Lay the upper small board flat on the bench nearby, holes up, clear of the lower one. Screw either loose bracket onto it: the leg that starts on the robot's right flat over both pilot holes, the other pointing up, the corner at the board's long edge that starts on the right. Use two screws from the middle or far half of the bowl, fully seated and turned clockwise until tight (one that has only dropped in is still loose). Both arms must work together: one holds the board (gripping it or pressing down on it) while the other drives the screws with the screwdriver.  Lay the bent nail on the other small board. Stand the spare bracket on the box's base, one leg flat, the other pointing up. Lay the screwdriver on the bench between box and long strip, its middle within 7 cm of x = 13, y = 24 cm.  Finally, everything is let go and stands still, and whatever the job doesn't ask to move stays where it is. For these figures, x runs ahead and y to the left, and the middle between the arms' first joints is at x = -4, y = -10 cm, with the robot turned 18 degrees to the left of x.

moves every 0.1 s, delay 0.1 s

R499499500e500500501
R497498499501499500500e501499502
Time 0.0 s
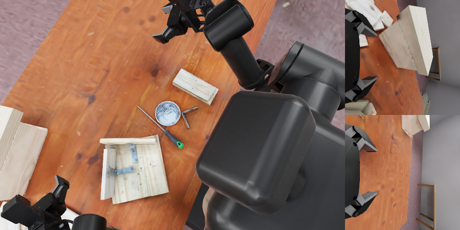C576 R480683379420556521526501597107e573682316 L396688244445559559575502566106e496684194

R494496498502498501500e502499504
R491493496503497502500e504498506
R489491495504496502500e505497509
R486489493505495502500e505496511
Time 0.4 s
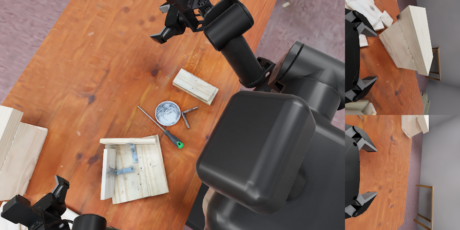C576 R477681378418554520523499597107e574682318 L396688244445559559575502566106e496684194

R484488491506494502500e506496513
R482486488506493503500e507495515
R481485485506493503500e508493516
R481485483505493503500e508492518
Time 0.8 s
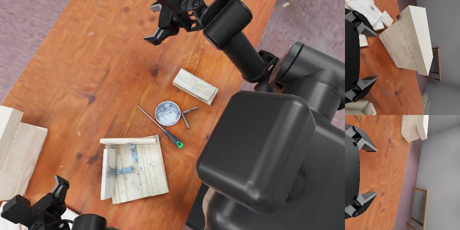C576 R470676374415549517515492599107e577680323 L396688244445559559575502566106e496684194

R481484479505492504500e509491519
R482485477505492504500e510490519
R483487474504493504500e510489520
R485488471503493504500e510487521
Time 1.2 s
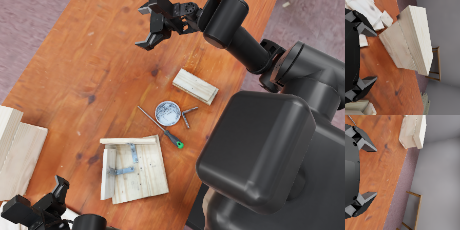C576 R463670365410543510505487599107e580676331 L396688244445559559575502566106e496684194

R488490469501493503500e510486521
R491492468500493503500e510485522
R494493469499494502500e511483522
R497498469497495500500e510482522
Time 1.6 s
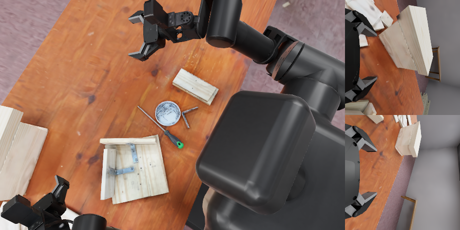C576 R458666353408538502497487599107e585670339 L396688244445559559575502566106e496684194

R500500469496496500500e510481521
R504503471495498498500e511479520
R509507473494499496500e511478520
R511509477493500495500e510477519
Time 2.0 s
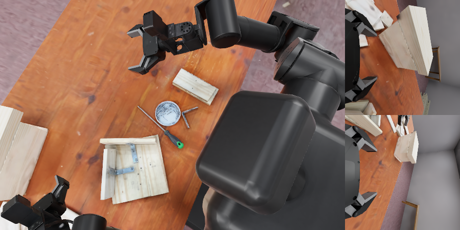C576 R459666340408539496493495600107e589662348 L396688244445559559575502566106e496684194

R515513480493502493500e510476518
R518516484493504491500e509476517
R521518487493505489500e508475516
R524520491493506487500e508475515
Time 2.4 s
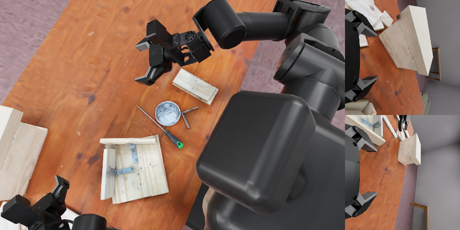C576 R465672333413549495498507600107e593653355 L396688244445559559575502566106e496684194

R526521494493507486500e507474514
R529522497494508485500e507474512
R532524500495509484500e507475511
R535523502496509483500e507475510
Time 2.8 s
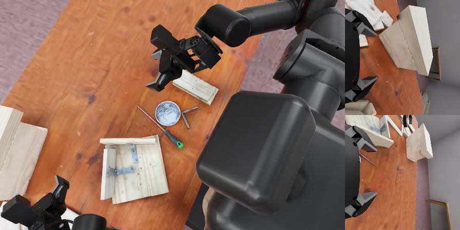C576 R476680331424566499512516598107e596643360 L396688244445559559575502566106e496684194

R537523503496509482500e506476509
R537521505497510482500e505477507
R538519506498510482500e505478506
R538516506499509483500e505479505
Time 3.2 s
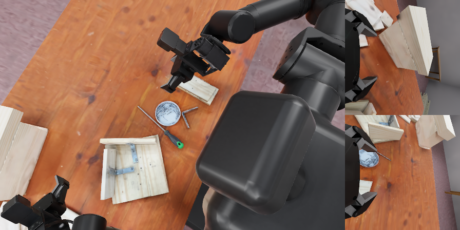C576 R492689333444583504531516594107e598633364 L396688244445559559575502566106e496684194

R537514506499508484500e504480504
R536512505499507484500e504482503
R534510505500507485500e503484503
R529507505500506488500e503486502
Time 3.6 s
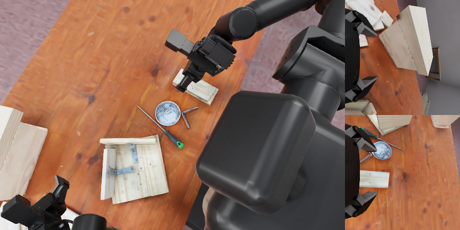C576 R507695335466594508544508589107e599626365 L396688244445559559575502566106e496684194

R525505504500505490500e503488501
R521503503501504491500e502491501
R515502502501503494500e500493501
R508501501500502497500e501495501
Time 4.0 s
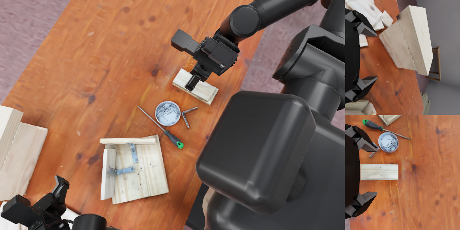C576 R516697337480597511551501586107e600622366 L396688244445559559575502566106e496684194

R504501500e500498500
hold
hold
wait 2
R499509499500499500481
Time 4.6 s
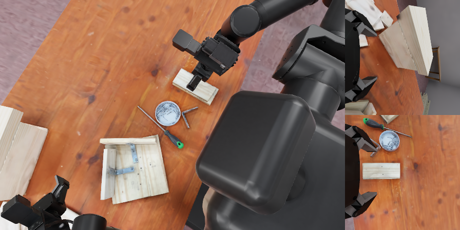C576 R517697337482598511552500585107e600621366 L396688244445559559575502566106e496684194

R498519497500499500481
R499525494499500499485
R500524494499500499495
R500521496
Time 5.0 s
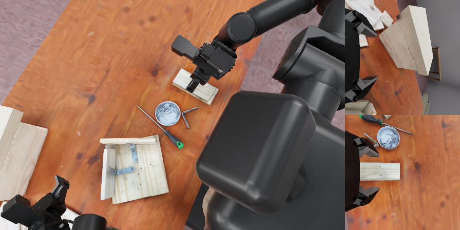C576 R517704336482598512552500586088e600628365 L396688244445559559575502566106e496684194

R500517497
R501514497
R501511497
R501509498
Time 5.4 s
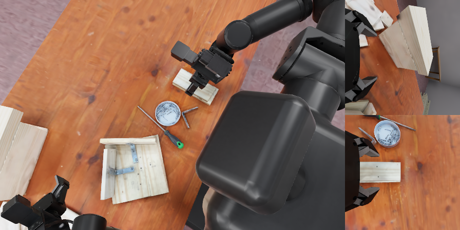C576 R516710336482598511552499586088e599633363 L396688244445559559575502566106e496684194

R500508498
R500507499
R501507498
R501507499
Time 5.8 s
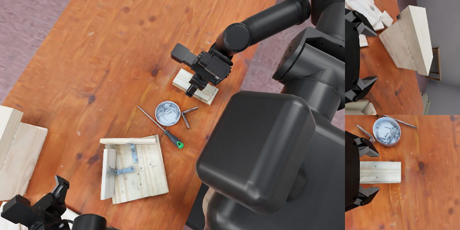C576 R516712335482598511552500586088e599635362 L396688244445559559575502566106e496684194

R501507498
R500504499
R500502498e498498502
R500501499499499500462e498497502
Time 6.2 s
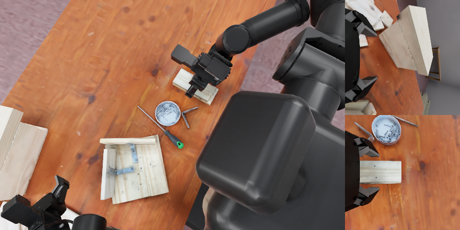C576 R516714335482598511552500586088e599636362 L396688244445559559575502566106e496684194

R500500500500499500462
R500500500500500500471
R500500500500500500486
R500500499500500500486
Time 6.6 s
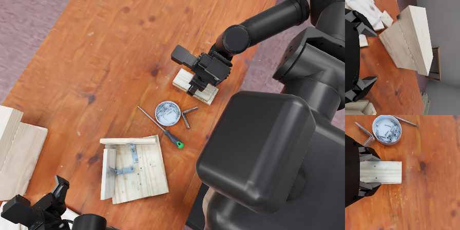C576 R517714335482598511551500586064e599635363 L396688244445559559575502566106e496684194

R500500500500500500486
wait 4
R498492500
R496485501
R485478505501497502490
R477477507502494502490
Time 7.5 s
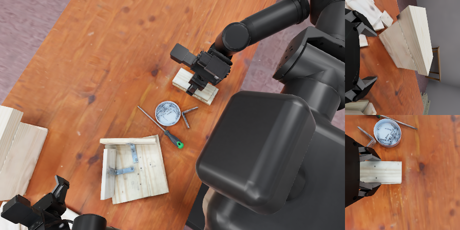C576 R516711335483598510550500586064e598635363 L396688244445559559575502566106e496684194

R471483507503486505490
R471489507503480508490
R475494507503478508490
R476496507502477508490
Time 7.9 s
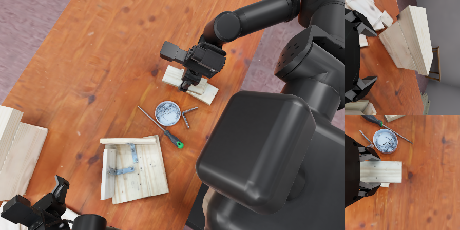C576 R506705337473596508529500596064e593638364 L396688244445559559575502566106e496684194

R476496506502476508490
R477495507502476509490
R478495506500476509490
R479496506500476508490
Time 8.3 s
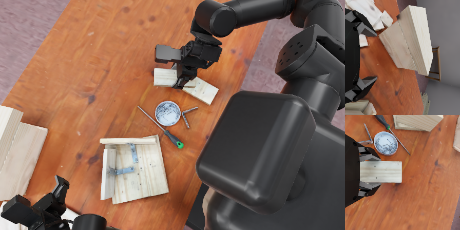C576 R497705338461592497494501600064e589639365 L396688244445559559575502566106e496684194

R478498505500476503490
R480501504501477497490
R476503504504478493490
R476505505507478489490
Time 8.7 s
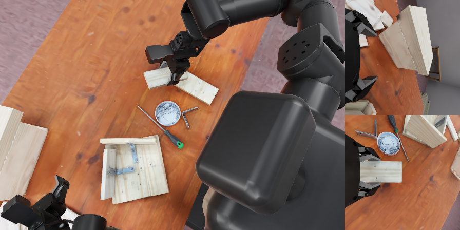C576 R489706341464592484460501592064e581639366 L396688244445559559575502566106e496684194

R476508503507480489490
R477511505508482491490
R483518505506488494490
R487522504504494496490
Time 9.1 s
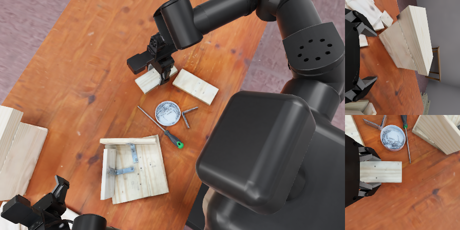C576 R480710342481597485437500578064e563637368 L396688244445559559575502566106e496684194

R494521502501498498490e487498499
R497516500e494499499
R499509504
R499506501
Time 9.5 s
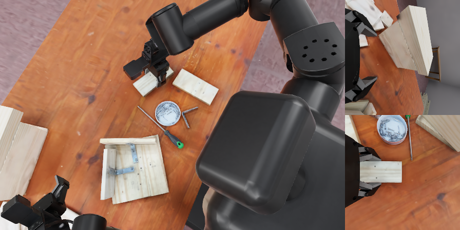C576 R478717343484598486434500575064e557636368 L396688244445559559575502566106e496684194

R500503500
hold
hold
hold
R500500500501500500520
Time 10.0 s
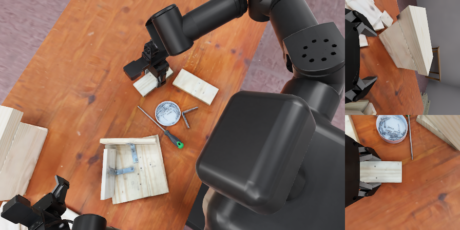C576 R477718343484598486434500575064e557636368 L396688244445559559575502566106e496684194

R500500500501500500520
R500500500500500500517
R500500500500500500506
hold
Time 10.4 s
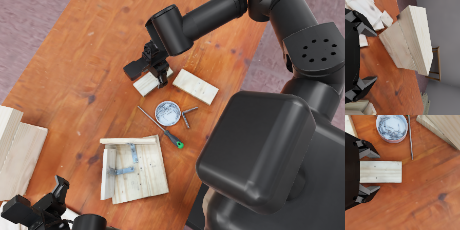C576 R477718343484598486434500575082e557636368 L396688244445559559575502566106e496684194

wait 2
R501491496
R502482492
R501477484502493499460
R503479478504486497460
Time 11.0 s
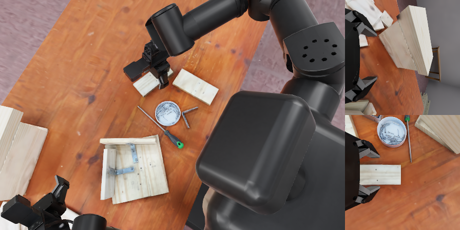C576 R479714340486598487433500575079e556635368 L396688244445559559575502566106e496684194

R503487476507476494460
R503494481510470493460
R504497484512467494466
R505497485513467495478
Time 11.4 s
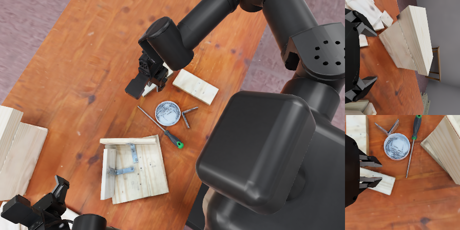C576 R480710332497600494412500548024e546626368 L396688244445559559575502566106e496684194

R505497485514467496491e464463491
R504497484514467497500e463463487
R503496486515466499500
R504497486515466500500
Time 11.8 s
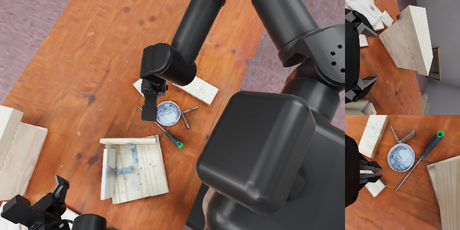C576 R481709325499599514400499502008e532613364 L396688244445559559575502566106e496684194

R506498485514467502500
R505498485513467503500
R506498484513467504500
R505498485513467506500
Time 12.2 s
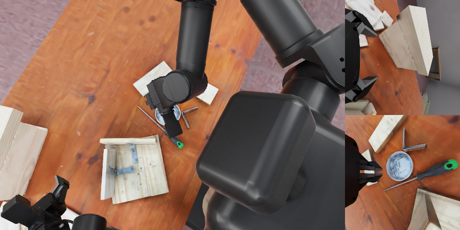C576 R482708318484594529411499455008e520603355 L396688244445559559575502566106e496684194

R507503480510474505500
R509507477507480504500
R507510479503489502500
R508511486501496500500
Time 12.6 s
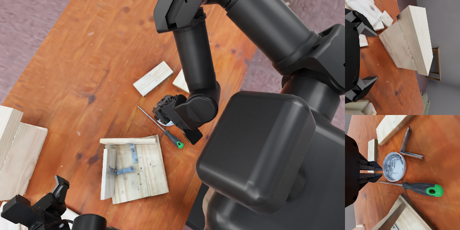C576 R484709310466588532430500428008e509600344 L396688244445559559575502566106e496684194

R503506493
R502503497e500506502
Re502504504
R501501501
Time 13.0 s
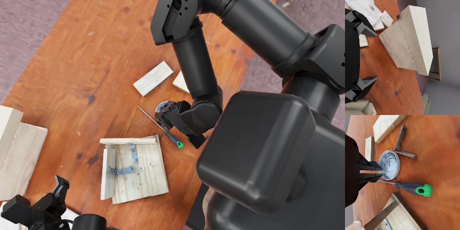C576 R485711307465588532432500427008e506603341 L396688244445559559575502566106e496684194

hold
hold
hold
hold
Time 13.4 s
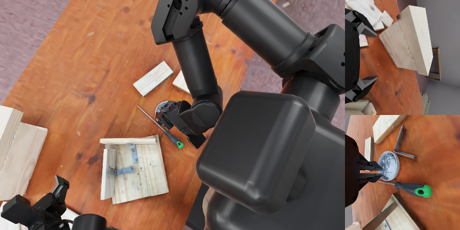C576 R485711308466588532432500427008e506603341 L396688244445559559575502566106e496684194

R502504497
R504507495
R505507495
R504506497
R503506497e504515506
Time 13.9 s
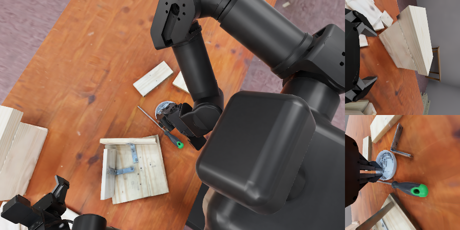C576 R486713306465588532432500427008e506606340 L396688244445559559575502566106e496684194

R504506497e505517508
R506508500
R504507499
R502506500
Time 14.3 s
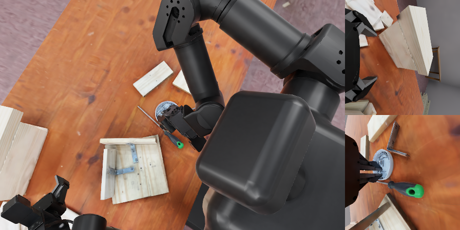C576 R487715305465588532432500427008e507611342 L396688244445559559575502566106e496684194

R501505499e506512507
R501504500e508512510
R503504501
R502502500
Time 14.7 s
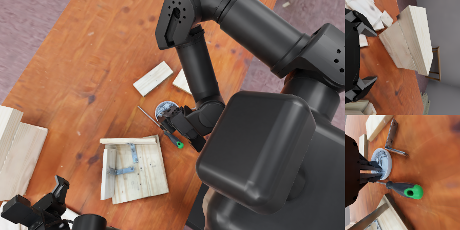C576 R487716305465588532432499427008e508614344 L396688244445559559575502566106e496684194

R502502500
R502502500
R502502500
R502502500
R502502500
R502502500
R502502500
R502502500
R502502500
R502502500
R502502500
R502502500
R502501500
R502501500
R502501500e507508508
R502501500e507508508
R502502501
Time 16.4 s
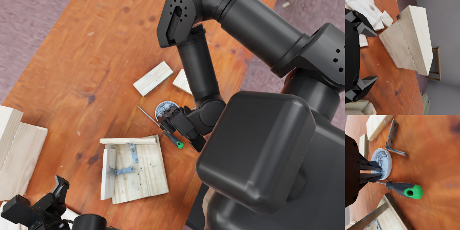C576 R487716305465588532432500426008e509615345 L396688244445559559575502566106e496684194

R502501500500500499492
R502501500501499499492
R501501499500499500495
hold
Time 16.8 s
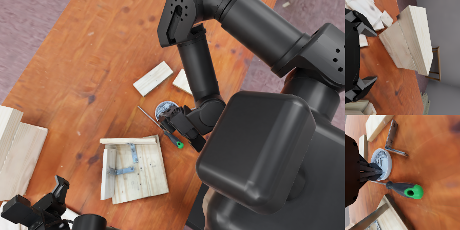C576 R487716305465588532432500427000e510615346 L396688244445559559575502566106e496684194

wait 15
R502496500
R502492500
R501488501
R499485500
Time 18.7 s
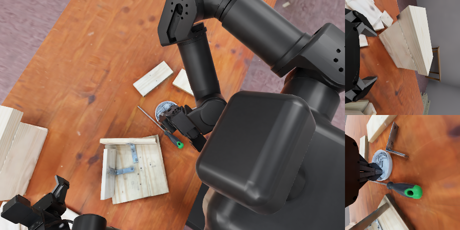C576 R488715305466588532432500427000e510614346 L396688244445559559575502566106e496684194

R499487500e509500511
R498491499e510504511
R500497500
R499498500
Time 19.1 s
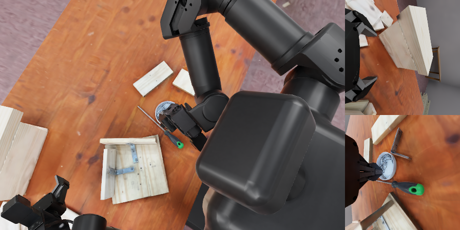C576 R488711305466588532432500427000e512613349 L396688244445559559575502566106e496684194

hold
hold
hold
hold
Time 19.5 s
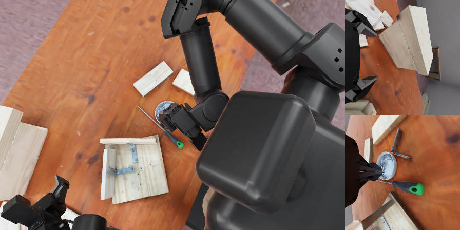C576 R488711305465588532432500427000e513613349 L396688244445559559575502566106e496684194

hold
hold
hold
R507496511500501500500
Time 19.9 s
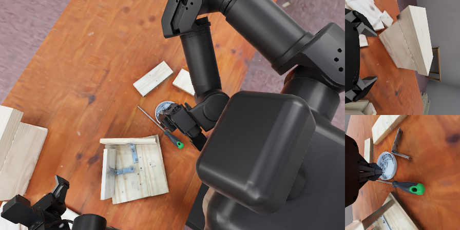C576 R487711305465588532432500427000e514613350 L396688244445559559575502566106e496684194

R514493523500502500500
R523493538501506499500
R529494547501509499500
R532496551501511500500
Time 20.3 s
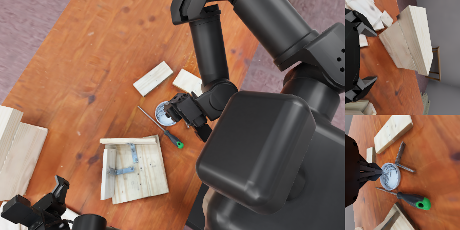C576 R494709316467588533428500430000e521609356 L396688244445559559575502566106e496684194

R532498552500511500500
R530503547500509499500
R527506543501508499500
R518509529501504500500
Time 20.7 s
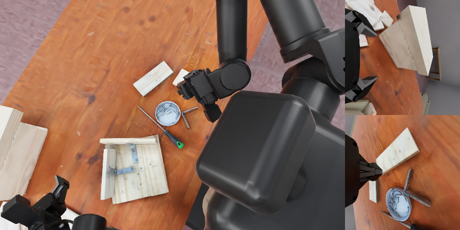C576 R505709335472588537420500440000e536604367 L396688244445559559575502566106e496684194

R511510518
R505507507
R503505502e511507504
R501502500e510505504
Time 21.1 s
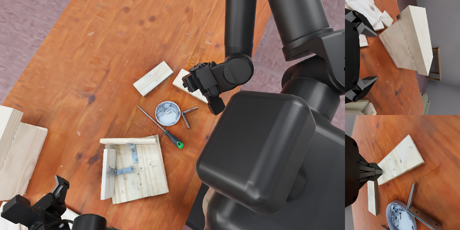C576 R509712341473588539418500442000e542604369 L396688244445559559575502566106e496684194

hold
hold
hold
R499500500500500500515
R499500500500500500515
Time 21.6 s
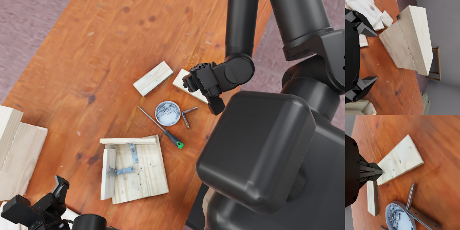C576 R509712341473588539418500442001e544605370 L396688244445559559575502566106e496684194

R500500500500500500512
hold
hold
hold
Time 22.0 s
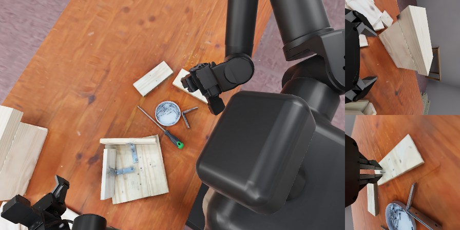C576 R509712341473588539418500442013e545605370 L396688244445559559575502566106e496684194

hold
R499491497
R497483494
R492479487495503497495
R488480482490506494495e523490506
R484483483483510493500e539495509
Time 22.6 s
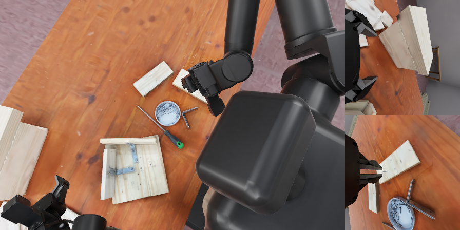C576 R509707337480591535416502445011e548601370 L396688244445559559575502566106e496684194

R487490488477514490500
R485491493474516491500
R485491495474516492500
R488493496474517493500
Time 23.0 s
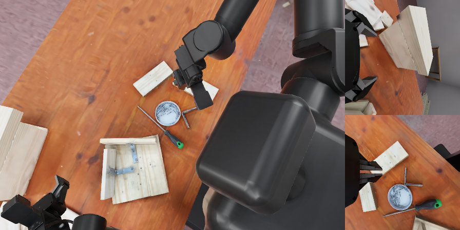C576 R507704331500600504408502462009e562602373 L396688244445559559575502566106e496684194

R489495496474518494500
R490498495480522497500
R490500493486525499500
R492501489492529500500
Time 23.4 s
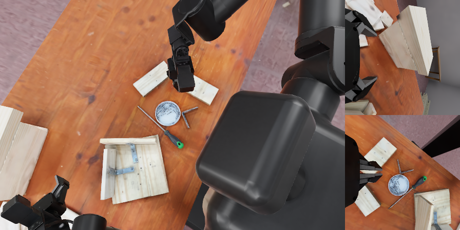C576 R503703328503595470401500490009e569605374 L396688244445559559575502566106e496684194

R491502488498533500500
R492501484500533500500
R492501484500532500500
R492501484501530500500
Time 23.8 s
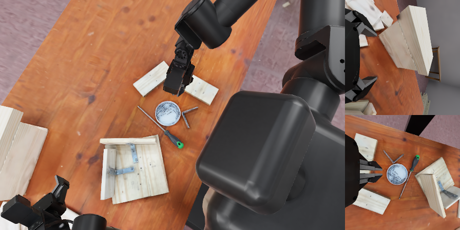C576 R500704323487594468408500538009e570608374 L396688244445559559575502566106e496684194

R492502485503529499500
R494502488506521495500
R495502493509513491500
R494501495511510490500
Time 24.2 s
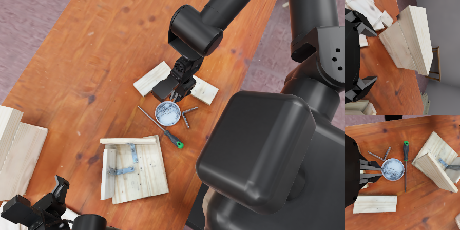C576 R498705318483597481428501570009e559611373 L396688244445559559575502566106e496684194

R494502496511509488500e448507487
R495503497512508486500e444504481
R495504496513508484500
R495505497516509479500
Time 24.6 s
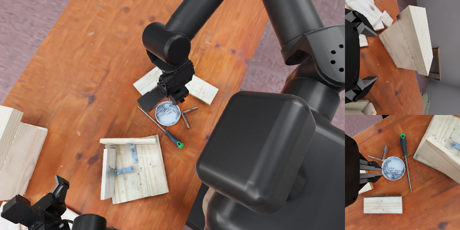C576 R497706316500600499439501579009e538612366 L396688244445559559575502566106e496684194

R495505499518510476500
R490509495515508481500
R487513490512506485500
R490512490507503492500
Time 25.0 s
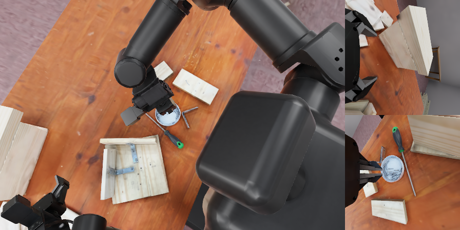C576 R496708313531594516451502587008e513609350 L396688244445559559575502566106e496684194

R492511492503500498500
R497506496
R499502497
hold
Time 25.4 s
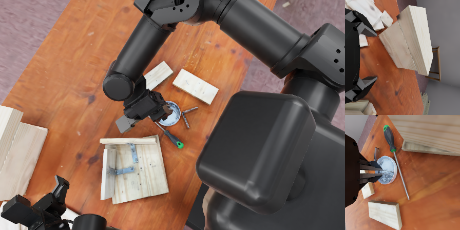C576 R493712310535591520452500588008e506611341 L396688244445559559575502566106e496684194

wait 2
R498503495
R495506492
R495509491
R495510492
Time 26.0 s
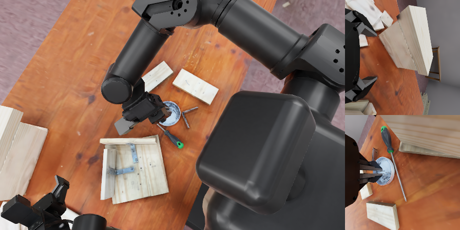C576 R492713308535591520452500588008e505613339 L396688244445559559575502566106e496684194

R498508495e500515498
R500506497e502515502
R502504495
R501502494
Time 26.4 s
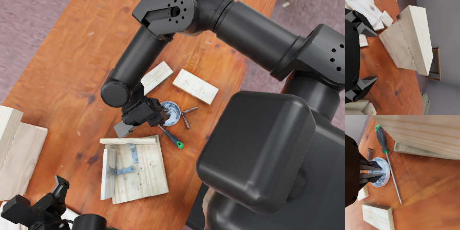C576 R491716307535591520451499587008e505617338 L396688244445559559575502566106e496684194

R501501494
R502501493
R503499494
R503498496e503506503
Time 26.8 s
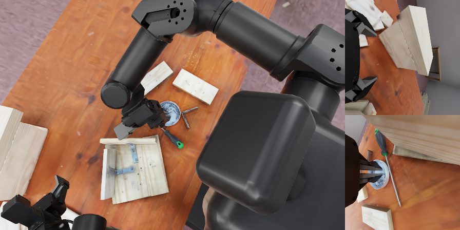C576 R491716305536591519452500588008e505617338 L396688244445559559575502566106e496684194

R503493502e506504508
R505490506
R504490508
R503492508
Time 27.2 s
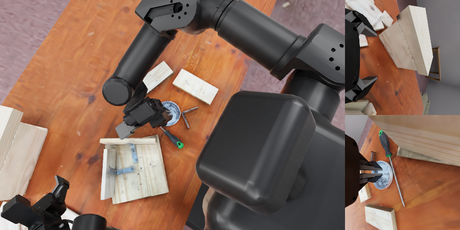C576 R493713306536591520452500588008e506617340 L396688244445559559575502566106e496684194

R501496504
R500498501
hold
hold
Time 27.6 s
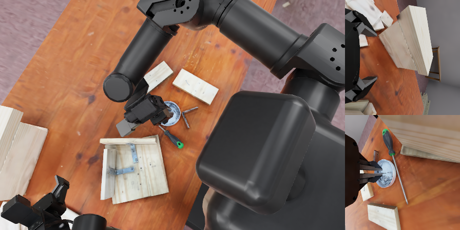C576 R494712307536591520452500588008e507616342 L396688244445559559575502566106e496684194

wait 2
R497503499
R494506498500501500500
R496506498
R497505498
R498505498
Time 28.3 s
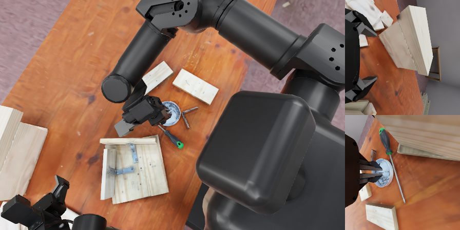C576 R492713307536591520452500588008e506618340 L396688244445559559575502566106e496684194

R498506498500501500500
R498505498e501510499
R499506498e502511500
R501506498
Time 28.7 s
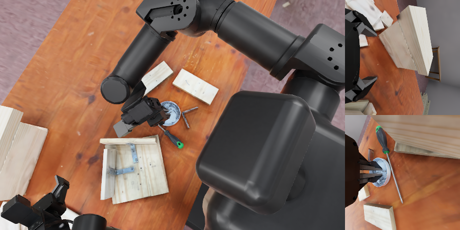C576 R491715307535591520453499588008e506620340 L396688244445559559575502566106e496684194

R501505500
R500503500
hold
hold
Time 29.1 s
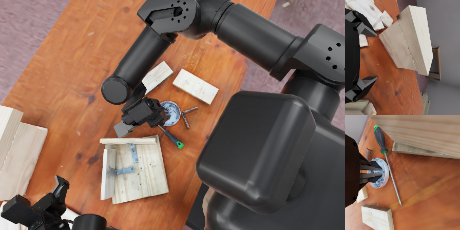C576 R491717306536591519453500588008e507622340 L396688244445559559575502566106e496684194

R500501500500500500491
R500501500500500500491
hold
hold
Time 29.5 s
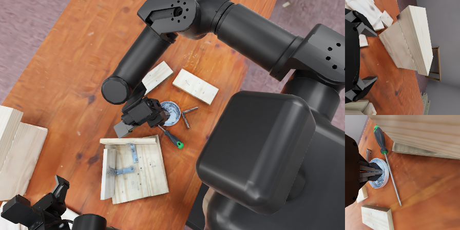C576 R491717306536591519453500588001e507622340 L396688244445559559575502566106e496684194

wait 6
R500494502
R500486503
R499480512498499503499
R498478521497498506499
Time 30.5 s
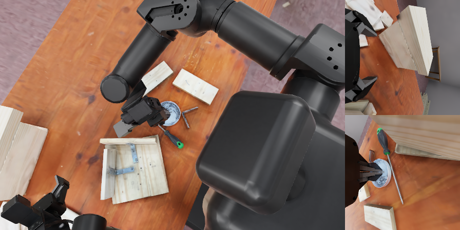C576 R491714307535592519453500588001e508620342 L396688244445559559575502566106e496684194

R498483522491495514499
R497488518486492522499
R501492511484493522499
R501494504484493520499
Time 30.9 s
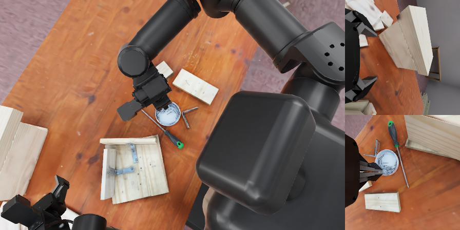C576 R489708317512599509445499584001e525621358 L396688244445559559575502566106e496684194

R501495503485493518499e561514527
R501495504485493517499e562501523
R501494505486492517499
R503495505487493516499
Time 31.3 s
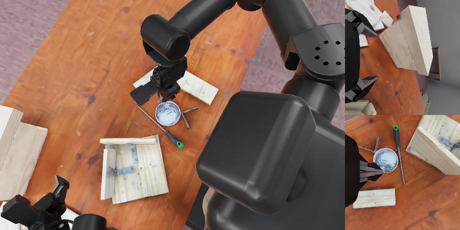C576 R488707320485598488437500578001e550626369 L396688244445559559575502566106e496684194

R504496511485489515499
R505498518484484514499
R508500532490477508499
R507503541496472502499
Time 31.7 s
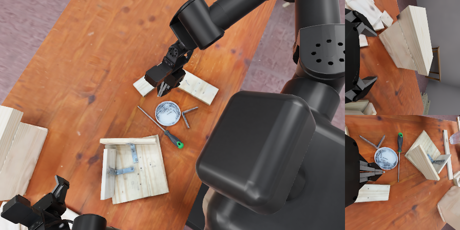C576 R487705325470588463421500562001e573623373 L396688244445559559575502566106e496684194

R501502543502472499499
R499502542506473497499
R497502529516481495499
R497503521525488494499
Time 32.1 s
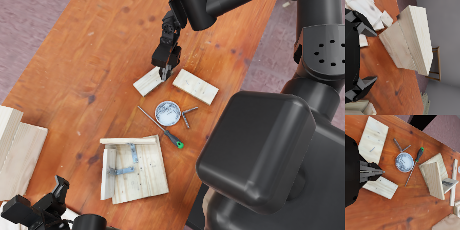C576 R489706341489591460404500527001e573621373 L396688244445559559575502566106e496684194

R498501508529491494499
R498501506532493494499
R499501503532493495499
R500502503532493495499
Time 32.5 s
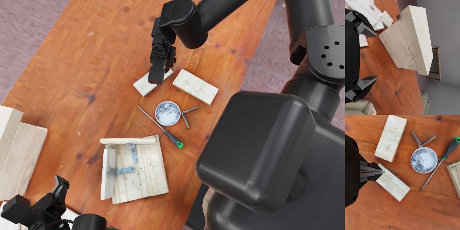C576 R488707348500600503401499516001e561619373 L396688244445559559575502566106e496684194

R501507510526494496499
R501510515519495497499
R502511518511498498499
R501510514504499498499
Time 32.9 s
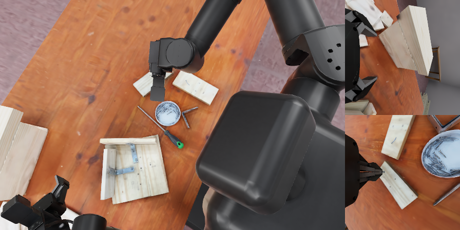C576 R488710353503594535400499509001e546619370 L396688244445559559575502566106e496684194

R500507508
R501505503e503506500
R501503499e503505500
hold
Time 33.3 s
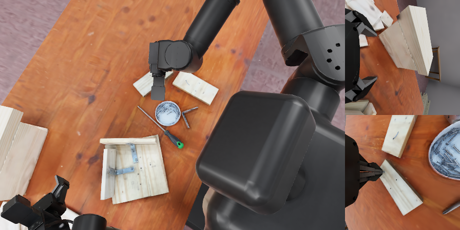C576 R488713356503593538400500508001e545620369 L396688244445559559575502566106e496684194

R501500500500501500517
R501500500500501500517
R500500500500500500514
hold
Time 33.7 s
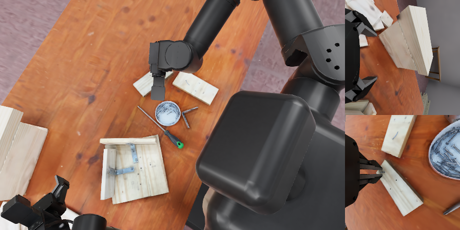C576 R488713356503593538400500509015e546620369 L396688244445559559575502566106e496684194

hold
hold
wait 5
R501492497 L505498509500508500481
R502484494 L511496518500516499481
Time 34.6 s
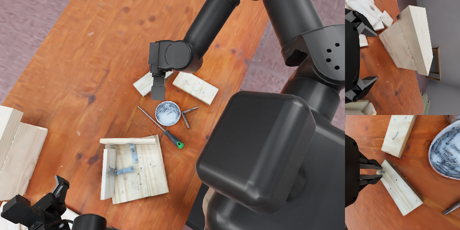C576 R488712356504593538400500508017e545620370 L397687245447559561576502565105e496684193

R507480482499498500493 L516494527499525499485
R512480471498495500493 L519492533499531499500
R516486458496490500494 L520492534498532499500e465484478
R518491451494486500500 L520492535498532499500e463482484
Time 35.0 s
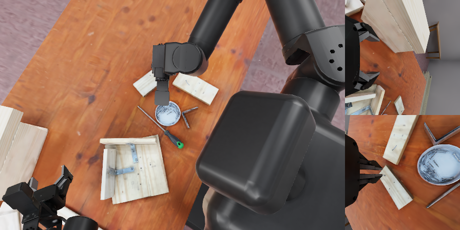C576 R491705347501593536400500503011e545617370 L404685257474560576595500532087e487680186

R521494446493483499500 L523494536498532500500
R521495447493483499500 L524496538499530500500
R521496447494483499500e482497494 L530500541499528500500
R521497447494484499500e476498491 L534502543498525500500
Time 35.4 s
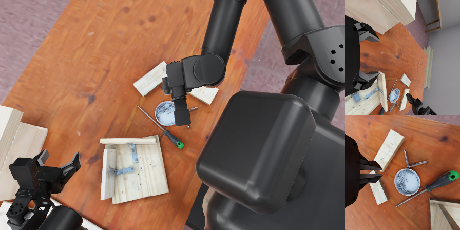C576 R499703326495596527402500481010e543616369 L415682272510561579599500488087e474675184

R519501453495487498500 L539505544498524500500
R516507459496491498500 L540505545499524501500
R512509472498495499500 L541505546499524500500
R508509483 L540505545499524500500
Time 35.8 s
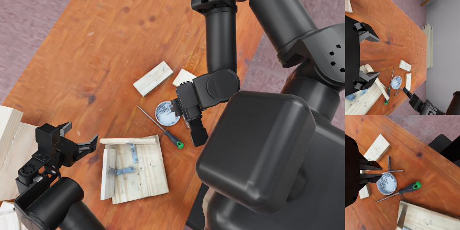C576 R505703309492598520406500466010e533618364 L431684290535563569589500455087e467672193

R504506493 L539505545499523501500e480487533
R502503498 L540506545499523501500e481485535
L537512544499517501500
L536517545499511500500
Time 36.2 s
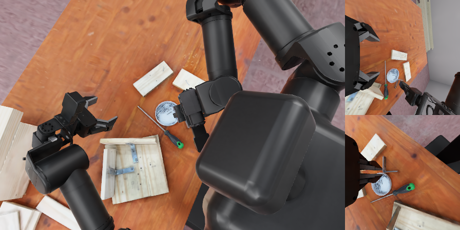C576 R506705306493598519407500465010e530621362 L446687308555564554571500429087e461668206

Re506508502 L535523543500505500500
Re507510502 L534525543e506499529
R502502500 L530527537e505497524
L525527531
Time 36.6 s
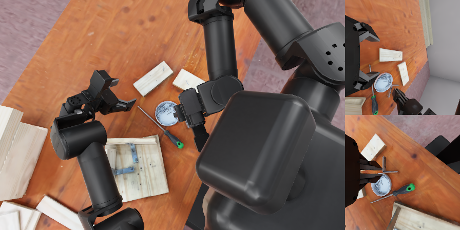C576 R507705306493598519406500465010e531622363 L460696325558563551566501425087e463668219

L517521519
L509515510
Re506508502 L502508503e496496502
Re506507502 L502503501e495496500
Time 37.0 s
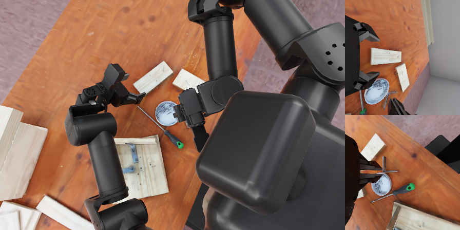C576 R506705306492598519407500464010e531623363 L465703333558563551566500425087e465668225

hold
hold
hold
hold
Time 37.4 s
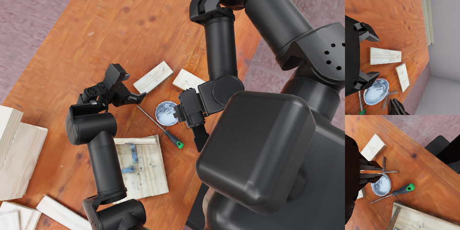C576 R506705306493598519406500465010e532624363 L466704333558564551566500424087e464667224

hold
hold
hold
hold
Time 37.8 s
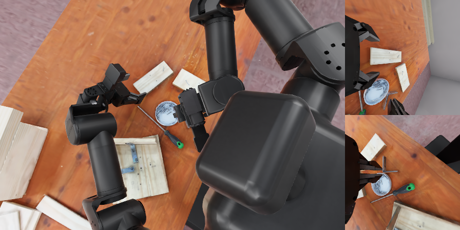C576 R506705306493598519406500465010e533624364 L466704333558564551566500424087e464667224

R503501501499492499500
R506502503498484499500
R510502507498476499500
R512503509497470498500
R513503511497468497500
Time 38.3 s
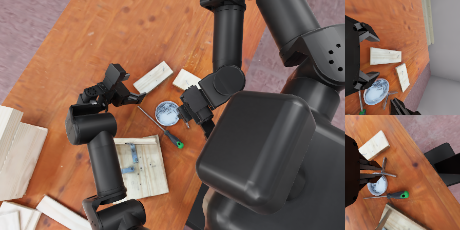C576 R509707306490599513421500439010e541618368 L466704333558564551566500424087e464667224

R511503512498469497500
R511504512499469497500
R510504512500468497500
R511504512500468496500
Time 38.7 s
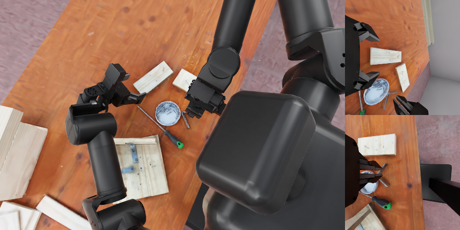C576 R515708308490599503458499409010e549605371 L466704333558564551566500424087e464667224

R511504511500467496500
R511504511501467496500
R511504511501468496500
R510506509501471496500
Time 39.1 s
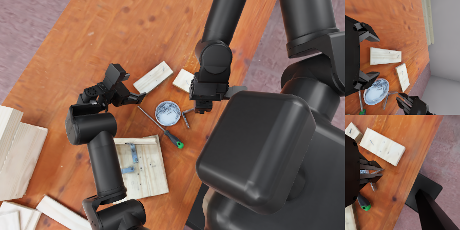C576 R520710312496600499505499400010e545597369 L466704333558564551566500424087e464667224

R509508508502474497500
R507511505502484498500e488505496
R505513502501493498500e493512499
R502513499
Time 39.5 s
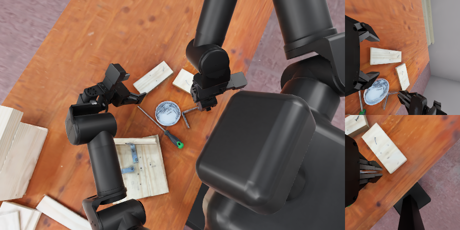C576 R523714315499600500534501406010e539595366 L466704333558564551566500424087e464667224

R501511499
R501508499
R501505499
R501503500
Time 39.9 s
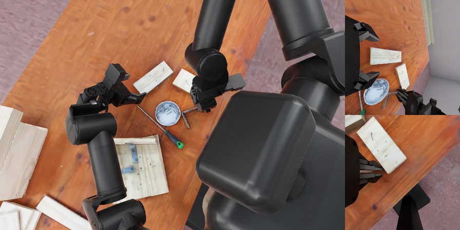C576 R523717314500600500535500406010e537599366 L466704333558564551566500424087e464667224

hold
R501501500500500500489
R501500499500500500489
R501500499500500500495
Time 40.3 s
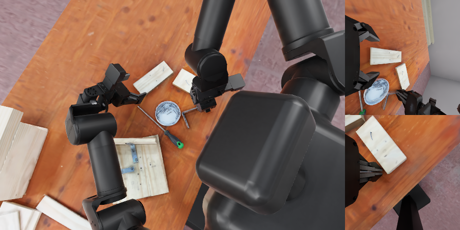C576 R523718314500600500535500406003e537599366 L466704333558564551566500424087e464667224

hold
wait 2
R504500498
R507500497
R511500494
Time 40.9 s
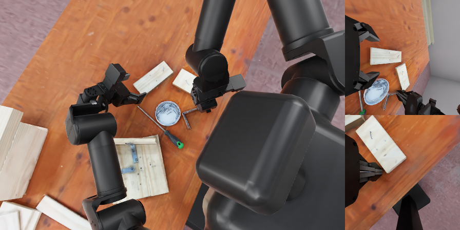C576 R524718314500600501536501407002e537600366 L466704333558564551566500424087e464667224

R512500493
R513500492
R513500492
R510500494
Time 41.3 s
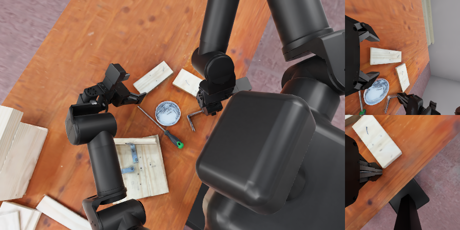C576 R528718311499600501536501407002e538601367 L466704333558564551566500424087e464667224

R507500496
R503500499
hold
hold
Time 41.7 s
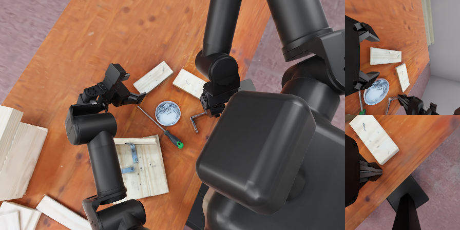C576 R531718310500600500536500407002e539602367 L466704333558564551566500424087e464667224

hold
R500500500500500500514
R499500500500500500509
R499500500500500500507
hold
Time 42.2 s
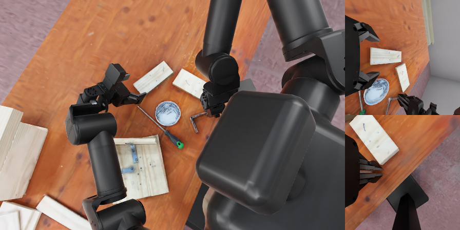C576 R531718310500600500536500407010e539602367 L466704333558564551566500424087e464667224

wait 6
R501500500
R502500500
R503500500
R503500500
R502500501
hold
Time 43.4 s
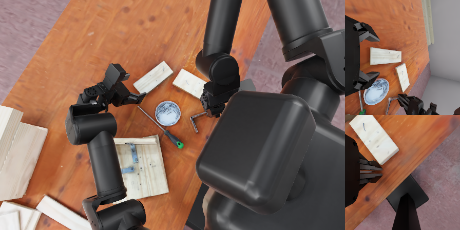C576 R531718310500600500536500407011e539602368 L466704333558564551566500424087e464667224

R502500500500500500489
R501500500500500500489
R500500500500500500495
hold
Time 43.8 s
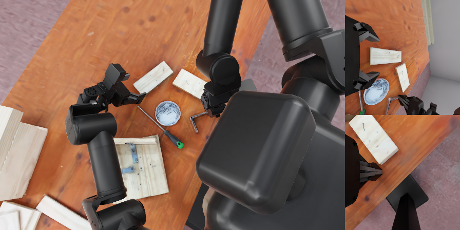C576 R531718310500600500536500407001e539602368 L466704333558564551566500424087e464667224

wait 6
R505500500
R509500500
R512500499
R510499498
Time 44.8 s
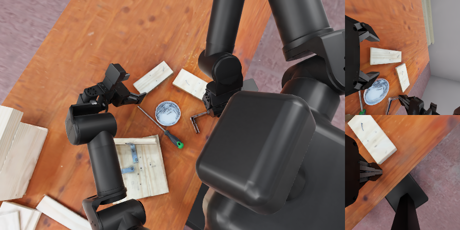C576 R533718310499600500536501407001e540603368 L466704333558564551566500424087e464667224

R509499498
R507500498
R506500498
R506500498
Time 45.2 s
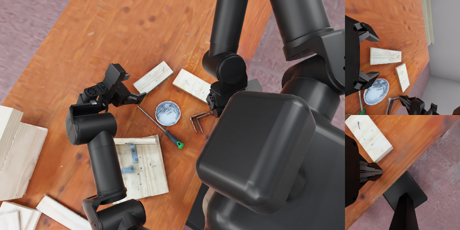C576 R536718310500600500536501407001e542603369 L466704333558564551566500424087e464667224

R507500498
R505500499
R503499499
hold
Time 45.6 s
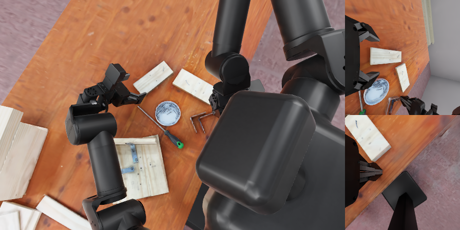C576 R538718310500600500536501407001e543604369 L466704333558564551566500424087e464667224

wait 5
R500500500500500500514
R500500500500500500509
R500500500500500500507
hold
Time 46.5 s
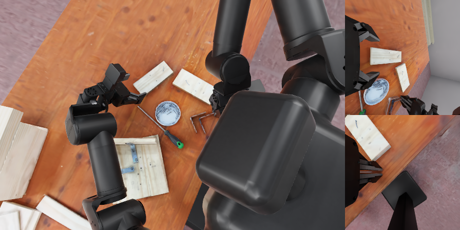C576 R538718309500600500536500407009e543604369 L466704333558564551566500424087e464667224

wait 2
R495492498
R490484496500501500500
R480482494500509502500
R476483492500517502500
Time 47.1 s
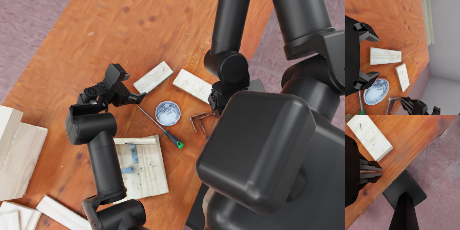C576 R536714308501600500532500405010e544602369 L466704333558564551566500424087e464667224

R480488493499526503500
R484491495499532504500
R490494495500535504500
R491494494500535504500e531526508
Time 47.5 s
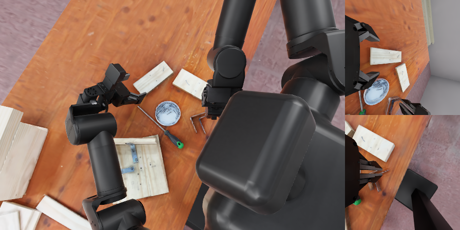C576 R529709307496600501493501400010e550603371 L466704333558564551566500424087e464667224

R493494493499534503500e526529505
R493494493499535502500
R493494493500535502500
R493494492501534502500
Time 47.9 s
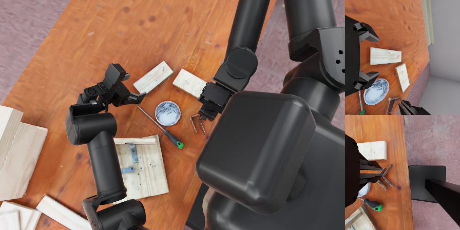C576 R524706306493600506445501417010e558614373 L466704333558564551566500424087e464667224

R493495491501533502500
R493496490500533502500e476542487
R488501488500526501500e469538483
R483507486499520500500
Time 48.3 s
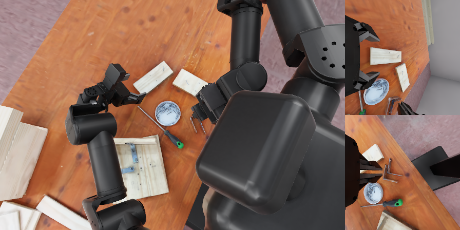C576 R520704304494599513412500452010e551627370 L466704333558564551566500424087e464667224

R482509489500510500500
R486509492500503500500
R493505496
R497502498
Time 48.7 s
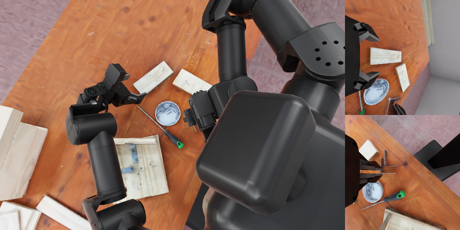C576 R515707301496599514407501464010e542635364 L466704333558564551566500424087e464667224

hold
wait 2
R501504493 L501507501
R503509487 L502514502
R506513487 L503518503
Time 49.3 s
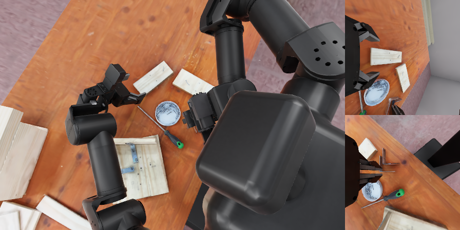C576 R515708299495599513406500465010e540636363 L465705333558564551566501425087e464667225

R505514490 L504517503e497496503
R504512493 L504514502e495495502
R503508495 L500510499
R502507498500499500500 L501508500
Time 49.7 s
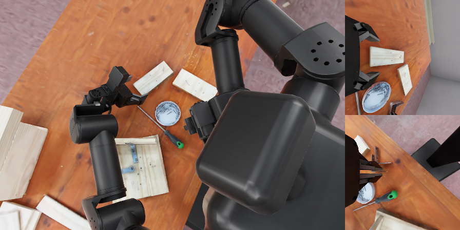C576 R516713295495599513407500465010e536641359 L466711334558564551566500425087e464666225

R501507499 L501507501
R501508500 L502507501
R501507500 L502507501e495495502
R501506501 L502506501e493494501
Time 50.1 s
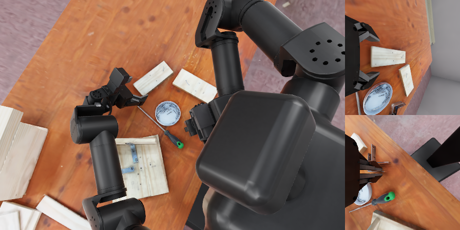C576 R516715295495599513407500464010e537642358 L467713334558563551566500425087e463666226

R500505501 L500506499
R500505501 L501506500
R500503500 L501505500
Re505503501 L501502500
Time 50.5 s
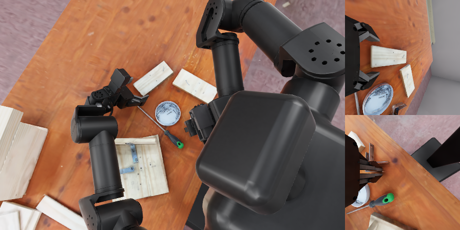C576 R516717295495599513407500464010e537643358 L466715334558564551566500425087e462665226

R500500500500500500490e505503501 L502500501500501500462
R500500501500500500490 L502500501500501500462
R500500501500500500495 L502500501500500500471
L502501500500500500486
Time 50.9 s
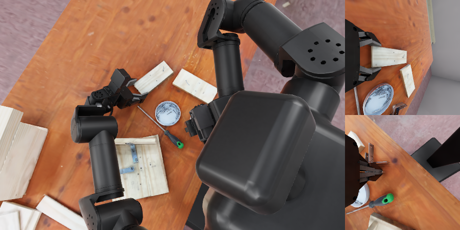C576 R517717295495599513407500463001e539644358 L466715334558564550565500424064e462665226

L501501500500500500486
L501500500500500500486
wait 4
R499492500
R498484501
R490478510497502500499
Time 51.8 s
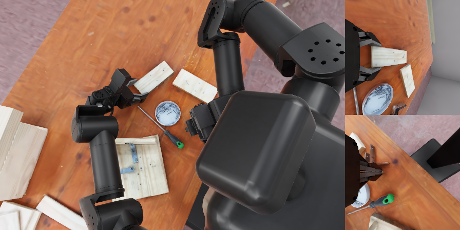C576 R517716295496599513407501463001e540643360 L467715334558564550565500424064e462665226

R484477518495505499499
R476481526487512499499
R473487528481516498499
R471490532477521498499
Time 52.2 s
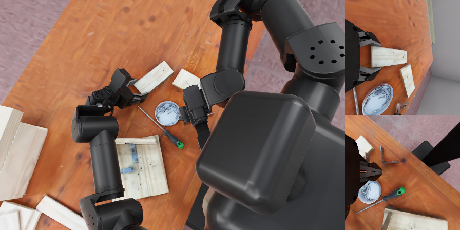C576 R512709302502600499404502472001e553636367 L467715334558564550565500424064e462665226

R471492531475523499499
R472493533475524501499
R474494533475523502499
R475495533475522504499
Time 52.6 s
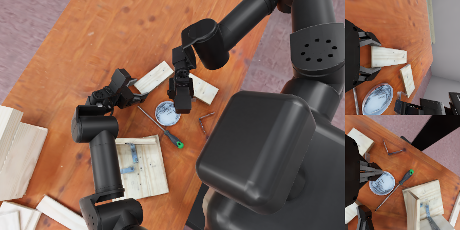C576 R502706312498592462400499503001e575631370 L467715334558564550565500424064e462665226

R476496534476522505499
R477498534476522507499
R478498532476521508499
R479500532477521510499
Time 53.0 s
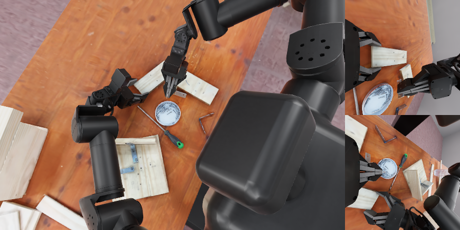C576 R491703323474571434406496533001e583629370 L467715334558564551565500424064e462665226

R479500532478521512499
R480500530479521513499
R480500529479520515499
R479503529482518515499
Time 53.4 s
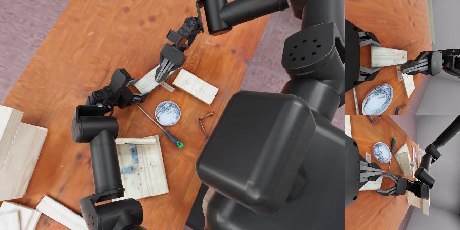C576 R482700336442539428421495561001e584635367 L467715334558564551565500424064e462665226

R479508530485516513499
R481510524491510509499
R485514519496505504499
R490510511
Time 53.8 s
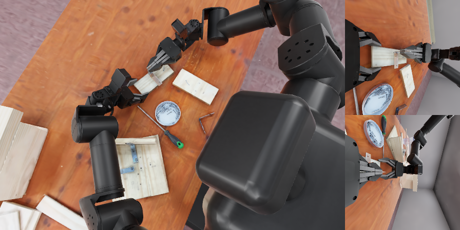C576 R474702347425515436435496576001e579647363 L467715334558564551565500424064e462665226

R496509504
R499506500
R499504499
R499502499
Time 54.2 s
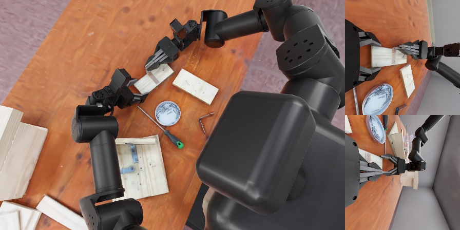C576 R472705349424514437436496577001e576651361 L467715334558564551565500424064e462665226

R500502499
R500502498
R500502498
R500502498
R500502498
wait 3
R501500500
R501499500
R502499501
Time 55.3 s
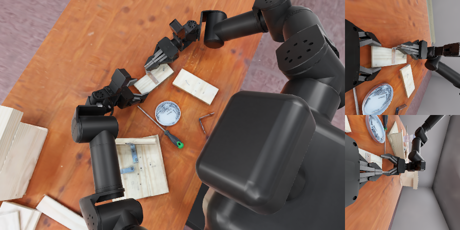C576 R472705349424514437436496576001e575651361 L467715334558564551566500424064e462665226

R502499503
R502500503
R501501503
R501501502
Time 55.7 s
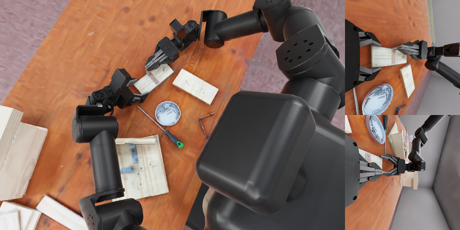C576 R472705349424514436435496576001e575651361 L467715334558564551566500424064e462665226

R501501502
R501501502
R501501502
R501501502
R501500502
R501500502
R501501502
R501501502
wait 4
R500500502
R500499502
R501500502
R501500502
R500500502
R500501502
R500501502
hold
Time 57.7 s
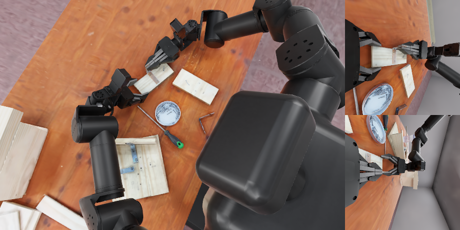C576 R473705349424514437436496576001e575651361 L467715334558564551566500424064e462665226

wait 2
R500501500501500500516
R500501500501500500516
R500499500500500501513
R499497500
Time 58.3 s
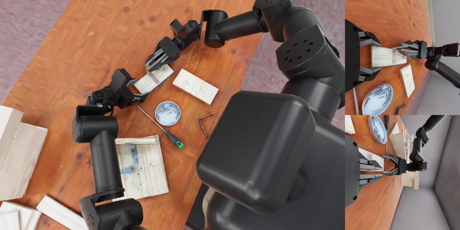C576 R473706350424515437436495576014e575651361 L467715334558564551566500424064e462665226

R499498499
R498498498
R499498499
R505491504
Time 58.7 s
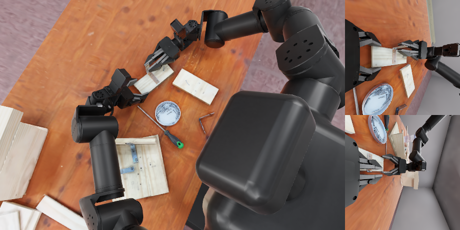C576 R473706350424514437436495576016e576651361 L467715334558564551566500424064e462665226

R510484508
R516482512503498496500
R518484511506495492500
R513490509513490487500
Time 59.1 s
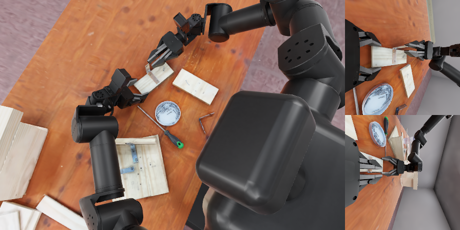C576 R477701352426519435434496575016e580645364 L467715334558564551566500424064e462665226

R508499504518487482500
R503499503520486482500
R502500503522485483500
R501501503523484485500
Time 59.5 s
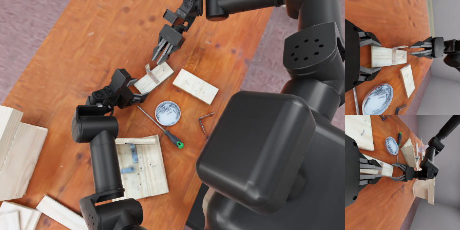C576 R482702354448553433420497560016e581633369 L467715334558564551566500424064e462665226

R501500503524484486500
R500501501525485487500
R500501499525484488500
R501502499525484490500
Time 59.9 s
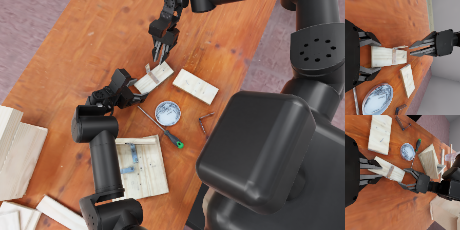C576 R483704356477583449408498539016e576628371 L467715334558564551566500424064e462665226

R500503500526484492500
R502503500527484493500
R502503499527483494500
R505508499522486495500
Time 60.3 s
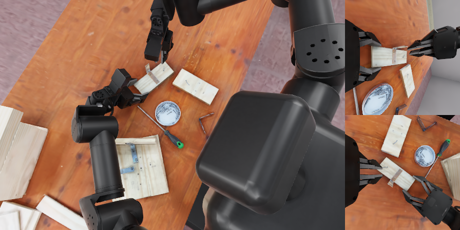C576 R484706358496599483401499517016e569627372 L467715334558564551566500424064e462665226

R508512500518489497500
R510513501510494498500
R508511499503497499500
R504506501
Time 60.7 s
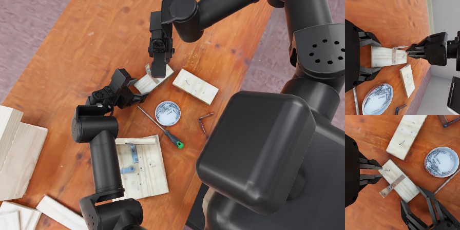C576 R486710358500600504400500504016e566627372 L467715334558564551566500424064e462665226

R503503501
R502501501
R502501501
R502501501
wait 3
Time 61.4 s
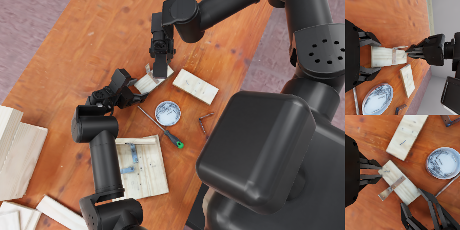C576 R487711358500600505400500503016e567627372 L467715334558564551566500424064e462665226

hold
R500501491498501500500
R500502484496502500500
R499501487497501500500
R498501489497501500500
R498501488496501501500
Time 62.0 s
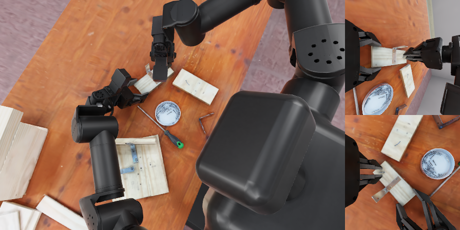C576 R488712354501600501400501505016e566628371 L467715334558564551566500424064e462665226

R498501488497501501500
R498501490498501500500
R498501491498501500500
R498500495
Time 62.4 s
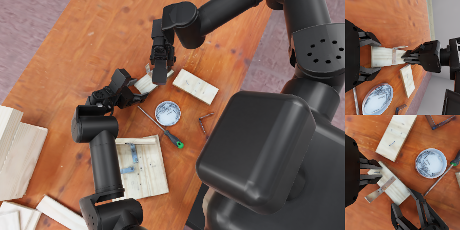C576 R488712350500600497400500506016e566629371 L467715334558564551566500424064e462665226

R498501497
R498503496499500501500
R499504495
R499503497498500500500
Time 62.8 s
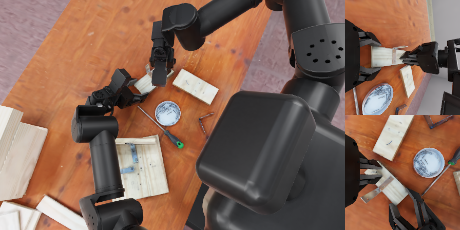C576 R488713349500600496400500506016e566629371 L467715334558564551566500424064e462665226

R499502498
R498502500
hold
hold
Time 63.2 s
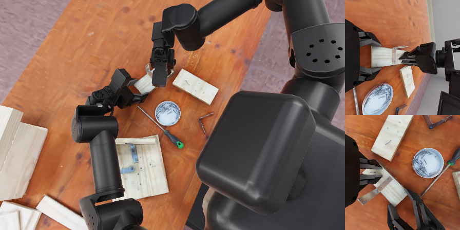C576 R488714348500600495400500506016e566630371 L467715334558564551566500424064e462665226

R499500500500500500495
R499500500500500500495
R499500500500500500495
R500500499500500500494
R500500499500500500495
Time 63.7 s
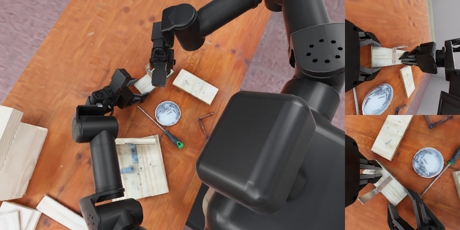C576 R487714348500600495400500506012e565630371 L467715334558564551566500424064e462665226

R500501500500500500495
R500501500500500500495
R500500500500500500495
R500500500500500500495
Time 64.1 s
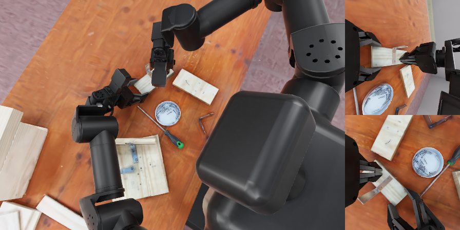C576 R487714348500600495400500506006e565630371 L467715334558564551566500424064e462665226

R500500500500500500495
R500500500500500500495
R500500500500500500506
hold
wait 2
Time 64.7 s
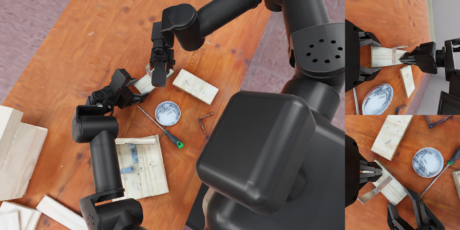C576 R487714348500600495400500506006e565630371 L467715334558564551566500424064e462665226

R500494499
R499488498
R496482496494504501500
R494479495488508502500
R494483498482512504500
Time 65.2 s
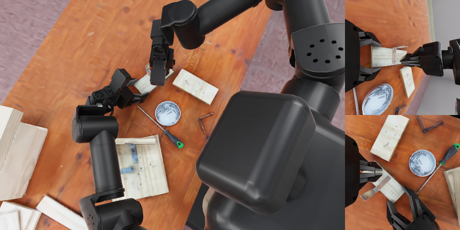C576 R487710345499599488400501510006e567629371 L467715334558564551566500424064e462665226

R496489499477514505500
R498493503475516506500
R498494503475516507500
R499494503476516509500
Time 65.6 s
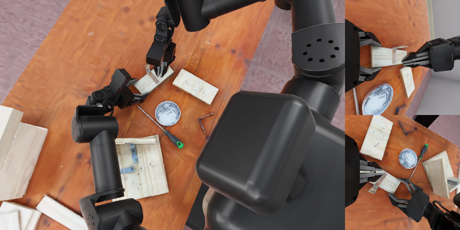C576 R485706343486589456404500529006e574629371 L467715334558564551566500424064e462665226

R499495502476516510500
R500496502476516511500
R500496502477515512500
R501497502478515513500
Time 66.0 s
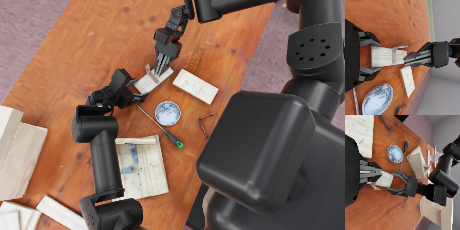C576 R483703342461564434413499550006e581631370 L467715334558564551566500424064e462665226

R501497502479516514500
R502498501480515515500
R501499499480515517500
R500505495484512514500
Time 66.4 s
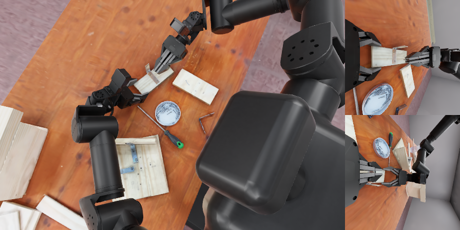C576 R482699343434530431427498568006e585637367 L467715334558564551566500424064e462665226

R500510493488509511500
R498508494493505507500
R498509496497502503500
R498503500
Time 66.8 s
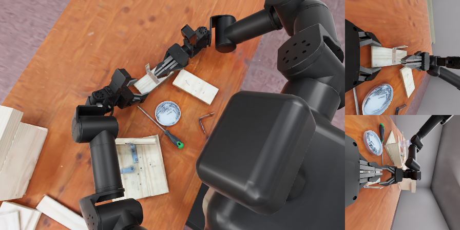C576 R482703340424510435435500576006e584647362 L467715334558564551566500424064e462665226

hold
R499497501
R499497501
R499498501
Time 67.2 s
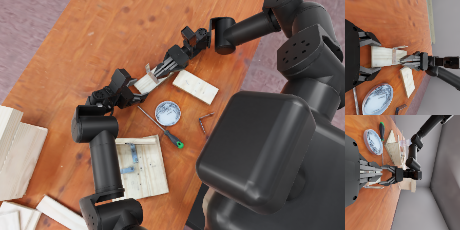C576 R481704340424509436435500576006e583648361 L467715334558564551566500424064e462665226

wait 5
R500505499
R501509499
R501508498
R501507498
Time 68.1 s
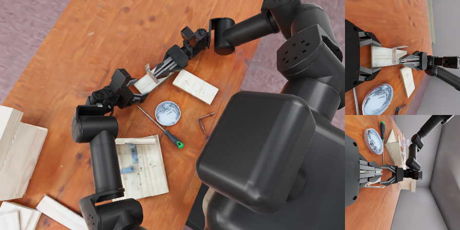C576 R481705341424509436436499576006e582649361 L467715334558564551566500424064e462665226

R501507498
R501508498
R501507499
R501505499
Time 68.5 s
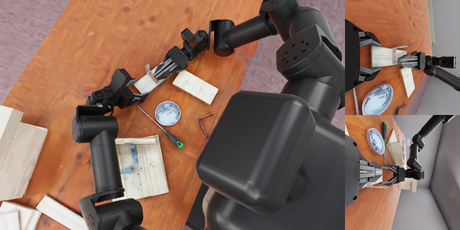C576 R481707340424509436435499576006e581651360 L467715334558564551566500424064e462665226

R501504499
R500504498
R500504498
R501504498
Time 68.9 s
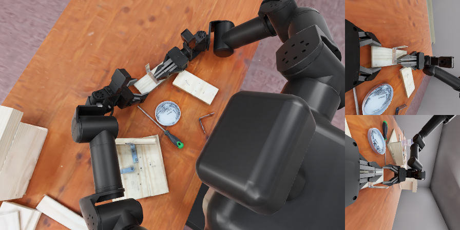C576 R481708341424509436435499576006e581652360 L467715334558564551566500424064e462665226

R501504499
R501504499
R501503499
R501502499
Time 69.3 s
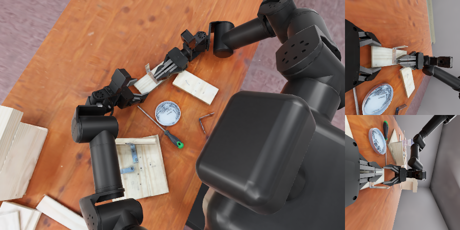C576 R481709341424509436435499576006e580652359 L467715334558564551566500424064e462665226

R500502498
R500502498
hold
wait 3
R500500500500500499514
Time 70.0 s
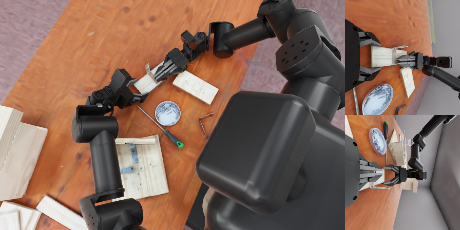C576 R481709340424509436435499576006e580653359 L467715334558564551566500424064e462665226

R500500500500500499509
R501499500500500500506
R500500501
hold
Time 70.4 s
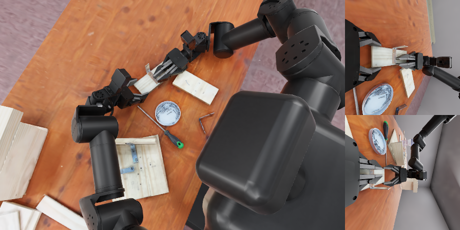C576 R481709340424509436435500576015e580652359 L467715334558564551566500424064e462665226

hold
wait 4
R505492502
R510483504
R511470499501500499494
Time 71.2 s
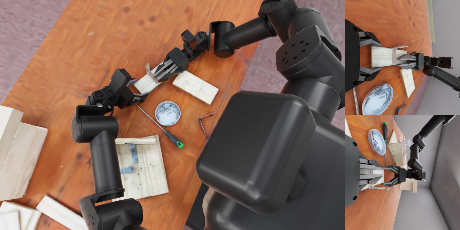C576 R482707340424509436435500576015e582650360 L467715334558564551566500424064e462665226

R508460490501499499494
R505464485504491497500
R504474484507484494500
R501484489511478492500
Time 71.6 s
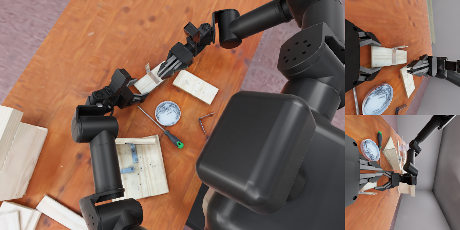C576 R486695336430515430429501570008e588639365 L467715334558564551566500424064e462665226

R500492493515474491500
R497494495517473492500
R496494494517472494500
R496494494518472497500
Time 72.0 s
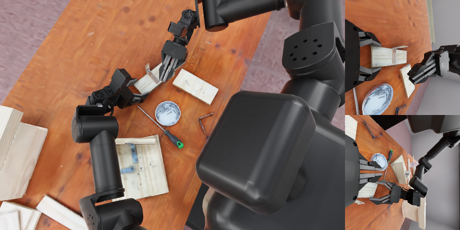C576 R488694332465540415408501538008e582634368 L467715334558564551566500424064e462665226

R496496495518473498500
R497497494519473499500
R497498493519472500500
R498497492518471503500
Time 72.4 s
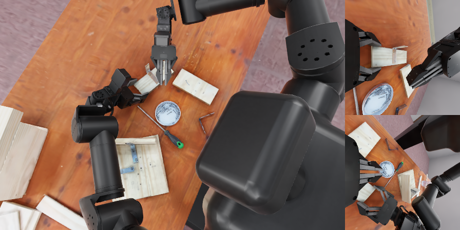C576 R489694329502563422400501498008e569634370 L467715334558564551566500424064e462665226

R498498492518472505500
R499498493518472507500
R499498492517471508500
R499498492516471509500
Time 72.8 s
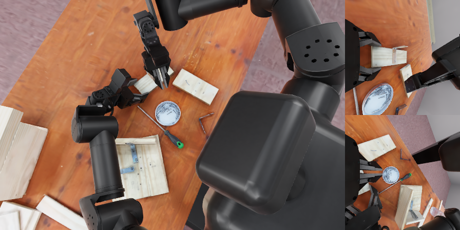C576 R489694327524582448409500458008e557633369 L467715334558564551566500424064e462665226

R499499491515471511500
R499499491514471513500
R500499491513471514500e486485501
R500498492511471515500e489483502
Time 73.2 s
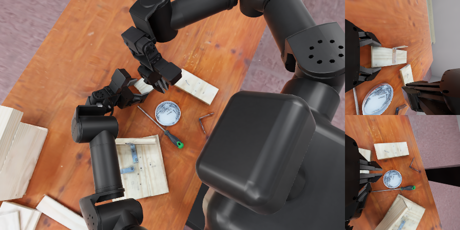C576 R489694323525594478434500425008e550631368 L467715334558564551566500424064e462665226

R500498493510471516500
R499499492508472517500
R500499490506471517500
R500498491504471518500
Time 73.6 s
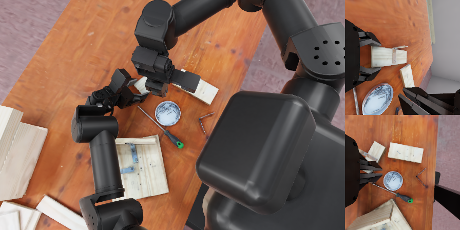C576 R488694320506600498470500404008e548627369 L467715334558564551566500424064e462665226

R500497492502472518500
R501498492500472518500
R500498491498472519500
R501499491496472518500
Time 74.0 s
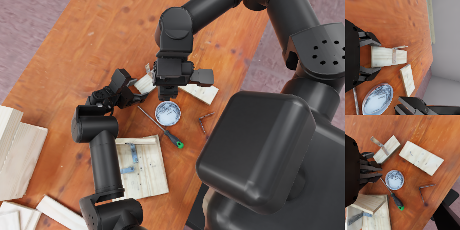C576 R487694317479598497512500401008e553628370 L467715334558564551566500424064e462665226

R502499490495472517500
R503508488495478514500
R504518486495483510500
R506533482497491505500
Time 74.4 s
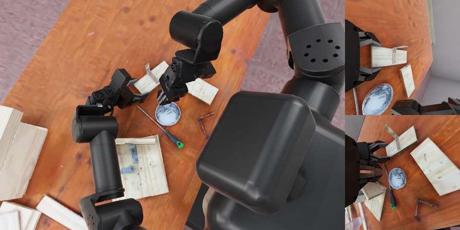C576 R487696312461590480547501412008e563631370 L467715334558564551566500424064e462665226

R505543482499497501500
R507537483
R505524490
R502511497
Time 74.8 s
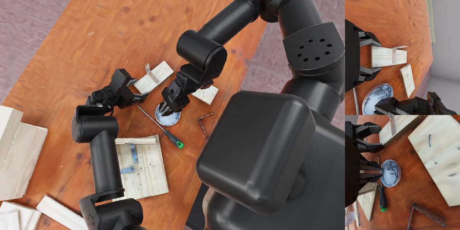C576 R488710307459588476552501414008e565638368 L467715334558564551566500424064e462665226

R502504499
hold
hold
R502504500500496500500
R504507500500491500500
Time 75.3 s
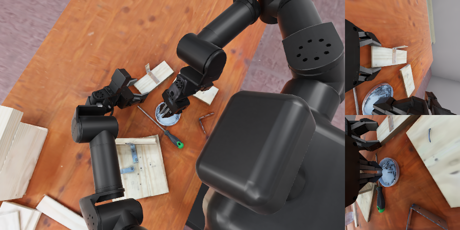C576 R488712306460588476553500415008e565639368 L467715334558564551566500424064e462665226

R505508501500491500500
R504507502500494500500
R504506501500495500500
R503503501
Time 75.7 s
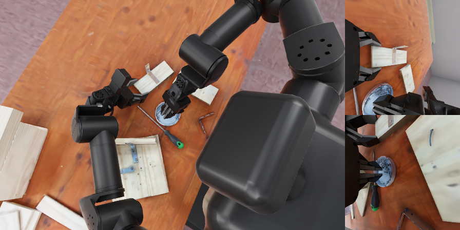C576 R490715306463588471562500421008e566638368 L467715334558564551566500424064e462665226

R502503501
R501504502
R503504503
R504503504
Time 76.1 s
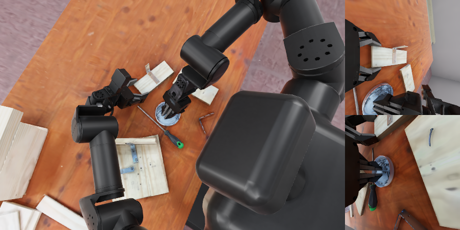C576 R490716306463588470563501423008e566638368 L467715334558564551566500424064e462665226

R503502503
R502502501
R502501500
R502501500
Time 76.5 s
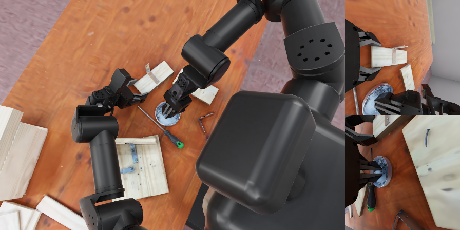C576 R491716307463588470563501422008e567637368 L467715334558564551566500424064e462665226

R502501501500500499491
R502501501500500499491
R501501501
R501501501
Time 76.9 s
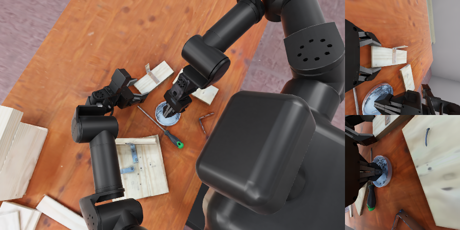C576 R491716307463588470563500422002e567637368 L467715334558564551566500424064e462665226

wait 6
R500494502
R500487503
R497479511500503501499
R493475518500506502499
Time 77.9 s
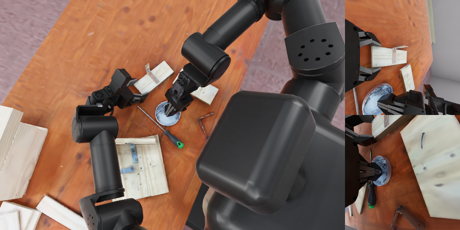C576 R493714308465589471562499422002e568636369 L467715334558564551566500424064e462665226

R492481524501516502499
R492488525501524502499
R494494522500530502499
R494497520500533501499
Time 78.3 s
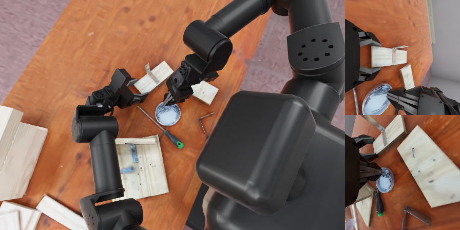C576 R491709317458589482540500408002e573633370 L467715334558564551566500424064e462665226

R496498518499533500499
R496498519500533501499
R497498519500534501499
R498499516499534500499
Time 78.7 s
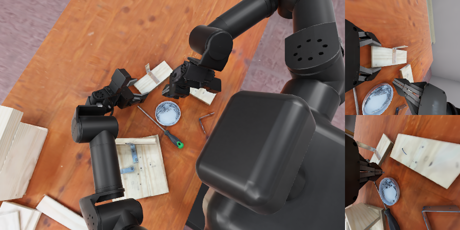C576 R490709326455589505492501400002e577635369 L467715334558564551566500424064e462665226

R498498516499533500499
R497498515499533501499
R497498515499533501499
R498498513498533501499
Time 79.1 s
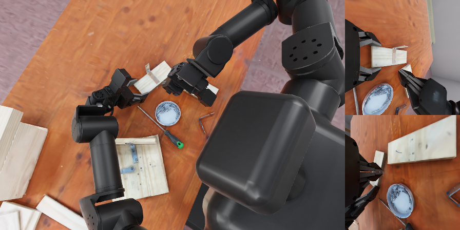C576 R490709334463589526445502416002e577640367 L467715334558564551566500424064e462665226

R497498515499533501499
R497498515499533501499e490524488
R496498515499533501499e487524487
R497499516498534501499
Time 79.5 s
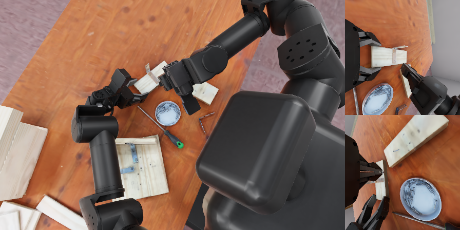C576 R490708341479589540413502451002e574648363 L467715334558564551566500424064e462665226

R496499517498534501499
R496499517499533502499
R496502520499526502499
R495504525500518501499
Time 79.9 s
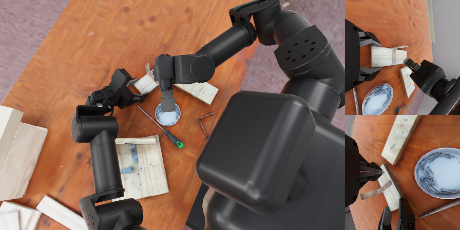C576 R490709349499590544400501496002e567653360 L467715334558564551566500424064e462665226

R496506521500510501499
R496507513500504501499
R497504506e496493504
R498501502e495492505
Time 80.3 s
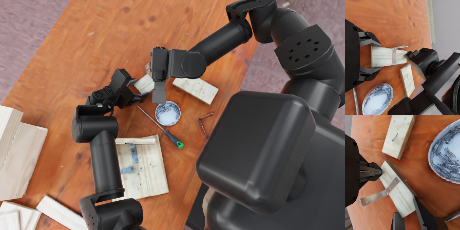C576 R489713356504590544400501508002e564652361 L467715334558564551566500424064e462665226

R498498501
R499498501
R499498500500500501517
R499498500500500501517
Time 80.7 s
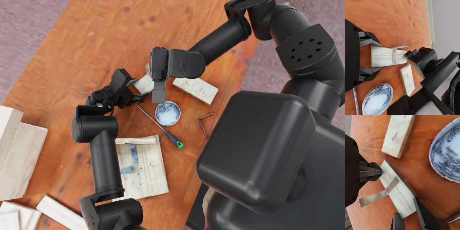C576 R489713356504590544400501508003e563650362 L467715334558564551566500424064e462665226

R498499500500500501514
hold
hold
hold
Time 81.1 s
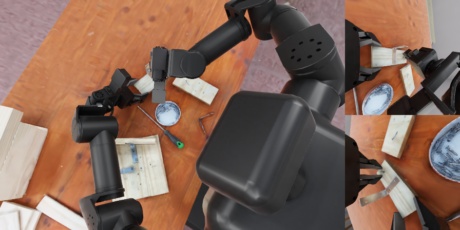C576 R488713356504590544400500508017e563650362 L467715334558564551566500424064e462665226

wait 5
R500499498496501501500
R500499495493501503500
R500498494489502505500
R501499492486502506500
R500498493486502507500e516486508
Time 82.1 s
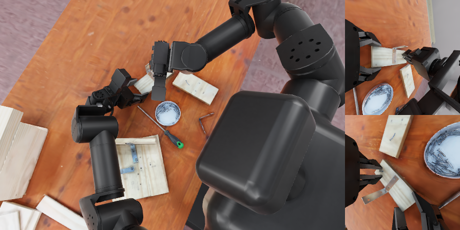C576 R488712354499595532401496510017e566648363 L467715334558564551566500424064e462665226

R501499492485501506500e516486508
R501497493486500506500
R500497493486500507500
R501499495492500504500
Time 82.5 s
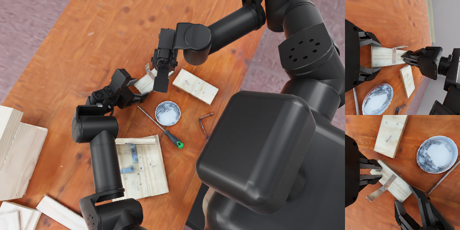C576 R487712350490599511402489513017e573644365 L467715334558564551566500424064e462665226

R502500497494500503500
R501502493491500504500
R502502498494500502500
R502504500498500501500
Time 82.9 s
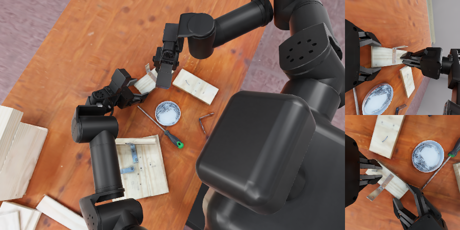C576 R487712348485599500402485515017e577642366 L467715334558564551566500424064e462665226

R501505498498500501500
R502505498
R501503500
R501503500
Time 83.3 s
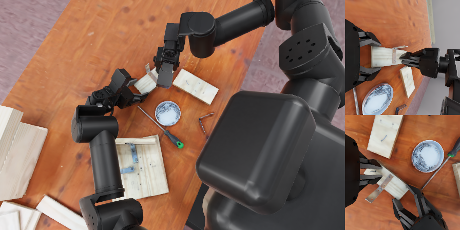C576 R487713348483599498403484515017e578642365 L467715334558564551566500424064e462665226

R501502499
R501501498
R501501498499500499495
R501501498499500499495
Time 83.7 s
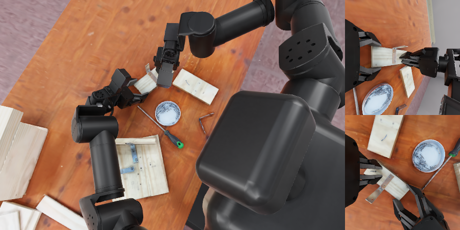C576 R487714349483599498403484516017e578643365 L467715334558564551566500424064e462665226

R501501498500499500493
R500501499500499500494
R501501499500500500495
R501501500500500500495
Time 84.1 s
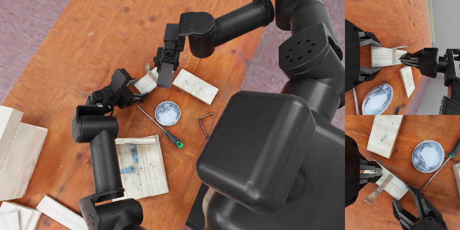C576 R487714348483599497402484515009e578643365 L467715334558564551566500424064e462665226

R501501500500500500495
R501500500500500500495
R501500500500500499495
R501500500500500499495
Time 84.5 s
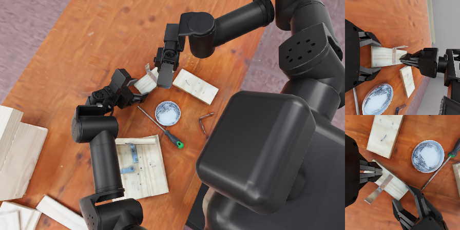C576 R487714348484599497402484515006e578643365 L467715334558564551566500424064e462665226

R500500500500500500506
hold
hold
hold
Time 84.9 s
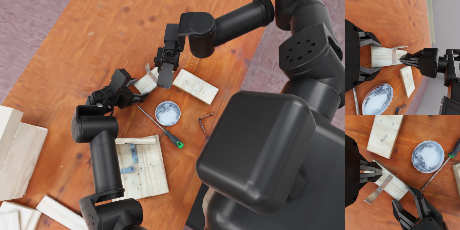C576 R487714348484599497402484515006e578643365 L467715334558564551566500424064e462665226

R498494500
R497488500
R492482500495503501500
R489479501490506502500
R490483504484510504500
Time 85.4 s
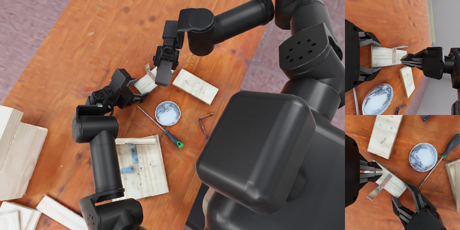C576 R487710347485598492403486518006e578642366 L467715334558564551566500424064e462665226

R492489503479513505500
R495493505478514506500
R496494504478515507500
R497494505478515508500
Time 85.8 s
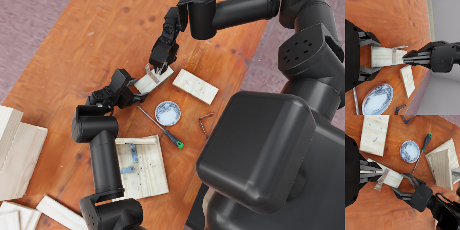C576 R483706346474590465409488539006e582641366 L467715334558564551566500424064e462665226

R497495504478515510500
R498496505479516511500
R499497504479516512500
R499496503480516514500
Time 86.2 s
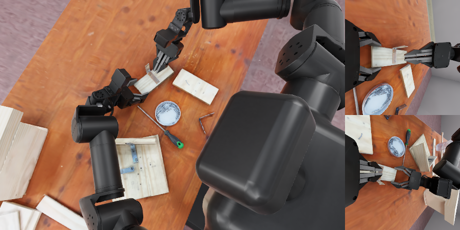C576 R481703346451569447421492561006e590641364 L467715334558564551566500424064e462665226

R500498503481516514500e516503492
R500498503482516515500e514508490
R500499503483516517500
R498500501484515518500
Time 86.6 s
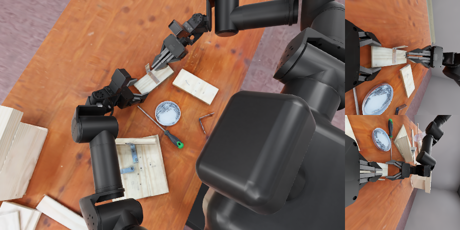C576 R480700347426539446439495579006e596644359 L467715334558564551566500424064e462665226

R497501501485515517500
R492504500489512513500
R489508499493508509500
R489505500497504505500
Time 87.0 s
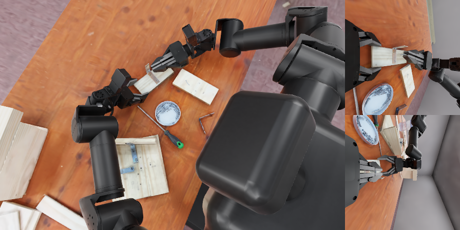C576 R478702346411513456455500589006e598655351 L467715334558564551566500424064e462665226

R492503499
R495499501
R498499500
hold
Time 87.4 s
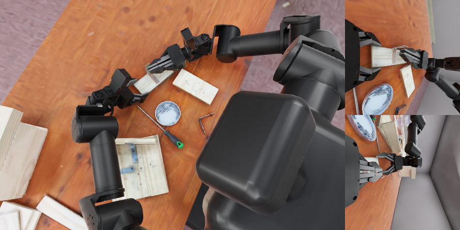C576 R476703346410510458457500590006e595659348 L467715334558564551566500424064e462665226

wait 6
R499503501
R498507501
R499507501
R500506500
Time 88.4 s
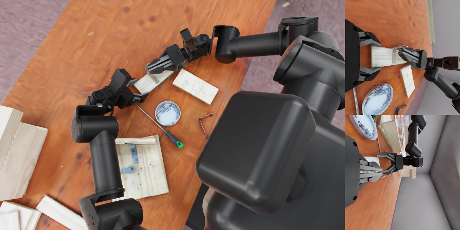C576 R475705346410509457457500590006e594660348 L467715334558564551566500424064e462665226

R500506500
R500504500
R500503500
R500504500
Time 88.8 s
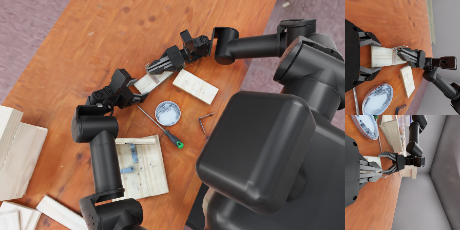C576 R475706346410509458457500590006e593662347 L467715334558564551566500424064e462665226

R500505500
R501504500
R501502500
R500502500
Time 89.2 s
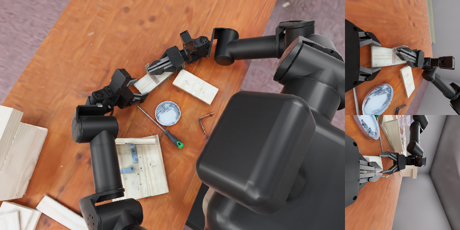C576 R475707347410509458457500590006e593662346 L467715334558564551566500424064e462665226

R500503499
R500503499
R501503500
R501502500
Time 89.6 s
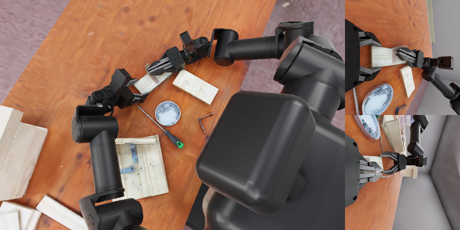C576 R475708346410509458457500590006e592663346 L467715334558564551566500424064e462665226

hold
hold
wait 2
R500501500500500500514
R500501500500500500506
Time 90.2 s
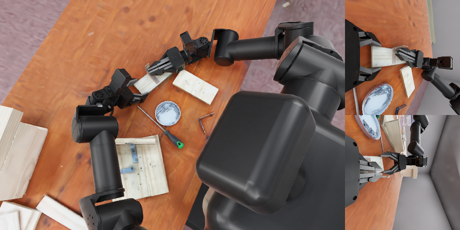C576 R475709346410509457457500590007e592663346 L467715334558564551566500424064e462665226

hold
hold
hold
hold
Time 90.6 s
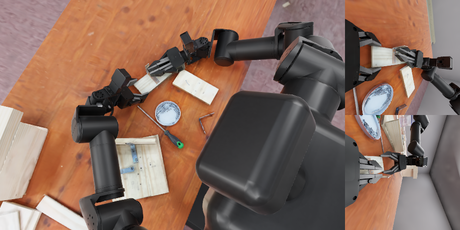C576 R475709346410509457457500590013e593662346 L467715334558564551566500424064e462665226

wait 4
R506492500
R511483499
R512476491502497497508
R510473481503493495508
R507480476507485490494
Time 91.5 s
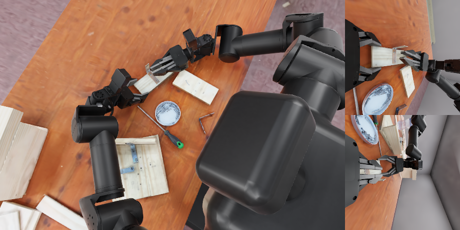C576 R479702344412512455455500589016e597656350 L467715334558564551566500424064e462665226

R505490476510478485490
R502493478513474484493
R500494480516473485500
R500495481518473487500
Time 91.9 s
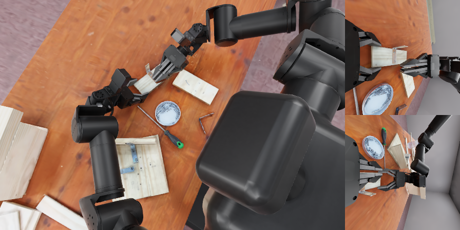C576 R482700334436538434428501570009e595646359 L467715334558564551566500424064e462665226

R499493482518473489500
R498494480519473491500
R497494479520473493500
R498494479521472495500
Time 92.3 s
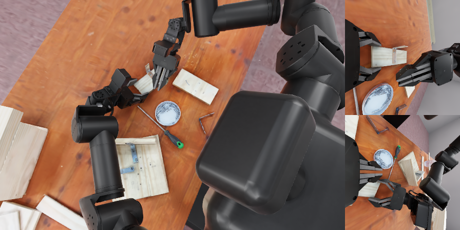C576 R483700326473566430407501536009e582645363 L467715334558564551566500424064e462665226

R498495479522472496500
R498496479522473499500
R498496478521472501500
R500497478522472503500
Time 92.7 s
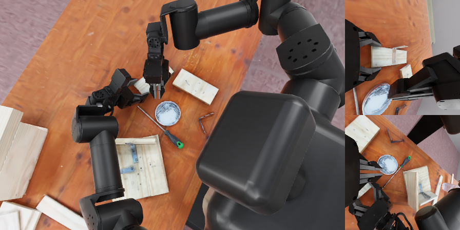C576 R483699319502587450400500497009e567646364 L467715334558564551566500424064e462665226

R500496477522472505500e465489502
R501497478520472507500e468485503
R501497480521471509500
R501499479519472510500
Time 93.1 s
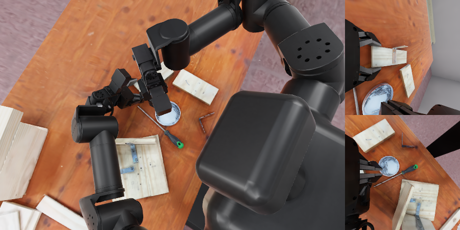C576 R483698311508598482409500458009e553643364 L467715334558564551566500424064e462665226

R501500476517473511500
R502511475512481509500e477493496
R504521471507486506500e478496494
R504521480504493503500
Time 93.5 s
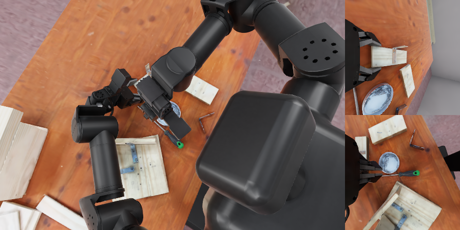C576 R483701301495600504427500432009e545642362 L467715334558564551566500424064e462665226

R503517485
R501510493
R501504498e496497500
Re497495501
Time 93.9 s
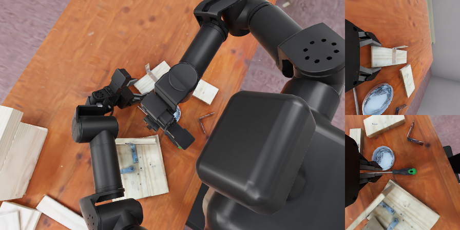C576 R484706297494600506430500429009e541643360 L467715334558564551566500424064e462665226

hold
hold
hold
R492501508500500500507
R484503516500500500507
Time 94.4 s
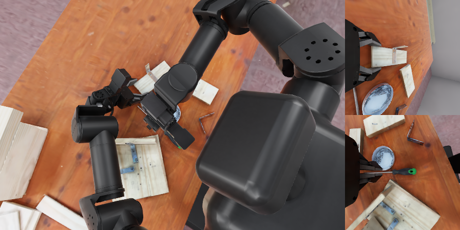C576 R484707297494600506430500428009e540642360 L467715334558564551566500424064e462665226

R476504525500500500505
R474506528
R479504523e493487503
R484510517e493492500
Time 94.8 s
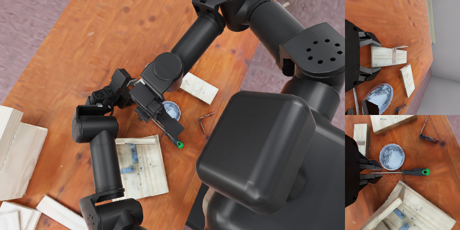C576 R475709305494600505431500428014e539639361 L467715334558564551566500424064e462665226

R487518514
R492520509
R497518504
R500513500
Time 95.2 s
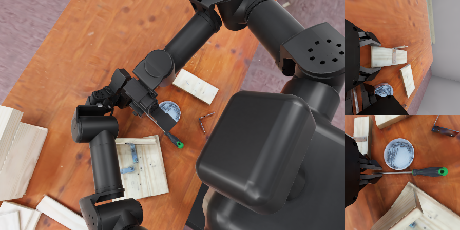C576 R471715310494600506430500428014e537638361 L467715334558564551566500424064e462665226

R501508500
R500504499
hold
R500501499500499500485
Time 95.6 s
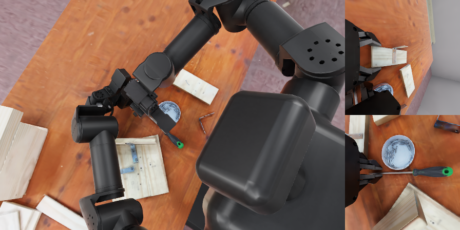C576 R471718310494600506430500428014e537639360 L467715334558564551566500424064e462665226

R501501500501499500485
R500500500501499500492
hold
hold
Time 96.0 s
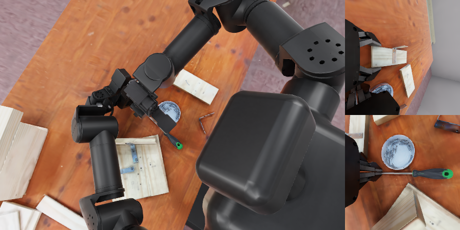C576 R471718310494600506431500428003e537639360 L467715334558564551566500424064e462665226

hold
R502500497500498500497
R503500494500496500497
R504500489500494500497
R505499488500494500497
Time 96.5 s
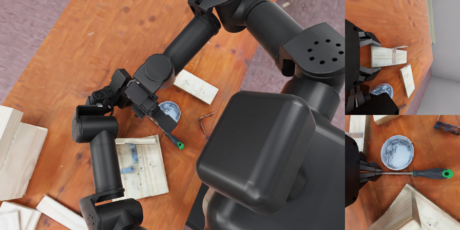C576 R471718309494600506433500426003e537639360 L467715334558564551566500424064e462665226

R504499490500495500497
R503499492500496500497
R502499493499496500497
R502499493499496500497
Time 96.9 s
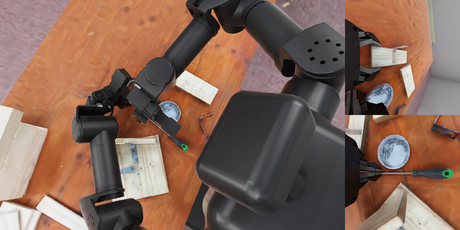C576 R473718305493600506438501421003e536639359 L467715334558564551566500424064e462665226

R502499494500497500497
R501499494
R501499495500497501497
R501499495500497501497
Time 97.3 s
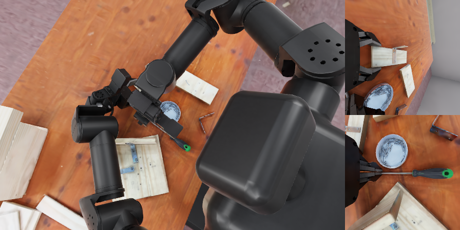C576 R474718303493600505441501419003e535639359 L467715334558564551566500424064e462665226

R501499497
hold
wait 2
R500499499500500500514
R500500499500500500508
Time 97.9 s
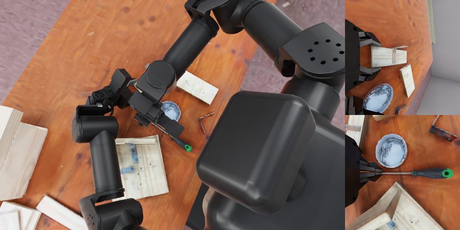C576 R474718302493600505443500418004e535639359 L467715334558564551566500424064e462665226

R500500499500500500506
hold
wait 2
R504492497
R509484494
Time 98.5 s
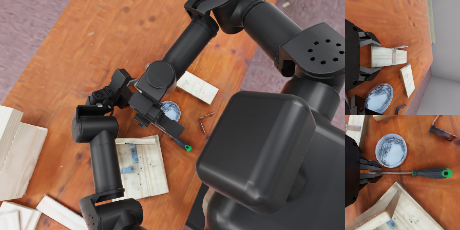C576 R474717302493600506443501418011e535639359 L467715334558564551566500424064e462665226

R518474488499501500500
R525469484499502500500
R527477481499502501500
R528487480
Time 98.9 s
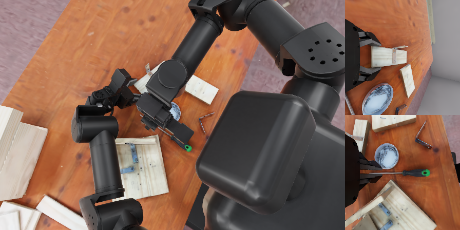C576 R482707297493600506441500419011e537638361 L467715334558564551566500424064e462665226

R522498486e501500500
R514505492e498497500
R505504499
R502502499
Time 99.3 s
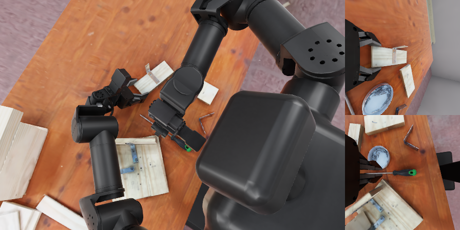C576 R489706292493600505441500419011e539639361 L467715334558564551566500424064e462665226

hold
hold
R502507497500501500500
R505514495
R506512496
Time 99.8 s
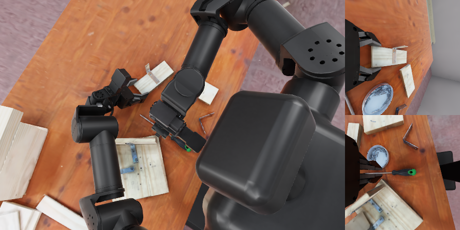C576 R490708291492600505440499420011e538639361 L467715334558564551566500424064e462665226

R504511498500501499500
R502512499
R504512498e496500498
R503510498e495499499
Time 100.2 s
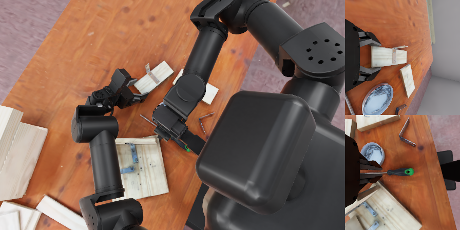C576 R491712290493600505440500420011e538641360 L467715334558564551566500424064e462665226

R501505500
R500505501
R499506501
R500507501
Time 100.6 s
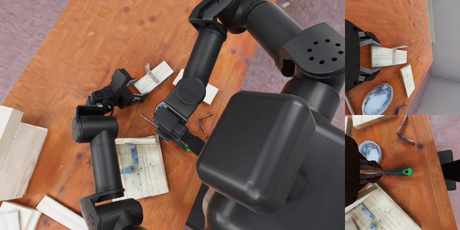C576 R491715290493600505440500420011e538641359 L467715334558564551566500424064e462665226

R501506500
R501505500
R501505500
R501503500
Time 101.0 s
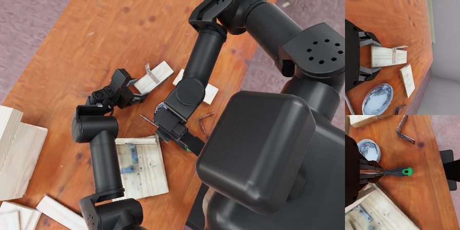C576 R491717290493600505439500420011e538642359 L467715334558564551566500424064e462665226

hold
R500501500500501500489
R500501500500501500489
R501501500500500499494
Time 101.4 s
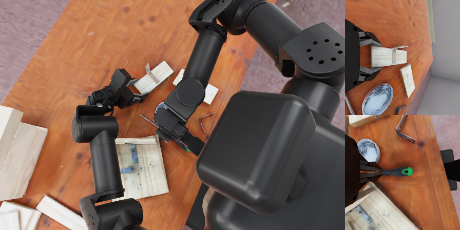C576 R492717290493600505439500421004e538642359 L467715334558564551566500424064e462665226

hold
hold
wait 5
R500492500
R500483500
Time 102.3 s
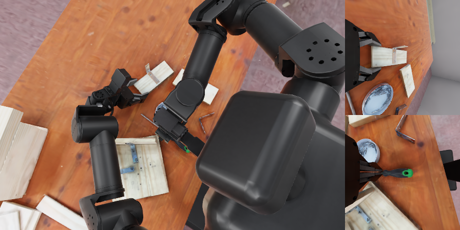C576 R492717290494600505439501421003e538642359 L467715334558564551566500424064e462665226

R497464502498503499497
R496452504496505497497
R493446509492509495497
R492446514490512492497e508469516
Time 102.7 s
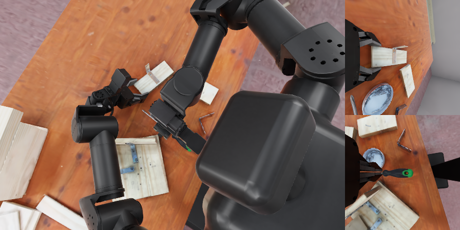C576 R493703290501600501435501424003e539637362 L467715334558564551566500424064e462665226

R490456523486516489497e517472517
R487466530483520487497
R488474534479523486497
R489476533477523487497
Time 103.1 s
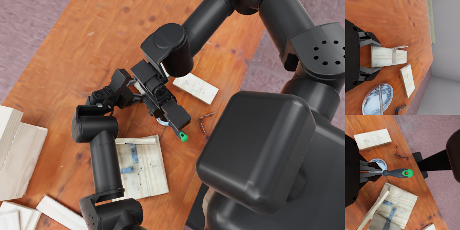C576 R492688298519595475419501441003e546629368 L467715334558564551566500424064e462665226

R490477535476523489497
R490478535476523490497
R490484537475523492497
R491488537474522494497
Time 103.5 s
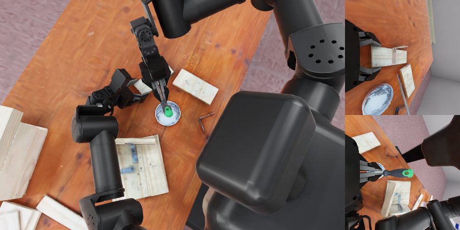C576 R489678311520575437405500469003e559629371 L467715334558564551566500424064e462665226

R492495540473523496497
R491499540473523497497
R492502541473523499497
R493502540474522501497
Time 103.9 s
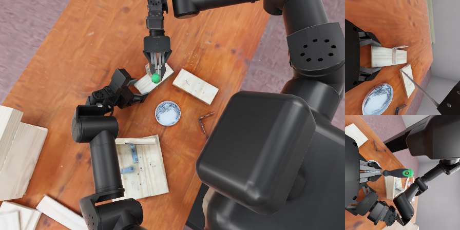C576 R485675326499542409400499500003e567633370 L467715334558564551566500424064e462665226

R495507535479517502497
R496511529485513502497
R496511517492507501497
R498509509497502500497
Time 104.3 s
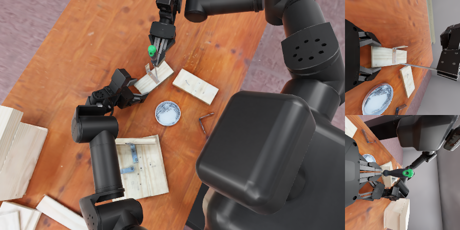C576 R483677339477515404403500523003e570640367 L467715334558564551566500424064e462665226

R498503503
R498500501
R499498500
R499498499
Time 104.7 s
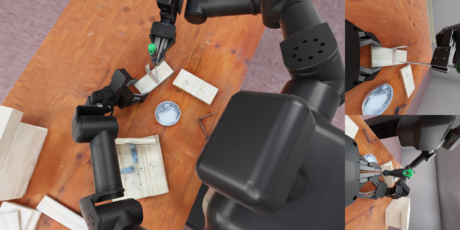C576 R483679340477514404403500524003e568642366 L467715334558564551566500424064e462665226

R499498500
R499498500
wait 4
R499504500
R499507499
R500508499
R501508499
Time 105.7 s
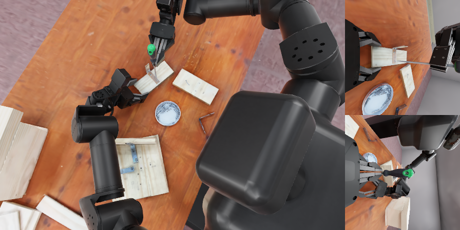C576 R482680340476514404403500524003e568643366 L467715334558564551566500424064e462665226

R501508500
R502506500
R502505499
R501505499
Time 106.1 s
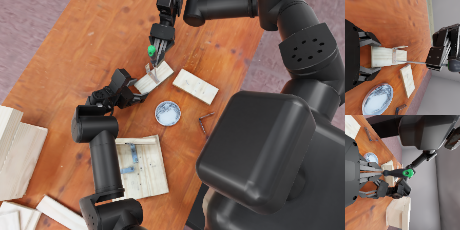C576 R482682340476514404403499524003e567644365 L467715334558564551566500424064e462665226

R501505499
R501505499
R502505500
R502505499
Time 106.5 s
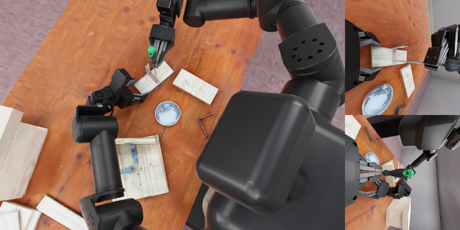C576 R482683340476514404403499524003e566644365 L467715334558564551566500424064e462665226

R501503499
R501503499
R501503499
R501503499
R501503499
R501503499
R502503499
R502503499
R501503500
R501503500
R502503499
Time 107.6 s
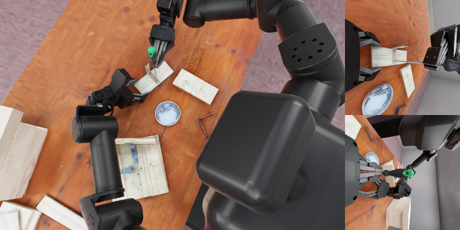C576 R482683340476513404403499524003e566645365 L467715334558564551566500424064e462665226

R502503499
R502503499
R503503498
R503502497
R503502499
R502503501
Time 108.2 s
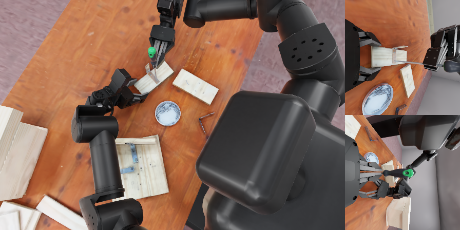C576 R482683340476513404403499524003e567645365 L467715334558564551566500424064e462665226

R503503501
R503503499
R503502501
R502502502
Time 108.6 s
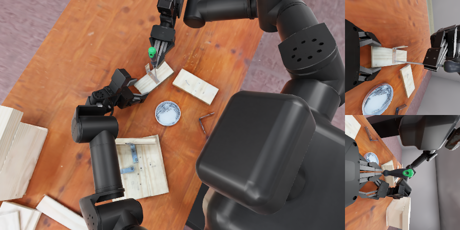C576 R482683340476513404403499524003e567645365 L467715334558564551566500424064e462665226

R503503501
R503503500
R503502501
R502502502
R503503502
R503503501
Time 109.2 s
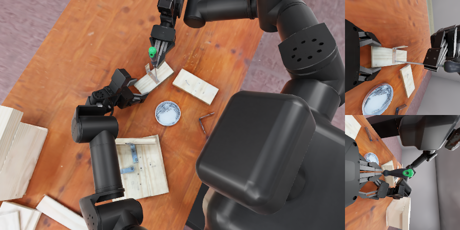C576 R482683340476513404403499524003e567644365 L467715334558564551566500424064e462665226

R503502501
R503502501e501495503
R503503501
R502503501
R502502501
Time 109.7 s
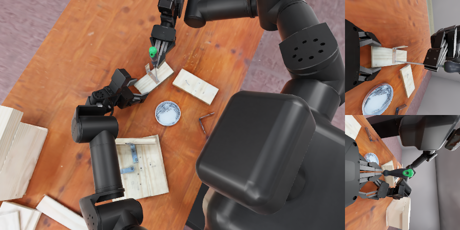C576 R483683340476513404403499524003e566644366 L467715334558564550566500424064e462665226

R502502501
R502502500
R502502500
R502502500
R502502500
R502502500
R501502500
R501502500
R501502500
R502502500
R502502500
R502502501
R501502502
R502502501
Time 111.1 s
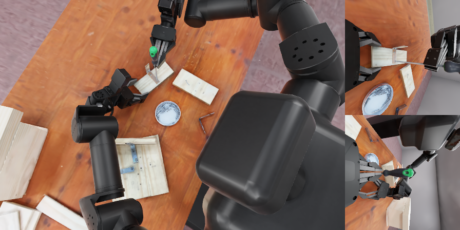C576 R483683340476513404403499524003e567644366 L467715334558564550566500424064e462665226

R503502499
R502502499
R502502500
R502502500
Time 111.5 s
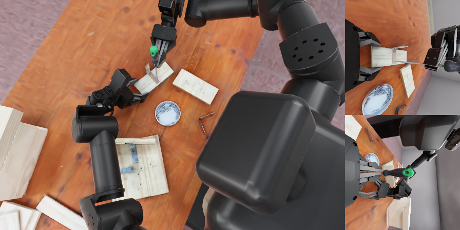C576 R483683341476513404403499524003e567643366 L467715334558564550565500424064e462665226

R502502500
R501502500
R501502500
R501502500
R501502500
R501502500
R501502500
R501502500
R501502500
R501502500
R501502500
R501502500
R502502500
R502502499
R502502501
R501502502
R502502501
R502502499
R502502499
R502502500
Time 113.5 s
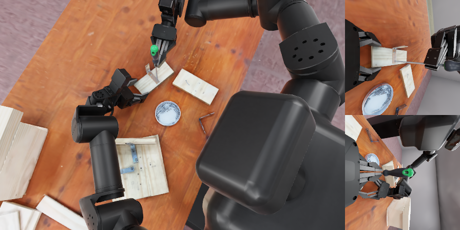C576 R483683341476513404403499524004e567643366 L467715334558564550565500424064e462665226

R502502500
R502502500
R502502500
R502502500
R502502500
R502502500
R502502500
R502502500
R502502500
R502502500
R502502500
R502502500
R502502500
R502502499
R502502499
R501502500
R500502501
R501502500
R501502498
R500502499
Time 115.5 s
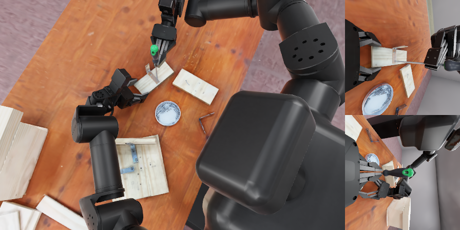C576 R483683341476513404403499524004e567643366 L467715334558564550565500424064e462665226

R500502500
R500502499
R501502497
R500502498
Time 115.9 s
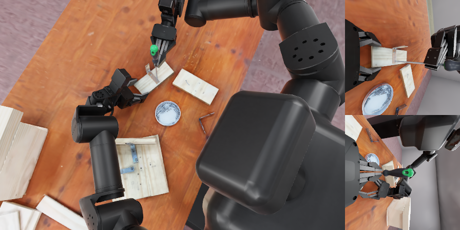C576 R483683341476513404403499524003e567643366 L467715334558564550565500424064e462665226

R499502500
R500502499
R500502498
R500502498
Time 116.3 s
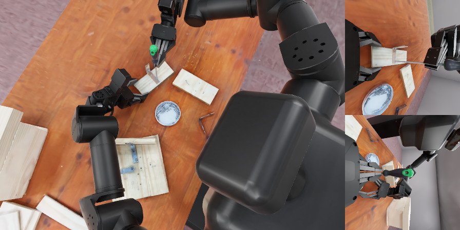C576 R483683341476513404403499524003e566644366 L467715334558564550565500424064e462665226

R501502498
R501502498
R500502498
R500502498
R501502498
R501502498
R500502498
R500502498
R501502498
R501502498
R500502498
R500502498
R500502499
R500502499
R500502498
R500502497
R499502498
R499502498
R499502498
R499502498
R499502498
R499502498
R499502498
R499502498
R499502498
R499502498
R499502498
R500502498
R500502498
R499502498
R499502498
R500502498
R500502498
R499502498
R499502498
R499502497
R499502497
R498502497
R498502498
R498502498
R498502498
R499502498
R499502498
R499502498
R499502498
R499502498
R499502498
R499502498
R499502498
R499502498
R499502498
R499502498
R499502498
R499502498
R499502498
R498502499
R498502498
R499502497
R498502498
R498502499
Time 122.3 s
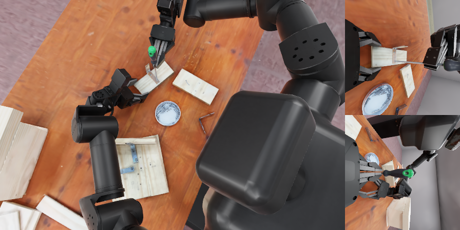C576 R482683340477513404403499524003e566644365 L467715334558564550565500424064e462665226

R498502499
R498502498
R499502498
R499502498
R499502498
R499502499
R499502499
R499502499
R499502499
R499502499
R499502499
R499502499
R499502499
R499502499
R499502499
R499502499
R500503499
R501503499
R501503500
R501503500
R502503500
R502503500
R502503500
R502503500
R502503500
R501503500
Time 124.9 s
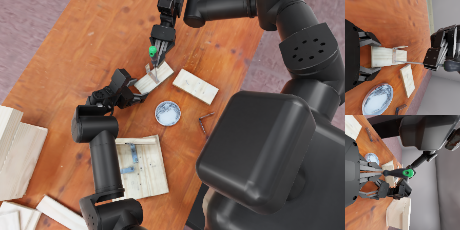C576 R482683340477513404403499523003e567643366 L467715334558564550565500424064e462665226

R501503500
R501503500
R501503500
R501503500
R501503500
R501503500
R501503500
R501503500
R501503500
R501503500
R501503500
R501503500
R500503499501509499497
R500503499501517499497
R504503499500519499497
R504503498500519500497
R504503497499519499497
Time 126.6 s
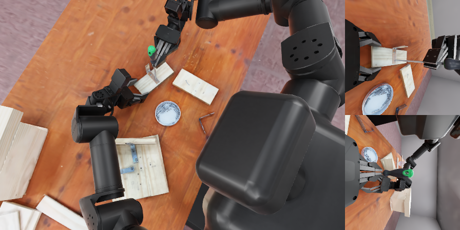C576 R482683341455514412411499546003e577639367 L467715334558564550565500424064e462665226

R503501497499518499497
R503501497499518499497
R503501497499519500497
R503501497499519500497
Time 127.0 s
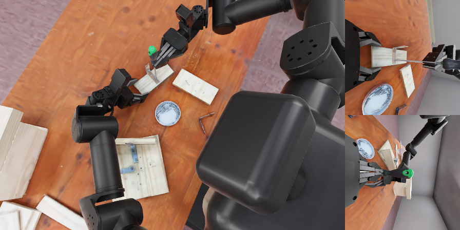C576 R482683341432514428427499569003e588634367 L467715334558564550566500424064e462665226

R502501497499519499497
R502501497499519499497
R502501497499519500497
R502501497498519500497
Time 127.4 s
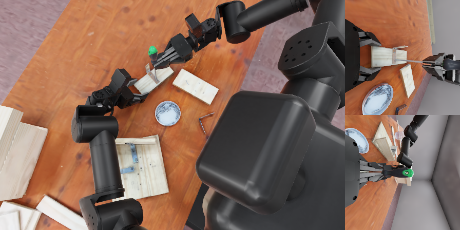C576 R481683340414514450450498586003e595629366 L467715334558564550566500424064e462665226

R501501498498519499497
R501501497498519499497
R501501497499519499497
R501501498498519499497
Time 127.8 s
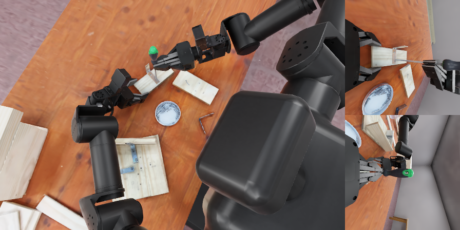C576 R481683340404514477476498597003e598627365 L467715334558564550566500424064e462665226

R500501498498519500497
R500501498498519500497
R499501497498519500497
R499501497498519499497
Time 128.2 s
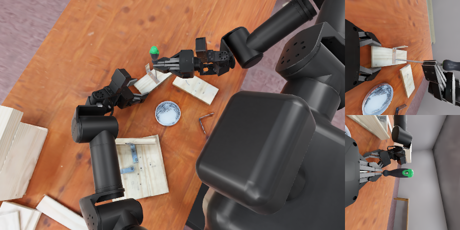C576 R482683340401513504504498600003e598630365 L467715334558564550566500424064e462665226

R499501497498519499497
R499501497498511500497
R499501497498503500497
hold
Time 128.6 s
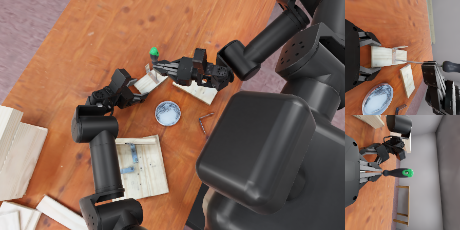C576 R481683340404513524524499597003e596635364 L467715334558564550566500424064e462665226

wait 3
R500500500
hold
R500498500500500500497
R500497500
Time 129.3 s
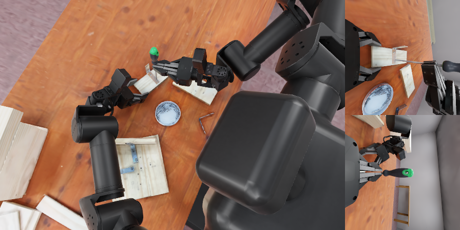C576 R481683340404514524524499597003e597635364 L467715334558564550565500424064e462665226

R500493500501497500497
R500489500501495501497
R499488500500487501497
R499489501500479501497
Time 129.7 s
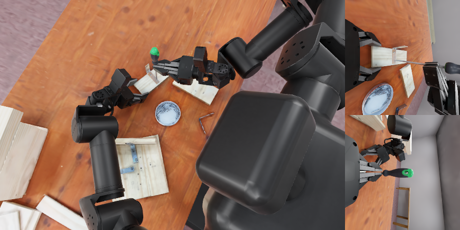C576 R482682339402515517517499599003e598632364 L467715334558564550565500424064e462665226

R500491507501474502497
R499492508501472502497
R498493510502472502497
R497492509502471502497
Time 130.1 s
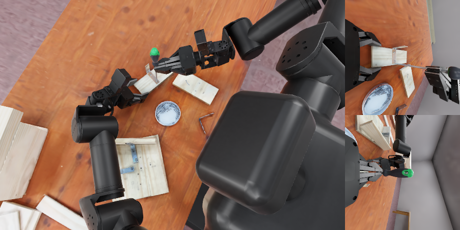C576 R483681337404515476476501597003e599625365 L467715334558564551565500424064e462665226

R497492509501471502497
R496491508501471502497
R495492508502471503497
R495492508501471503497
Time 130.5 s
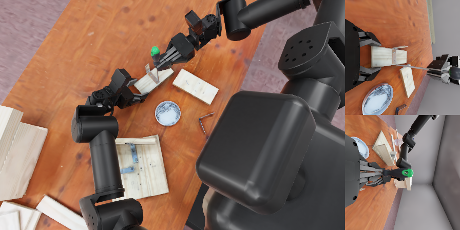C576 R484681338425515436435502576003e594628367 L467715334558564551565500424064e462665226

R495492508501471502497
R494492508501471502497
R493492507501473503497
R493494506501476503497
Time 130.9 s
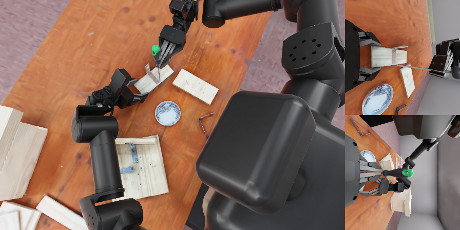C576 R485680339460514409408502540003e580637368 L467715334558564551565500424064e462665226

R493495505501486502497
R493495505501494502497
R497496504501497502497
R497496502
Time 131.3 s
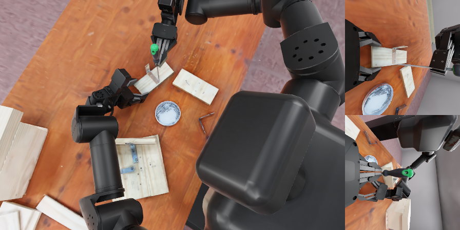C576 R484680340479514403402501522003e568642367 L467715334558564550565500424064e462665226

R497496502
R498496502
R498496502
R498496502
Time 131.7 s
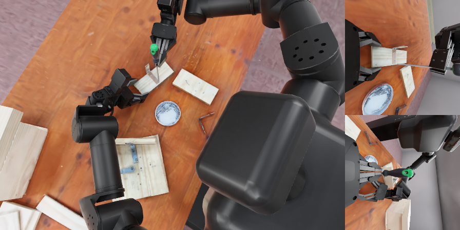C576 R484680340479514403402501521003e568642367 L467715334558564550565500424064e462665226

R498497501
R499498501
hold
hold
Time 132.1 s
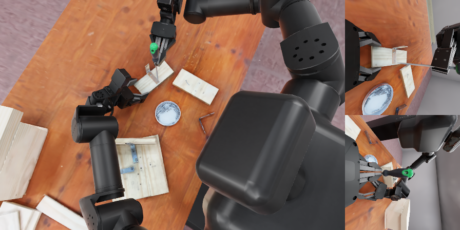C576 R483679340479514403402500521003e568642367 L467715334558564550565500424064e462665226

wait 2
R498502499501500499497
R497505499503500499497
R497505498503500499497
R498505499
R499506500
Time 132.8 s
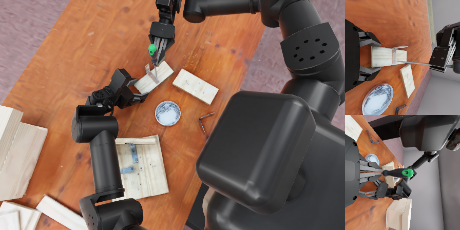C576 R482680340479518404402499521003e567641367 L467715334558564550565500424064e462665226

R500505500
R501504499
R501505498
R501505498
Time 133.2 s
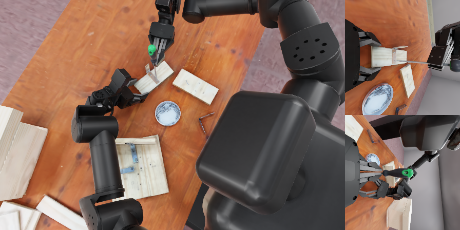C576 R482681341479518404402499522003e566642366 L467715334558564550565500424064e462665226

R501503498
R501502499
R501502499
R501502499
hold
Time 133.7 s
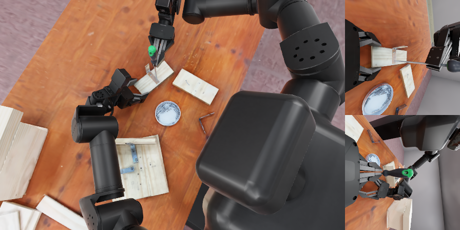C576 R482682340479518404402499521003e566642366 L467715334558564550565500424064e462665226

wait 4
R501501501
hold
R500501500
R500501500
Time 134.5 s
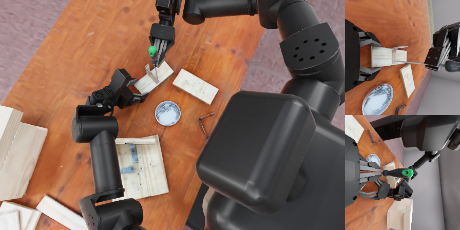C576 R482682341479518404402500521003e566642366 L467715334558564550565500424064e462665226

R500502500
hold
R500501500
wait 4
R500501499
R501502499
R501502500
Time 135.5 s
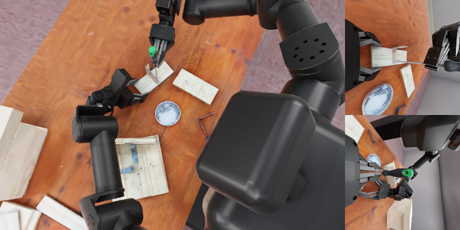C576 R482683341479518404402499521003e566643366 L467715334558564550566500424064e462665226

R500501502
R501501501
R502501499
R501501500
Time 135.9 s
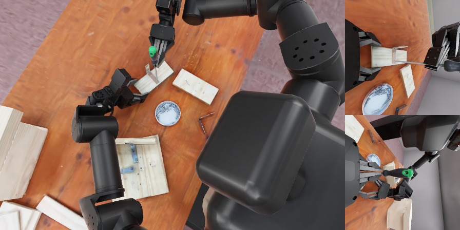C576 R482683341479517404402499521003e566643366 L467715334558564550566500424064e462665226

R501501502
R501501502
R501501501
R501501501
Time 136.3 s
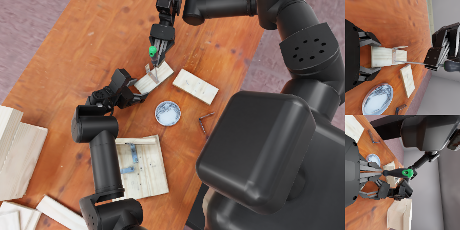C576 R483683341479517404402499521003e567643366 L467715334558564550566500424064e462665226

R501501501
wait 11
R501501500501505500497
R500501500501510500497
R502501500500511499497
R503501499500510499497
R503501499500510499497
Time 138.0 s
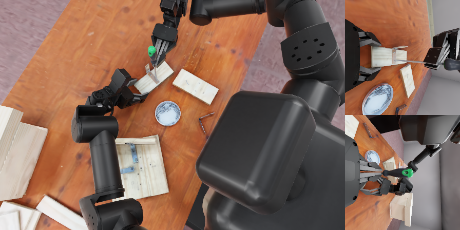C576 R482683341466518408406499534003e572641367 L467715334558564550566500424064e462665226

R503501498499511499497
R503501498499506499497
R503502498
R502501498
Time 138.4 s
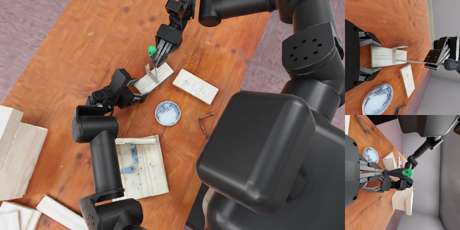C576 R482683341456518412411499545003e578638367 L467715334558564550566500424064e462665226

R502501498
R502501498
R502501499
R501501499
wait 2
R500500500
R500498500
R500497499500505500497
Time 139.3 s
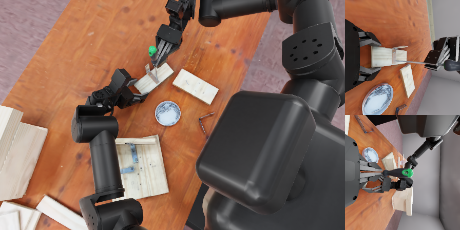C576 R482683341456518412410500545003e579638367 L467715334558564550565500424064e462665226

R500496499500510501497
R500497500501513501497
R499497499500515501497
R500497500500509501497
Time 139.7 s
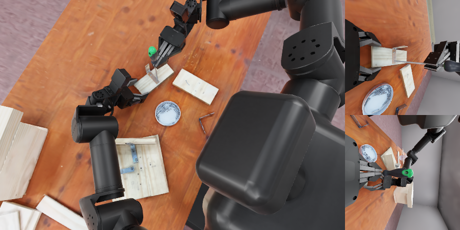C576 R482683340443518420418500558003e584635368 L467715334558564550565500424064e462665226

R501497500
R498497501
R498497501
R498497501
R498497501
R498497501
R499497501
R499497501
R499497501
R499498501
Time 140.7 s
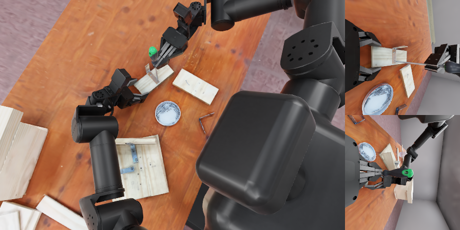C576 R482682340440518422421500561003e587633368 L467715334558564551566500424064e462665226

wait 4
R500501500
hold
R500502500
R500502500
R500503499
R500503498
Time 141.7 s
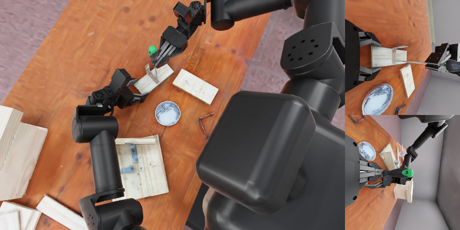C576 R482682340439518423421499562003e587633368 L467715334558564551566500424064e462665226

R500503498
R501503499
R501503499
R501503498
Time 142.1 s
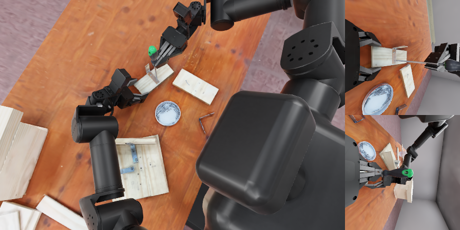C576 R482683341439518423421499562003e587634368 L467715334558564551566500424064e462665226

R501503498
R501502498
R501502499
R501502499
R501502499
R500502499
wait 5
R501501500
R501501499
R501501500
R502501501
R502501500
R502501499
R503501500
R503501501
R503501500
R503501500
R502501500
R502501500
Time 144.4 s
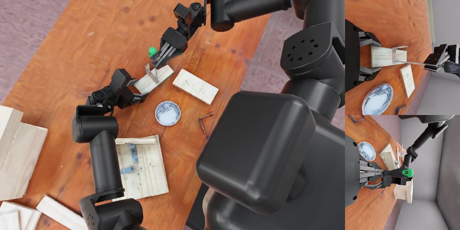C576 R482683340439517422421499562003e586634367 L467715334558564551566500424064e462665226

R502501500
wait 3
R500501501500496499497
R500501501500493499497
R498501501500492500497
R498501501500492500497
R497501502501496500497
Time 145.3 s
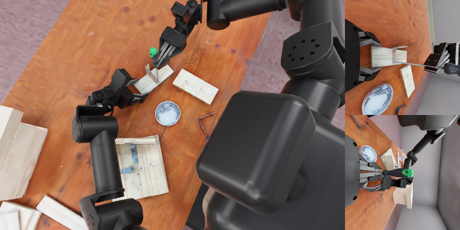C576 R483683339448517417415500553003e584635368 L467715334558564551566500424064e462665226

R497501503
R498501502
R497501502
R497501502
R497501502
R498501502
R498501502
R498501503
R498501503
R498501502
R498501502
R498501502
R498501502
R498501502
R498501502
R498501502
R498501502
R498501502
R499499502
R499497501
R499493501
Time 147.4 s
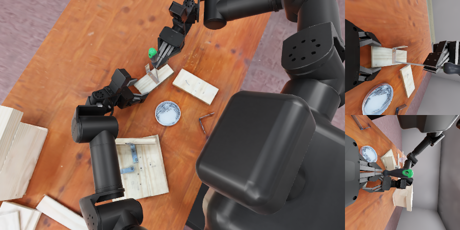C576 R483683339450517415414500551003e582636368 L467715334558564550566500424064e462665226

R498490503
R497489503
R496488503
R496492503
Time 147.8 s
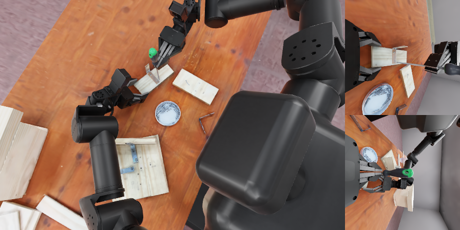C576 R483682339450519416414501551003e583635368 L467715334558564551566500424064e462665226

R496494503
R496495502
R496495501
R496494501
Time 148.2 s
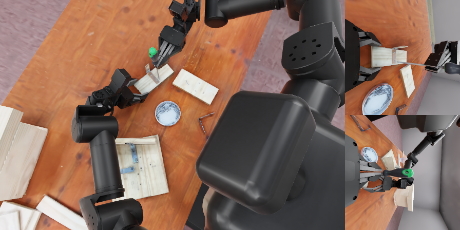C576 R483683340450519416414501551003e583635368 L467715334558564551566500424064e462665226

R497494501
R497493501
R497493501
R497494501
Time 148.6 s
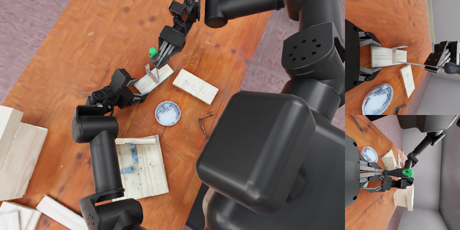C576 R483682340450519416414501551003e583635368 L467715334558564551566500424064e462665226

R498496501
R498498500
hold
hold
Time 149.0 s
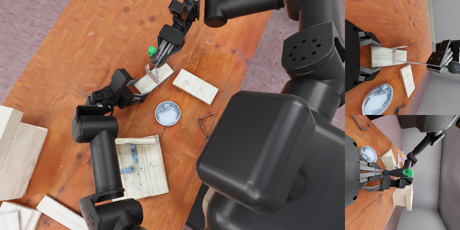C576 R482681340449518416414500551003e582636368 L467715334558564551566500424064e462665226

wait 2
R500499502498495501497
R501499503497490502497
R498500502498494501497
R497501501
R499502501
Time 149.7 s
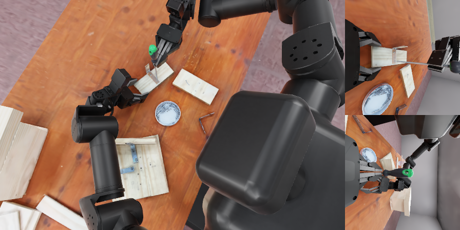C576 R482681340457515411410499544003e578638367 L467715334558564551566500424064e462665226

R500503501
R501504500
R501504500
R501503499
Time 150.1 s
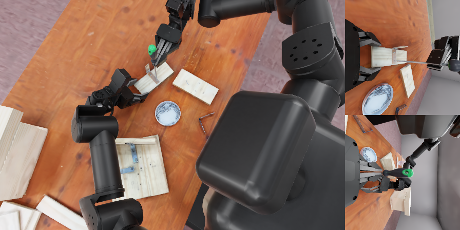C576 R482681341456515411410499544003e578639367 L467715334558564551566500424064e462665226

R501502499
R501502499
R501502499
R501502499
R501502499
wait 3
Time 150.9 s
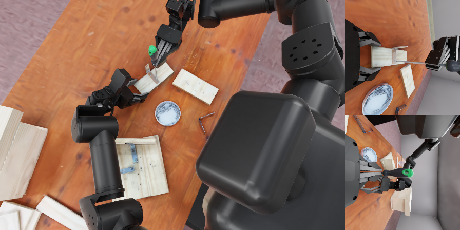C576 R482682340457515411410500544003e578639367 L467715334558564551566500424064e462665226

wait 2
R500501500
R500502500
R500502501
R500501501
R501501500
R501501500
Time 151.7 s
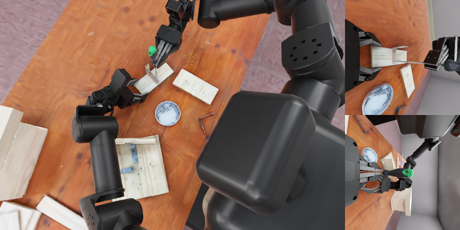C576 R482683340457515411410500544003e577639367 L467715334558564551566500424064e462665226

R500502500
hold
hold
hold
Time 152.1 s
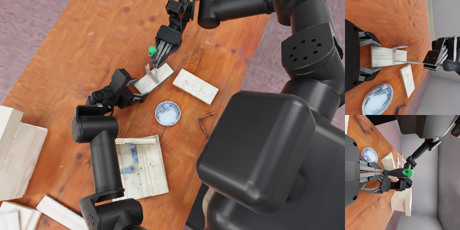C576 R482683340457515411410500544003e577640367 L467715334558564551566500424064e462665226

hold
R500501500
R500502500
R500502500500508500497
R500502500500516500497
R503502499500519499497
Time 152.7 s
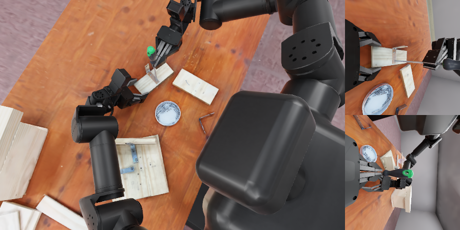C576 R481683340449514415414499551003e580638367 L467715334558564551566500425064e462665226

R503502499500519499497
R504502499500519499497
R503502499500519499497
R503502499500519499497
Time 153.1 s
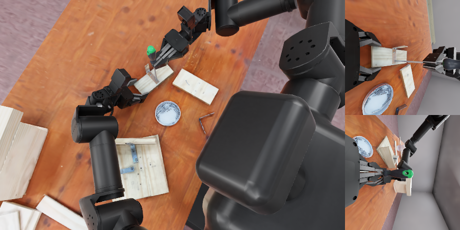C576 R481683340427514433432499573003e590633367 L467715334558564551566500425064e462665226

R503502499500519499497
R503502499500519499497
R502502499499519499497
R502502499499519499497
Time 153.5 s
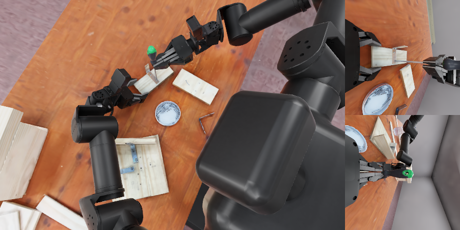C576 R481683340411514456455499589003e596628366 L467715334558564551566500425064e462665226

R502502499500519499497
R502502499500519499497
R502502499500519499497
R502502499499519499497
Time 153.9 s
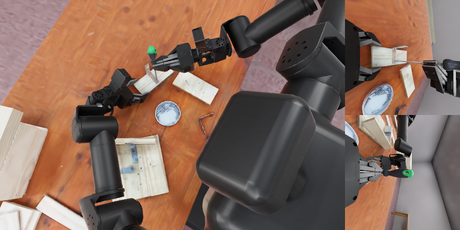C576 R481683340403514483482499598003e599627365 L467715334558564551566500425064e462665226

R501502500499519499497
R500502499500519499497
R500502499500519499497
R500502499499519500497
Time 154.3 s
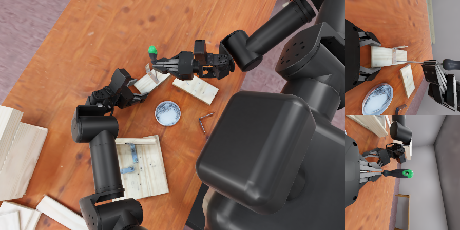C576 R481683340402514511511499599003e598631364 L467715334558564551566500424064e462665226

R500502499499519500497
R500503499500511499497
R500503499500503499497
R501503501
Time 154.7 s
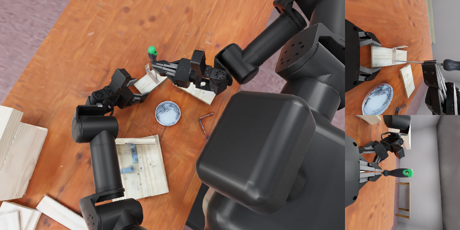C576 R481683340406514530530500595003e595638363 L467715334558564551566500424064e462665226

R501503501
R501503501
R501503501
R501503501
R501502501
R501502500
R501502500
R501502500
R501502500
R501502500
R501502500500508499497
R500502500500516499497
R499502498499519499497
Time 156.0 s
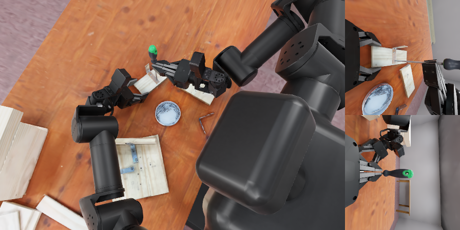C576 R481683340409514538539500592003e594640362 L467715334558564551566500424064e462665226

R500502499499519499497
R500502498500511500497
R500502498
R500502500
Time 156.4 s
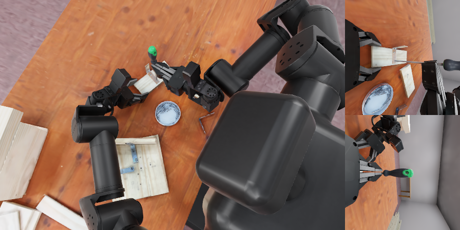C576 R481683340418514556556500583003e589649359 L467715334558564551565500424064e462665226

R501502501
R501502501
R501502500
R501502500
R501502501
R501502501
R501502500
R501502500
R501502501
R501502501
R501499500499497499497
R501497500499494499497
R500491501500492500497
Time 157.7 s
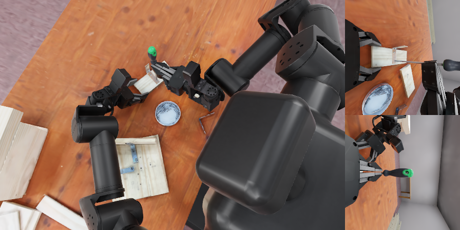C576 R481683340417515553554500584003e590648360 L467715334558564550565500424064e462665226

R499485501500492500497
R498483502500485501497
R495484503500478503497 L499502500
R497490507501474502497
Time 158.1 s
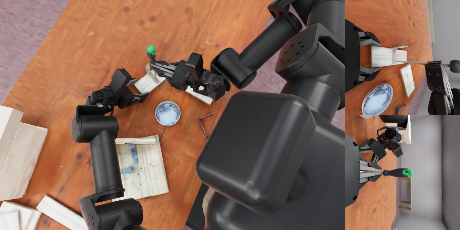C576 R480680339408517536537500593003e594639363 L467715334558564550565500424064e462665226

R496493507501471501497
R497493509502471502497
R496491509502471503497
R495491509501471502497
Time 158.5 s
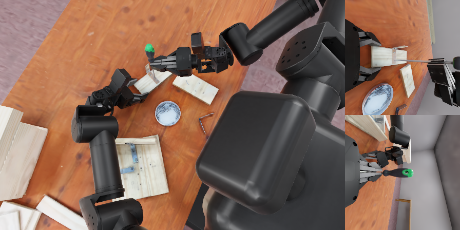C576 R479680340402516494494501600003e599626365 L467715334558564550565500424064e462665226

R494490510501471502497
R494490509502471503497
R493491508502471503497
R493492508501471503497
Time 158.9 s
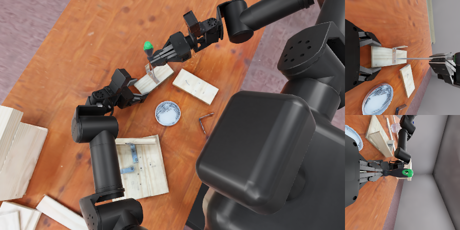C576 R479680342414516452451502587003e596626367 L467715334558564551565500424064e462665226

R492491508501471503497
R492491508501471503497
R491491508501471503497
R491492508501471503497
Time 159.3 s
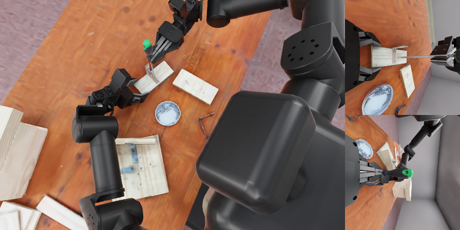C576 R479679343444515419418502557003e582635367 L467715334558564551566500424064e462665226

R491492508501471503497
R492494507501477502497
R492496506501483502497
R495499504501491502497
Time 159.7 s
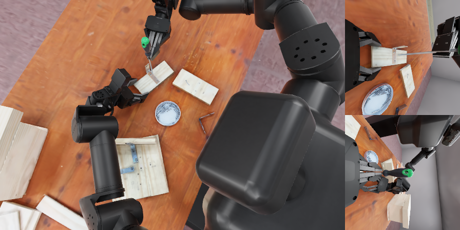C576 R478679346478515404403502523003e563643366 L467715334558564551566500424064e462665226

R495499501501497502497
hold
R499497500
R499497500
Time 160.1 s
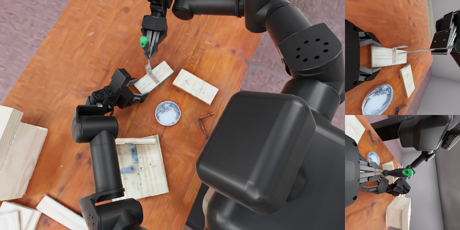C576 R477679346482515403402502518003e557644364 L467715334558564551566500424064e462665226

R499497499
R499498499
hold
hold
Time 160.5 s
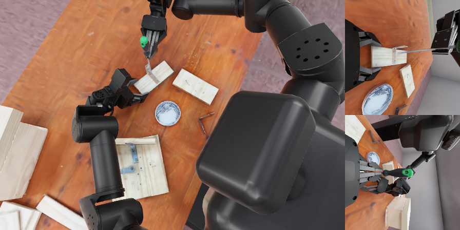C576 R477679346483515403402500518003e556644364 L467715334558564551566500424064e462665226

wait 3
R499503500500499500497
R499505500501498500497
R499504500
R499504500
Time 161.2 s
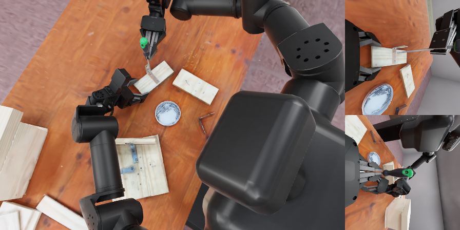C576 R476680346484516402401500516003e555645364 L467715334558564551566500424064e462665226

R499505500
R500506500
R501506500
R501505500
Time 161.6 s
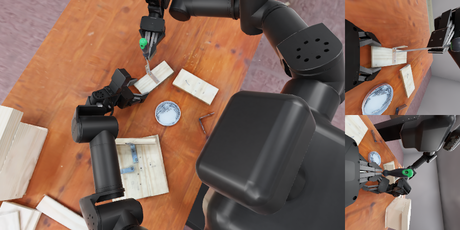C576 R476681346484516403401499516003e554645363 L467715334558564551566500424064e462665226

R501505500e496497501
R501504500e496496501
R501503500
hold
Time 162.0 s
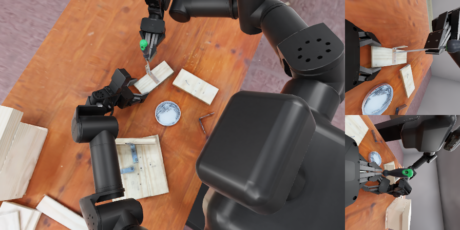C576 R476682346485516402401500515003e553645363 L467715334558564551566500424064e462665226

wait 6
R499500500
R498500500
hold
hold
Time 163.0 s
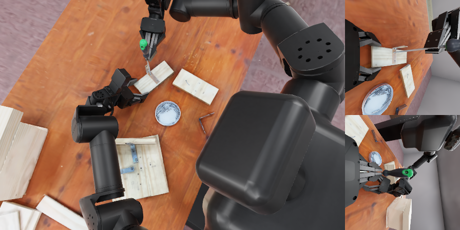C576 R476682346484516403401500516003e553644363 L467715334558564551566500424064e462665226

R500501500
R500502500
hold
R500502499
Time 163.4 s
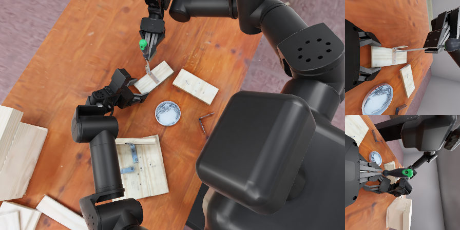C576 R475682346484516403401500516003e552645363 L467715334558564551566500424064e462665226

hold
hold
Re496496501
Re496496501
R501502501
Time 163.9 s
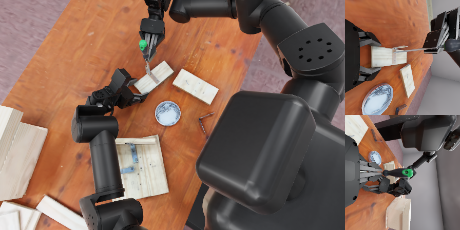C576 R475683346484515402401500516003e552644363 L467715334558564551566500424064e462665226

hold
hold
hold
hold
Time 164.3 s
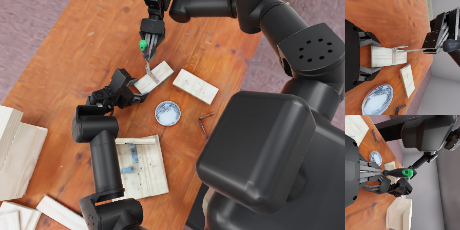C576 R475683346484516402401500516003e551644363 L467715334558564551566500424064e462665226

hold
hold
hold
R500500501
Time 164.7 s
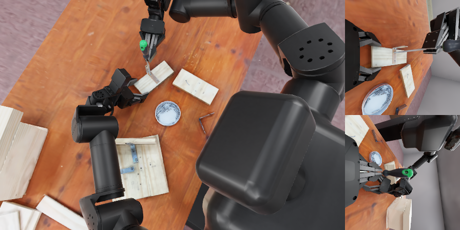C576 R476683346484516403401500516003e551644363 L467715334558564551566500424064e462665226

R500500502
hold
hold
R500501499
hold
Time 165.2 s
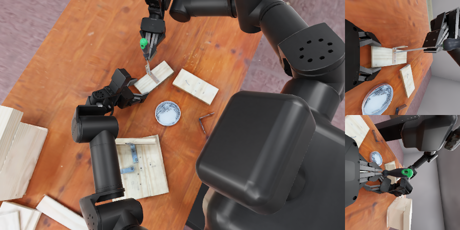C576 R476683347484516403401500516003e551644363 L467715334558564551566500424064e462665226

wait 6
R500499500
R500498499
R500495499
R500494501
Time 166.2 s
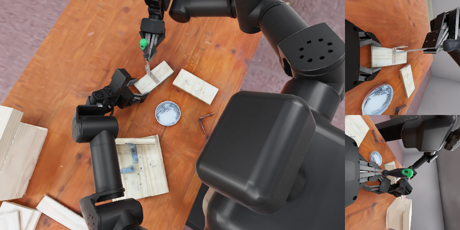C576 R476683346485516402401500516003e551644363 L467715334558564551566500424064e462665226

R500492501502500500497
R500492501505500499497
R501494501504500500497
R501496501
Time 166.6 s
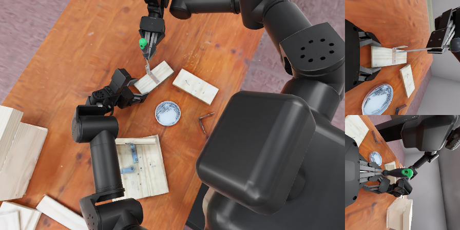C576 R476680346485519403401500516003e553641365 L467715334558564551566500424064e462665226

R500501500
R500503501
R500503500
R501503500
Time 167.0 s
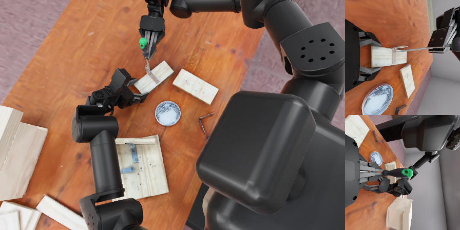C576 R476680346484520403401499516003e554641365 L467715334558564551566500424064e462665226

hold
Re497496501
Re497496501
hold
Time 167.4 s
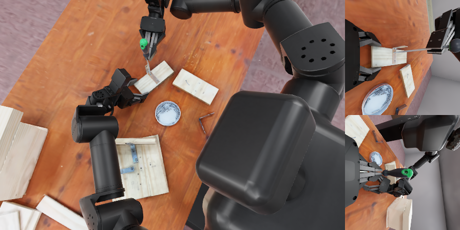C576 R476681346485519403401499515003e553641365 L467715334558564551566500424064e462665226

hold
hold
hold
hold
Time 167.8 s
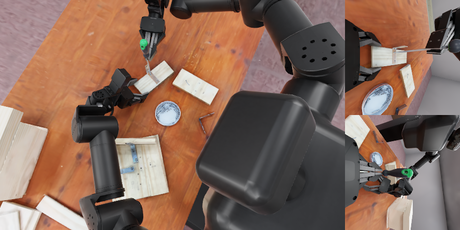C576 R476681346485520403401499515003e553640365 L467715334558564551566500424064e462665226

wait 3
R500501500
R500502500
R500503499
R500503498
R500503498
R500503499
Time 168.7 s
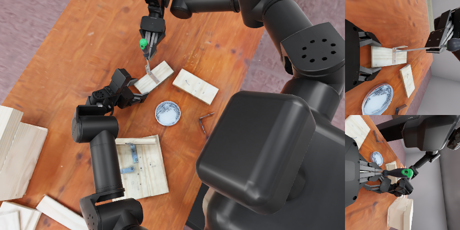C576 R476682347484520403401499516003e553640365 L467715334558564551566500424064e462665226

R500502498
R500501498
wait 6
R501500499
R501501498
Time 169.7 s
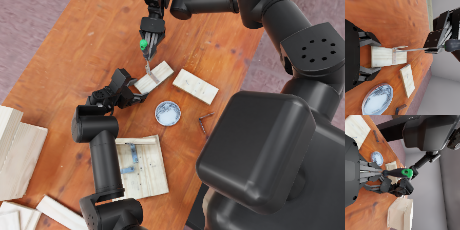C576 R476682346485520403401499516003e552641365 L467715334558564551566500424064e462665226

hold
R501501500
R501501501
R501502501
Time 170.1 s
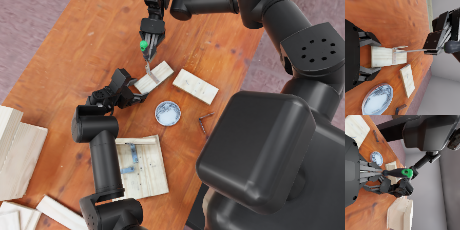C576 R476683346485520403401499515003e552641365 L467715334558564551566500424064e462665226

R500502501
R500502501
R500502501
R500502500
R501502500
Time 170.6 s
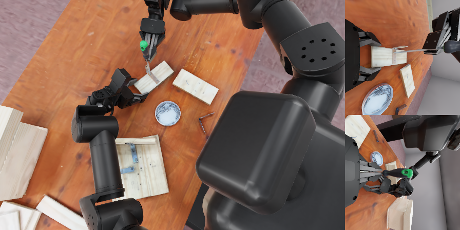C576 R476683346485520403401499515003e552641365 L467715334558564551566500424064e462665226

R501502500
R501502501
R501502501
R501502500
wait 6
R501500501
R500499501
hold
R500499502
R500499502
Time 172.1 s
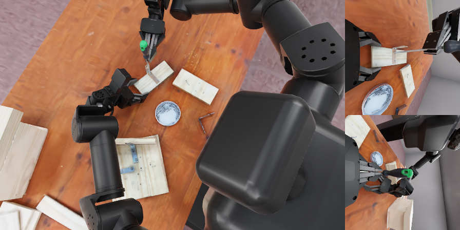C576 R476683346485520403401499516003e552641365 L467715334558564551566500424064e462665226

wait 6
R500499501
R501499501
R500500501
hold
hold
hold
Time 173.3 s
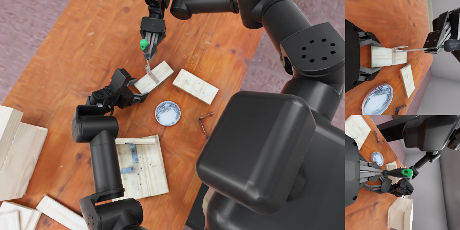C576 R476683347484520403401500516003e552641365 L467715334558564551566500424064e462665226

hold
R500501500
R500503500
R500503500
R501502500
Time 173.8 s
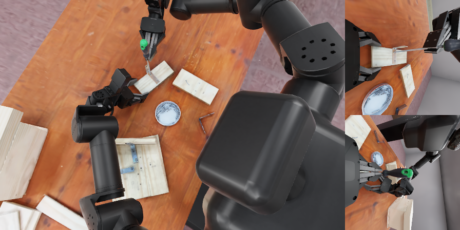C576 R476683347485520403401499516003e552641365 L467715334558564551566500424064e462665226

R501502500
R501502500
R501502500
R501502500
R501502500
R501502500
R501502500
R501502500
R501502500
R501502500
R501502500
R501502500
R502502500
R501502499
R501502499
R501502499
R502502499
R502502499
R502502499
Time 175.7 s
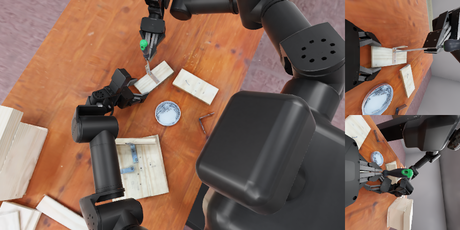C576 R476683346484520403401499516003e552641365 L467715334558564551566500424064e462665226

R502502500
R501502500
R501502500
R501502500
R501502500
R501502500
R501502500
R501502500
R501502500
R501502500
R501502500
R501502500
R501502500
R501501500
hold
R501501499
hold
R502501500
hold
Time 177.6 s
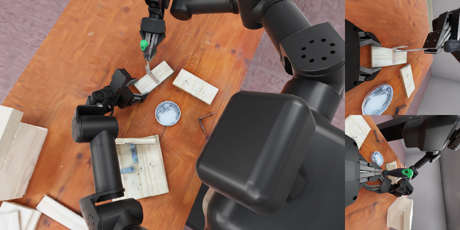C576 R476683346484520403401499516003e552641365 L467715334558564551566500424064e462665226

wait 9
R501501499
hold
R502501500
R502501500
R502501500
hold
hold
hold
hold
hold
hold
R501501499
hold
hold
hold
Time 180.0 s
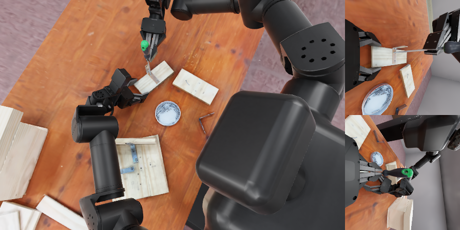C576 R476683346484520403401499516003e553641365 L467715334558564551566500424064e462665226

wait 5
R499501501
R499501501500499499497
R499501501500498499497
R499501500500497500497
R499502500
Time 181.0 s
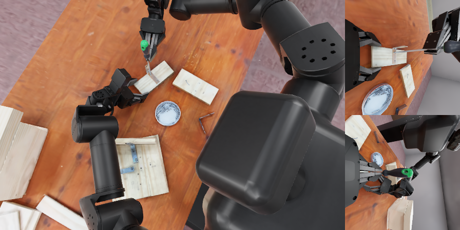C576 R476683346487520403401500514003e551641364 L467715334558564551566500424064e462665226

R500501500500498500497
R500501500500498500497
R500501500500497500497
R499500500500497500497
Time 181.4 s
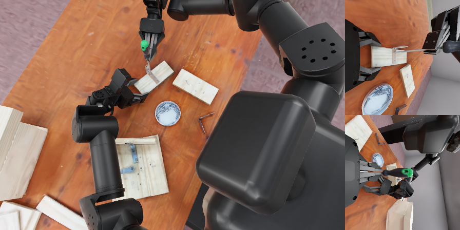C576 R476683346490519402401500511003e549642363 L467715334558564551565500424064e462665226

hold
hold
hold
hold
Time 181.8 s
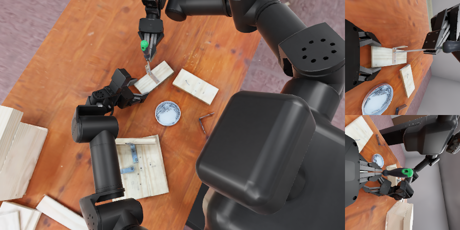C576 R476683346492519402400500508003e548642363 L467715334558564551565500424064e462665226

R500501500
R500502500
R500502500500508500498
R500502499500516500498
R503502500500519500497
R503502499500519500497
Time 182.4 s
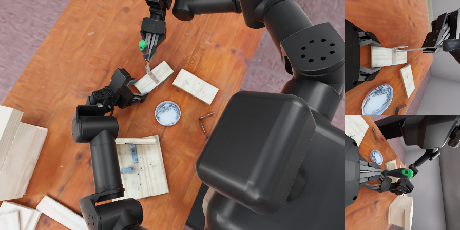C576 R475683346477519405403499523003e556640366 L467715334558564551565500424064e462665226

R502502499500519499497
R502502499500519499497
R502502499500519499497
R502502499500520499497
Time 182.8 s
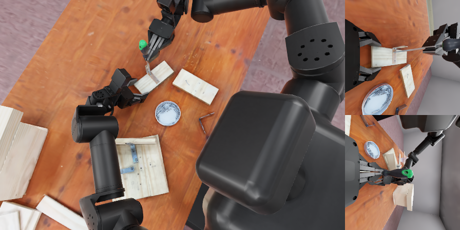C576 R475683346451519415413499550003e572636369 L467715334558564551565500424064e462665226

R502502499500520499497
R502502499500519499497
R502502499499519499497
R502502499499519499497
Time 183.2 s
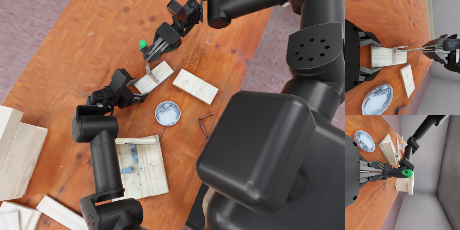C576 R475683346429519432431499572003e584630369 L467715334558564551565500424064e462665226

R502502499500519499497
R501502499500520499497
R501502500499520499497
R501502500499519499497
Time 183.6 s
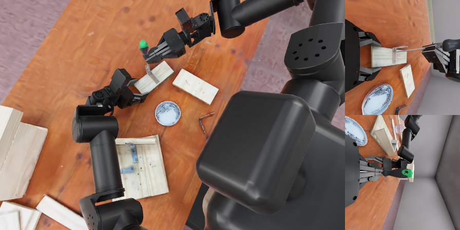C576 R475683345413519455454499589003e592627368 L467715334558564551565500424064e462665226

R501502500499519499497
R501502500499520499497
R501502500499520499497
R501502500499519499497
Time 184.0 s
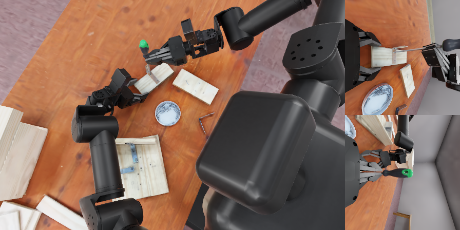C576 R475683345404519482481499598003e595626367 L467715334558564551565500424064e462665226

R500502500499519499497
R499502500499520499497
R499502499499520500497
R500502499499519500497
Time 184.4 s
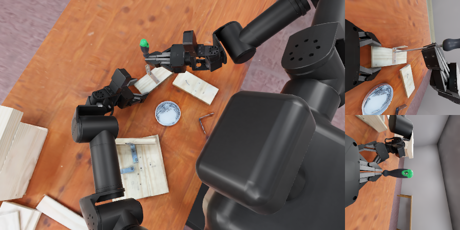C576 R475683346402519510510499600003e594628367 L467715334558564551565500424064e462665226

R499502499499511499497
R499502499499503499497
R500502501
R500502501
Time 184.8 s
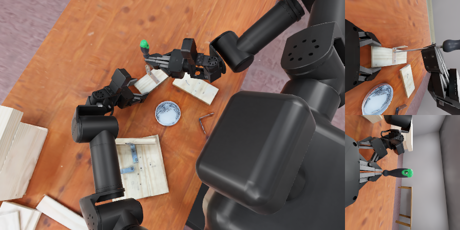C576 R475683345404519522522499597003e592631367 L467715334558564551565500424064e462665226

R500502501
R500502501
R500502501
R500502501
R500502501
R500502501
R500502501
R500502501
R500502501
R500499501499497499497
R500496501499494499497
R500489501500494500497
R499483500500495501497
R497480498500488502497
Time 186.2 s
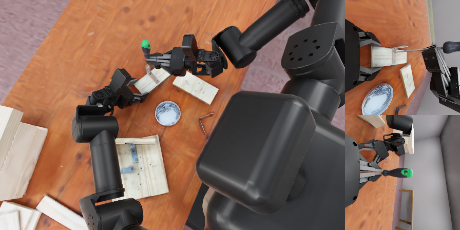C576 R476683345403522515515500599003e594628367 L467715334558564550565500424064e462665226

R495478496500480503497
R496484502501474502497
R496487501501469502497
R495489503501468502497
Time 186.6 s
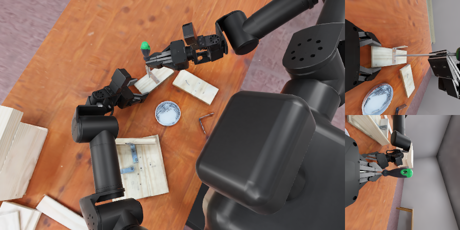C576 R476679341404522480480502598003e597623367 L467715334558564550565500424064e462665226

R495488502501468503497
R494488501501468503497
R493489501501470503497
R492490503501479503497
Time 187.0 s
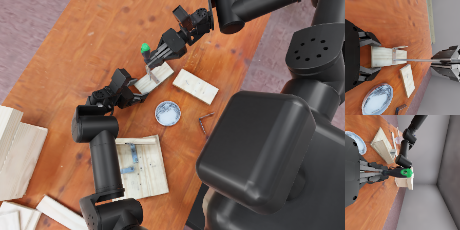C576 R477678339426521437436502576003e591625369 L467715334558564550565500424064e462665226

R492491503501487503497
R494492502501494502497
R494492502
R496492502
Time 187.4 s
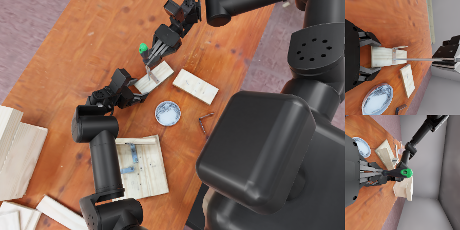C576 R476677339437521425423501564003e585628370 L467715334558564551565500424064e462665226

R497493502
R497493502
R497495501
R498496501
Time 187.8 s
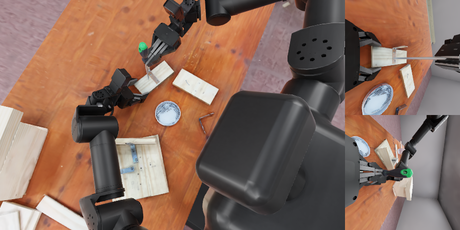C576 R475676339437521425423500564003e585628370 L467715334558564551565500424064e462665226

R499498500
hold
hold
hold
L500500500500500500522
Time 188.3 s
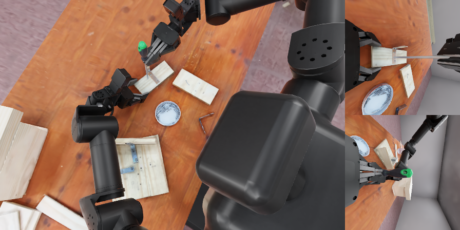C576 R475675339437520425423500564003e584628370 L467715334558564551565500424064e462665226

L500500500500500500522
L500499500500501499518
L500498500500501499505
L501497501
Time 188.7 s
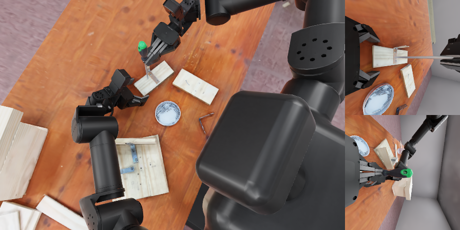C576 R475675339437520425423500564003e584628370 L467716334558564550566500425084e462665226

L501497502
L501498501
L499490499
L497483497
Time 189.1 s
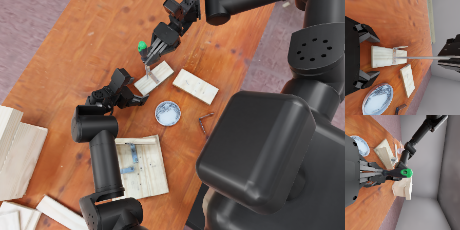C576 R475675339437520425423500564003e584628370 L467715334559564550565499424084e462665226

L494469497502499499500
L493460497504498497500
L495450498508497492500
L497445498511495489500
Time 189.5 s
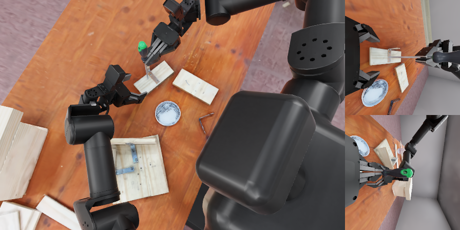C576 R475675339437520425423500564003e584628370 L466702333561559553566499425084e460664222

L499444496513494487467e497504479
L501443495513495487467e500505480
L501445495512495488475
L502444497513494488493
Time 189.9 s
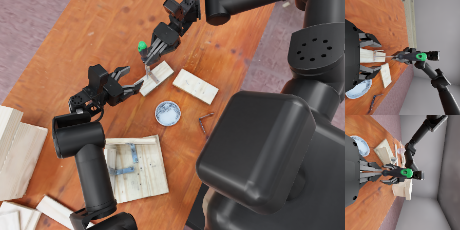C576 R475675339437520425423500564003e584628370 L467679332566537566571499430056e459666216

L502451500512495490500
L503457503510495491500
L504470505507497494500
L504481503505498496500
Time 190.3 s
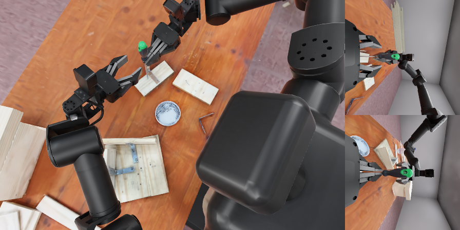C576 R475675339437520425423500564003e584628370 L468660333565517574576500434052e462669214

L501492502502499498500
L500497500e496497497
Le495497497
L498502500
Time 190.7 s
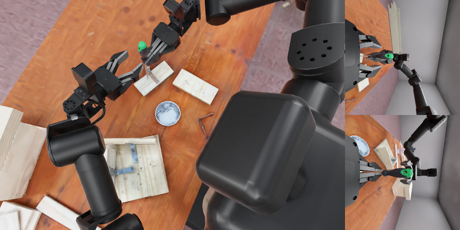C576 R475675339437520425423500564003e584628370 L469656333564513575576500435052e463669214

L499502500
hold
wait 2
L503501504
L506502508
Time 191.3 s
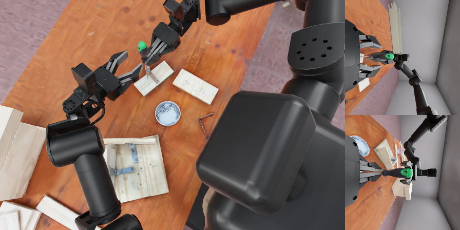C576 R475675339437520425423500564003e584628370 L469656334564514576576500435052e462669214

L510502512
L510501512
L509500510e496496504
L506500506e494495500
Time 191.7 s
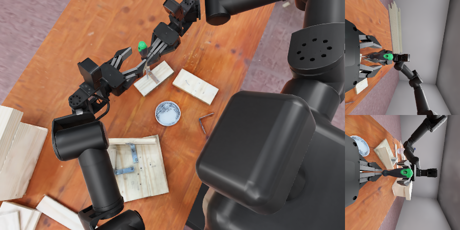C576 R475675339437520425423500564003e584628370 L472657338564513576576500435052e463669217

L504502504
L504502505
L504500506
L505500506
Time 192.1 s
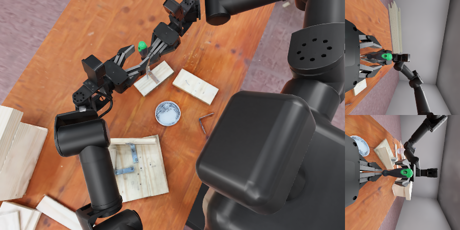C576 R475675339437520425423500564003e584628370 L474658339564514576576500435052e462668217

L504500504e494495499
L503500503e492494498
L501501503
L502501502
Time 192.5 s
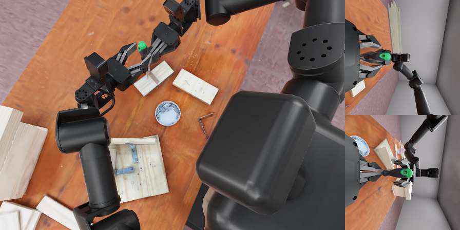C576 R475675339437520425423500564003e584628370 L475658341564514576576500435052e460666218

hold
L501499501501500500460
L501499501501500500460
L501500501500500500460
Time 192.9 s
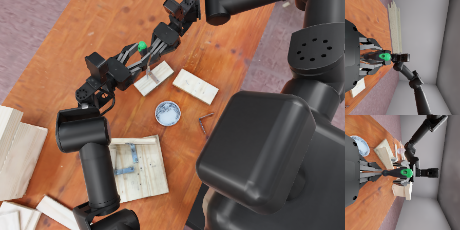C576 R475675339437520425423500564003e584628370 L475658341564513576576500435034e460666218

L501500500500500500474
L501500500500500500474
L501500500500500500474
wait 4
R500499500500500500517
R500499500500500500517
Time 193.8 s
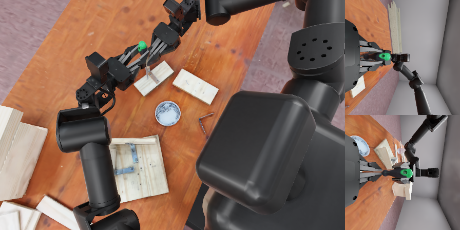C576 R475675339437520425423500564004e584628370 L475658341564514576576500435026e460666218

R500500501500500500515
R500501502500500500505
hold
hold
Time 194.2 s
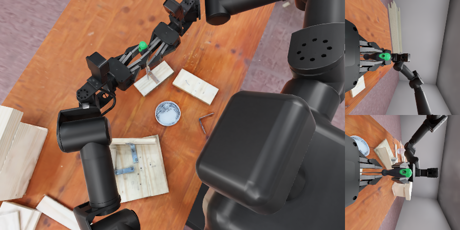C576 R475675339437520425423500564019e585628370 L476658341564514576576500435026e460666218

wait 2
R507498507 L494495492499501501490
R514496515500499500500 L489491484498502502490
R520498516505494496500 L486491474493507507490
R522499510510490493500 L490493468489513512490
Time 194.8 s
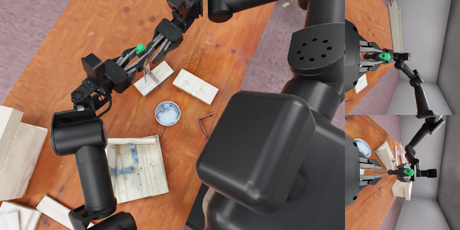C576 R479675342440521423421500562019e586626370 L474656337567517572574499432026e457663216

R518498500516484491500 L494494465487518517490
R516499491520479489500 L497498464485521520490
R513497486522477491500 L496501462486521523490
R513497485522477494500 L495503460488521523490
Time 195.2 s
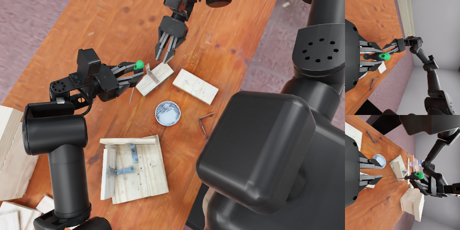C576 R488676341466548419408501540019e586622371 L473655322576546546552500415026e446650214

R514499484523476495500 L493508453490520523490
R514500484524476496500 L491512448492519522490
R513499484524476499500 L489515443494518522490
R514499484524476501500 L489516442495518522490
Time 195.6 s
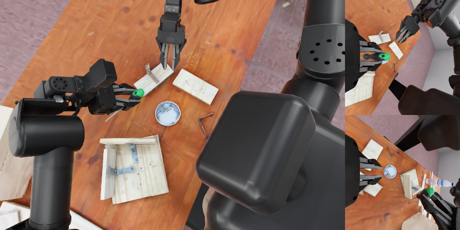C576 R494677335496576435400500506019e581619372 L470658302566573518525500403026e439637209

R515501484523476503500 L489516441496518522490
R515502483523476504500 L489516441498518521490e495474458
R516505483521475505491 L489517441499517521490e498472453
R517506481518473507491 L488517440500517521490
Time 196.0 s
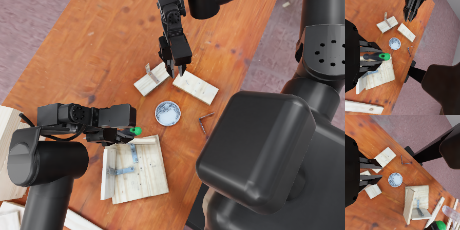C576 R500678330510593466404500472018e577617373 L466665278542591500499501400026e437630193

R518510481515471507493 L490518441501515518490
R518513481512469507500 L490520442501512515490
R518514482510469508500 L492522442501510511490
R518515482510469509500 L493523442502509509490e528484442
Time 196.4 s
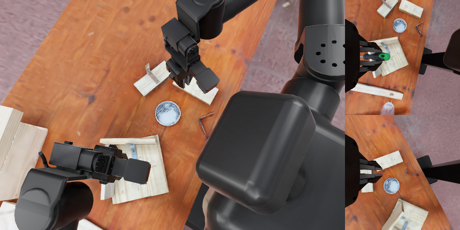C576 R506682324507599491424499435011e575618373 L462672255517598496478500403026e442623172

R518515481508469510500 L492524442502508509490e535482443
R519515480507469510500 L491523442502508510490
R519515481505469511500 L492525445502507509490
R519515480504469512500 L493526447501506507490
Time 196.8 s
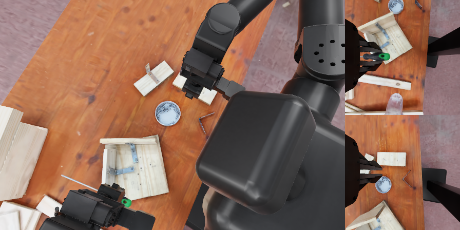C576 R512688317491600504461500408011e576620373 L458681233502600500464501407026e455617151

R520515482503470512500 L496532458500504504490
R521515480501470512500 L498537468500502502490
R520515481499470512500 L500541476
R521515481498470512500 L499541480
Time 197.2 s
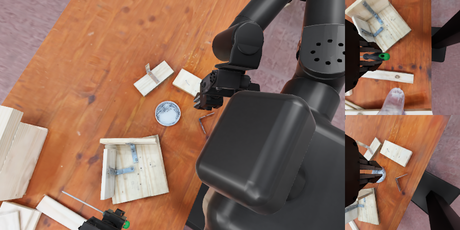C576 R518694309470595499505500400011e583621372 L455694218495600503458500409026e467612141

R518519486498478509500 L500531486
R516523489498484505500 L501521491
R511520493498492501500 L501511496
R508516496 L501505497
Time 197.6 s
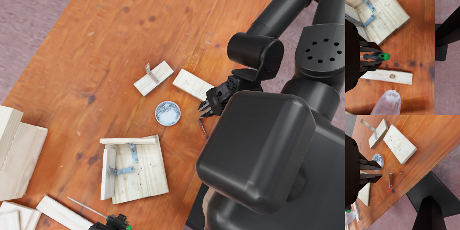C576 R523701304460590486535501406011e591620369 L455705214495600502459500409026e467613140

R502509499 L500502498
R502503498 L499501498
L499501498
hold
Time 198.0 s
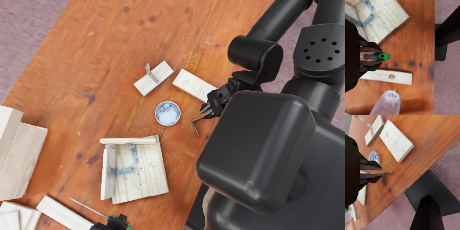C576 R524704304461591486535500406011e592621369 L455705214496600502459500409026e467613140

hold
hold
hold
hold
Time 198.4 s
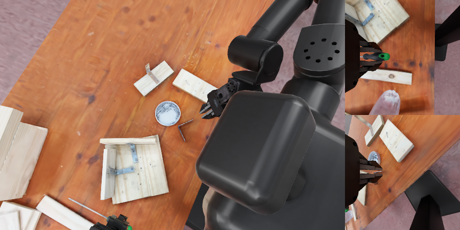C576 R524704304461591485535500406011e592621369 L455706213496600502459500409026e467613140

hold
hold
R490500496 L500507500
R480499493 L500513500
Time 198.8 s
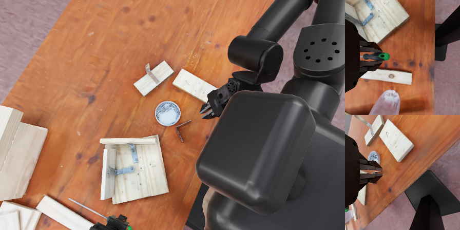C576 R524704303461591485535500406011e590622369 L455706213496600502459500409026e467613140

R466499491501498500500 L502517501
R459500489502497499500 L502519501
R458502489503496498500 L502516501
R462503490503495497500 L501511501
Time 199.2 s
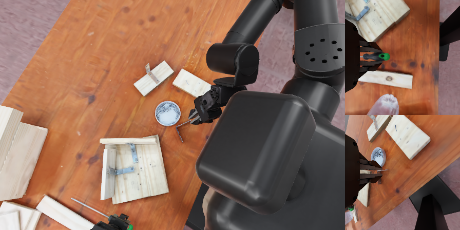C576 R513705298464592485537499407011e572628371 L455713213495600502459500409026e466615142

R472502494502496497500 L500506501
R480501497502498498500 L501503501
R489500500 L501501501
R495499501 L501501502
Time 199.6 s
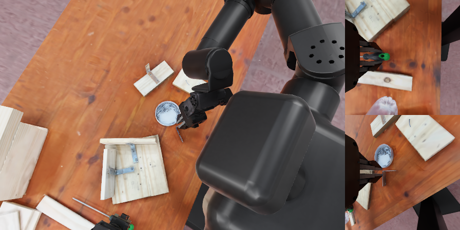C576 R504706295469594485542499409011e557631370 L455715213496600501459499409026e465616142

R498499502 L500500502
R498499502
R498499502
R498499502
R499500502
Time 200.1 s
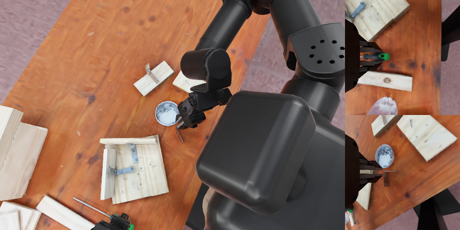C576 R503706295469594486542500409011e556631369 L455715213496600501459500409026e465616142

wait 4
R506505503 L500501500
R513509506
R518514505 L500502500
R515515503 L500503500
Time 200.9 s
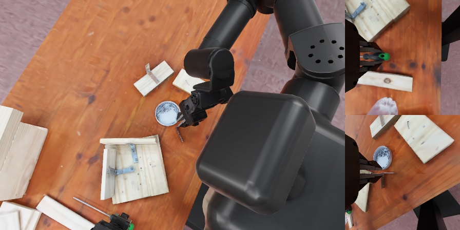C576 R505708298468594486541501409011e559632370 L455715213496600502459500409026e464617143

R512513502 L501503499
R509509500 L502502499
R506508499 L502502499
R504508498 L501501499
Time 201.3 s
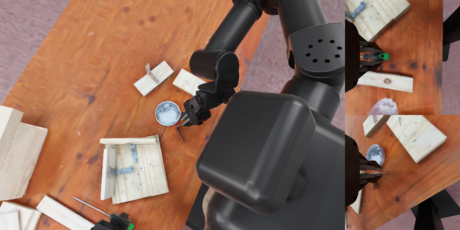C576 R508712299469594486542501409011e563633370 L455716214495600502459500409026e464617143

R503508499 L501501499
R503507499
R502506499
R502504498
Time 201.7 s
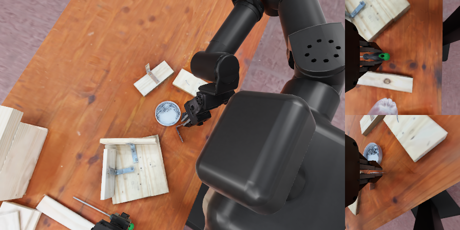C576 R509715299469594486542501409011e564634370 L455716213496600502459500409026e464617143

R502504498
R501505498
R502504498
R502502497
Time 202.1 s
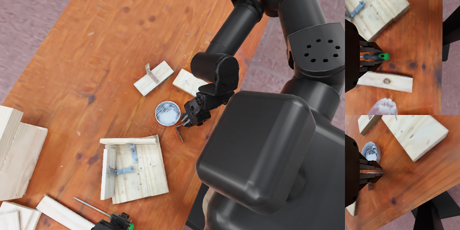C576 R509716299469594487541501409011e564634369 L455716213496600502459500409026e464617143

R502501497499500500489 L500501500500500500514
R501501498499500500489 L500501500500500500514
R502501498500500500495 L500500500500500500512
R502501498
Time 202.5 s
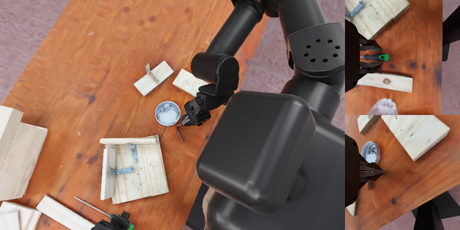C576 R509716299468594486541501409001e564635369 L455716213496600502459500409037e464617143

R502501498
R502501499
R502501499
hold
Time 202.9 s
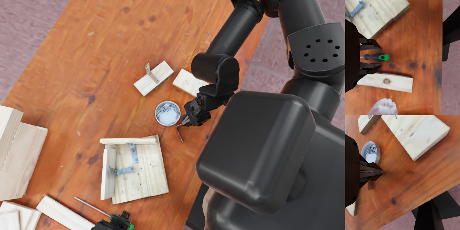C576 R509716299468594486541501409001e564635369 L455716213496600502459500409038e464617143

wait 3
R500493499 L500490500
R500485498 L500481499
R492477490501503499499 L496464497
R486475483502507498499 L494453494
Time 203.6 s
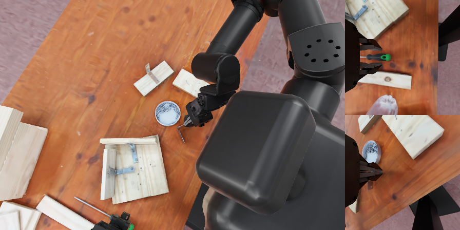C576 R510713297471595486540499409001e562635369 L456711213497600501459500409038e466615141

R483482478503515494499 L490445491
R484490480504522489499 L488442488
R486494480503526485499 L489455491
R488495481502529484499 L491470495
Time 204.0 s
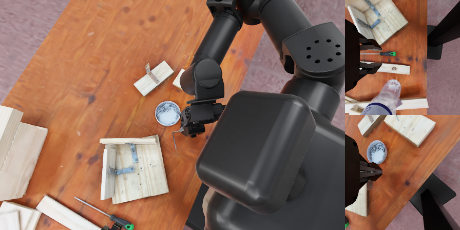C576 R506707289483598497516500401001e548639365 L454690208497600501459500409038e474608136

R489496482500530484499 L496486498
R490496482497529483499 L497495499
R489496482495530484499e482503489
R488496482494530484499e484500492
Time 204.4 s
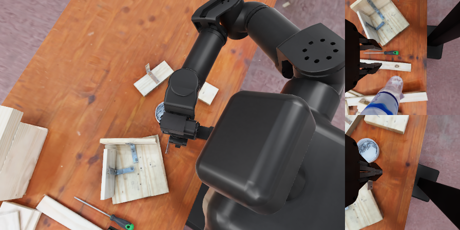C576 R503706282508600497473499404001e539645358 L453685208496600502459500409038e476606135

R488495484493529485499
R487495483492530486499
R489495481489530487499
R489495480487530488499e508507499
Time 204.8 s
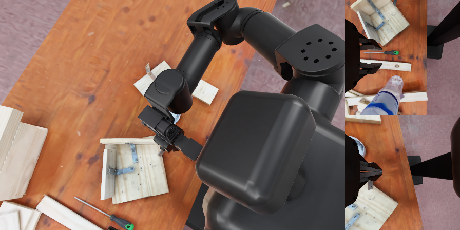C576 R500705274526594478435500424001e537648355 L452685207496600502459500409038e477606135

R489495483486531490499e514508502
R488495486486530491499
R490495483484530493499
R490495482483530494499
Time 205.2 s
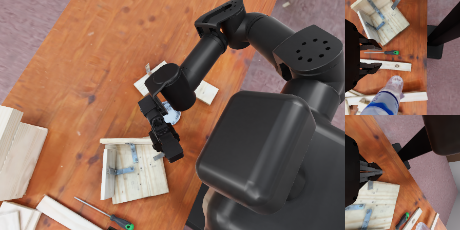C576 R496703266523582448409500459001e544653355 L452685207496600502459500409038e477606135

R491494482482530496499
R490495483482530497499
R491495484482530499499
R491495484482530501499e547515489
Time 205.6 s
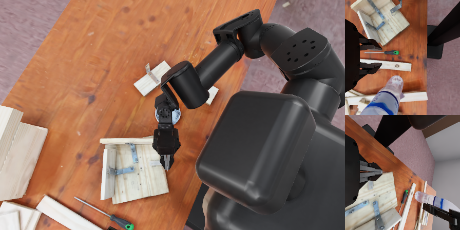C576 R492701258498565424400499502001e560661352 L452685207496600502459500409038e477606135

R493495484482530503499e549513487
R493496484483529505499
R493500480486525505499
R492504477488520504499
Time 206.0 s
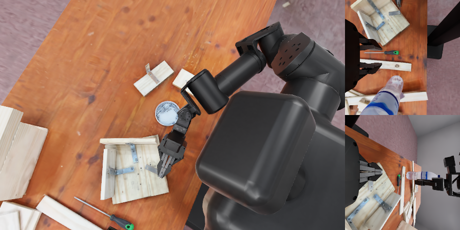C576 R487700251460543419410498543001e577668345 L452685207496600502459500409038e477606135

R492507479493511503499
R494512483497504501499
R495509492
R498508498
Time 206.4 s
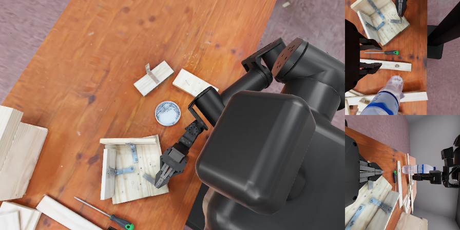C576 R485703243447535422417500556001e582673337 L452685207496600502459500409038e477606135

R498505501
R498503501
R498501501
R498500501
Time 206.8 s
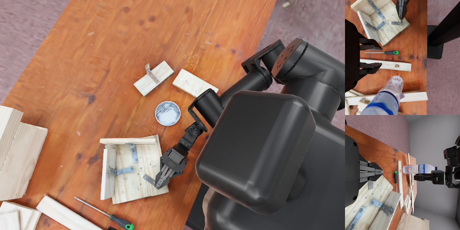C576 R485705243447535422417500556001e582673336 L452685207496600502459500409038e477606135

R498500501
R498500501
R498500501
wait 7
R500500500500500500515
R500500500500500500515
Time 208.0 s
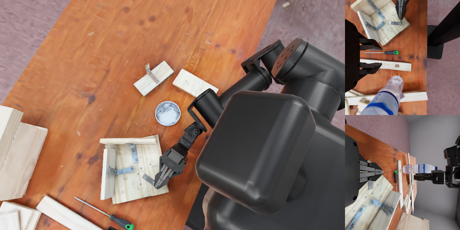C576 R484705243447535422417499556002e582673336 L452685207496600502459500409038e477606135

R500500500500500500512
hold
hold
hold
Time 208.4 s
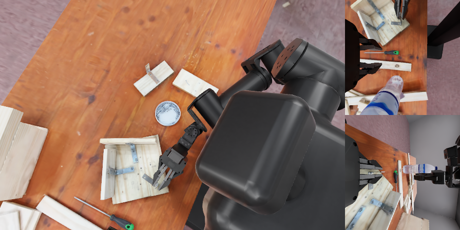C576 R484705243447535422417499556014e582673336 L452685207496600502459500409038e477606135

hold
R504498505
R507496510
R513489517
R516483522
R517474523
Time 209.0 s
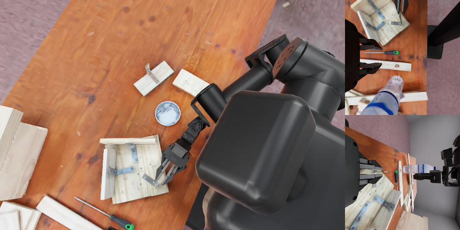C576 R487702248447535423417499556014e586670340 L452685207496600502459500409038e477606135

R516468522
R511473515
R507481510
R504490504
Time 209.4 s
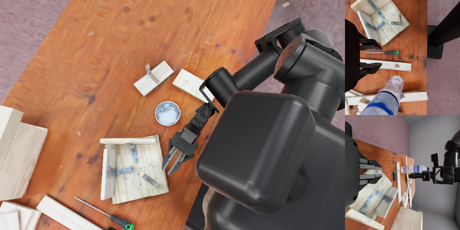C576 R492692255447535422417499556014e591662347 L452685207496600502459500409038e477606135

R501497501
hold
hold
hold
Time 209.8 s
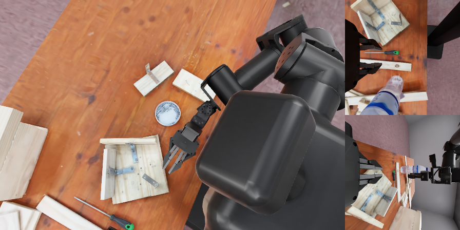C576 R493690256447535423417499556014e592661348 L452685207496600502459500409038e477606135

hold
hold
hold
hold
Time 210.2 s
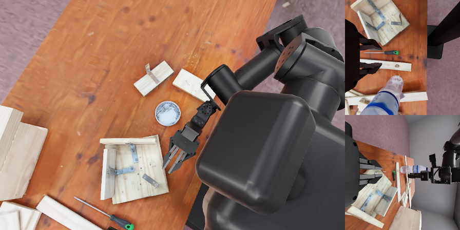C576 R493690256447535423417499556014e592661348 L452685207496600502459500409038e477606135

hold
hold
hold
hold
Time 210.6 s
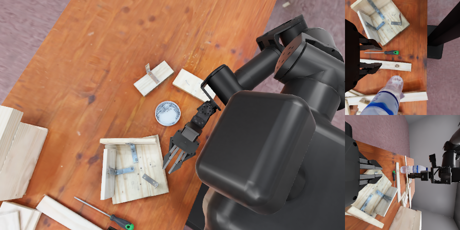C576 R493690256447535423417499556014e592661348 L452685207496600502459500409038e477606135

hold
hold
hold
hold
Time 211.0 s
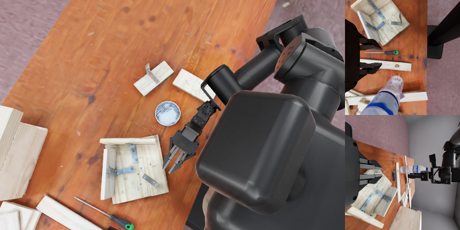C576 R493690256447535423417499556014e592661348 L452685207496600502459500409038e477606135

done
